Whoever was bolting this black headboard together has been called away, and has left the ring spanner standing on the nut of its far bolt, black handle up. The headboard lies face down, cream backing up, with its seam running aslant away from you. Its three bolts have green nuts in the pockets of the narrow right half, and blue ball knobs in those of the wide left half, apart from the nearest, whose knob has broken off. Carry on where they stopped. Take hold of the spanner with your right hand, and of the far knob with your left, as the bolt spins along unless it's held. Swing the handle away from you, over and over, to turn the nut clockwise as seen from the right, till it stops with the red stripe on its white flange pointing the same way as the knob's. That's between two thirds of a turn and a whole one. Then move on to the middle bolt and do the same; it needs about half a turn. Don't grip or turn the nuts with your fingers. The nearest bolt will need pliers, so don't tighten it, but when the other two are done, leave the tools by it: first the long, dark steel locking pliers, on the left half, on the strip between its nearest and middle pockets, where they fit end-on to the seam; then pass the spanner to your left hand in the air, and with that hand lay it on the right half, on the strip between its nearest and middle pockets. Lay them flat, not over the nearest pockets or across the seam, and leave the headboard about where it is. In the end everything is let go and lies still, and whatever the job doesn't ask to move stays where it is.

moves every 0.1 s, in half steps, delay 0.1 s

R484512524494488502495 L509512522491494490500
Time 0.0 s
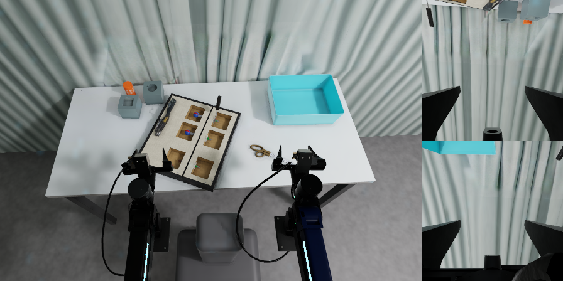C560 R572702365503507600400502503097 L442706364496505600400506496096

R468524547489476504495 L519522542482490481500
R469512541495476504500 L511508536490488482500
R467500543499476504495 L508494539494484479492
R462508553495472506500 L515506550487484477492
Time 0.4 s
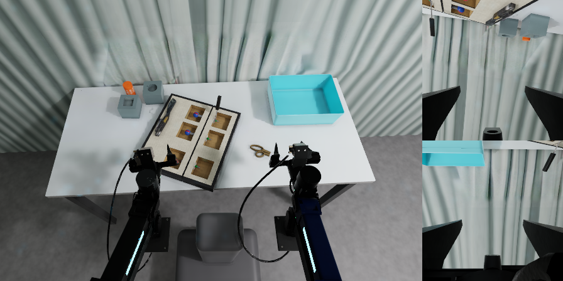C560 R568708371492516598400500492091 L446711370493518598401514491095

R467502543497476505500 L512504540490488480495
R467496543501476504495 L512506540491488478495
R464508553495472504500 L519514549484486476495
R469510541495478504500 L516514539488488481500
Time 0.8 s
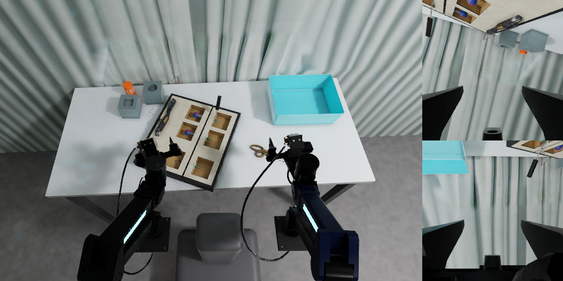C560 R562712380477522595403495477085 L449714378489530595405525481086

R467508542495476504500 L516516539487488479495
R461516552493472504500 L518522547482486476495
R467514542495476504500 L516516537484488482500
R467514542495476504492 L515524535482488481495
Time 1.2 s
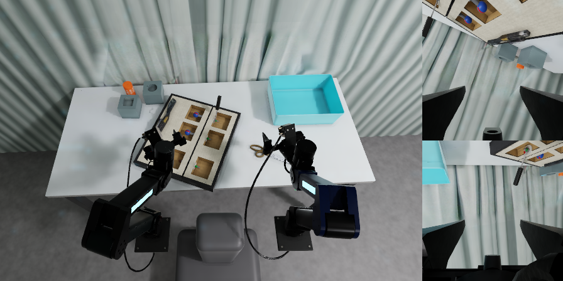C560 R557716390462527589407490464083 L453718386487541590411535472080

R463520551491472505492 L518528545478486477495
R468518539491476505495 L516524537482490482500
R465522536491474505495 L517526535482490481495
R460528546487470504495 L520530544478488477495
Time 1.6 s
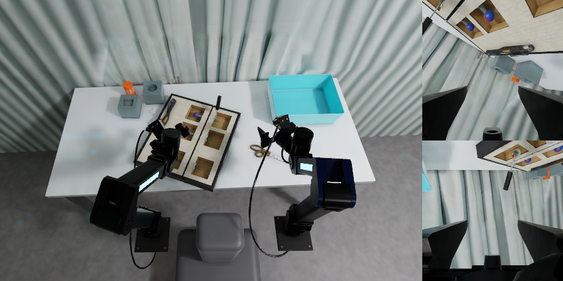C560 R552719398449530581414486451075 L456721394486552584418541461075

R467524535489476504500 L515526535482490481500
R466526533489476504495 L517528535482488481495
R461532543485472505495 L519532542477486478495
R466528533487476504500 L517526535482490481500
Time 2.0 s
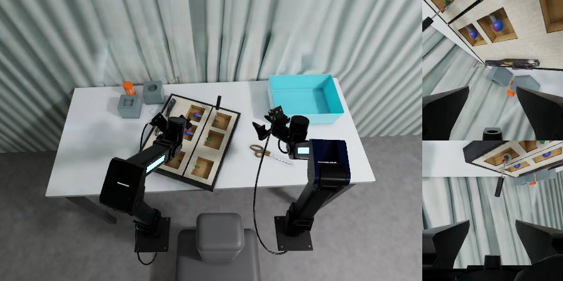C560 R546723408437534570422480440068 L460726402488563576427546450069

R466530531487474504495 L514530531480490481495
R461534543485470505500 L519534542477488478495
R468530531487476504500 L514528533480490481500
R466532527487474504495 L516530531480490481495
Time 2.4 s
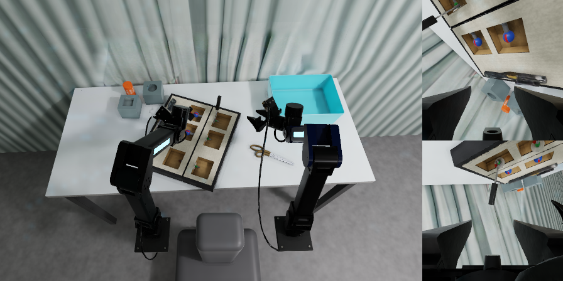C560 R540727417427537557433473431063 L464730410493573568437549440063

R460532541485470507495 L519534540475488478495
R468530531487476506500 L516530531480490483500
R466532527485476505495 L513534529478488482495
R462534539483470505500 L519536540475486478495
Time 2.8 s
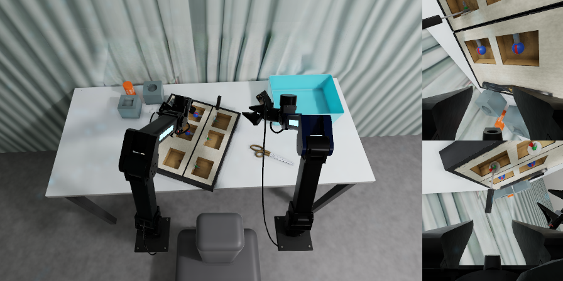C560 R535731425418538543444467424057 L468733418498581559447549431058

R466532527485476505500 L514532531480490481500
R464538517483476505500 L515538527478490482500
R456538532485474507500 L518544538475488480500
R458536526487476506500 L517544535478490484500
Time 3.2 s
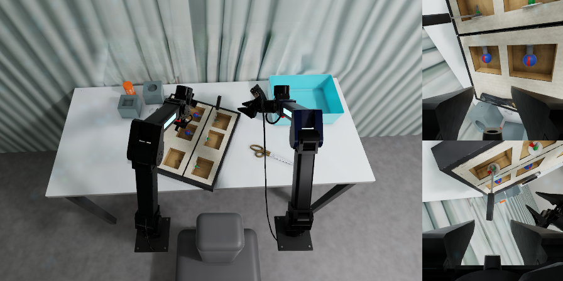C560 R529735434412539528456460420054 L472738426506587549458547422054

R454538512487480504494 L513554528479492486493
R453534510489484504494 L513558529484492488493
R452532508489488505500 L510558526486494490500
R466526500491492505500 L504544513488496493500
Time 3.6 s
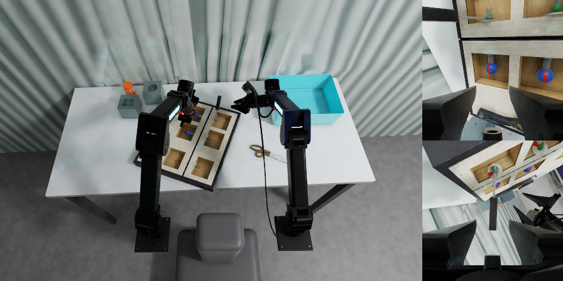C560 R521740439410539517465456417048 L475746433512590541467543416048

R472522498493494504500 L501536510493498496500
R475520499495496504500 L499538509494498500500
R472520496494498502500 L500540508
R474520496 L500534506
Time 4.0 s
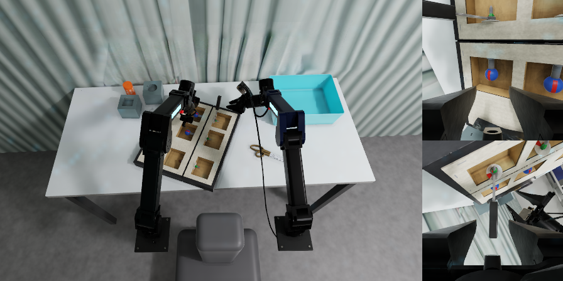C560 R516743440409539514468454417048 L476751436514591538469541414048

R481520500 L499528504
R485522500 L499528504
R485522500 L500528506
R483520499 L502528506
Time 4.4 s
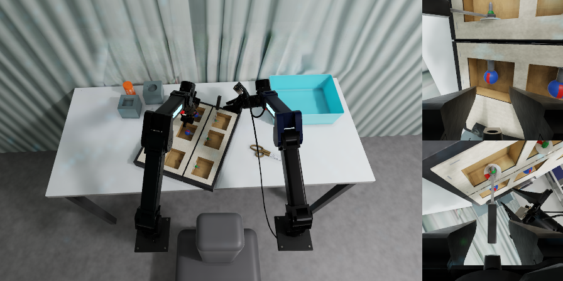C560 R513744440409538514468454417048 L477754437514592538469540414048

R485518498 L501526504
R491518497 L500522500
R495516497 L498518499
R497516497 L498514499
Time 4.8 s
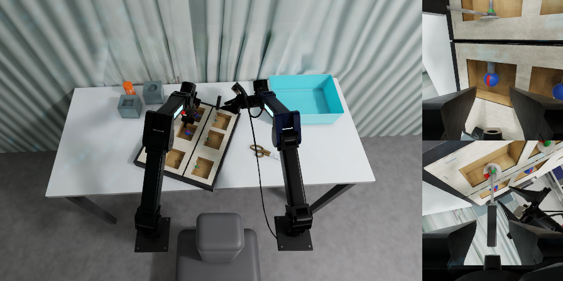C560 R512744441409538514468454417048 L477756438514592538469540414048

R497516497 L497514497
R497516497 L497516497
R497512497 L497516497
R498506499 L497512497
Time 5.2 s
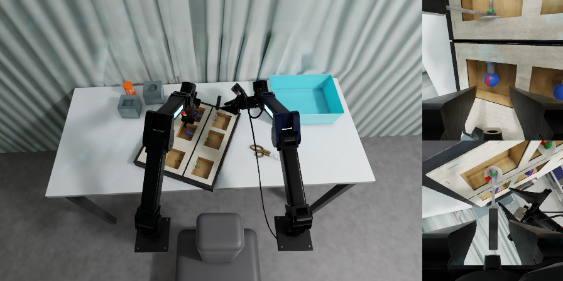C560 R511746441409539513468453418048 L477757438514592538469540414048

L498506499
hold
hold
hold
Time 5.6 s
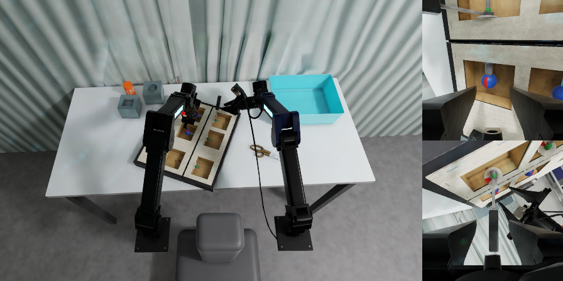C560 R511746441409539513468453418048 L477758438514592537469539413048

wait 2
R487504500501498502495 L502510506
R478508503501498502495 L504522513
R479506500 L502518508
R482504501 L504516507499500498495
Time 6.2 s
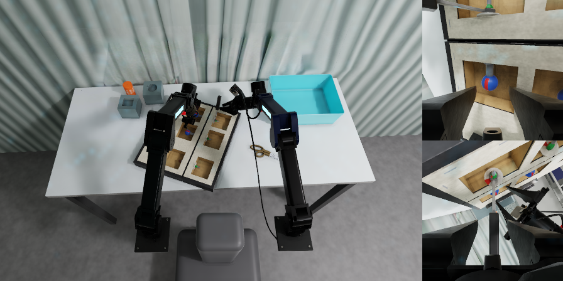C560 R509748441408538512469452418044 L477760439513592537469539413048

R485504507 L505512511501500498495
R485506505 L505516511
R490506503 L504510507
R491504505 L504506507
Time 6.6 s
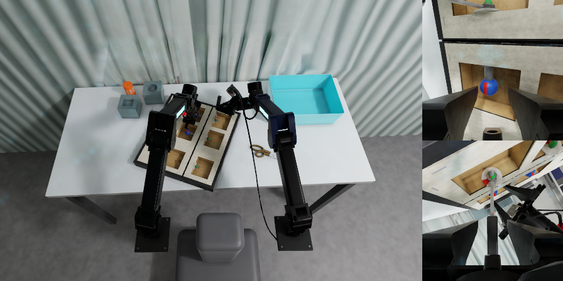C560 R506748441408537511470452417044 L478763441513592536469539413043

R492506507 L507508508
R487508506 L507512508
R487508504 L507514508
R490504503 L506510505
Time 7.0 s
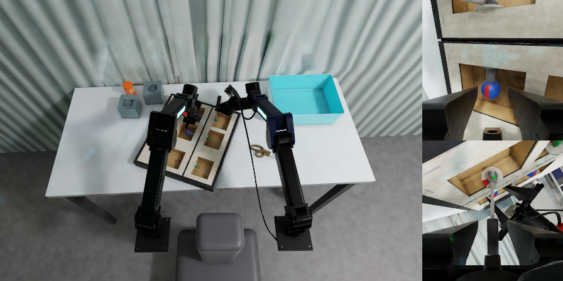C560 R503749441408537512470452417044 L478765442513592537469539413043

R497502505501502498460 L504506501499500498460
R502500506501502498460 L504502499498500499460
R503502503499502498471 L503502497498500499472
R502502501500502500485 L503502497498500499473
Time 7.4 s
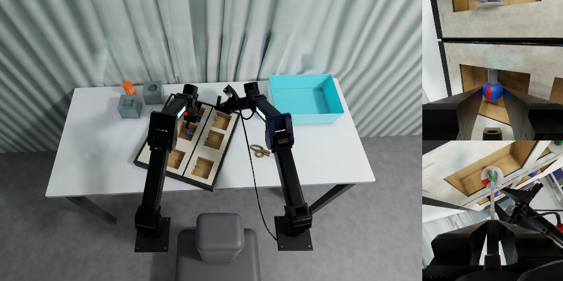C560 R502749442408538512470453417016 L478766443513592537469539413028

R502502501500500500485 L503502497499500498473
R502502501499500498485 L503502497499500498473
L503502497
hold
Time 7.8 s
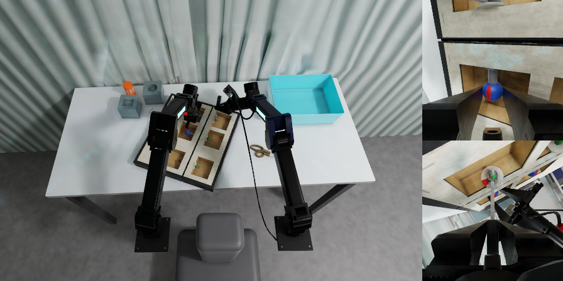C560 R502749442408538512470452418016 L478766443513592537469539413028

hold
hold
R501494498511502496490
R503488495523502493490
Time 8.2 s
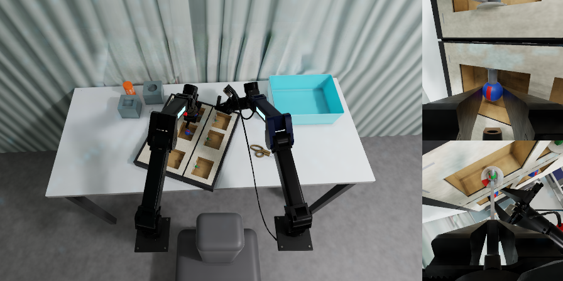C560 R502749441408538512469453417016 L478766443513592537469540414028

R510490493521500494490
R512492490517498495490
R514494491511500496490
R513492496510500499490
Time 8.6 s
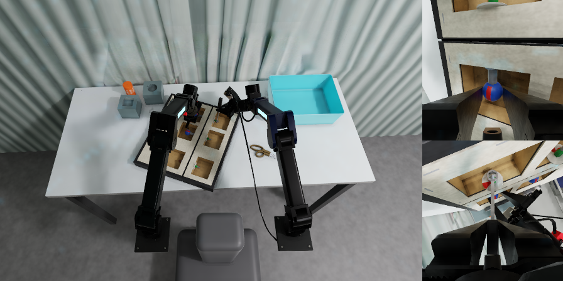C560 R505749439410541516467462414016 L478766443513592537469540414028

R504490499510500499490
R499488502512500498490
R495486504518500499490
R491482505525500499490
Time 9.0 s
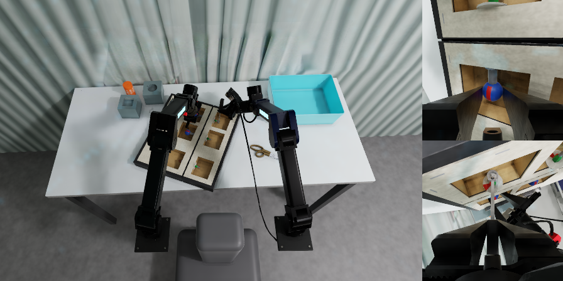C560 R506749438411541518467465412016 L478766443513592537469540414028

R487480500536502495490
R484480496544502495490
R485482492548500492490
R488484489545500490490
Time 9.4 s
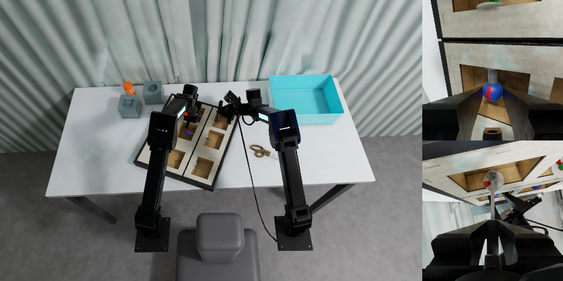C560 R505748436412540526465483408016 L478766443513592537469540414028

R492486488543500491490
R493488490543500491490
R493490490543500491490
R492490488543500491490
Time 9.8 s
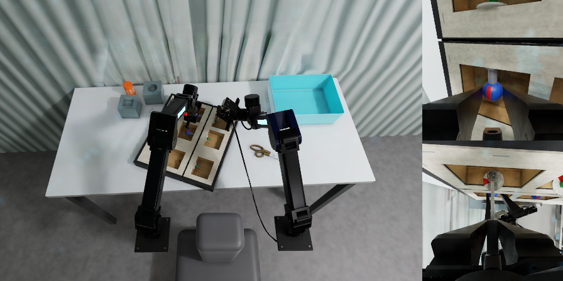C560 R503748432414538535466509406016 L478766443513592537469540414028

R492490488543500491490
R493490490543502489490
R495490489543502489490
R494490487543500491490
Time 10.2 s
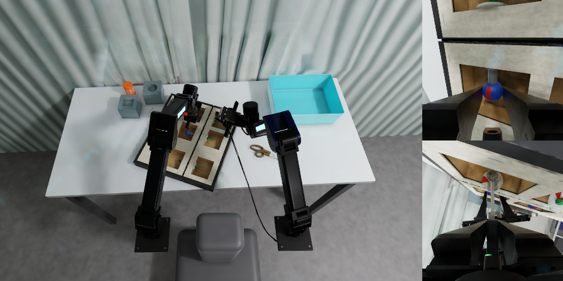C560 R502749428416534543468533411016 L478766443513592537469540414028

R496492487543500491490
R496490489541500492490
R494490494530498495490
R494492495520498498490
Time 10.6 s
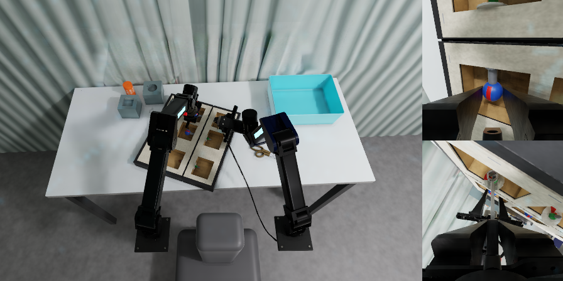C560 R502750425419530550471554421016 L478766443513592537469540414028

R496494493516498497490
R495496491516500497490
R495498491516498497490
R495498489514498498490
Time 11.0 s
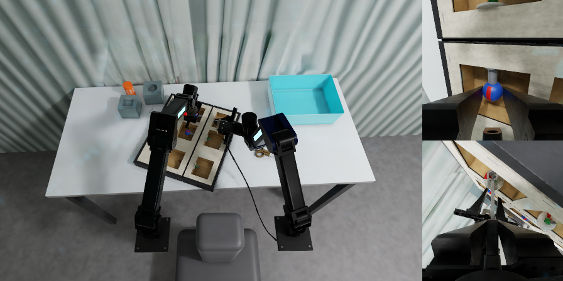C560 R501751423419528552473561425016 L478766443513592537469540414028

R494496494508498500490
R493492498
R496492499
R496492499
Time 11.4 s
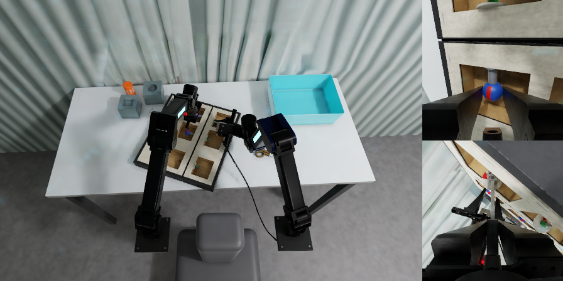C560 R501751422419527552474564428016 L478766443513592537469540414028

R496492499
R496492499
R496494499
R498496499
R498496499
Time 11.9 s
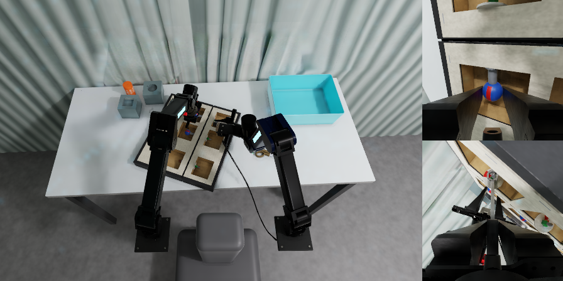C560 R501751423419526553474565428016 L478766443513592537469540414028

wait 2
R498498499
R495498497
R487498500
R484500503
R485498505
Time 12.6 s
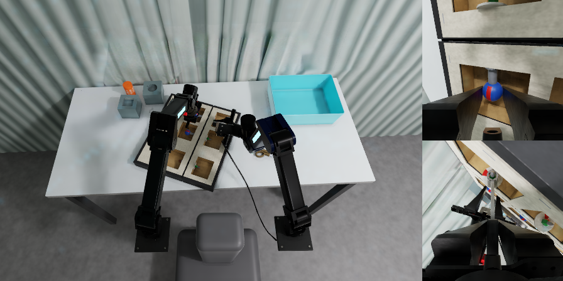C560 R500751423419526553474564428016 L478766443513592537469540414028

R483496505
R480494504
R480494504
R486494502
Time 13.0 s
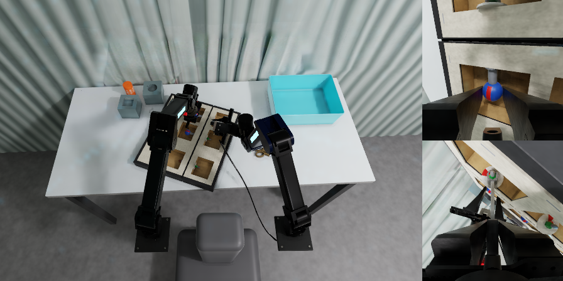C560 R498751424420527553474564428016 L478766443513592537469540414028

R489494499
R491494499
R491494499
R491494499
R491494499
R491494499
R493494498
R493496498
R493496498
R496496499
R495496497
R497496497
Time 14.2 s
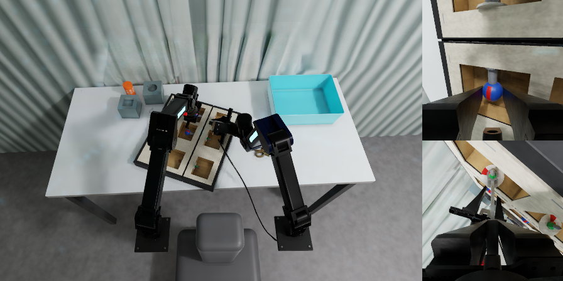C560 R497751424420527553474564428016 L478766443513592537469540414028

R498496499
R498496499
R498496499
R498496499
R498496499
R499496498
R499498498
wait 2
R502496506482500503490
R506494513466502506490
R509498516454506508490
R510502518450508507490
R511504515448506508490
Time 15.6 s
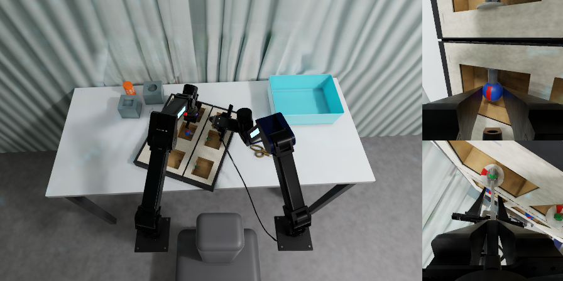C560 R497750427419532548471550418016 L478766443513592537469540414028

R513508515447506506490
R514510512448504508490
R514512510448504508490
R514512510449504509490
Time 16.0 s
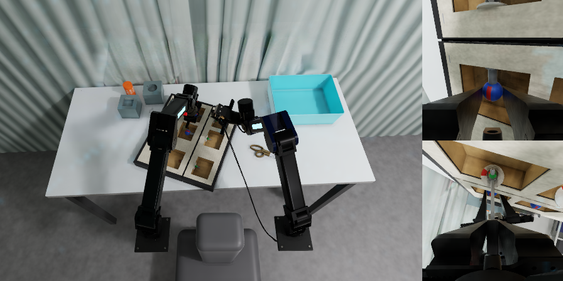C560 R498748431417539540468524408016 L478766443513592537469540414028

R513514509449504511490
R513516509449502511490
R514516510449502511490
R513518509449502509490
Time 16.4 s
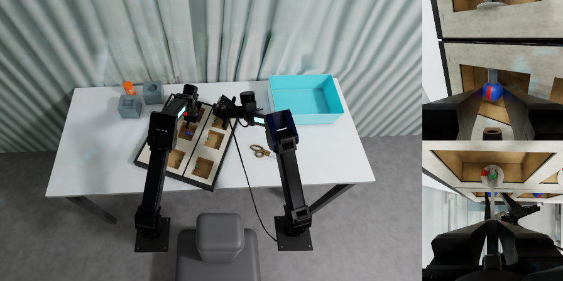C560 R500747435414541530467498406016 L478766443513592537469540414028

R512518507449502509490
R514522506447502510490
R514526504444502509490
R512520511450502507490
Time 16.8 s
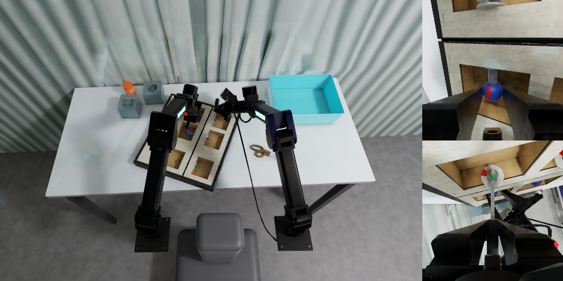C560 R501748439410540519468472409016 L478766443513592537469540414028

R510516518456500505490
R509504510485502500490
R510494499513506496490
R518496490517506493490
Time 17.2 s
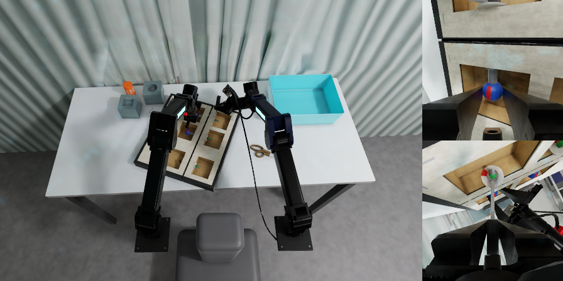C560 R502749441408538513471458414016 L478766443513592538470540414028

R526502488508504493490
R530504489500504494490
R531506491496506495490
R525504494496506495490
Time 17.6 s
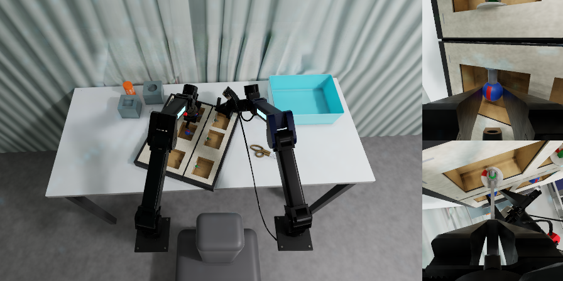C560 R503748439409539517470468410016 L478766443513592538470540414028

R520504496498506494490
R513502500506506494490
R509500503512506492490
R506498500524508490490
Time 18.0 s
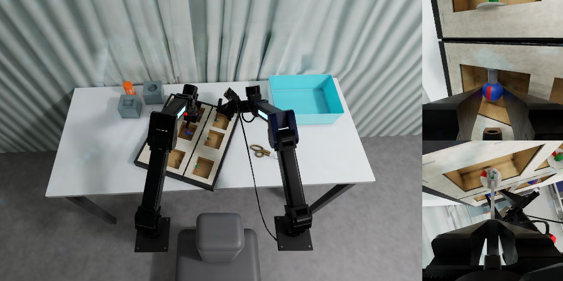C560 R504748438410539518469472409016 L478766443513592538470540414028

R503498495534508489490
R502498493538508486490
R502498493540506486490
R502500493540506486490
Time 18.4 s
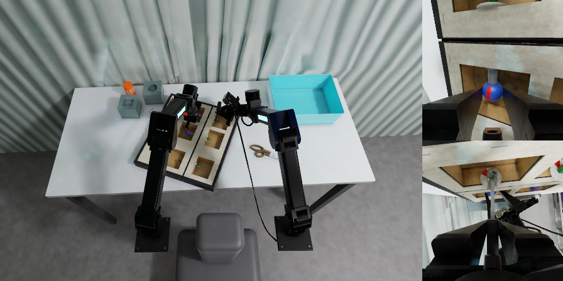C560 R503747434412538527467491406016 L478766443513592538470540414028

R502502493540506486490
R502502493540508486490
R502502493540508486490
R502502493540506486490
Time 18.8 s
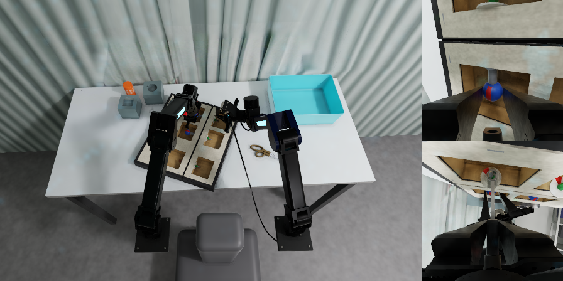C560 R502747430414536536468516407016 L478766443513592538470540414028

R502504493540506486490
R504504493540506486490
R504504493540506488490
R504504493540506488490
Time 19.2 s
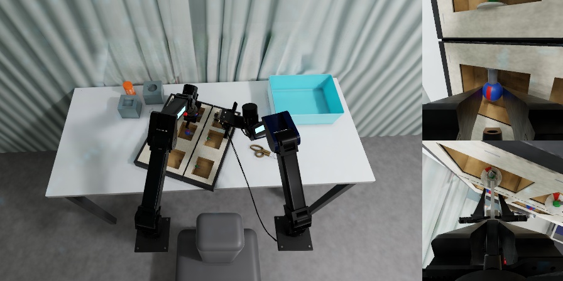C560 R501748427416533544470540413016 L478766443513592538470540414028

R504504493536506489490
R505502496527504492490
R508502498517504495490
R508504498513504494490
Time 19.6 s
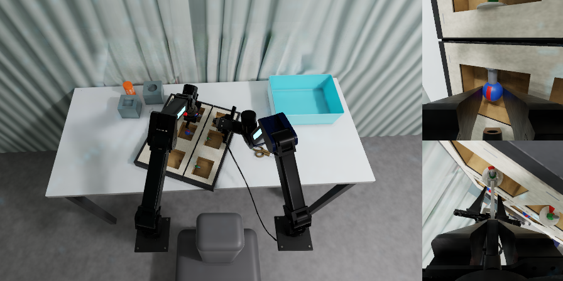C560 R500750424418529550473557422016 L478766443513592538470540414028

R507506496513504494490
R507508496513504494490
R507508496511502496490
R508506498506502498490
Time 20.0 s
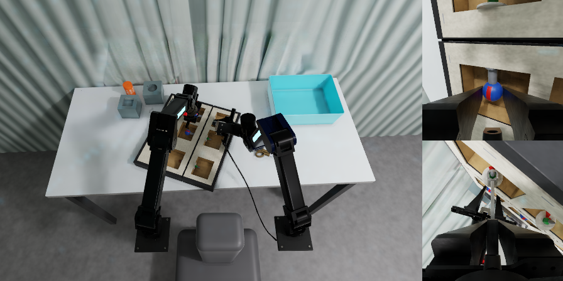C560 R500751423419527552474563427016 L478766443514592537469540414028

R508504500
R509504501
R506504500
R506504500
R507504502
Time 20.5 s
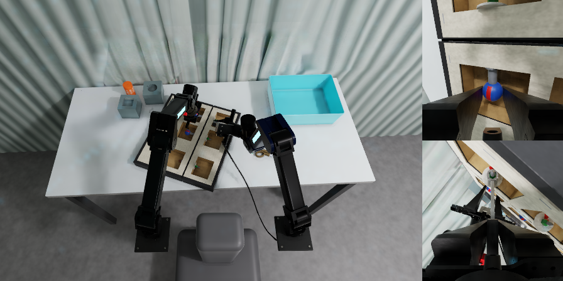C560 R500751422419526552475565428016 L478766443514592537469540414028

R507502502
R507502502
R505502503
R505502503
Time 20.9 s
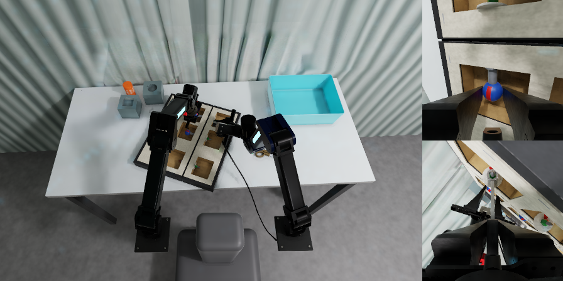C560 R500751422419526552475565429016 L478766443514592537469540414028

R505502503
R502502501
R502502501
R502504501
R502504501
R502502501
R502502501
hold
R499502502
R496502501
R491502505
R485502507
R485502507
R485500507
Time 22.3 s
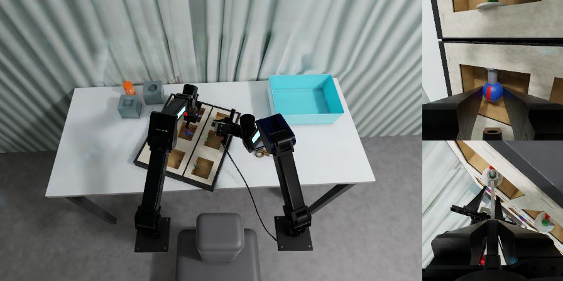C560 R500751423419527553474564428016 L478766443514592537469540414028

R481500506
R479498506
R482496503
R490496501
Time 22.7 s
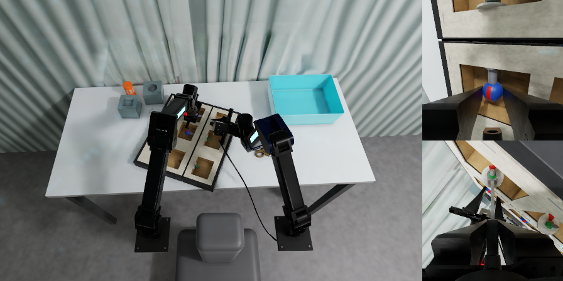C560 R498751424420527553474564428016 L478766443514592537469540414028

R492498500
R492498500
R492496500
R494498500
R494498500
R496496499
R496498499
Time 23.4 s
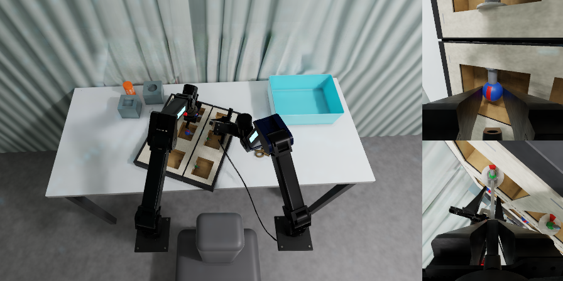C560 R497751424420527553474564428016 L478766443514592537469540414028

R496498499
R496498499
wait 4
R504496507482502503490
R509494514466504504490
R509498516454504506490
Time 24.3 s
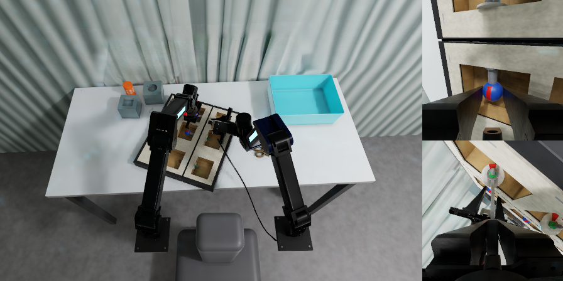C560 R496751425420529552473561425016 L478766443514592537469540414028

R514502517452506506490
R515504516450506507490
R515508514449506505490
R514510512448504508490
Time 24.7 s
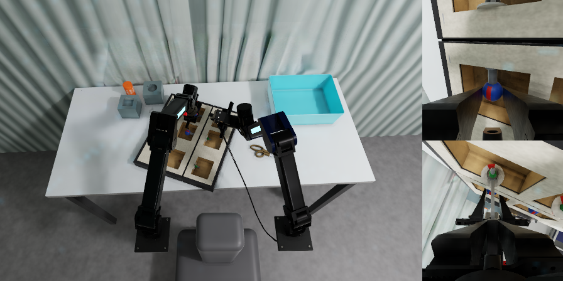C560 R497749429418537544469537413016 L478766443514592537469540414028

R514512510448504508490
R514514510449502509490
R513514509451502511490
R513516509451502511490
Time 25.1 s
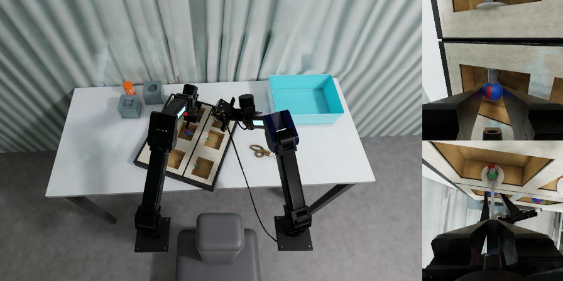C560 R499747433416541535467511406016 L478766443514592537469540414028

R513516509451502511490
R513518509449502511490
R513520509449502509490
R514522504449502509490
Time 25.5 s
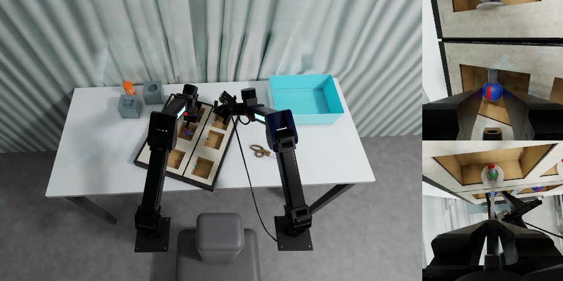C560 R500747437412541524467485407016 L478766443514592537469540414028

R513526502446502508490
R512520511450502507490
R510516518456500505490
R509504508485502500490
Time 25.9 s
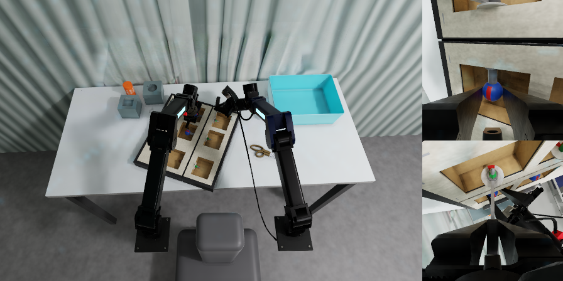C560 R502749441409539514470459414016 L478766443513592538469540414028

R510494497513506496490
R518496490517506495490
R525502486509502495490
R529504487503502495490
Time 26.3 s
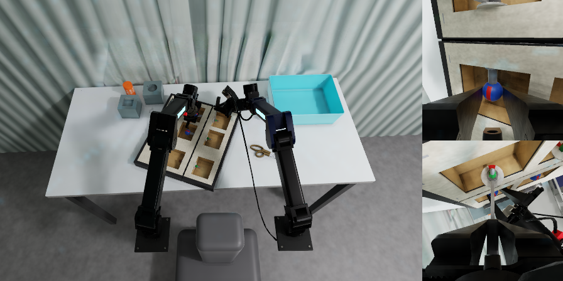C560 R502748440409539516469464412016 L478766443513592538470540414028

R532506488
R527504492497504497490
R522504495501504496490
R514502498507504496490
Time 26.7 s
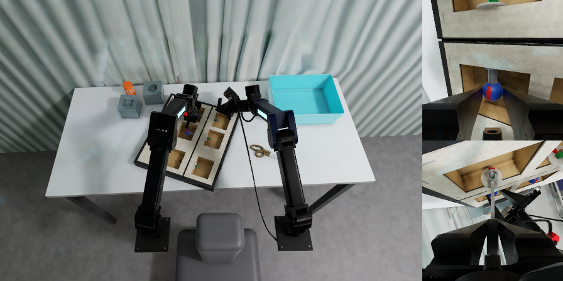C560 R504748438410539518469468410016 L478766443513592538470540414028

R511500501513504494490
R508498498524506490490
R504496493534506489490
R505496490538506488490
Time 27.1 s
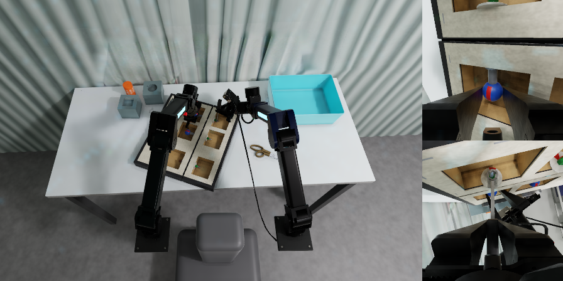C560 R503747437411539523468480408016 L478766443513592538470540414028

R505498490538504488490
R505498488538504486490
R505500488538504486490
R507500488538504488490
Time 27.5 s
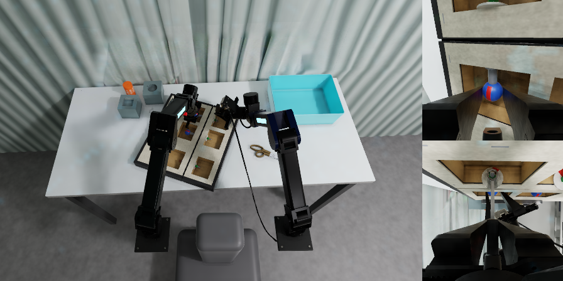C560 R502747433414538533467505406016 L478766443513592538470540414028

R507502488538504488490
R507502488538504488490
R507502489538504488490
R507502488538504488490
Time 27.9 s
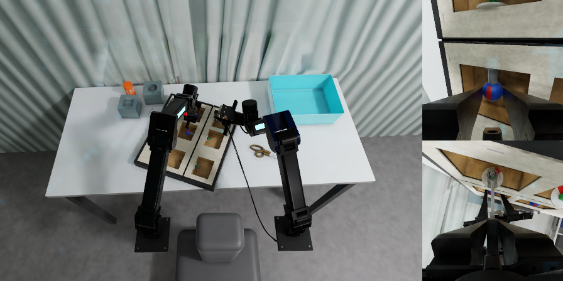C560 R501748429416535541468529410016 L478766443513592538470540414028

R507502488538504486490
R507504488538502486490
R509504489534502489490
R509500495525502492490
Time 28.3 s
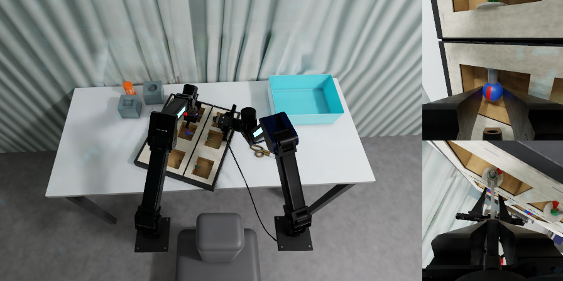C560 R500749425418530548471551419016 L478766443513592538470540414028

R508502498517502495490
R508504498513502494490
R509506495513502494490
R508508493513502494490
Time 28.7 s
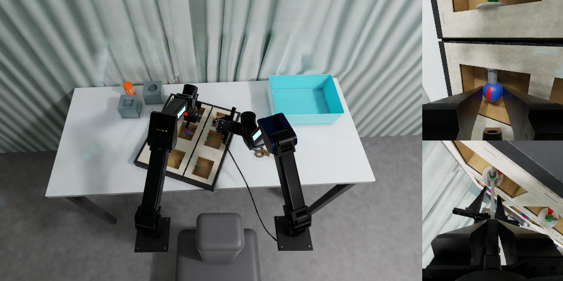C560 R500750423419528551473560424016 L478766443513592538470540414028

R508508493511502496490
R509506495506502498490
R510504497
R508504500
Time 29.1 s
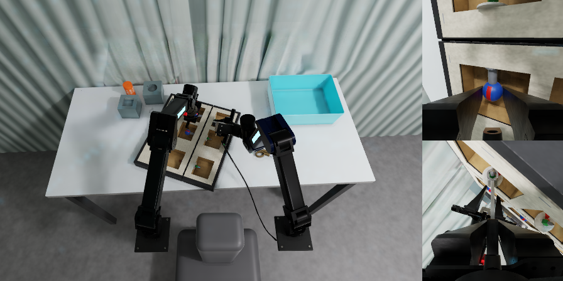C560 R500751423419526553474565428016 L478766443513592538470540414028

R508504500
R508504500
R508504500
R508504500
R506504500
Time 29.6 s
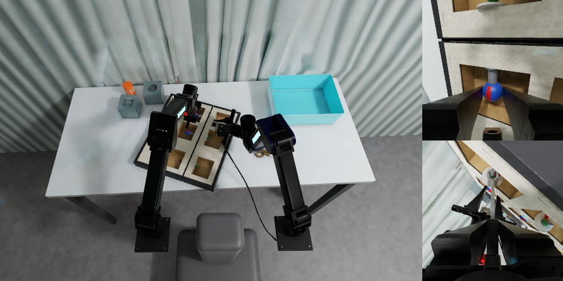C560 R500751422419526553474565429016 L478766443513592538470540414028

R504502501
R502504499
R502504501
R502504501
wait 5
R499502502
R497502503
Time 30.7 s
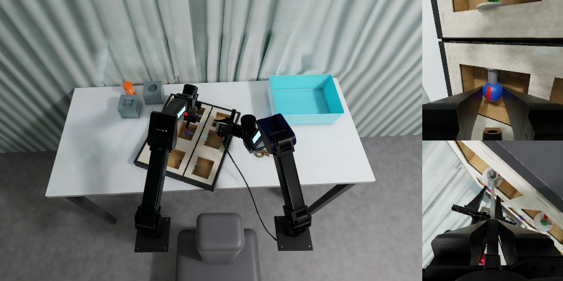C560 R501751422419526553474565428016 L478766443513592538470540414028

R491502505
R487502506
R485502507
R483500507
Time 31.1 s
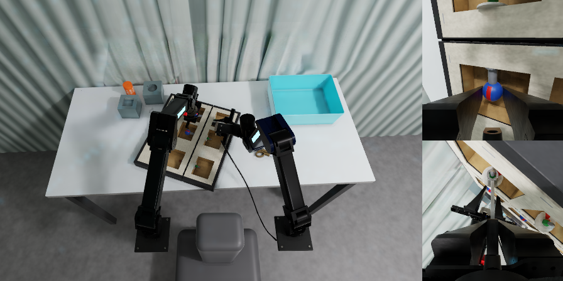C560 R499751423419527553474565428016 L478766443513592538470540414028

R481498506
R481498506
R485496505
R490498503
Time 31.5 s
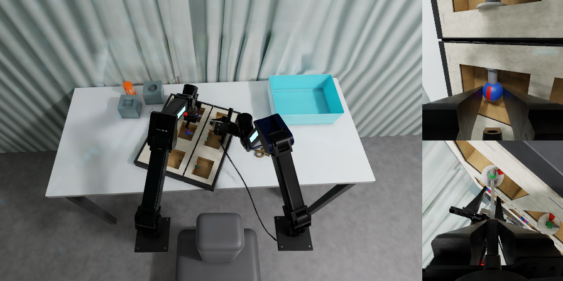C560 R497751424420527553474564428016 L478766443513592538470540414028

R492498500
R494498500
R494496502
R492496502
R494498500
R494498500
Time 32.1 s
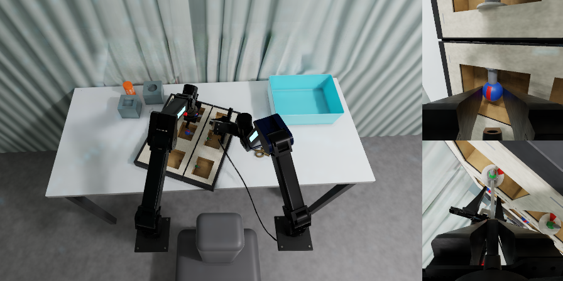C560 R497751424420527553474564428016 L478766443513592538470540414028

R496498501
R496498501
R498498499
hold
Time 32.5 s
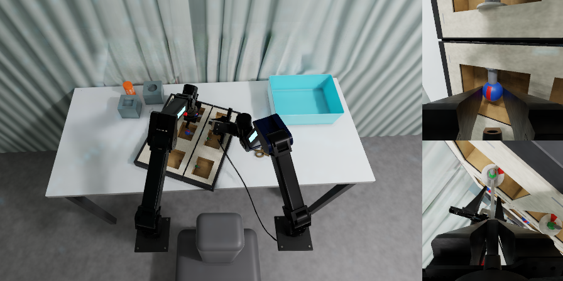C560 R497751424420527553474564428016 L478766443513592538470540414028

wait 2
R504496507484500503490
R508494512466502504490
R509496516454504506490
R512500517451506504490
R514504517450504507490
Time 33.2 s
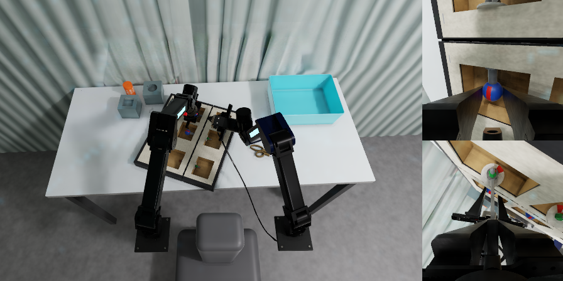C560 R496749427419533548471550418016 L478766443513592538470540414028

R513508515449504505490
R512510511450504507490
R513512509450504509490
R513514509451502511490
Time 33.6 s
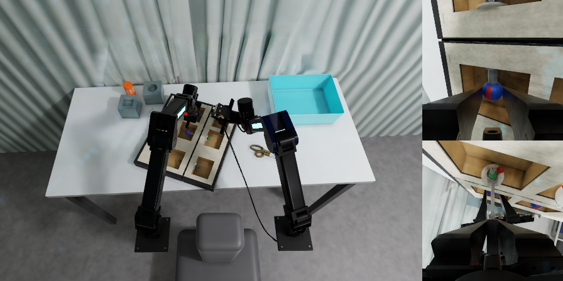C560 R498748431417540539468524408016 L478766443513592538470540414028

R511514509449502511490
R513516509449502511490
R512516507451502511490
R512518507449502509490
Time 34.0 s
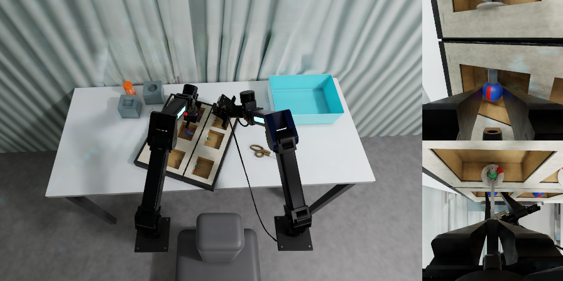C560 R499747435414541529467498406016 L478766443513592538470540414028

R512520507449502509490
R512522505447502510490
R513526502447502510490
R511520509450500507490
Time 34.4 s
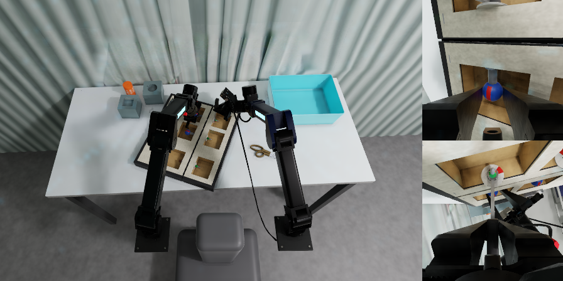C560 R501748439410540519468472409016 L478766443513592538470540414028

R507514517456498505490
R509504508485502500490
R508492498516504497490
R516496491519504494490
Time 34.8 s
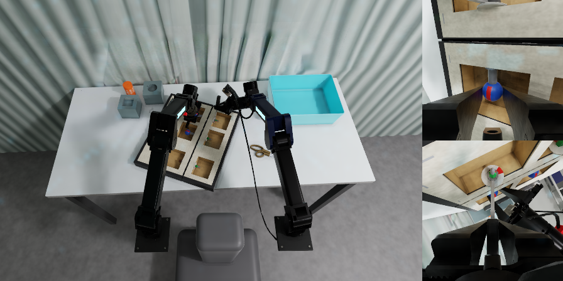C560 R502749442409539512470457415016 L478766443513592538470540414028

R523500487511502495490
R526502488505502494490
R526504490501502498490
R521504494501502498490
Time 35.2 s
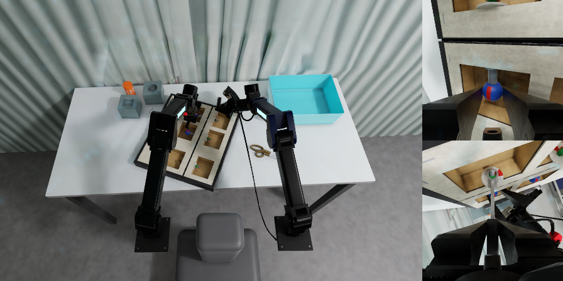C560 R503748439410540516469466411016 L478766443513592538470540414028

R516502497505502496490
R511498501511502495490
R509496501517504493490
R506496498527506492490
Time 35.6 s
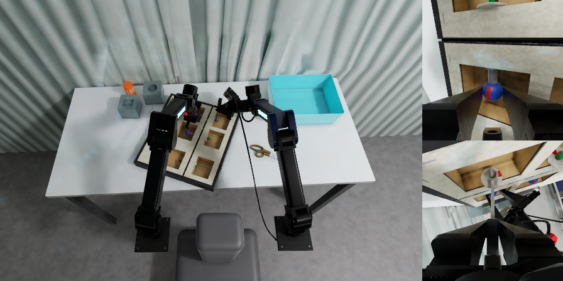C560 R504748438410539518469471409016 L478766443513592538470540414028

R503494495536506489490
R503496491540504488490
R503496489540504488490
R505498488540504488490
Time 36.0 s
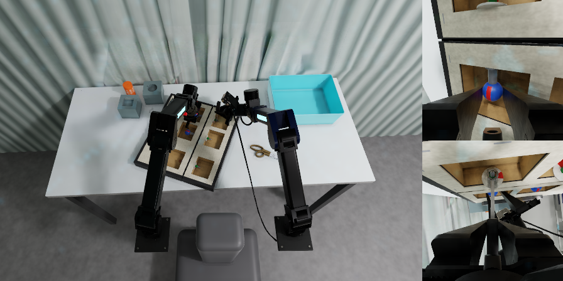C560 R502747435412539527467492406016 L478766443513592538470540414028

R505498490538504488490
R505500490538502488490
R505500490540502488490
R505502488540504488490
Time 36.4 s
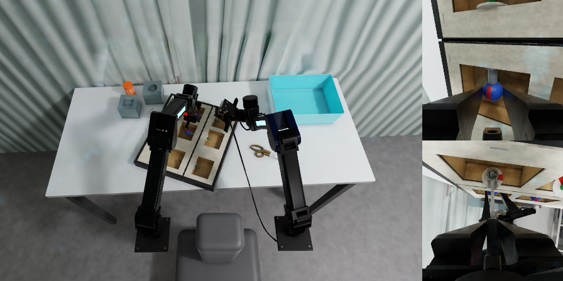C560 R502747431414537536467516407016 L478766443513592538470540414028

R505502490540504488490
R505502490540504488490
R505502488540502488490
R507502488540502488490
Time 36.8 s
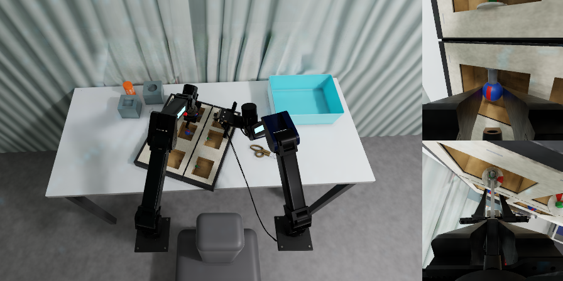C560 R500749427417533544469540414016 L478766443513592538470540414028

R507502489536502489490
R507500496527502492490
R508500500519502494490
R508502498515502493490
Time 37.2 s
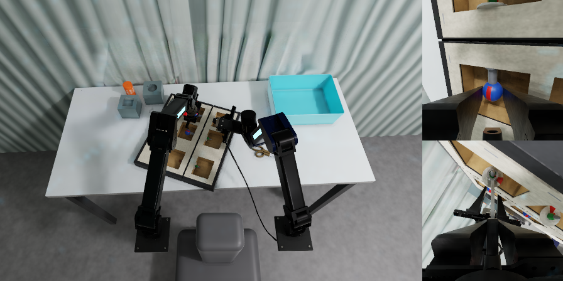C560 R500750424418529549473556422016 L478766443513592538470540414028

R507504496513502494490
R507508496513502494490
R507508496511502496490
R508506498508502498490
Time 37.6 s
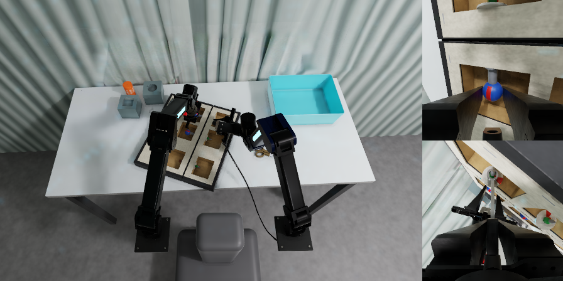C560 R500750423419527551474563427016 L478766443513592538470540414028

R506504500
R506504500
R507504502
R507504502
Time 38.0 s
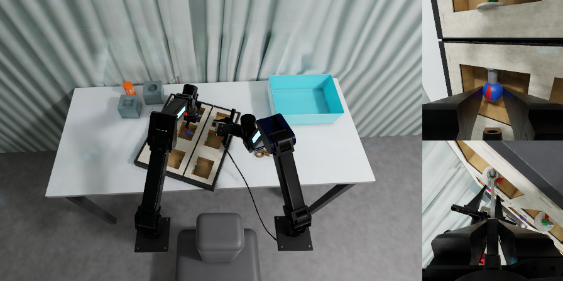C560 R500751423419526552475565428016 L478766443513592538470540414028

R507504502
R507504502
R507504502
R507502502
R507502502
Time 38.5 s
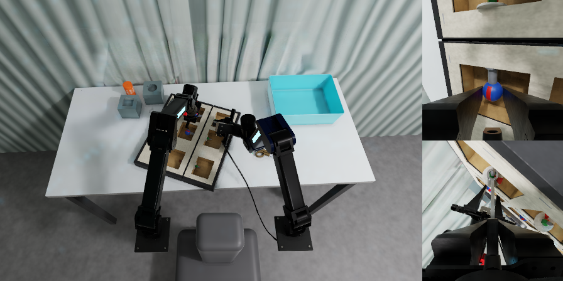C560 R500751422419526552475565429016 L478766443513592538470540414028

R504504501
R502504501
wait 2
R500502500
R498502501
R490502503
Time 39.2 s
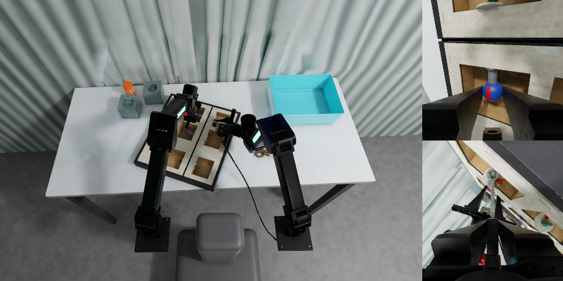C560 R501751423419526552475565429016 L478766443513592538470540414028

R485500505498502499490
R484502503
R484502503
R483498505
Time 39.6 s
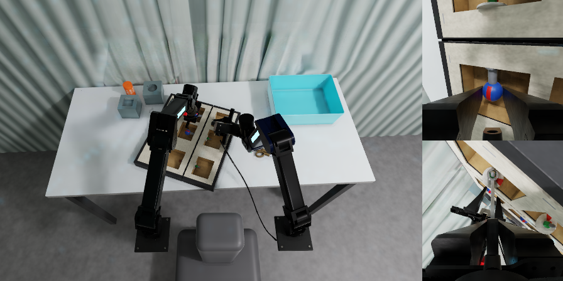C560 R499751423420527553475565428016 L478766443513592538470540414028

R483496505
R489498504
R494498500
R494498500
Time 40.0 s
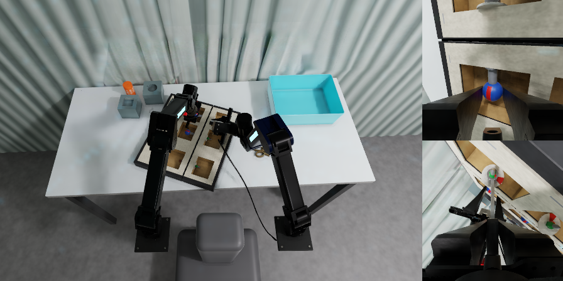C560 R497751424420528553475565428016 L478766443513592538470540414028

R494498500
R494498500
R494498500
R494498500
R494498500
R496498499
hold
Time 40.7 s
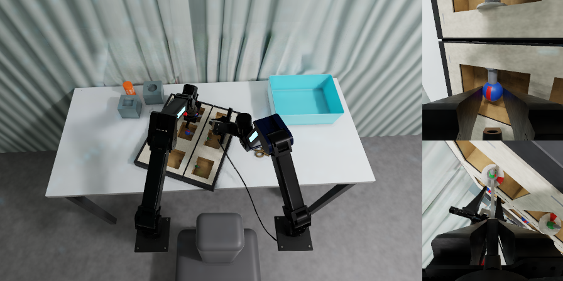C560 R497751424420528553474564428016 L478766443513592538470540414028

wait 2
R502496506484500503490
R504494513468502506490
R509498516454504508490
R512500517452506506490
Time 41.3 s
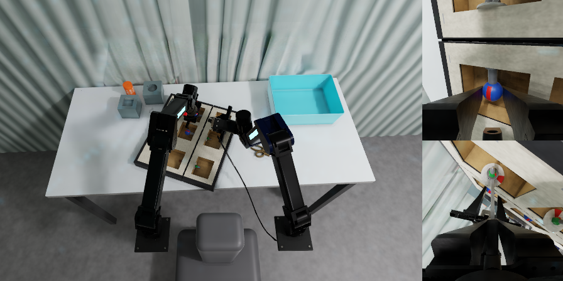C560 R496750426419531550473556422016 L478766443513592538470540414028

R513504515450504507490
R512508513449504505490
R512510511450504507490
R511512509450504507490
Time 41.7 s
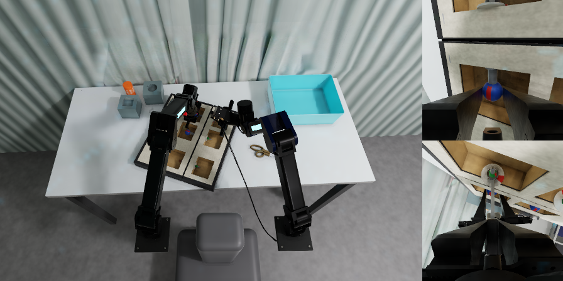C560 R498748430418539542469530410016 L478766443513592538470540414028

R511514509451502511490
R512514507451502511490
R511514507451502511490
R511516507451500511490
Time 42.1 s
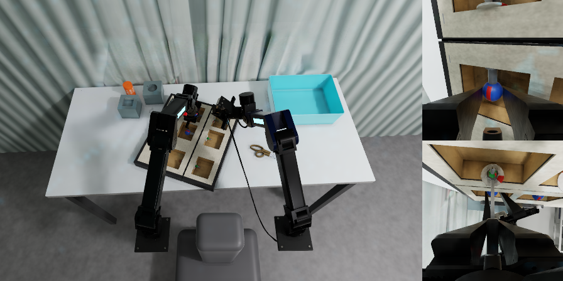C560 R499747434415541532467504406016 L478766443513592538470540414028

R512518507451500511490
R512518505451500511490
R511522503449500509490
R513524500449500509490
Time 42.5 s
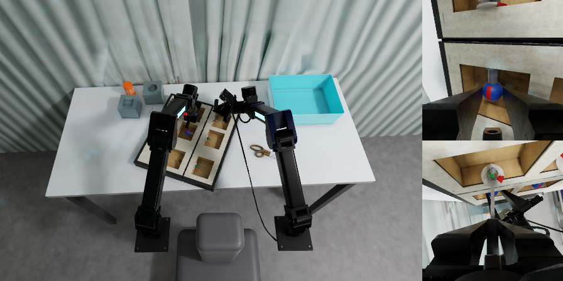C560 R500748438411541521468478408016 L478766443513592538470540414028

R509520508452500508490
R507514515458500507490
R508504506486502502490
R508492498516504497490
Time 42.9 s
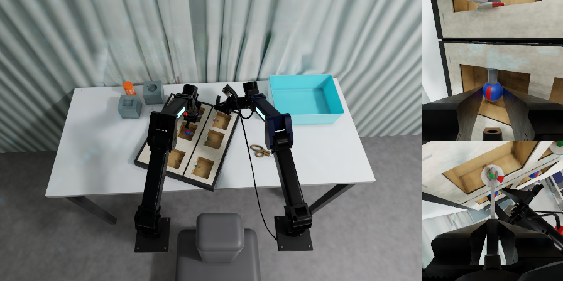C560 R502749442409539512470456415016 L478766443513592538470540414028

R514494490519502494490
R523500487511500495490
R526502488505500496490
R526502490503502497490
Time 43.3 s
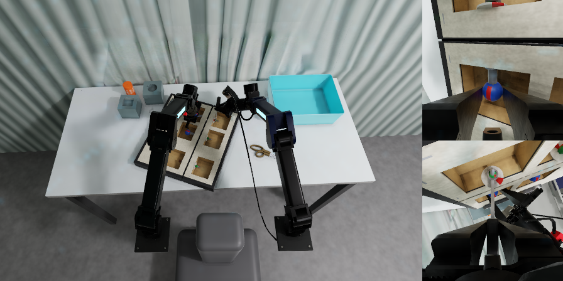C560 R503748440410540516469464412016 L478766443513592538470540414028

R519502492505502496490
R511498496508502498490
R506496500513502496490
R502494501519502494490
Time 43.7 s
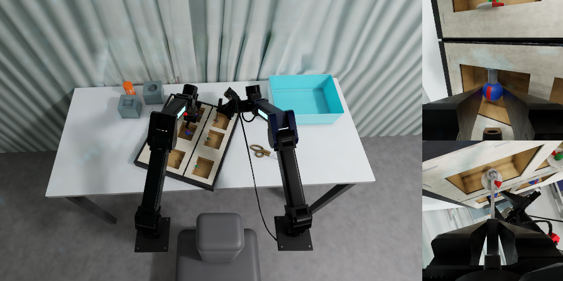C560 R504748438410540518468468411016 L478766443513592538470540414028

R501492498529502491490
R500488494537502491490
R501490489541502490490
R503494489541502490490
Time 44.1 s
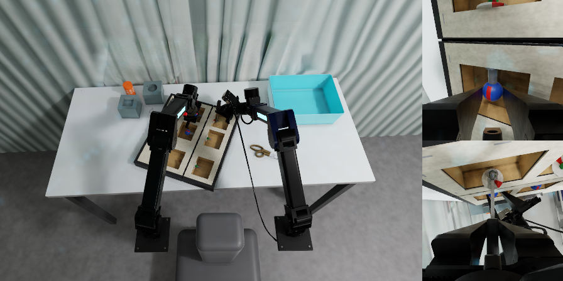C560 R503748436412540525467485407016 L478766443513592538470540414028

R505498488540502488490
R505500488540502488490
R505500488540504488490
R505500488540504488490
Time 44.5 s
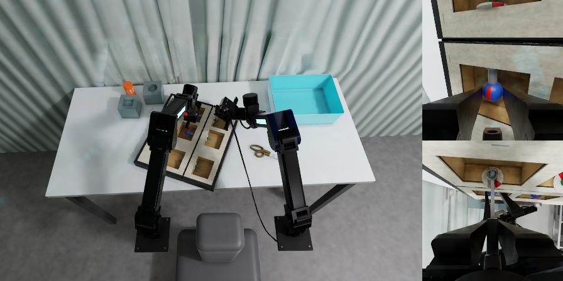C560 R502747432414538534467510406016 L478766443513592538470540414028

R505502488540504488490
R505502490540502488490
R507502489540502488490
R507502488542502487490
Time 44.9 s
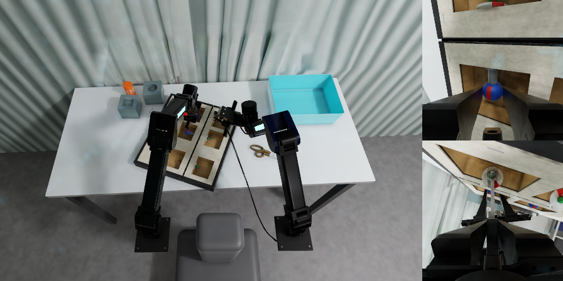C560 R501748428416534542469534411016 L478766443513592538470540414028

R507504488542502487490
R507502489538502488490
R509500495527502492490
R508502498517502495490
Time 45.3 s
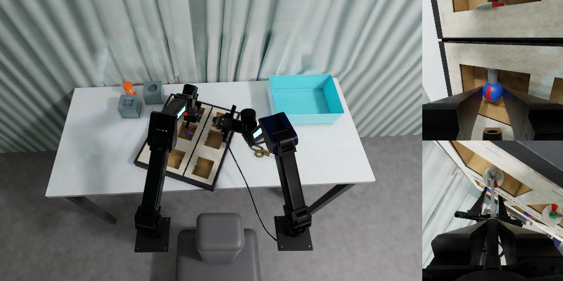C560 R500749425418530549472555421016 L478766443513592538470540414028

R507504496513502496490
R506506494513502494490
R506508492513502494490
R506510492511500495490
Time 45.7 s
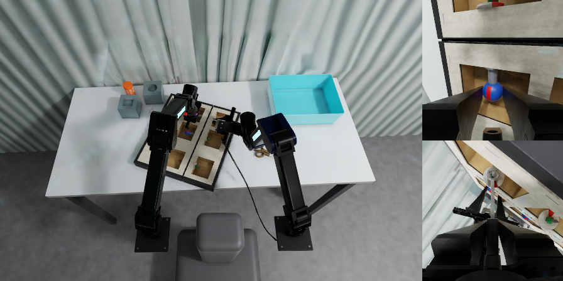C560 R500750424419527552474562426016 L478766443513592538470540414028

R506508494507500496490
R508504498
R508504500
R509504501
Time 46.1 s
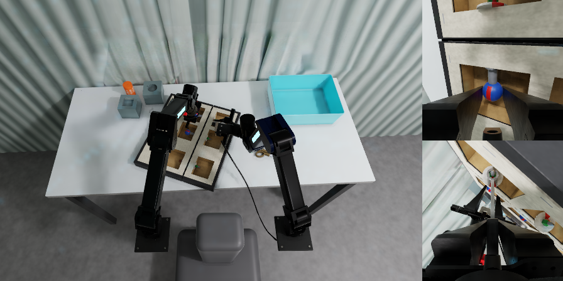C560 R500751423419526552475565428016 L478766443513592538470540414028

R508504500
R508504500
R509504501
R507502502
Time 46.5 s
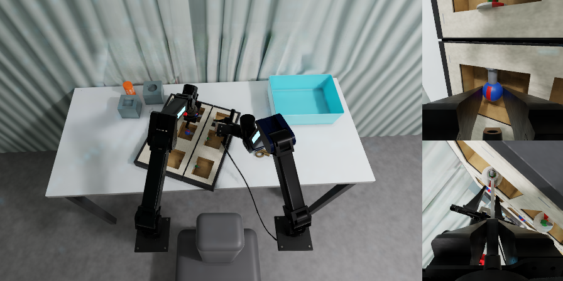C560 R500751422419527552475566429016 L478766443513592538470540414028

R504502501
hold
hold
R500500500
R498500501
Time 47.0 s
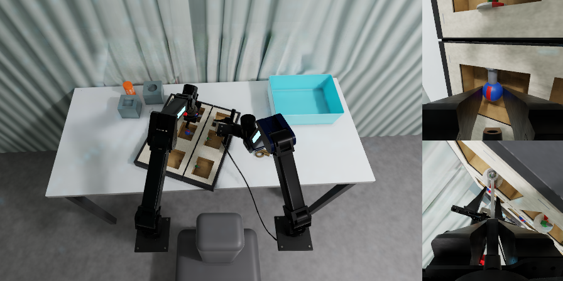C560 R500751423419527553475565429016 L478766443513592538470540414028

R490500503
R485500505
R483500505498500501490
R484502503
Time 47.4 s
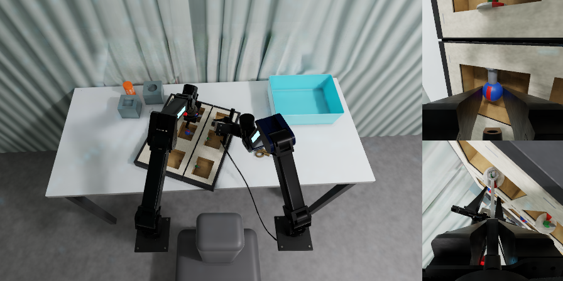C560 R499751423420527553475565429016 L478766443513592538470540414028

R483500505
R481498506
R487498504
R492498502
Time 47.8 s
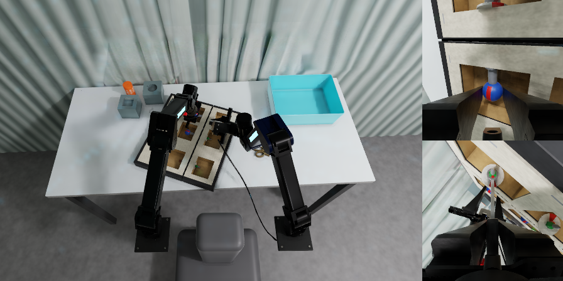C560 R497751424420528553475565428016 L478766443513592538470540414028

R492498502
R494498500
R494498500
R494498502
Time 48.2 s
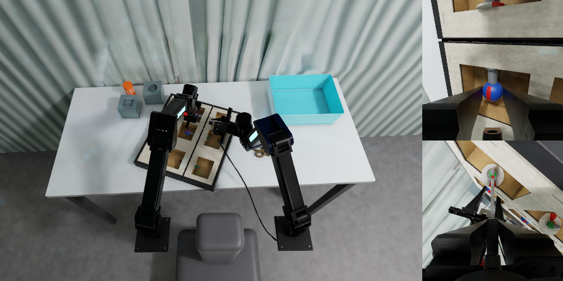C560 R497751424420528553475564428016 L478766443513592538470540414028

R494498500
R496500499
hold
hold
hold
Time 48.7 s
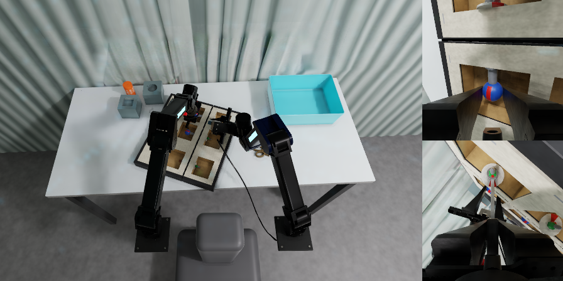C560 R496751424420528553475565428016 L478766443513592538470540414028

hold
R504498505484502503490
R510498512466504506490
R512502513454504506490
R512506513451506504490
R512508511451506504490
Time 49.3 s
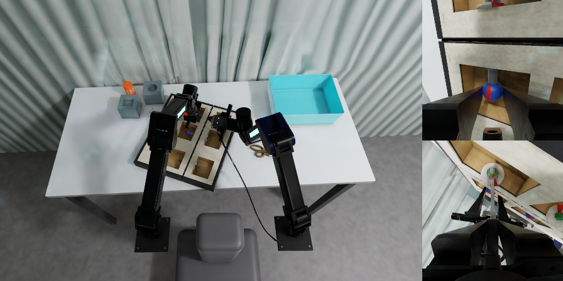C560 R496749427419533548472550418016 L478766443513592538470540414028

R512512511451506504490
R511512509452504506490
R511512507452502508490
R511512509455502510490
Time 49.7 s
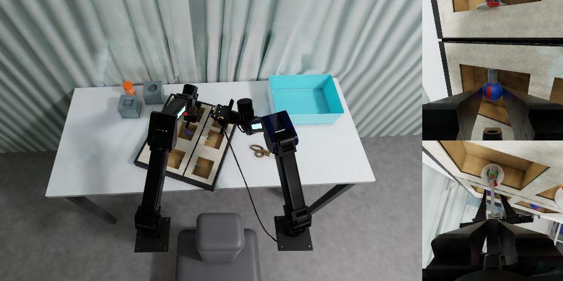C560 R498748431418540540468526409016 L478766443513592538470540414028

R511514507455502510490
R511516507455502510490
R511516507453502510490
R512518505452502508490
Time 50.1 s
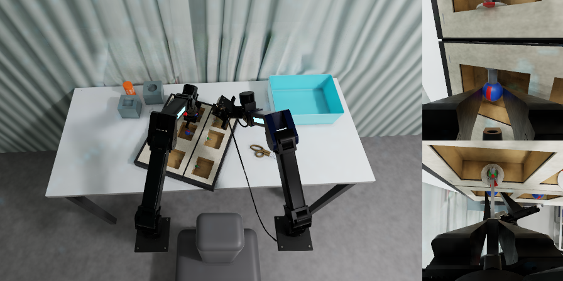C560 R499747434414541531467502406016 L478766443513592538470540414028

R511520503450502509490
R509520503456502505490
R507518502463500503490
R507516502467502502490
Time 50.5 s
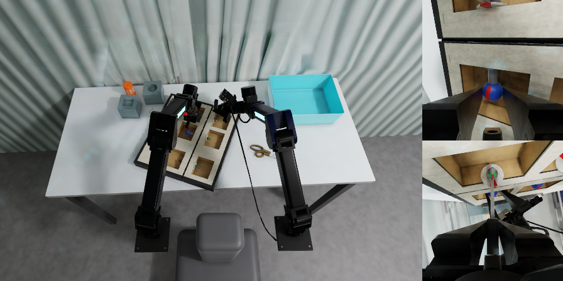C560 R500747438412542522468480407016 L478766443514592538470540414028

R504516501473502500490
R506514500480504502490
R507510504487504504490
R507508504489504505490
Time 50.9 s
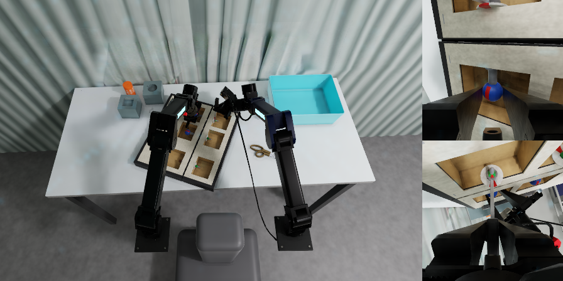C560 R501748439411542517469471410016 L478766443514592538470540414028

R505508503492504502490
R504508501494504502490
R504508501494504500490
R504508501
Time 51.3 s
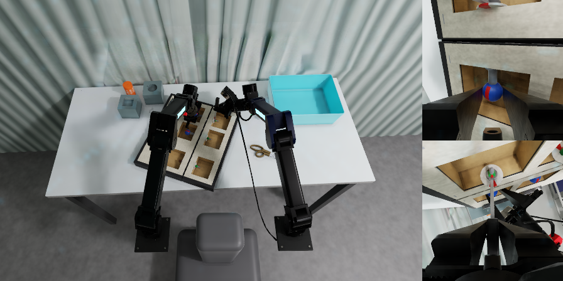C560 R501748440410540517469468411016 L478766443514592538470540414028

R504508499
R504508499
R504508499
R504508499
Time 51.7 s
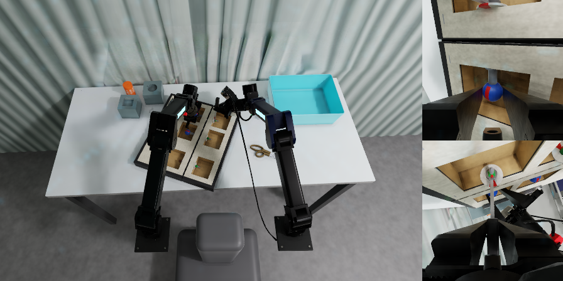C560 R501748440410540517469467411016 L478766443514592538470540414028

R504508499
R502506499
R502506499
R501504498
R501504498
R501504498
R502504499
R502504499
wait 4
R503498497511500496490 L500500500500500500518
R505492494523500493490 L500500500500500500518
R511494488523498493490 L500500500501500502515
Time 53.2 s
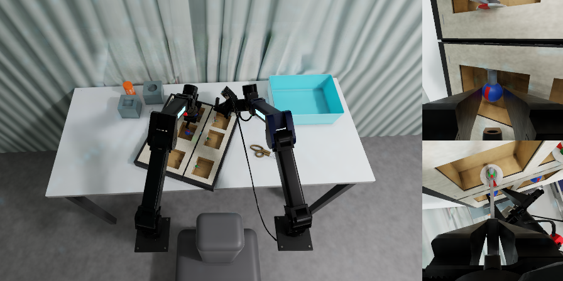C560 R501748439411541519467469411016 L479766443514592537469540414035

R517494486520496496490 L492498507
R517496488516496497490 L487488500
R514496491514494498490 L488478493
R505492494516494499490 L486468490
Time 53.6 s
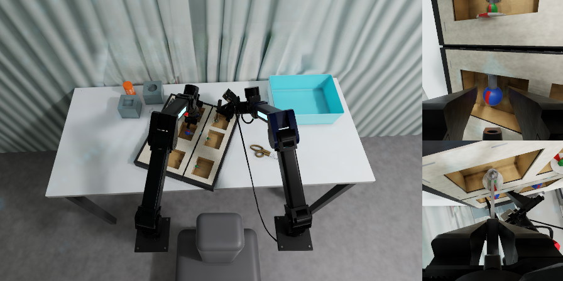C560 R504748437413543523465476410016 L480765442515592537469540414044

R501492496516494499490 L485464492
R496490495520496498490 L484460490
R492488494524496497490 L483460486
R501486491525494499490 L480464477
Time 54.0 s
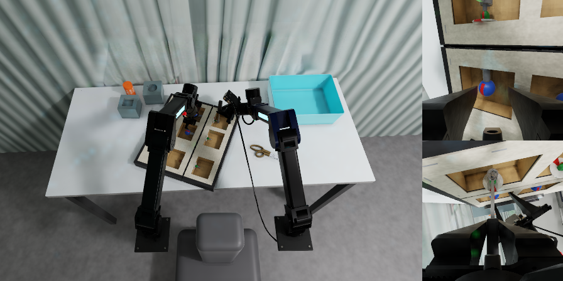C560 R505748436413543525464481409016 L478760438514593535469537413045

R514486490523494499490 L477470472
R514468483532494494490 L475476466506498500500
R506442479544494493490 L475480466508498500500
R489418478558492491490 L477480465508498500500
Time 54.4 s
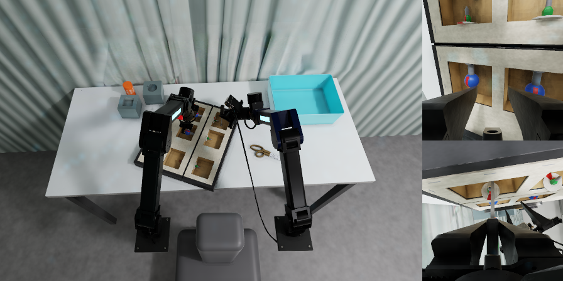C560 R508750432416546529462489408016 L475757428514593533469536412045

R477412473564492491490 L479482465508500500500
R468434457560492492490 L480482469509500501500
R465450448555492494490 L479482473511500501500
R473460460545492497490 L483484486511500501500
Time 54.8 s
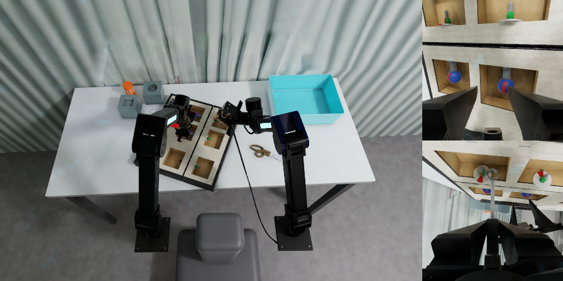C560 R505743422420544540463514408016 L471757418514593533469536412045

R471458461545492497490 L485490492508498500500
R470460449545492497490 L487496491508498500500
R466460452543492497490 L489496491508500500500
R469468453541490498490 L494502508508500500500
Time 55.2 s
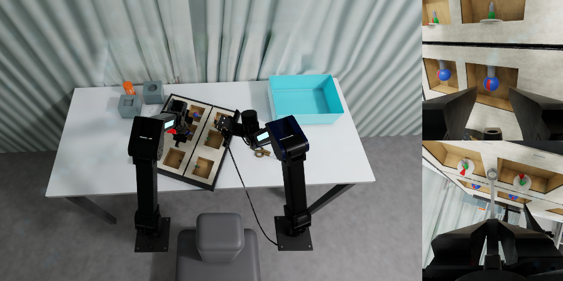C560 R501743411422542546464530412016 L469758412514593533470536412045

R471472454541490498490 L498506521509500501500
R472472463540490500490 L498506521509500501500
R476476476537488505490 L497498518507500502500
R481482487531488507490 L497492518507500502500
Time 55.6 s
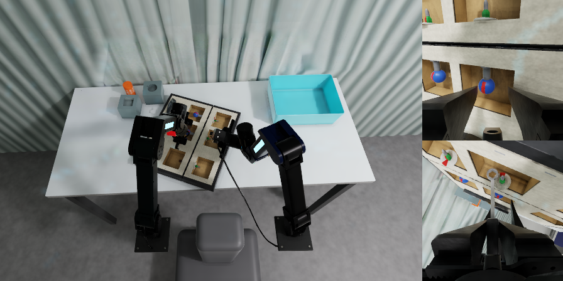C560 R498746402422539550468543416016 L469760412514593534470537412045

R486488488527488506490 L496492516506500500500
R484478495525488505490 L496490516506500500500
R487476498523490506490 L496490516506498500500
R487478498521490506490 L496490516507498502500
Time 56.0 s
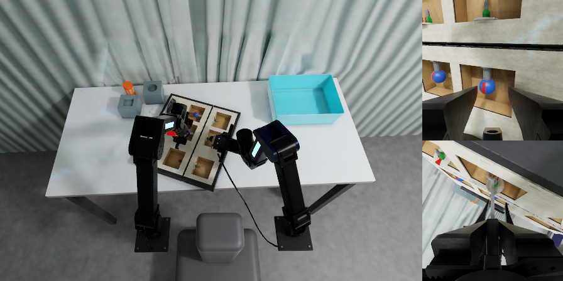C560 R497749399421535550469547418016 L469760413514593534470537412045

R488482495518490505490 L495492512
R488480495518490505490 L496494507
R486480496518490505490 L497496505
R486480496520488504490 L499496504
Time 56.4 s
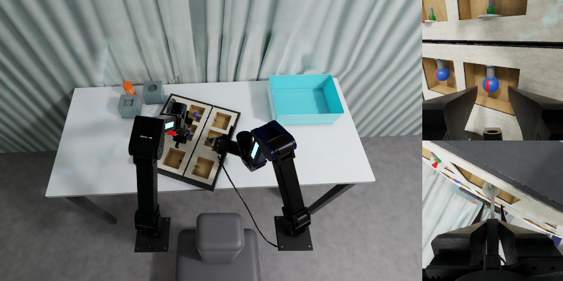C560 R497752398421535550469548418016 L469760414514592536470539413045

R487478498518490505490 L499496502
R489476497516490504490
R489476497514490504490
R489476497513490502490
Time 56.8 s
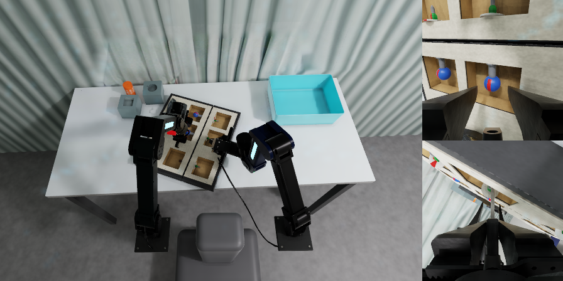C560 R497752398420533551469550419016 L469759415513592537470539413045

R491476497513490502490
R491476497513490502490
R491476497513492502490
R492476500511494503490
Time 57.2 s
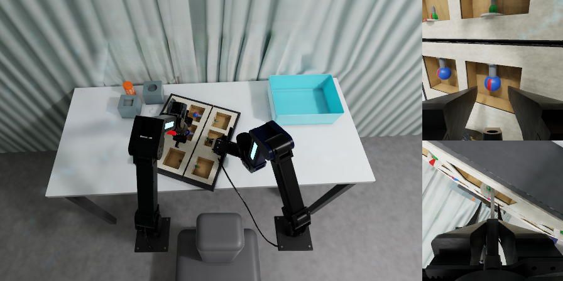C560 R496752398419532549471551419016 L469759415513592537470539413045

R494480502509496503490
R496486501507496502490
R498492501
R499496502
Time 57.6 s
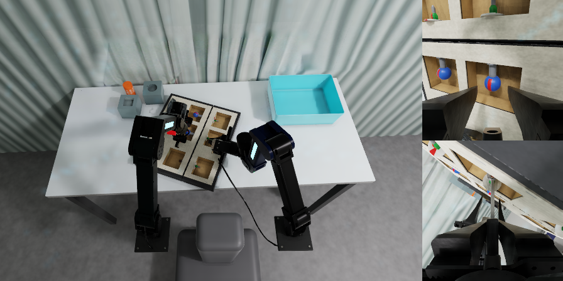C560 R495750398418529549472554420016 L469759415513592537470539413045

hold
hold
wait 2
R496502501 L501512504
R490504503 L503524510
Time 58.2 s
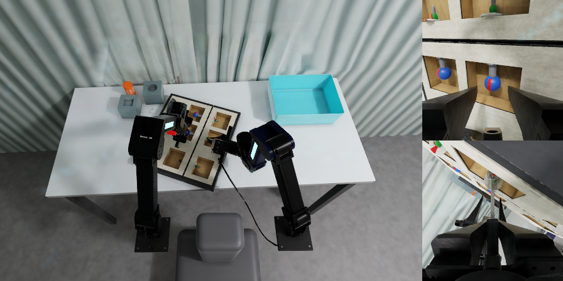C560 R495749398418529549472554421016 L469759415513592537470539413045

R488504502 L506534513
R488506502 L507532515
R489504499 L506518513
R489502497496500501490 L504508507502502499460
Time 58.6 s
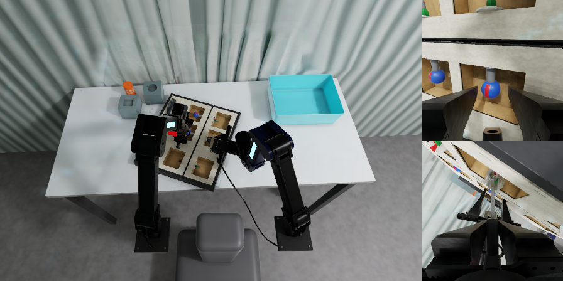C560 R494749399418529549473555421016 L469765416513592537470539413045

R492504500 L503504503500502500460
R494504502490502503490 L505504503500502500470
R499506502485502505490 L504504501500502500473
R502504506475500508490 L504504501500502500473
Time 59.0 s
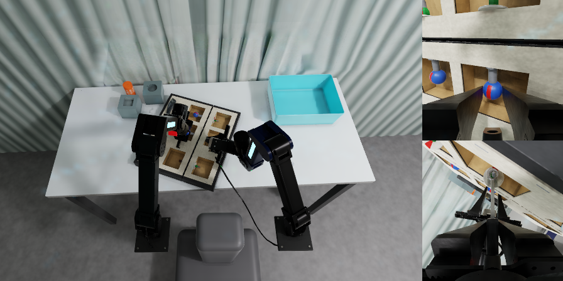C560 R492749399417529548472552420016 L469765417513592537470539413028

R505500509469500509490 L502504501500502500473
R504498505477500507490 L502504501
R501500504483500505490 L502504501
R500498506487500504490 L502502501
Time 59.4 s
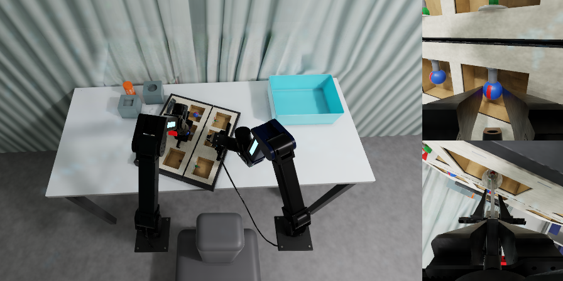C560 R493749401416531544470540414016 L469765417513592537470539413028

R504494511487502504490 L502502501
R502496508490500503490 L502502501
hold
L502502501
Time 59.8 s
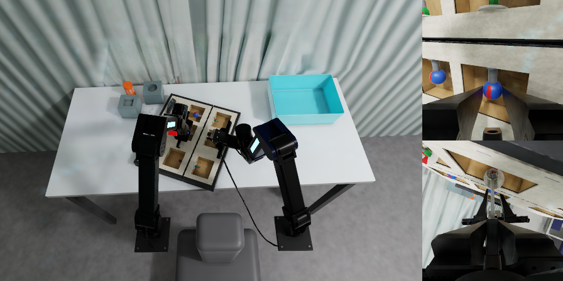C560 R493748402415532543469535412016 L469765417513592537470539413028

hold
L502502501
L502502501
L502502501
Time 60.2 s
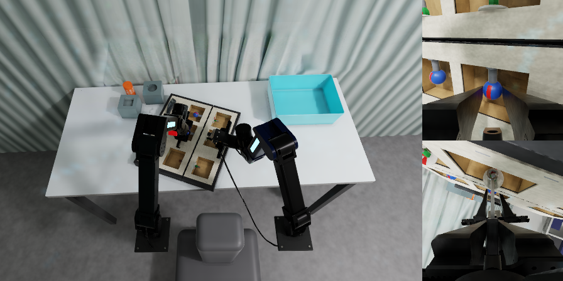C560 R493748402415532542469534411016 L469765417513592537470539413028

L502502501
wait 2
L502502501
L502502501
L502502501
hold
R498500499 L502502501
R496500499 L502502501
R490500503
R485500505 L502502501
R487504504
R485500505 L502502501
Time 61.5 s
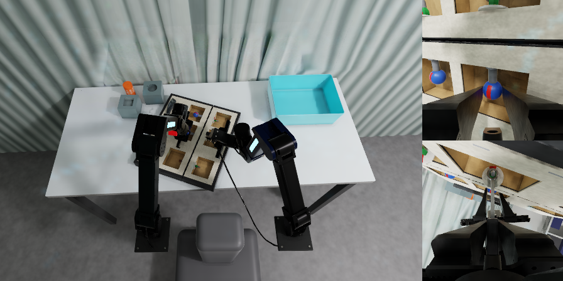C560 R491748402415532542469533411016 L469765417513592537470539413028

R485500507 L502502501
R485500507
R491500505 L502502501
R493498504 L502502501
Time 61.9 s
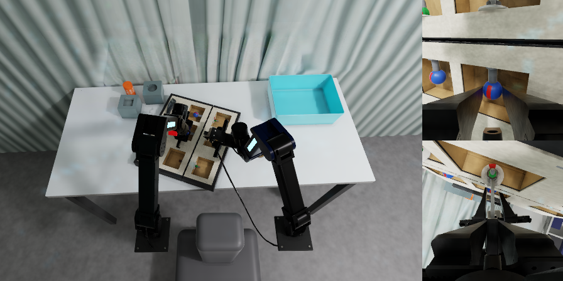C560 R490748403415533541469532411016 L469765417513592537470539413028

R492498502
R494500502 L502502501
R494500502
R494498502 L502502501
R494498502 L502502501
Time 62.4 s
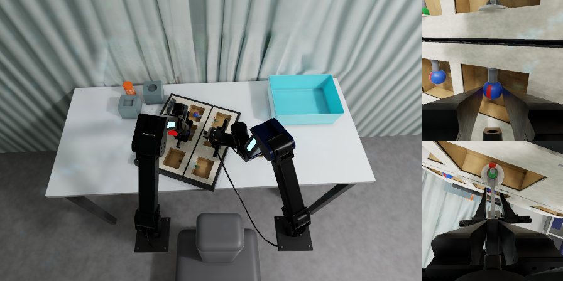C560 R489748403415533542469532411016 L469765417513592537470539413028

R497498503 L502502501
R499498502 L502502501
L502502501
L502502501
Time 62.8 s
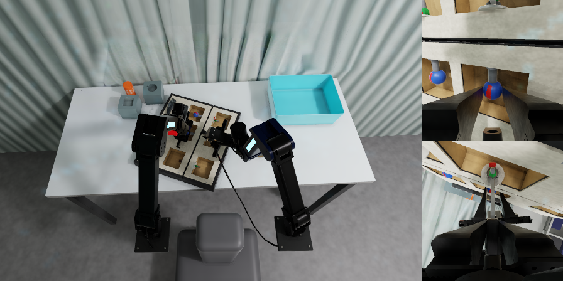C560 R489748404415533542469533411016 L469765417513592537470539413028

L502502501
L502502501
hold
R504500505482502503490 L502502501
R509502510466502504490
R512506511453502504490 L502502501
R512510511449502503490 L502502501
R511512509447502504490 L502502501
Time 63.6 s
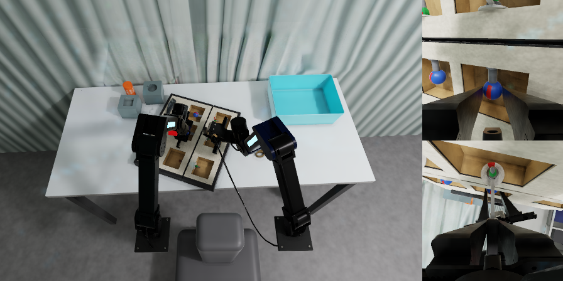C560 R489747406414537536468516407016 L469765417513592537470539413028

R511514507449502503490 L502502501
R511512507450502507490
R511512507450500509490
R511512507451500511490 L502502501
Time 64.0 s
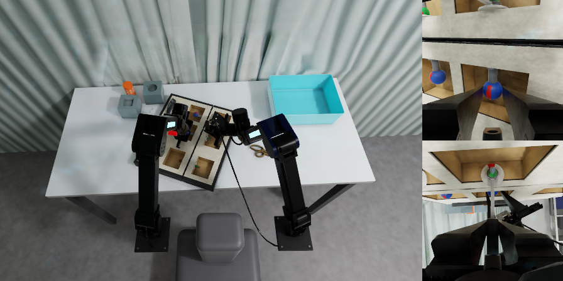C560 R490747410413541527467491406016 L469765417513592537470539413028

R510514505451500511490 L502502501
R510514505451500511490 L502502501
R512516505449500509490 L502502501
R509514510452500508490 L502502501
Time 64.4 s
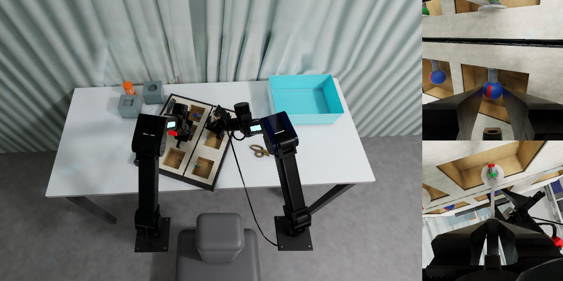C560 R492748414410539517469466411016 L469765417513592537470539413028

R507512515456498507490 L502502501
R507502504484502503490
R508492493510504499490 L502502501
R515494487516504497490 L502502501
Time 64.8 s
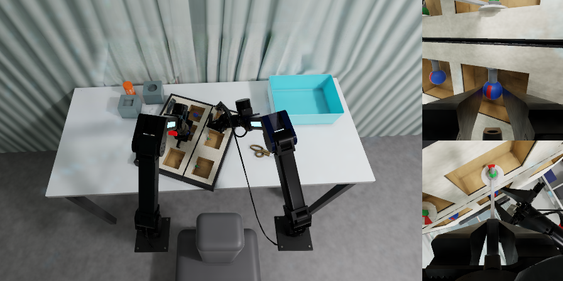C560 R493749417408538511471452418016 L469765417513592537470539413028

R520496483510500497490 L502502501
R521498485505500496490 L502502501
R519500488 L502502501
R512498492503500497490 L502502501
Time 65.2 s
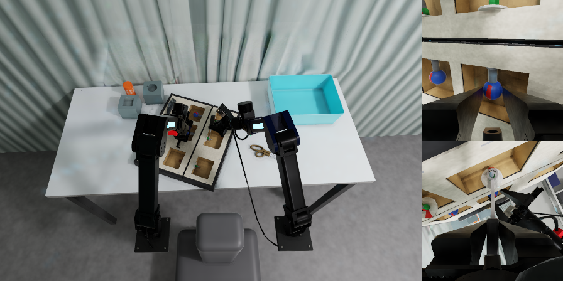C560 R495748414409539514469458415016 L469765417513592537470539413028

R510496497508500498490 L502502501
R503494497512502498490 L502502501
R499494498516502497490 L502502501
R495490491525502494490 L502502501
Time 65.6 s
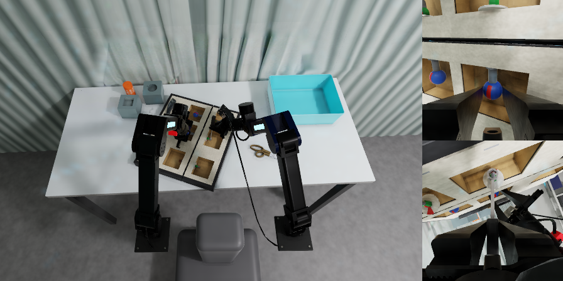C560 R496748414410539517468464412016 L469765417513592537470539413028

R496488487536502493490 L502502501
R495492483539502492490 L502502501
R497494484539502490490 L502502501
R499496484539502490490
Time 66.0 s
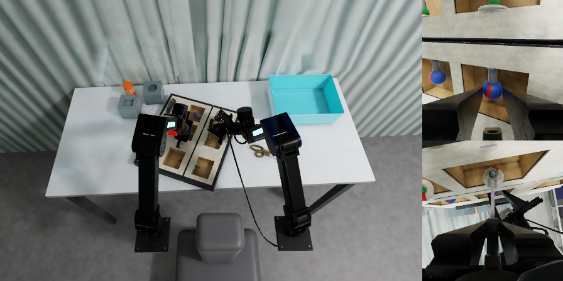C560 R494747410411539526467485407016 L469765417513592537470539413028

R500496485539502490490
R500496487538502488490
R500498487538502488490 L502502501
R502500485538502488490 L502502501
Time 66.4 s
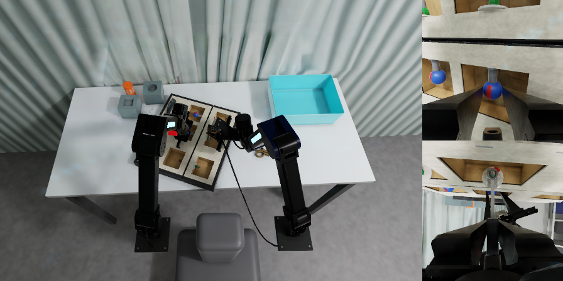C560 R493747406413537534467510406016 L469765417513592537470539413028

R502500487539502490490 L502502501
R502500487539502490490 L502502501
R502500487539502490490 L502502501
R502502487539502490490
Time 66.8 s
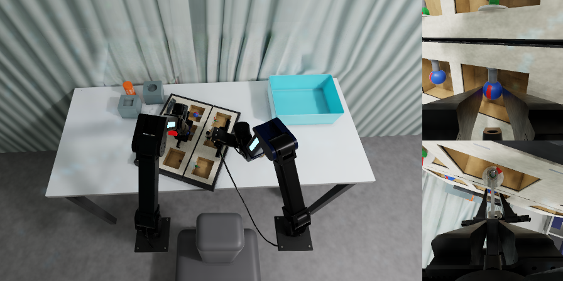C560 R492748402416533542469534411016 L469765417513592537470539413028

R503502489537502491490
R505498494525502494490 L502502501
R505500496517502495490 L502502501
R505502494513502496490 L502502501
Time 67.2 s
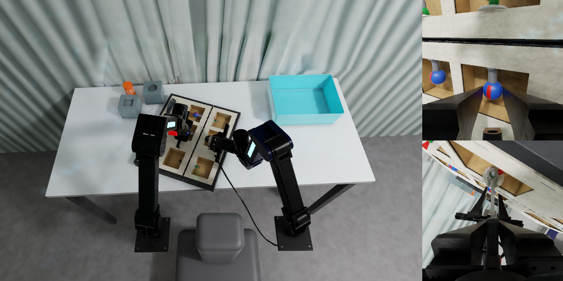C560 R491749400417529547472551419016 L469765417513592537470539413028

R503504491513502496490 L502502501
R503506491511500496490 L502502501
R504506493509500495490
R505506494
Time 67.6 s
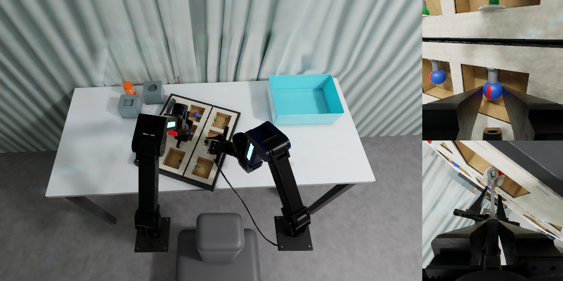C560 R491750398418527550473559424016 L469765417513592537470539413028

R505504496 L502502501
R505504496
R506504498 L502502501
R506504498 L502502501
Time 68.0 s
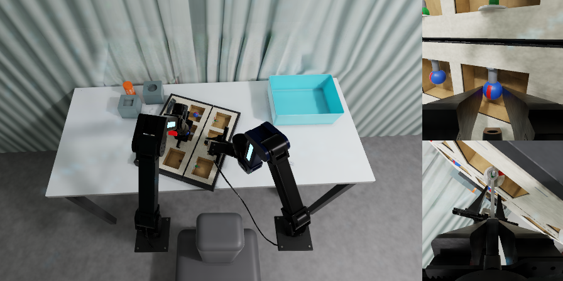C560 R491750398418527551473560425016 L469765417513592537470539413028

R506504498
R503504497 L502502501
R504502499 L502502501
L502502501
hold
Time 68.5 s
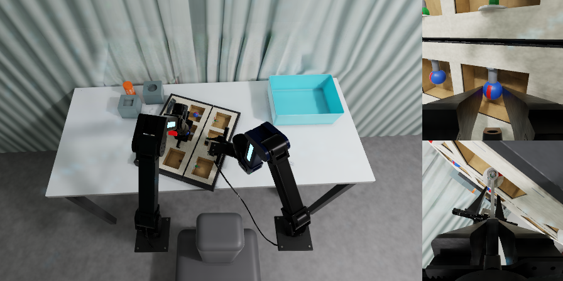C560 R492750398418527551473560425016 L469765417513592537470539413028

L502502501
hold
L502502501
R498500499 L502502501
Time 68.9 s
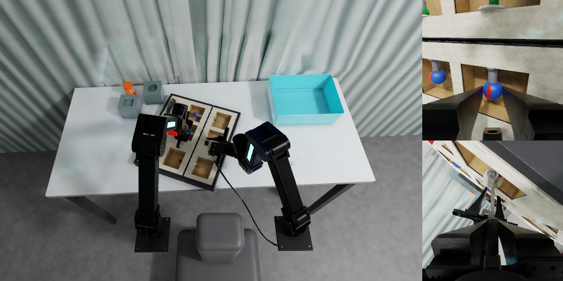C560 R492750398418528551473560425016 L469765417513592537470539413028

R495498497
R487500500 L502502501
R482500503 L502502501
R483502507
R483500505
R483498505 L502502501
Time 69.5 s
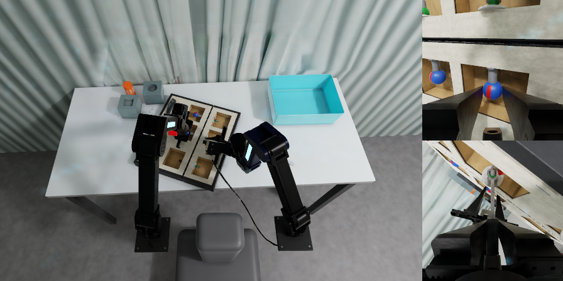C560 R489750398418528551474560424016 L469765417513592537470539413028

R483496505 L502502501
R487496504499500502490 L502502501
R488496502
R490496501 L502502501
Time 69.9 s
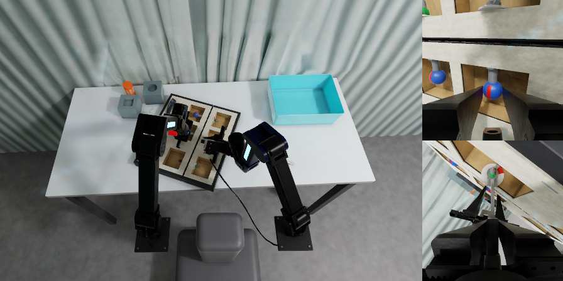C560 R488750399419529551473559424016 L469765417513592537470539413028

R492498500 L502502501
R492498500
R492496500 L502502501
R494498500
R496498499
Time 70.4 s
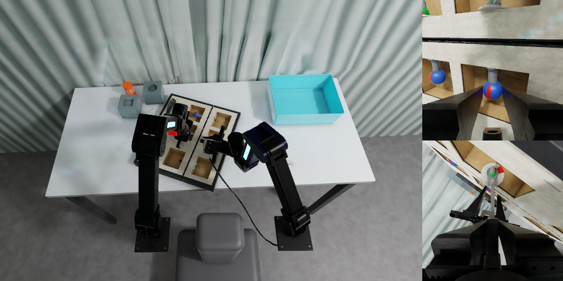C560 R487750399419528551473558424016 L469765417513592537470539413028

R496496499 L502502501
R498498499
hold
R498498499
L502502501
L502502501
L502502501
hold
L502502501
R506496505484500503490
R512496511468502504490
R513498515456504505490 L502502501
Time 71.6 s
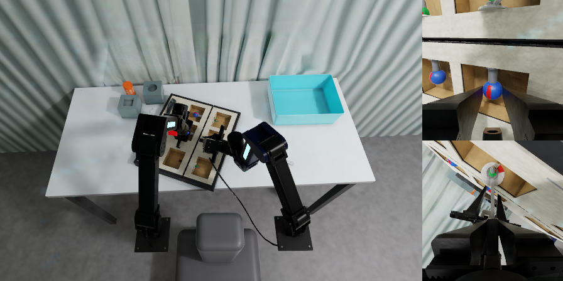C560 R487750400418530550472555421016 L469765417513592537470539413028

R513502515451506504490
R513504515449504505490
R514508512447504506490 L502502501
R514510510448502508490
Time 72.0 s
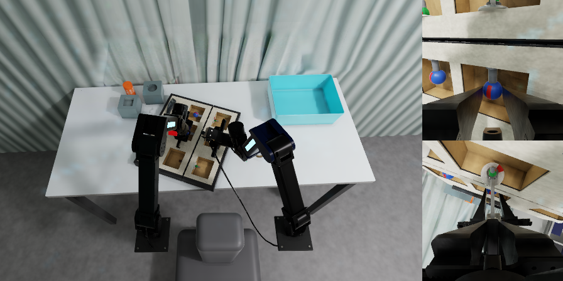C560 R488748404417538542469531410016 L469765417513592537470539413028

R513510509450502509490 L502502501
R513510509450502509490 L502502501
R513510509451502511490
R513512509449500511490 L502502501
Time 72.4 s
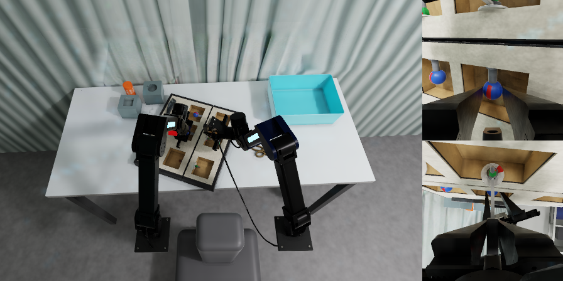C560 R489747408415541533467506406016 L469765417513592537470539413028

R513512509449500511490 L502502501
R512512507449500511490 L502502501
R512514507449500511490 L502502501
R514516504449500511490 L502502501
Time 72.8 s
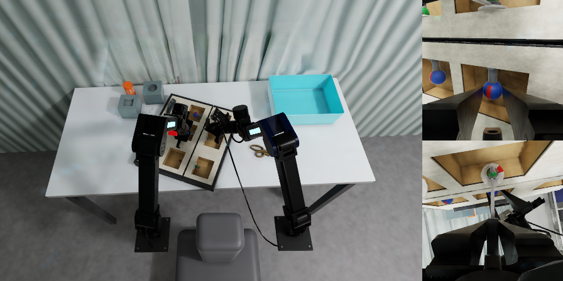C560 R491747412412541522467479408016 L469765417513592537470539413028

R514516504449500511490
R511514509450498509490 L502502501
R509514516454498508490
R510504505482500503490 L502502501
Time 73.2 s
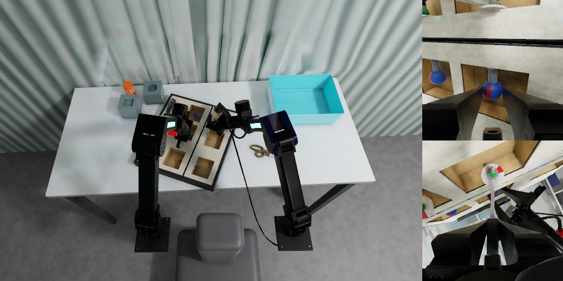C560 R492749416408539512470454416016 L469765417513592537470539413028

R511492495510504499490 L502502501
R517494486515504495490 L502502501
R523498485511502495490 L502502501
R525500486 L502502501
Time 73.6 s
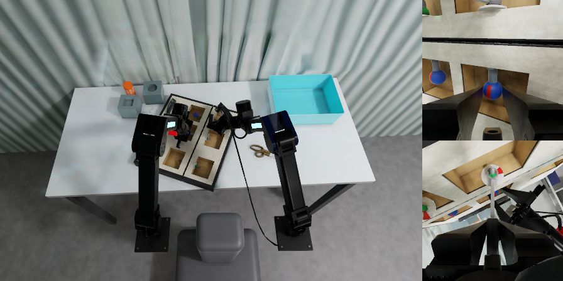C560 R493748415409538514469457415016 L469765417513592537470539413028

R524500489501500498490
R517500493503500497490 L502502501
R511502496505502496490
R506500498511502496490
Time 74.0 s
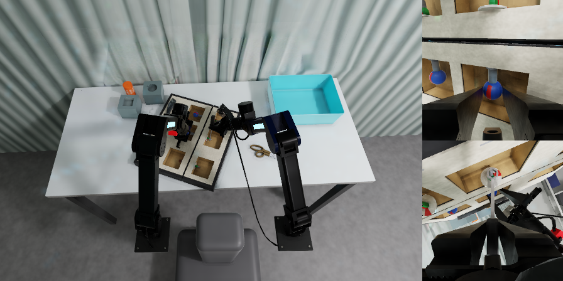C560 R495748414409539515469460413016 L469765417513592537470539413028

R502496499517504495490 L502502501
R501496496529504493490 L502502501
R500494492538506493490 L502502501
R501496489541504490490 L502502501
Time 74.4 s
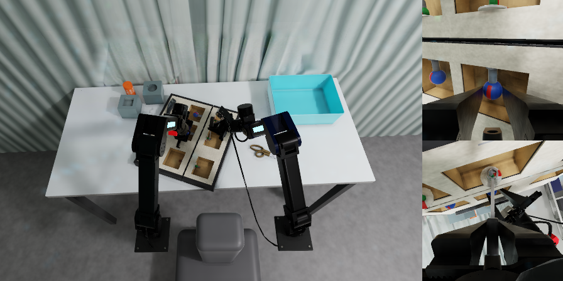C560 R494747412410538520468472409016 L469765417513592537470539413028

R501496489540504488490
R502498487538504488490 L502502501
R502498487538504488490 L502502501
R503500489540504488490 L502502501
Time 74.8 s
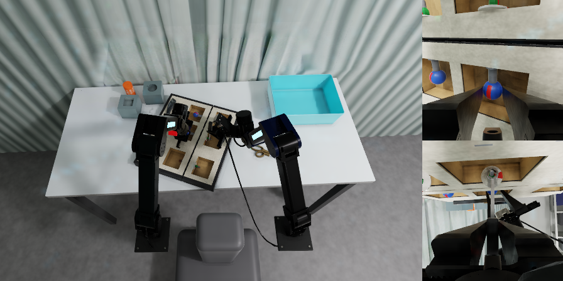C560 R493747408412537530467497406016 L469765417513592537470539413028

R503500489540502488490 L502502501
R503500489540502488490 L502502501
R503502489540504488490 L502502501
R505502488540504488490
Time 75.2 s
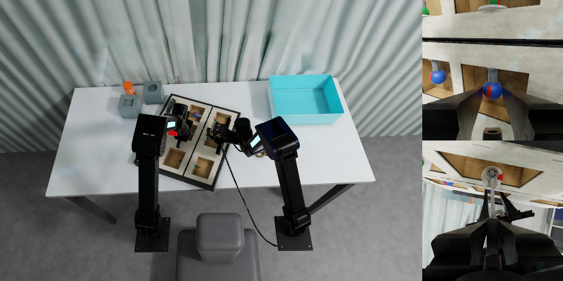C560 R492747404414535538468521408016 L469765417513592537470539413028

R505502488540504488490 L502502501
R505504488541502490490 L502502501
R505504490539502490490
R505500496527502492490 L502502501
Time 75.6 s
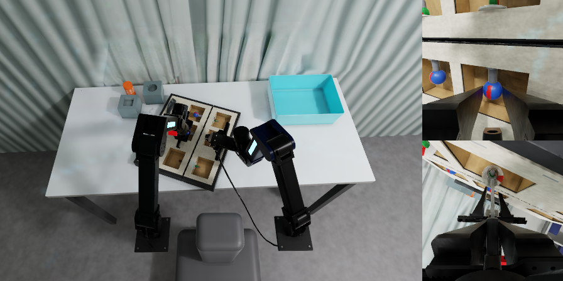C560 R491748400416530545470544415016 L469765417513592537470539413028

R506502498519504492490 L502502501
R508504498515504493490 L502502501
R507506496515502495490 L502502501
R506508494513502496490
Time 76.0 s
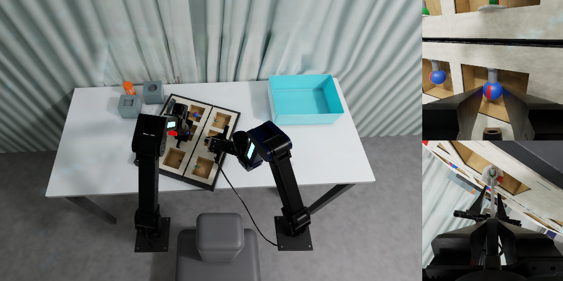C560 R491749398417528548472554421016 L469765417513592537470539413028

R506508494511502495490 L502502501
R506506498507502496490
R506506500
R507504502
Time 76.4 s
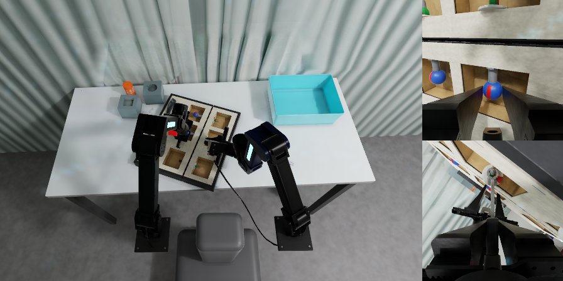C560 R491750397417526550473559424016 L469765417513592537470539413028

R507504502
R507504502
R507504502 L502502501
R507504502 L502502501
R507504502
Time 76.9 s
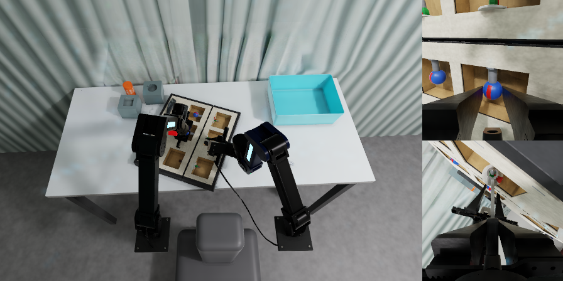C560 R491750397417526550474560424016 L469765417513592537470539413028

R507504502 L502502501
R505504503
R504502501
R502502501
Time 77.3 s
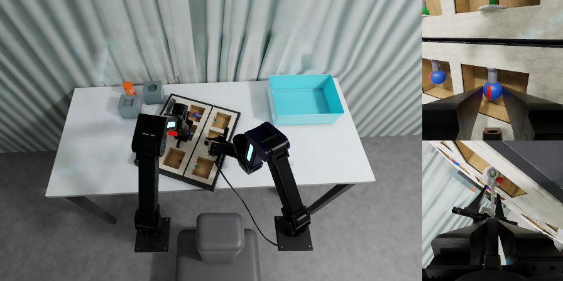C560 R491750397417526550474560425016 L469765417513592537470539413028

hold
hold
hold
hold
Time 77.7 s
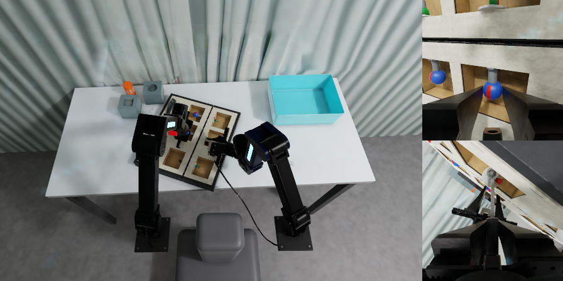C560 R492750397418527550473560424016 L469765417513592537470539413028

L502502501
R499498502496500499490
R497498503492502500490
R491500505494502502490 L502502501
R485502505 L502502501
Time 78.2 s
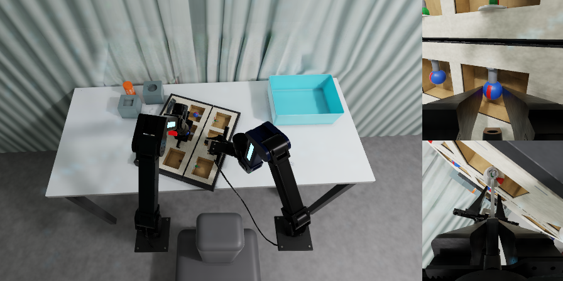C560 R491749398418528550473558424016 L469765417513592537470539413028

R484502503 L502502501
R485500505 L502502501
R483498505 L502502501
R483498505 L502502501
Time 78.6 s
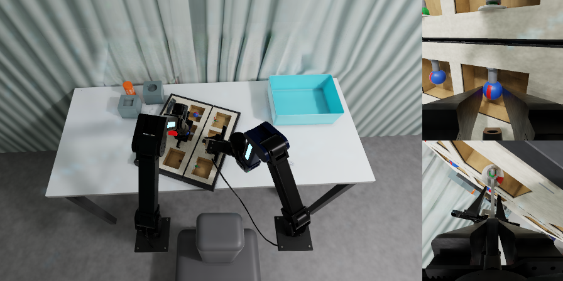C560 R489750399418528550473557423016 L469765417513592537470539413028

R487498504 L502502501
R490498503 L502502501
R492498502
R494498502 L502502501
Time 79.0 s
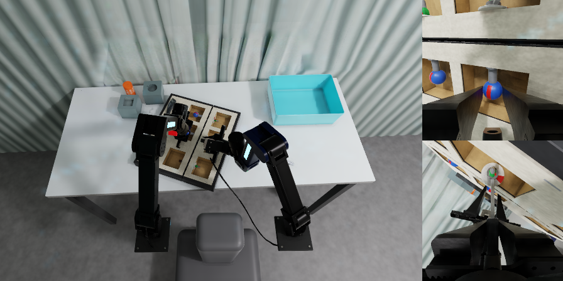C560 R488750399418528550472557423016 L469765417513592537470539413028

R494498500 L502502501
R494498502 L502502501
R496496501 L502502501
R498498501
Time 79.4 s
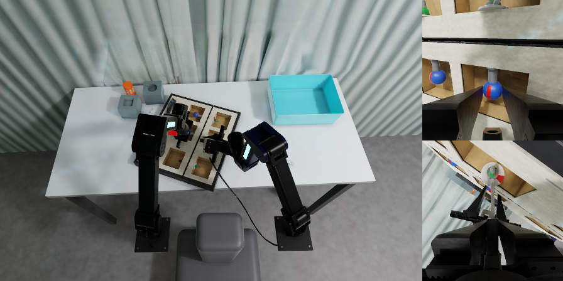C560 R487750400418528550472557423016 L469765417513592537470539413028

R498498501 L502502501
hold
L502502501
hold
L502502501
hold
R506498505484500503490
R512496511466502506490 L502502501
R513500515454502506490 L502502501
R513504515451504503490
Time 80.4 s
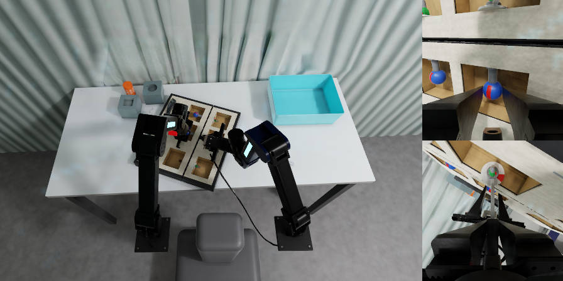C560 R487749401417531547471547417016 L469765417513592537470539413028

R512508511451504503490 L502502501
R511510509449504505490 L502502501
R511510509452502506490
R511510509452502508490
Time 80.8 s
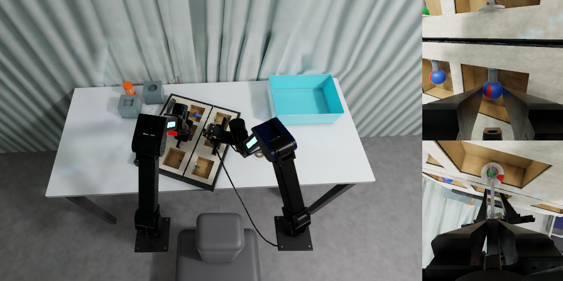C560 R489747405416538539468522408016 L469765417513592537470539413028

R511512507452502508490 L502502501
R511510507453500510490 L502502501
R511512507451500511490
R511512507451500511490
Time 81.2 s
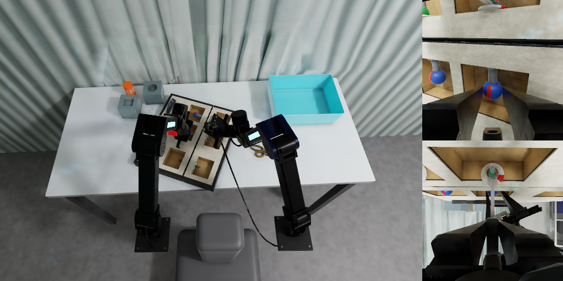C560 R490747409414541529467497406016 L469765417513592537470539413028

R511514507451500511490 L502502501
R510514505451500511490 L502502501
R512516505450500509490
R511518503450498509490 L502502501
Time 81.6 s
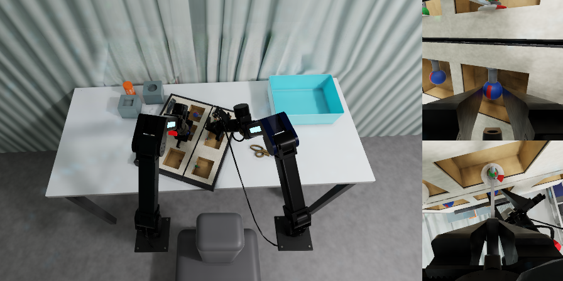C560 R491747413410540520468472410016 L469765417513592537470539413028

R509516510452498508490 L502502501
R507514515456498507490
R507504504484500503490
R508492493512504498490
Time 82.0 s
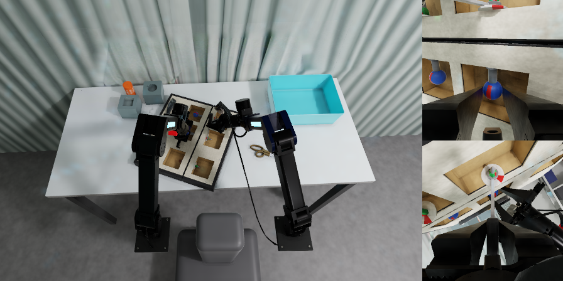C560 R493749417408538509471450418016 L469765417513592537470539413028

R514494485518504497490 L502502501
R520498483511500496490 L502502501
R521498485505498496490 L502502501
R519500488503498497490 L502502501
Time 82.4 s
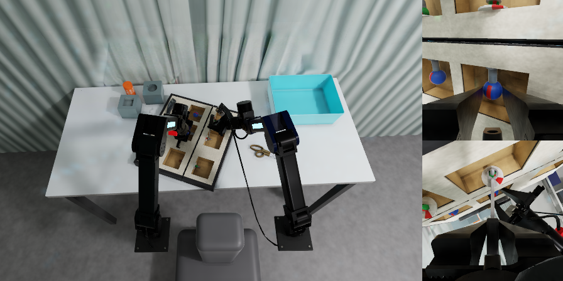C560 R494748415409539514469457415016 L469765417513592537470539413028

R514500490505500496490
R508502491505500496490 L502502501
R503498497511502496490 L502502501
R499496496518502497490
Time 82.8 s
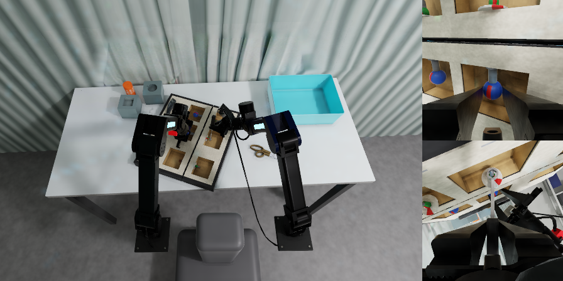C560 R496748414409539516468461414016 L469765417513592537470539413028

R495496491528502496490 L502502501
R496494487538502493490 L502502501
R497496484541502490490
R497496484541502490490 L502502501
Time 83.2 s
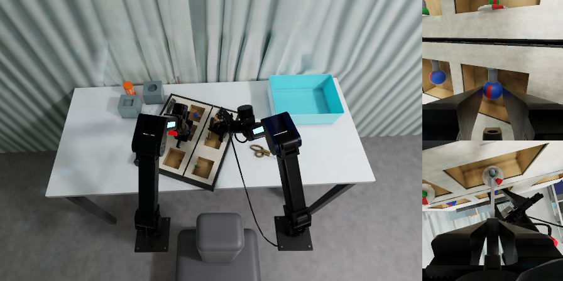C560 R494747411411538523467478408016 L469765417513592537470539413028

R499498484539502490490
R499498484538502488490 L502502501
R500498485540502488490
R500500485540502488490 L502502501
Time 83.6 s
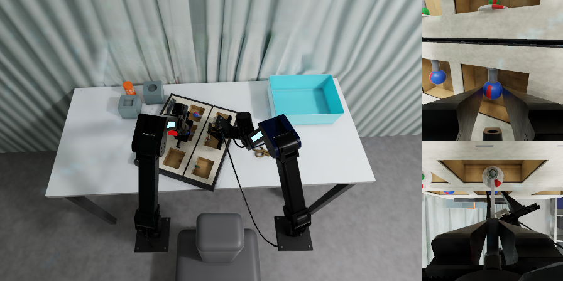C560 R493747407413537532466503406016 L469765417513592537470539413028

R502500485541502490490 L502502501
R502500487540502488490 L502502501
R502502487540502488490 L502502501
R502502487540502488490 L502502501
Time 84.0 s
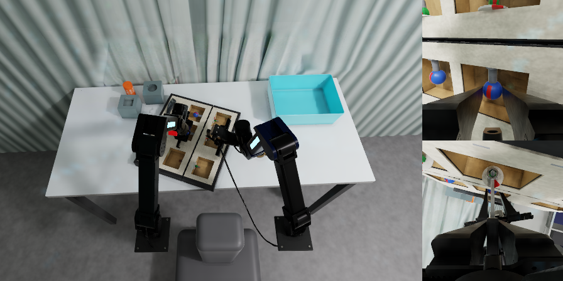C560 R492747403415534540468527409016 L469765417513592537470539413028

R502502487541502490490
R502502487539500490490 L502502501
R504500493529502491490 L502502501
R505500494519502494490
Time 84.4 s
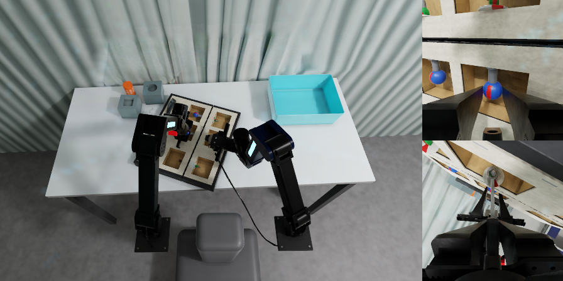C560 R491748400417530547471548417016 L469765417513592537470539413028

R505502494515500495490
R504506493515500495490 L502502501
R503508491513500494490 L502502501
R503508491511500495490
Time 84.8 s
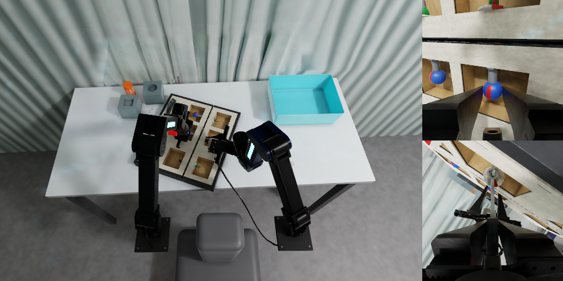C560 R491749399417527549472556422016 L469765417513592537470539413028

R504506493507500496490
R503504497
R503504497 L502502501
R503504497
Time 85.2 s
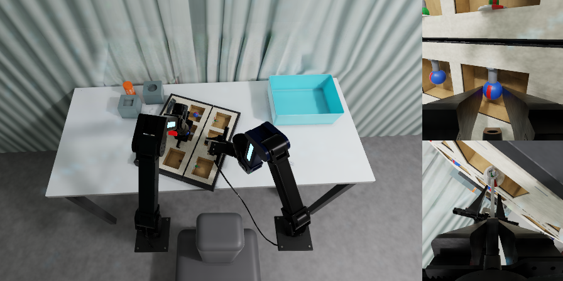C560 R491749398418526550473560424016 L469765417513592537470539413028

R505504496
R504504499 L502502501
R504504499
R502504499 L502502501
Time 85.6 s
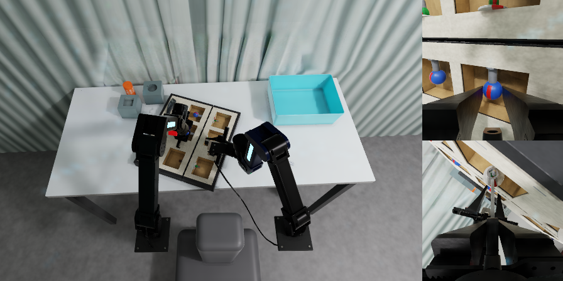C560 R491750398418526550473560425016 L469765417513592537470539413028

R502504499
L502502501
L502502501
L502502501
L502502501
R500502500 L502502501
R496502501
R490502503498502499490
R485502505 L502502501
R484502503 L502502501
R487498504
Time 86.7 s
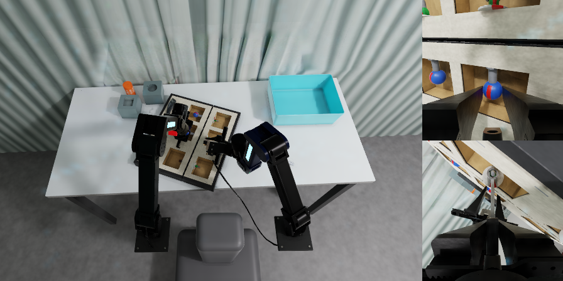C560 R490750398418528551474560425016 L469765417513592537470539413028

R487498504499500502490 L502502501
R485496505
R489496504 L502502501
R492498502 L502502501
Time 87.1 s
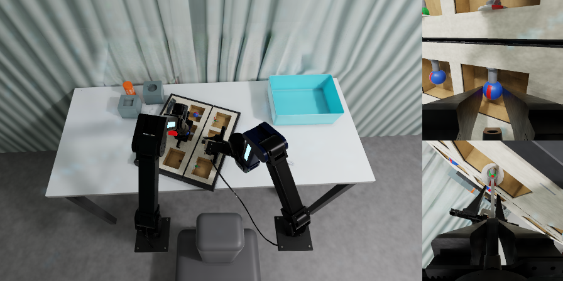C560 R488750399418528550474560424016 L469765417513592537470539413028

R492498502 L502502501
R492498502
R494498502 L502502501
R494498502 L502502501
R494498502 L502502501
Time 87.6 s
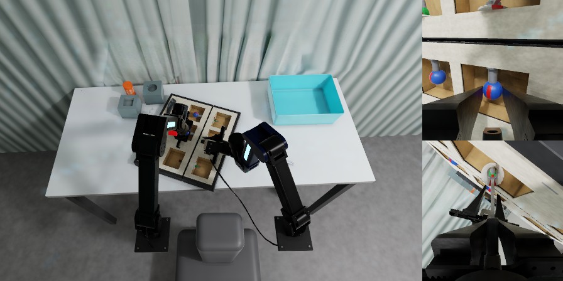C560 R488750399418527550473560424016 L469765417513592537470539413028

R496498501
hold
hold
hold
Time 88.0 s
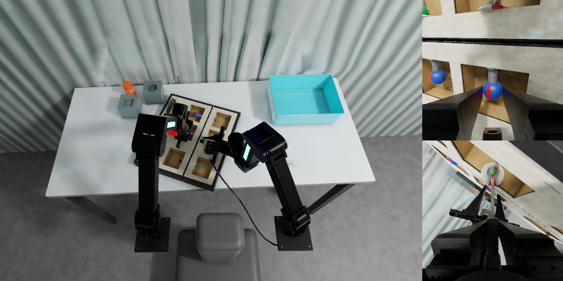C560 R487750399418527550473559424016 L469765417513592537470539413028

L502502501
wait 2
R504498505482502503490
R507498510466504504490 L502502501
R509502514453504504490
R510506512451504504490
R512508511451502504490 L502502501
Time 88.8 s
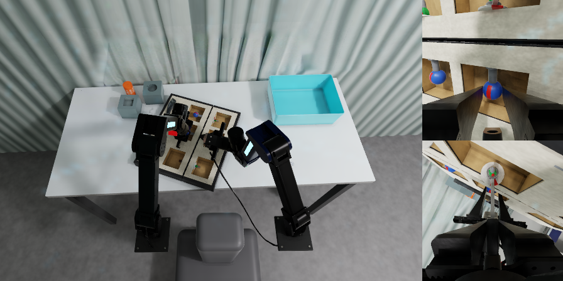C560 R488748402418533546470544415016 L469765417513592537470539413028

R511510509451502504490
R511510507451502504490 L502502501
R511510507454502506490 L502502501
R511512507454500508490
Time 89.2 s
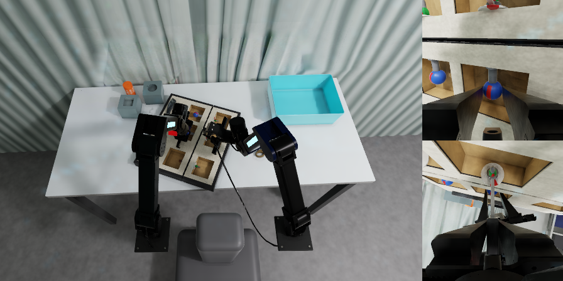C560 R489747406416540538467519407016 L469765417513592537470539413028

R510510505453500510490
R510512505453500510490 L502502501
R510514505452500508490 L502502501
R507514504458500507490 L502502501
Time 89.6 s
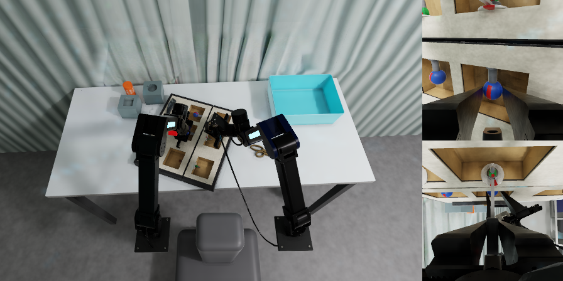C560 R490747410414542528467494406016 L469765417513592537470539413028

R504512501464500505490
R502510501470500503490
R502510499473500502490
R504508501480502504490
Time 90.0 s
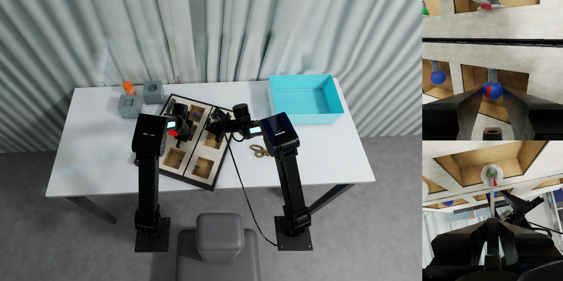C560 R491747412412543521468478408016 L469765417513592537470539413028

R505506503486502509490
R505504503490502507490
R504504499493502504490
R501504498494502502490
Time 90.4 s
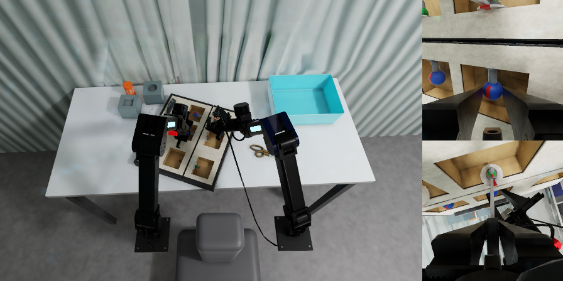C560 R492747413411541519468472409016 L469765417513592537470539413028

R502504499
R504504499494502500490
R501504498
R501504498
R503504497
R501504498
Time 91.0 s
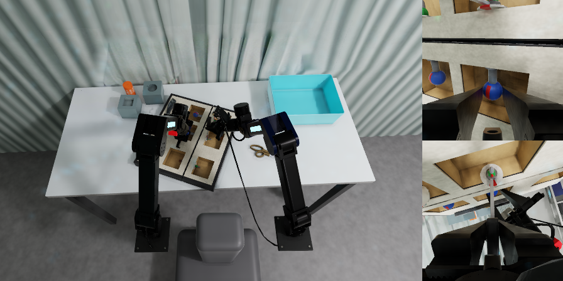C560 R492747413411541519468472410016 L469765417513592537470539413028

R501504498
R501504498
R501504498
R501504498
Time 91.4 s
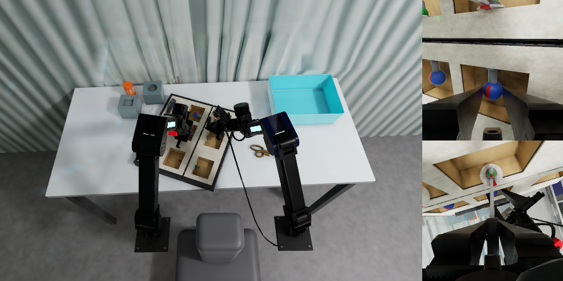C560 R492747413411541519467471410016 L469765417513592537470539413028

R501504498
R503498495510500497490 L500500500500500500518
R504494493521500494490 L500500500500500500518
R510496486521498494490 L500500500500500500515
R518496484519496494490 L496496495
R516498485515494495490 L492478488
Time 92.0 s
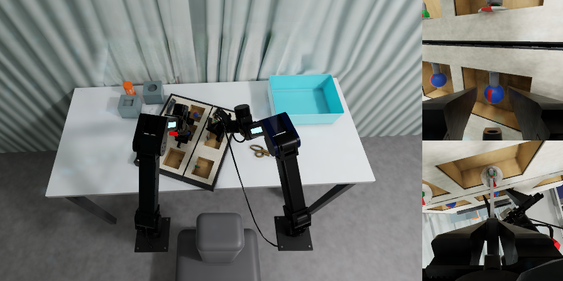C560 R493747412412542523464476410016 L470766418514591538469540414044

R511496488516494497490 L490458480
R504496493518494497490 L484444482497488497500
R501496496520496496490 L476442484496480493500
R494494495524496495490 L472460496493468490500
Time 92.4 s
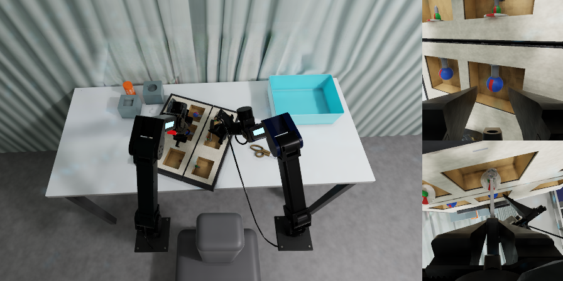C560 R495747410413543524464480409016 L468758415514592538473540413045

R490492495526496496490 L471478507490460486500
R501492489526494496490 L472488513490458486500
R514490485524494497490 L471490515491456484500
R514470485524494495490 L471492515489456485505
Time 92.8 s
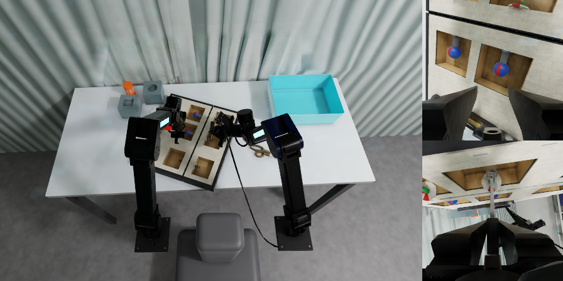C560 R496748408414543528464487408016 L464753417512592537496538407045

R511446495530494495490 L474492516489456485505
R501426502544494495490 L473492515490456486505
R498432499552494492490 L474492512491456484500
R489446493556494491490 L473492515491456484500
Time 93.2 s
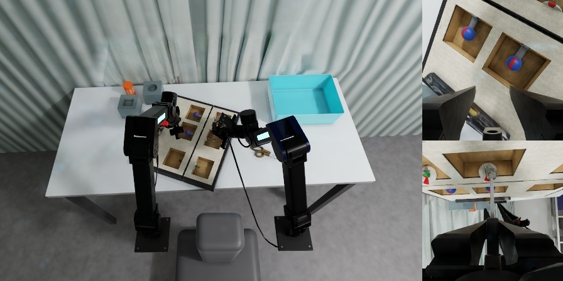C560 R498741404415542531465498406016 L459751421511593535524532408050

R488454493560492490490 L471492515489456485500
R488458493560492492490 L473492515489456485500
R488458493560492492490 L472492513489456485500
R486460490556492491490 L474492512489456485500
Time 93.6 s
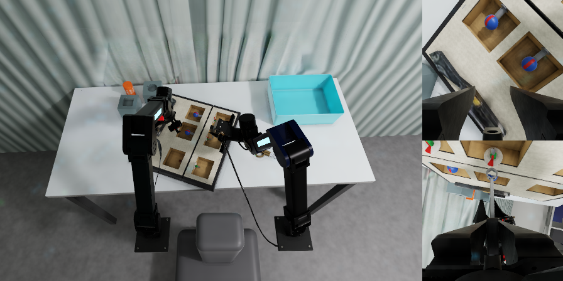C560 R496736401416538538469523408016 L454749425510593534550525417051

R485464486552492492490 L474494512489456485500
R492470494538494495490 L474494512489456485506
R497474503527496498490 L474494510489456485506
R500476508520498498490 L474494510489456485500
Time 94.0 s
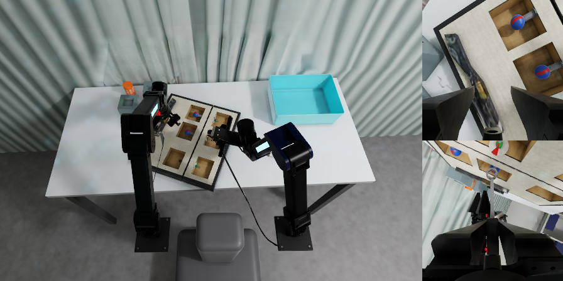C560 R494734397415534541473540412016 L449748429509594533572517432055

R500480508518500499490 L474494510488456483500
R500482508518500499490 L474494510488456483500
R499480509516498499490 L476496510489458485500
R497484505513498500490 L484498503490470488500
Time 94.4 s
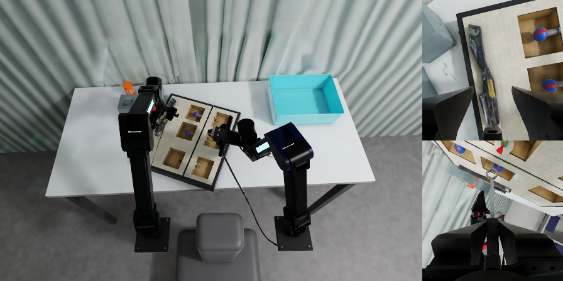C560 R494733398416532543473544414016 L444746433509594532588507453056

R499490502508498500490 L493508498491482492500
R501496502 L497516497494488494500
R500498500 L498520499494490495500
L496518501496490495500
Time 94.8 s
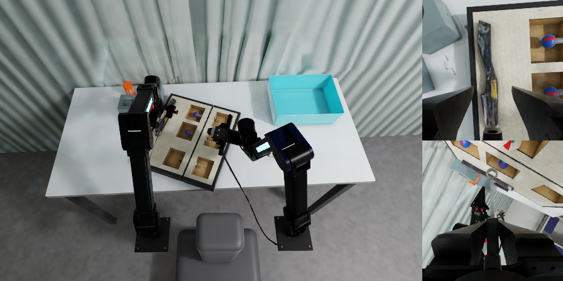C560 R494731399415531543474548416016 L443747434509595530593503462056

L494516502496492495500
L494514502497492497500
L496512501497492497500
L498506499497494497500
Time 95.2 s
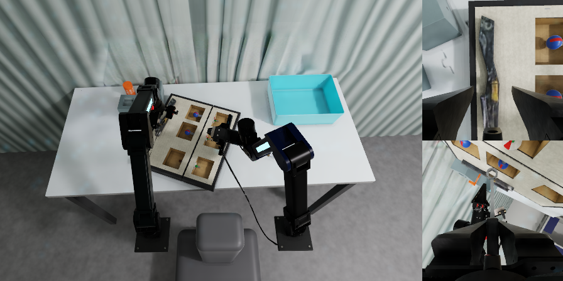C560 R494731399415531543474548416016 L442750434509595529594501466056

hold
hold
hold
hold
hold
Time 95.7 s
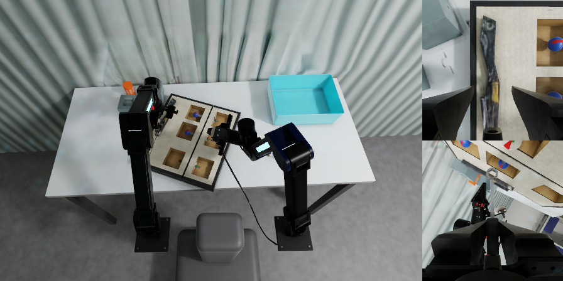C560 R494731399415530543474548416016 L442750435510595529595500467056

hold
hold
hold
hold
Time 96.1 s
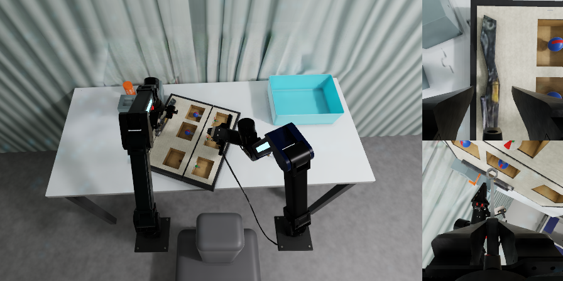C560 R494731399415530543474548416016 L442751435510595529595500468056

hold
L501514504
L502526508
L503530510
L504524511
L504518511
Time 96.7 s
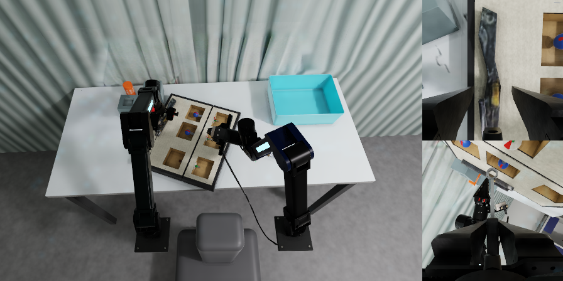C560 R494731399415530543474548416016 L442756435510596527595499468056

L504510507
L504508507
L504510507
L504514507
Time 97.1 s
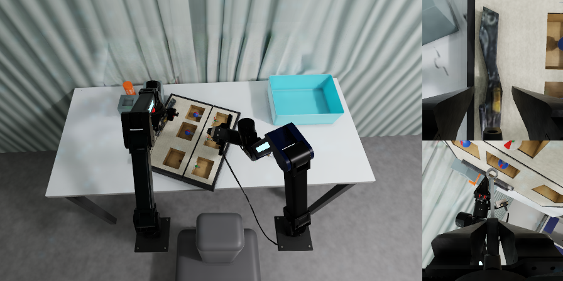C560 R494731399415530543474548416016 L442758436510596527595499468056

L504514507
L506510506
L506506505502502501460
L505502503502502501460
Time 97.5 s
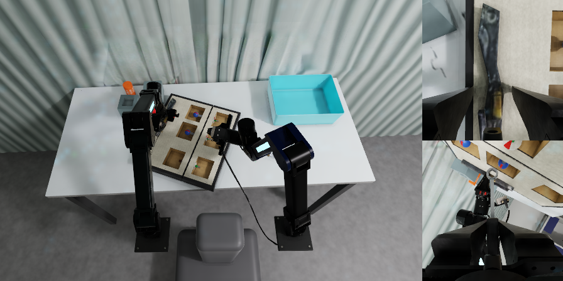C560 R494731399415530543474548416016 L442760437510596527595499468050

L502502501501502502460
L500502500501500502476
L500502500501500502477
L500502500501500502477
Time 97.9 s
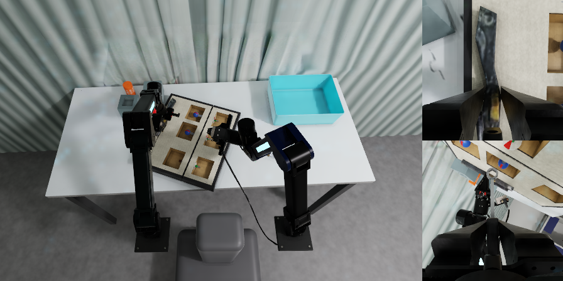C560 R494731399415530543474548416016 L443760437511595528595499468024

L500502500501500502477
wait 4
L501480498500504500490
L502460493500510500490
L505448482500524500490
L508436477502534499490
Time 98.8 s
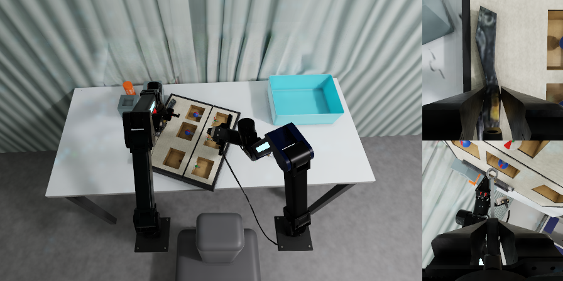C560 R494731399415530543474548416016 L443759435510596526593499465024

L509444481505542496490
L509458483507546496490
L510472478507548496490
L511476476505548494490
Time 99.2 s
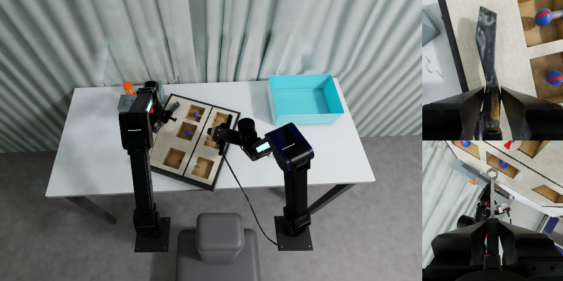C560 R494731399415530543474548416016 L444755429516597521582499443024

L513472479506548494490
L513472479508548493490
L512472478506548494490
L514474477506548494490
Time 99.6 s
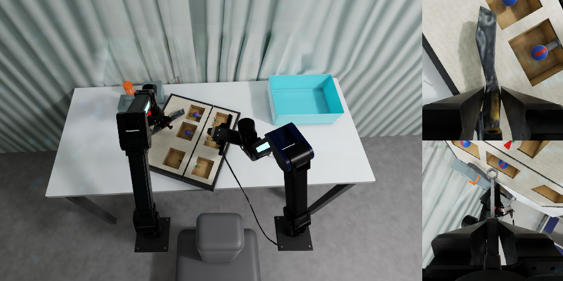C560 R494731399415530543474548416016 L445755423522596514563497422024

L513474475506548494490
L513474475506548494490
L513474475506546494490
L513472475506546494490
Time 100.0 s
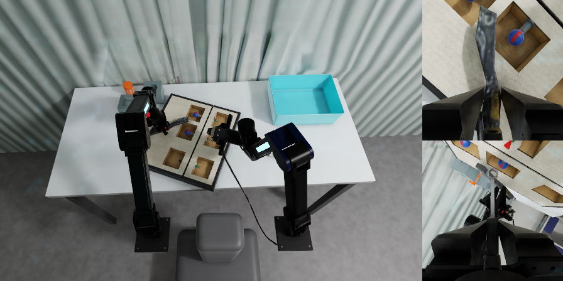C560 R494731399415530543474548416016 L446755417526596507538497407024

L513474475506546492490
L513474475506548492490
L513476473504546493490
L512476471504546493490
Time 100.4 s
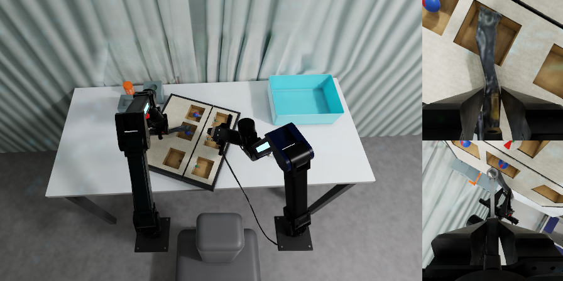C560 R494731399415530543474548416016 L447755411528596500510497401024

L514476471504546493490
L516476470504548493490
L515486474505542494490
L513496479505534494490
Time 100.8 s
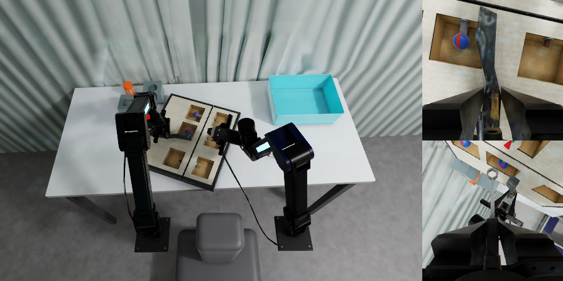C560 R494731399415530543474548416016 L449755405528596492482497402024

L507496489505524494490
L506496498505514494490
L507500502503508495490
L506502500503504495490
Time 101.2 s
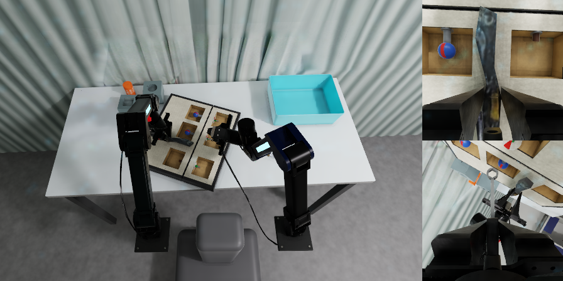C560 R494731399415530543474548416016 L449758403527596489469497405024

L506502500
L507500504
L506500506
L506498506
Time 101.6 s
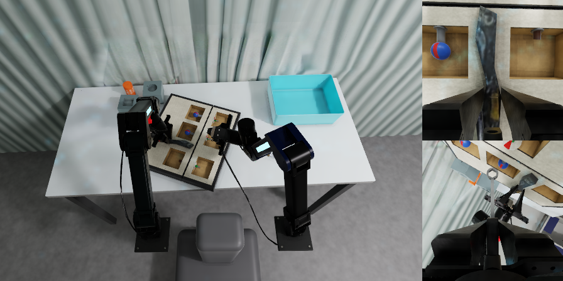C560 R494731399415530543474548416016 L449760402527595488468497405024

L506496505
L507496504
L507496504
L506496505
L507496504
L507496502
L507496502
L505496503
L505496503
L505496503
hold
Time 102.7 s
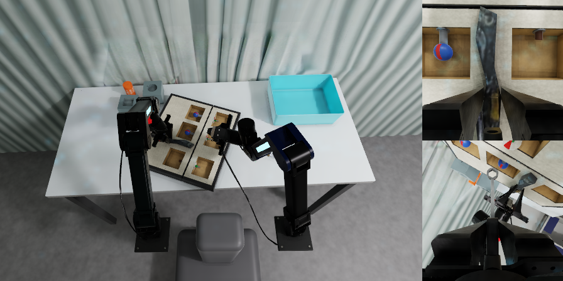C560 R494731399415530543474548416016 L450760402529595489468499405024

hold
R496490499502494506490 L502498499500502500525
R489478499505488509490 L502498499500502500525
R485472498508484512490 L490472503499500502520
R486474496506482513490 L471448502498500507500
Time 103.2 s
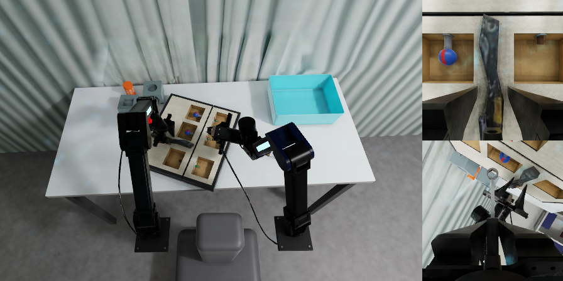C560 R493728398412526540476549416016 L452759403532594490467501406045

R489476497506482513490 L476430497500500500500
R489476497505484511490 L482424489502500493500
R491484497503488510490 L490440488502502493500
R489484497503488510490 L505444484505502484500
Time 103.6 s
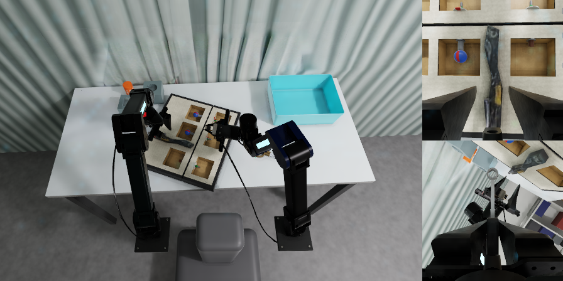C560 R490723398407518531482552416016 L449746404536593492467505406047

R489482499503486510490 L516440478509502474500
R492484500502490508490 L513454481506502479500
R493484498502490508490 L515454481508502477500
R489482497503486510490 L524448476510502472500
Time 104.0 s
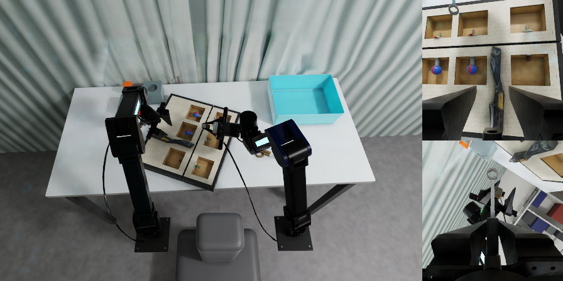C560 R488719398404512524485553417016 L453736402550587497468516407047

R491486499502490508490 L518460482508502479500
R493486498502490508490 L518458484510502478500
R491482499503486510490 L524450476510502472500
R494488500500490508490 L516460483508500479500
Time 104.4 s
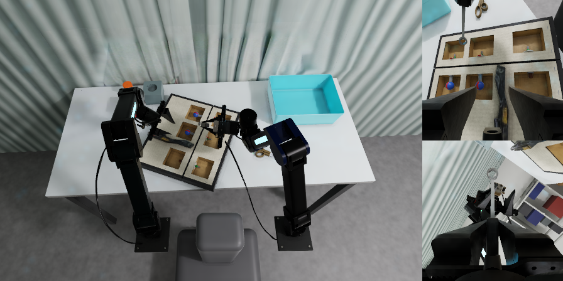C560 R487716397402505517489556418016 L458727399565576502471527408047

R494488500500490508490 L518456484510502478500
R489484499503486510490 L525450478510502472500
R492488500502490506490 L518460482508502479500
R493486498500490508490 L518456484510502478500
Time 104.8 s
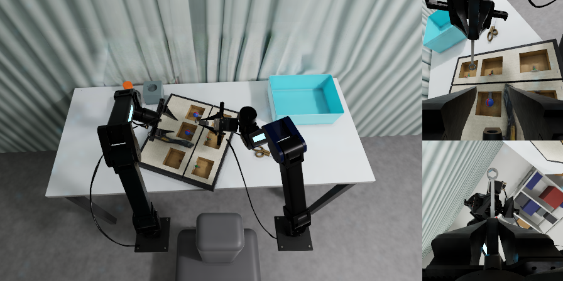C560 R485712397400499509492558419016 L463717396577563507476539411047

R492482500501488510490 L525448478510502472500
R494488500500490506490 L518458482508500479500
R492486500500490506490 L520458483509502476500
R490484501500488508490 L523448480512502471500
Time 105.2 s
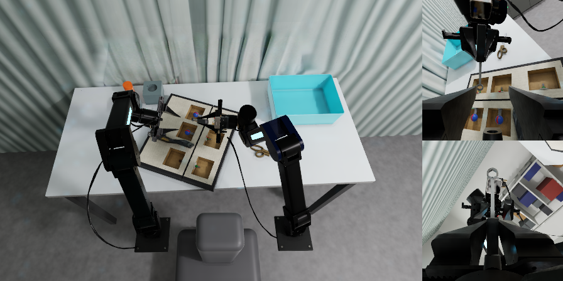C560 R483708397400494501495560420016 L467708393587549510483548414047

R492490500500490506490 L518458484508502477500
L524460484508500479500
R498506501 L533464484510502478500
R499508502 L536460487510502478500
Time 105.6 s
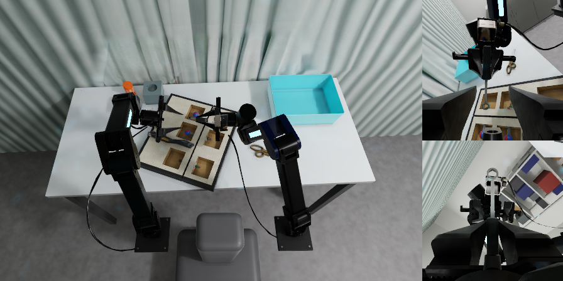C560 R483706396401490495498562422016 L472700391594533512491556417047

R499508502 L534476494506500486500
R499504502 L531492499502500493500
L528500502
L521502502499498498500
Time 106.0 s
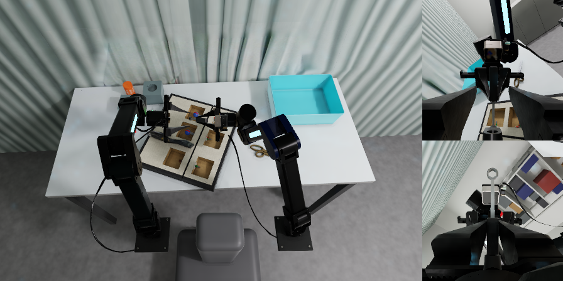C560 R483706396401490495498561421016 L479696389597523512495559420047

L517502501
L514502504
L513502502
L513502502500500500500
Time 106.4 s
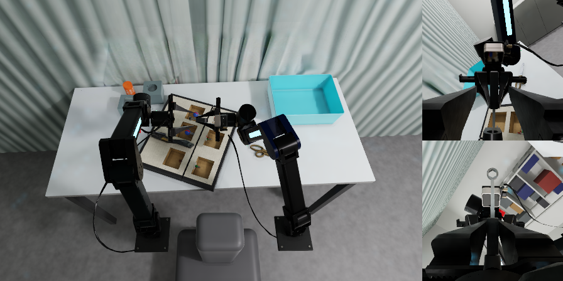C560 R482707396401490495498560420016 L482696389597522512497559420047

L513502502
L509502501
hold
hold
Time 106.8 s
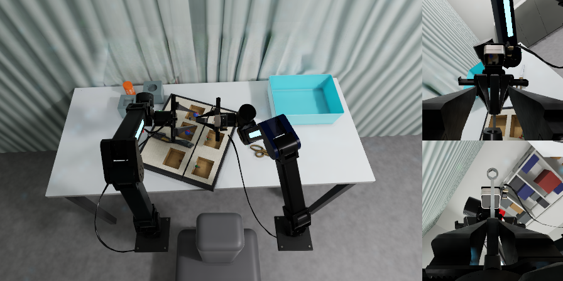C560 R482707396401490496498560420016 L485696390597521512497559420047

hold
hold
hold
hold
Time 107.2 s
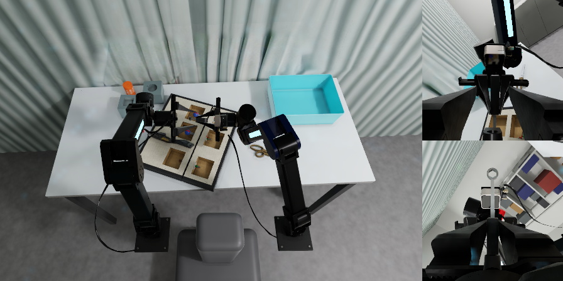C560 R482707396401490496498560420016 L485696390597521512497559420047

hold
L509506501
L522508504501498502500
L527508506501498502496
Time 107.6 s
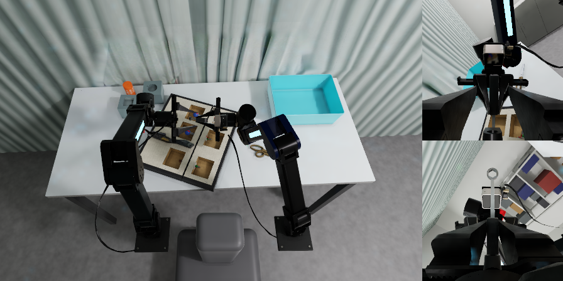C560 R482707396401490496498560420016 L486697389597522512497559419047

L523504508
L517504507
L510502505
L509502503
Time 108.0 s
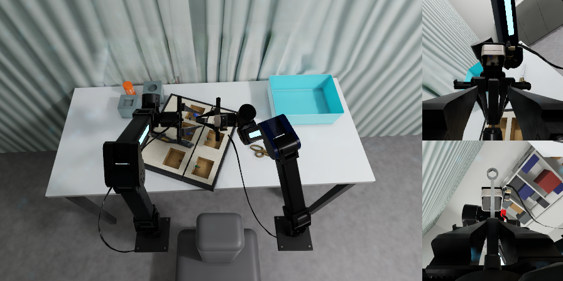C560 R482707396401490496498560420016 L490698390597522513497559420044

L511504503501496502500
L514504504
L514502506
L510502505
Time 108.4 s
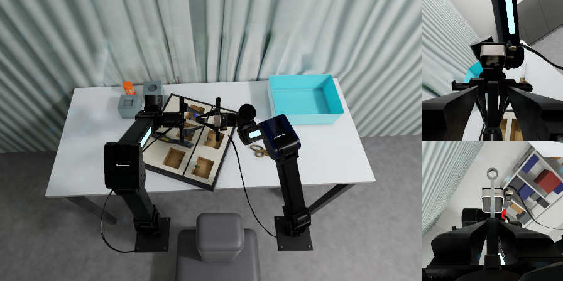C560 R482707396401490496498560420016 L492698390596523514498559419044

L503500503500500500460
L499500502500500500460
L499500502500500500471
L499498502502500499486
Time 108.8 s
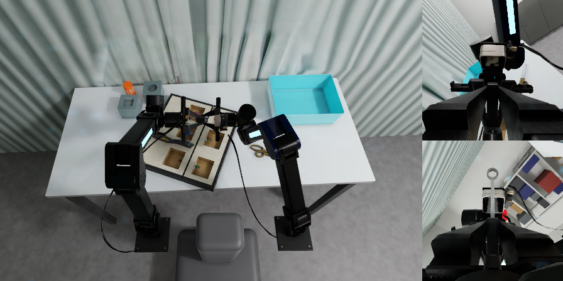C560 R482707397401490496498560420016 L493699390596523514498559419016

L501498502502500499486
L501498502502500499486
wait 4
R499502498500500500525
R499502498500500500525
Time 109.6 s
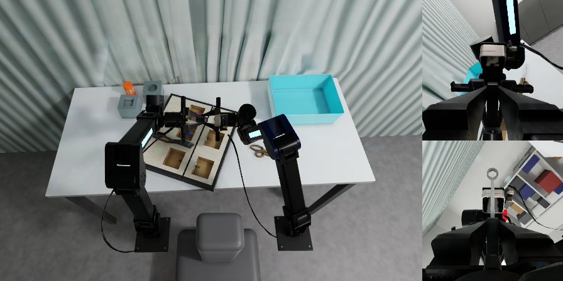C560 R482706397401490496497560420018 L493699391596523514498559419016

R500502500502500499519
hold
hold
hold
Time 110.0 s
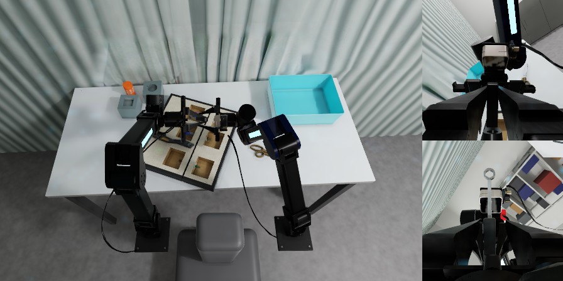C560 R482707396401491496498561421039 L493698391596523514498560420016

hold
R530502501
R559506503498502501500
R551502501
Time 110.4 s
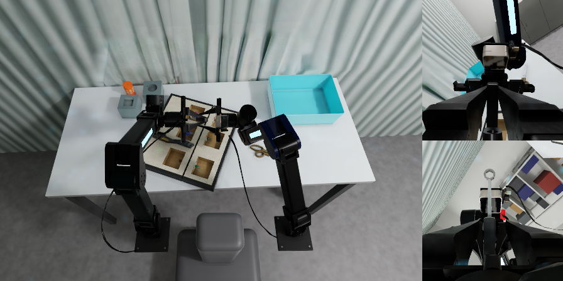C560 R485708396401491496498560420039 L493698391596523514498559420016

R549502496494508500500
R557510487487514498500
R558508491489516497500
R560508492486522496500 L510524497494500514490
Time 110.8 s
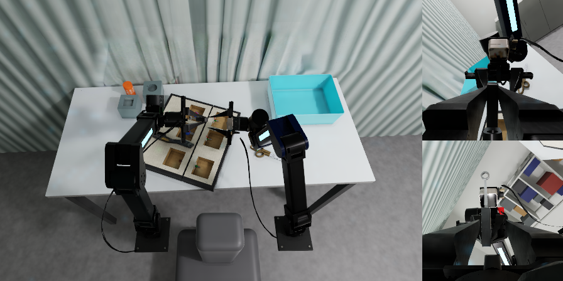C560 R496710395400492503494555417039 L493698391596523514498559420016

R560512486482528495500 L519548492488498529490
R567518486477534494500 L522564489485498538490
R567518488477536492500 L520568490485498540490
R569518487477536492500 L520566492488498541490
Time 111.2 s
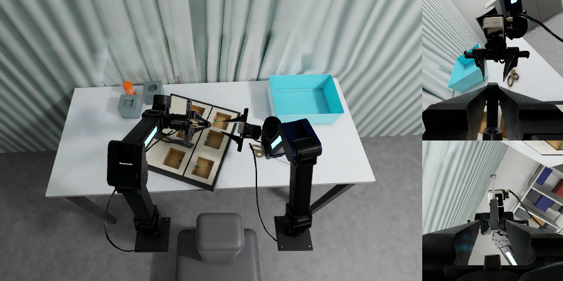C560 R509713392402498521480544412039 L497706389591539512489552415016

R569520487477534492500 L520566492488498541490
R571522485477534492500 L519566492486496542490
R570522483477534492500 L518566490485496540490
R570522483477534492500 L518566490483496541490
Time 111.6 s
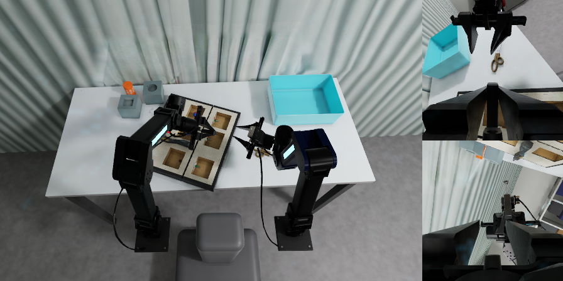C560 R522718389410508542462530413039 L501718387578562508477540412016

R570522483475534493500 L516566491483496541490
R570524483474534491500 L516566491484494543490
R570524483474534491500 L516564491484494543490
R571526480474534491500 L515564489486494542490
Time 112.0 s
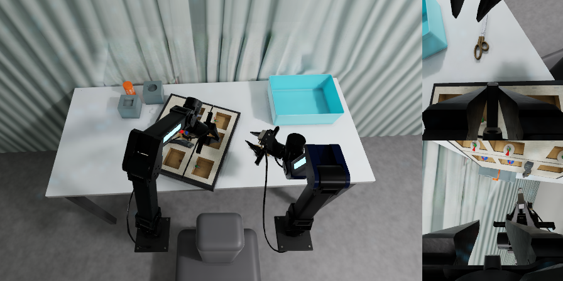C560 R536722385422521559444518419039 L506730385561580501469525408016

R571526480474534491500 L513566488484494543490
R571528480474532491500 L511568488484494543490
R571528478474532491500 L511570488484496543490
R570526476474532491500 L505570490488496535490
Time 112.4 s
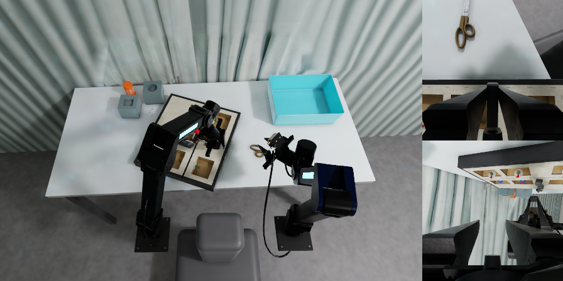C560 R550727381438536570428508431039 L511741383540591494466509406016

R570526476474532491500 L499570490491496526490
R566526478477532492500 L493558496495496516490
R559522480479528492500 L494546500499496509490
R546514486486520494500 L494534502502498506490
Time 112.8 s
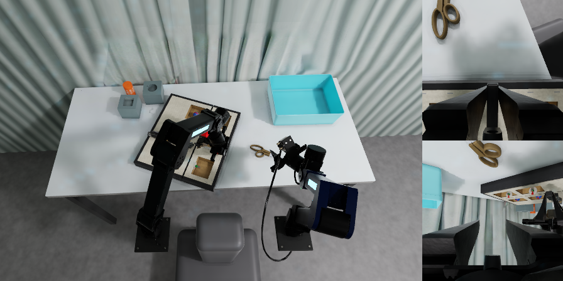C560 R562732377455550574415502447039 L512753382529595489466500406016

R537510491488516495500 L494528500
R531506493492514494500 L493524498
R530502495494512494500 L493520498
R524500497496510495500 L493518498
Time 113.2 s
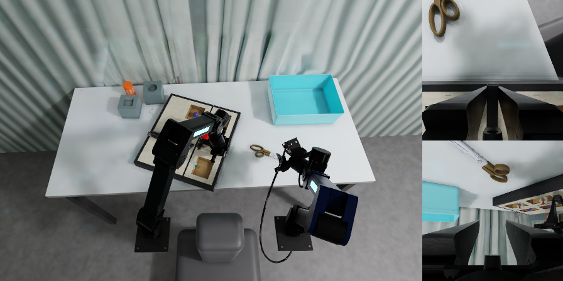C560 R569735374465559573410499457039 L512757382529595490466501406016

R520498498497508497500 L493516496
R519498500499508496500 L493514496497498505490
R515498502499506496500 L493514496
R509494503 L493518496
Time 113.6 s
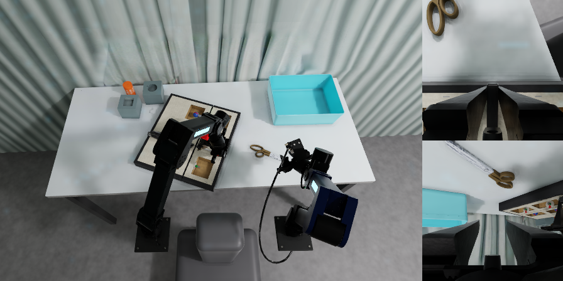C560 R573736373469562572407498462039 L512758382529595490466500406016

R506492505 L493520498
R504492505 L493518496
R504490505 L493512496
R504490505 L493508496
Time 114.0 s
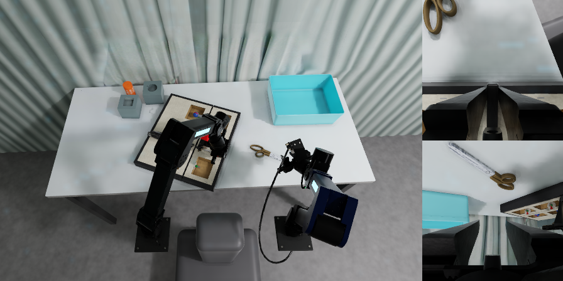C560 R573737372470563572407498463039 L512760382529595490466500406016

R504490505 L493508496
R501494504 L493508496
R501496504 L493508496
R501496502 L493506498
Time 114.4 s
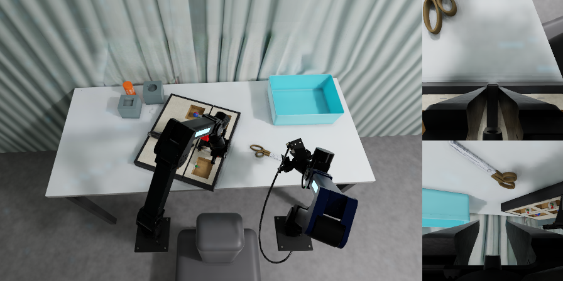C560 R574736373471562572407499463039 L512760382529595490466500406016

L493506498
L493506498
L495506497
L495504497
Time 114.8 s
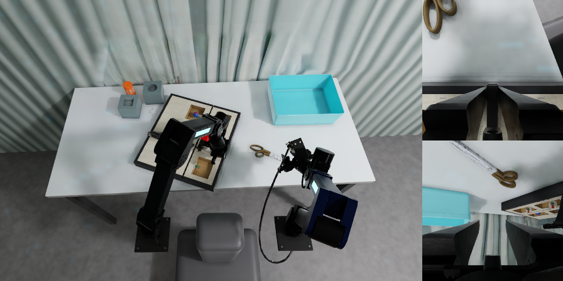C560 R574735373471562573407500463039 L512760382528595490466500406016

L495504497
L495504497
L495504497
L495502497
L495502497
L498502499
hold
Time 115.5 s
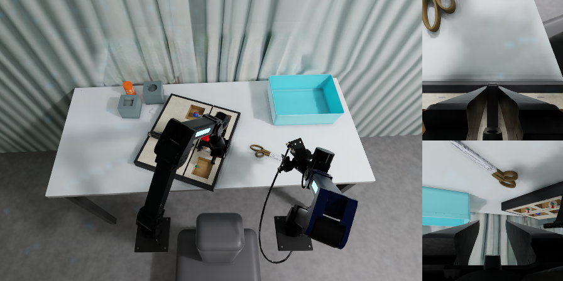C560 R574735373471562573407500463039 L512760382527596490467500406016

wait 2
L499500498500500500522
L499500498500500500522
L502498501499500498516
L505498511
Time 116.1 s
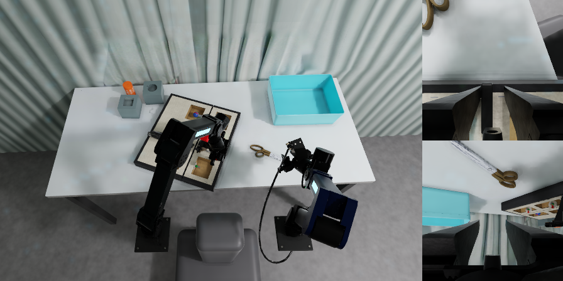C560 R574735373471562573407500463039 L511761380526596487467496406034

L506498513506500498500
L505498511506500498500
L505498511506500498500
L499478511
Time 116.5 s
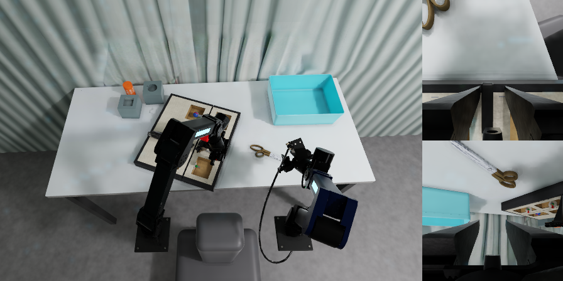C560 R574735373471562573407500463039 L511761381526596488467497406035

L490456507
L481436506
L475424501
L464420492
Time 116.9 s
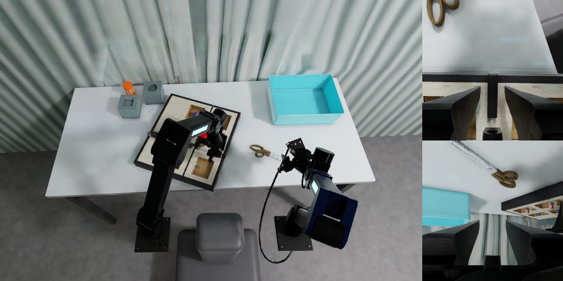C560 R574735373471562573407500463039 L508755383526596491468500405035

L452418486
L434416483
L425420475
L420424472497504497500
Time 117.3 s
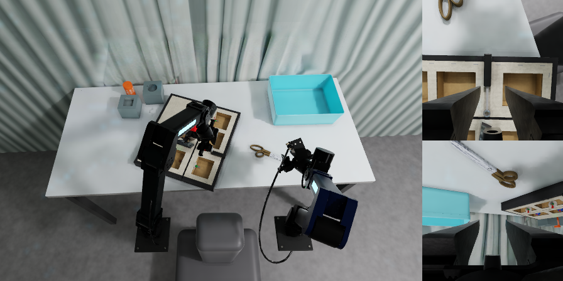C560 R574735373471562573407500463039 L497741383526596492469500405035

L423424473497504497500
L456448478497504497500
L488474483497504497500
L507488489498506494500
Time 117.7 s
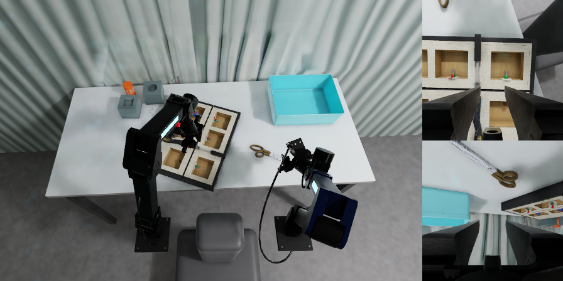C560 R574735373471562573407500463039 L484731381525596492469500405035

L508488491498504494500
L510488491498502494500
L508488491
L506490494
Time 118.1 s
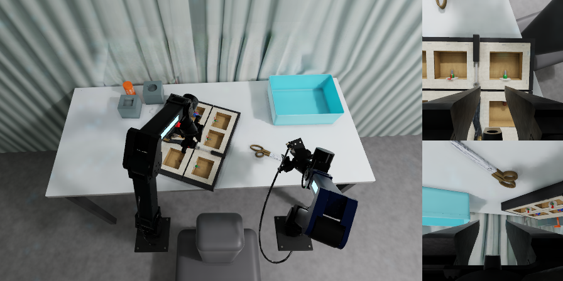C560 R574735373471562573407500463039 L484731380525596491468499405035

L505492494
L503496497
hold
hold
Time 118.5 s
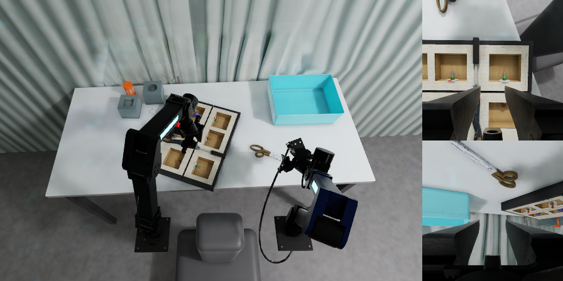C560 R574735373471562573407500463039 L485730380526596491468500405035

hold
hold
hold
hold
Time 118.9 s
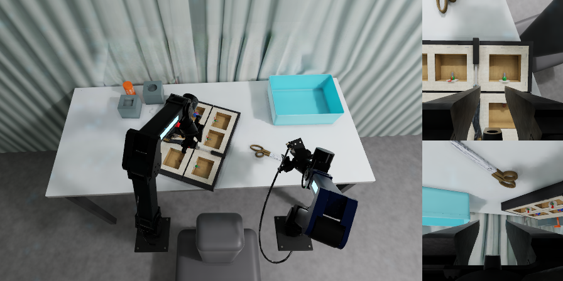C560 R574735373471562573407500463039 L485730380527596490468500405035

hold
hold
hold
hold
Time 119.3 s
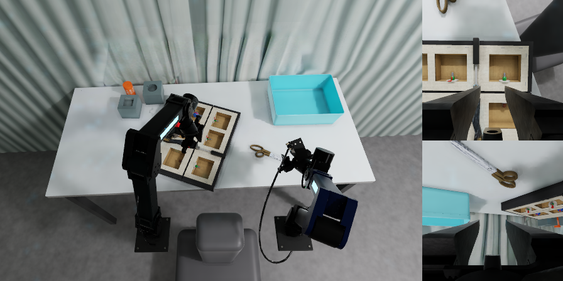C560 R574735373471562573407500463039 L485730380527596490468500405035

hold
hold
hold
hold
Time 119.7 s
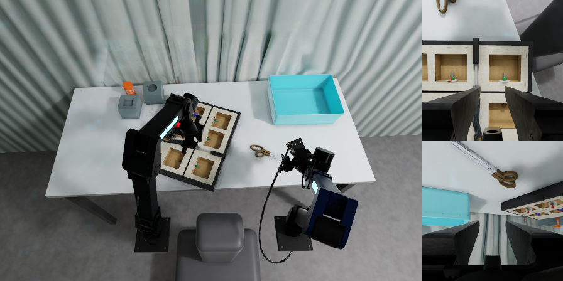C560 R574735373471562573407500463039 L485730380527596490468500405035

done
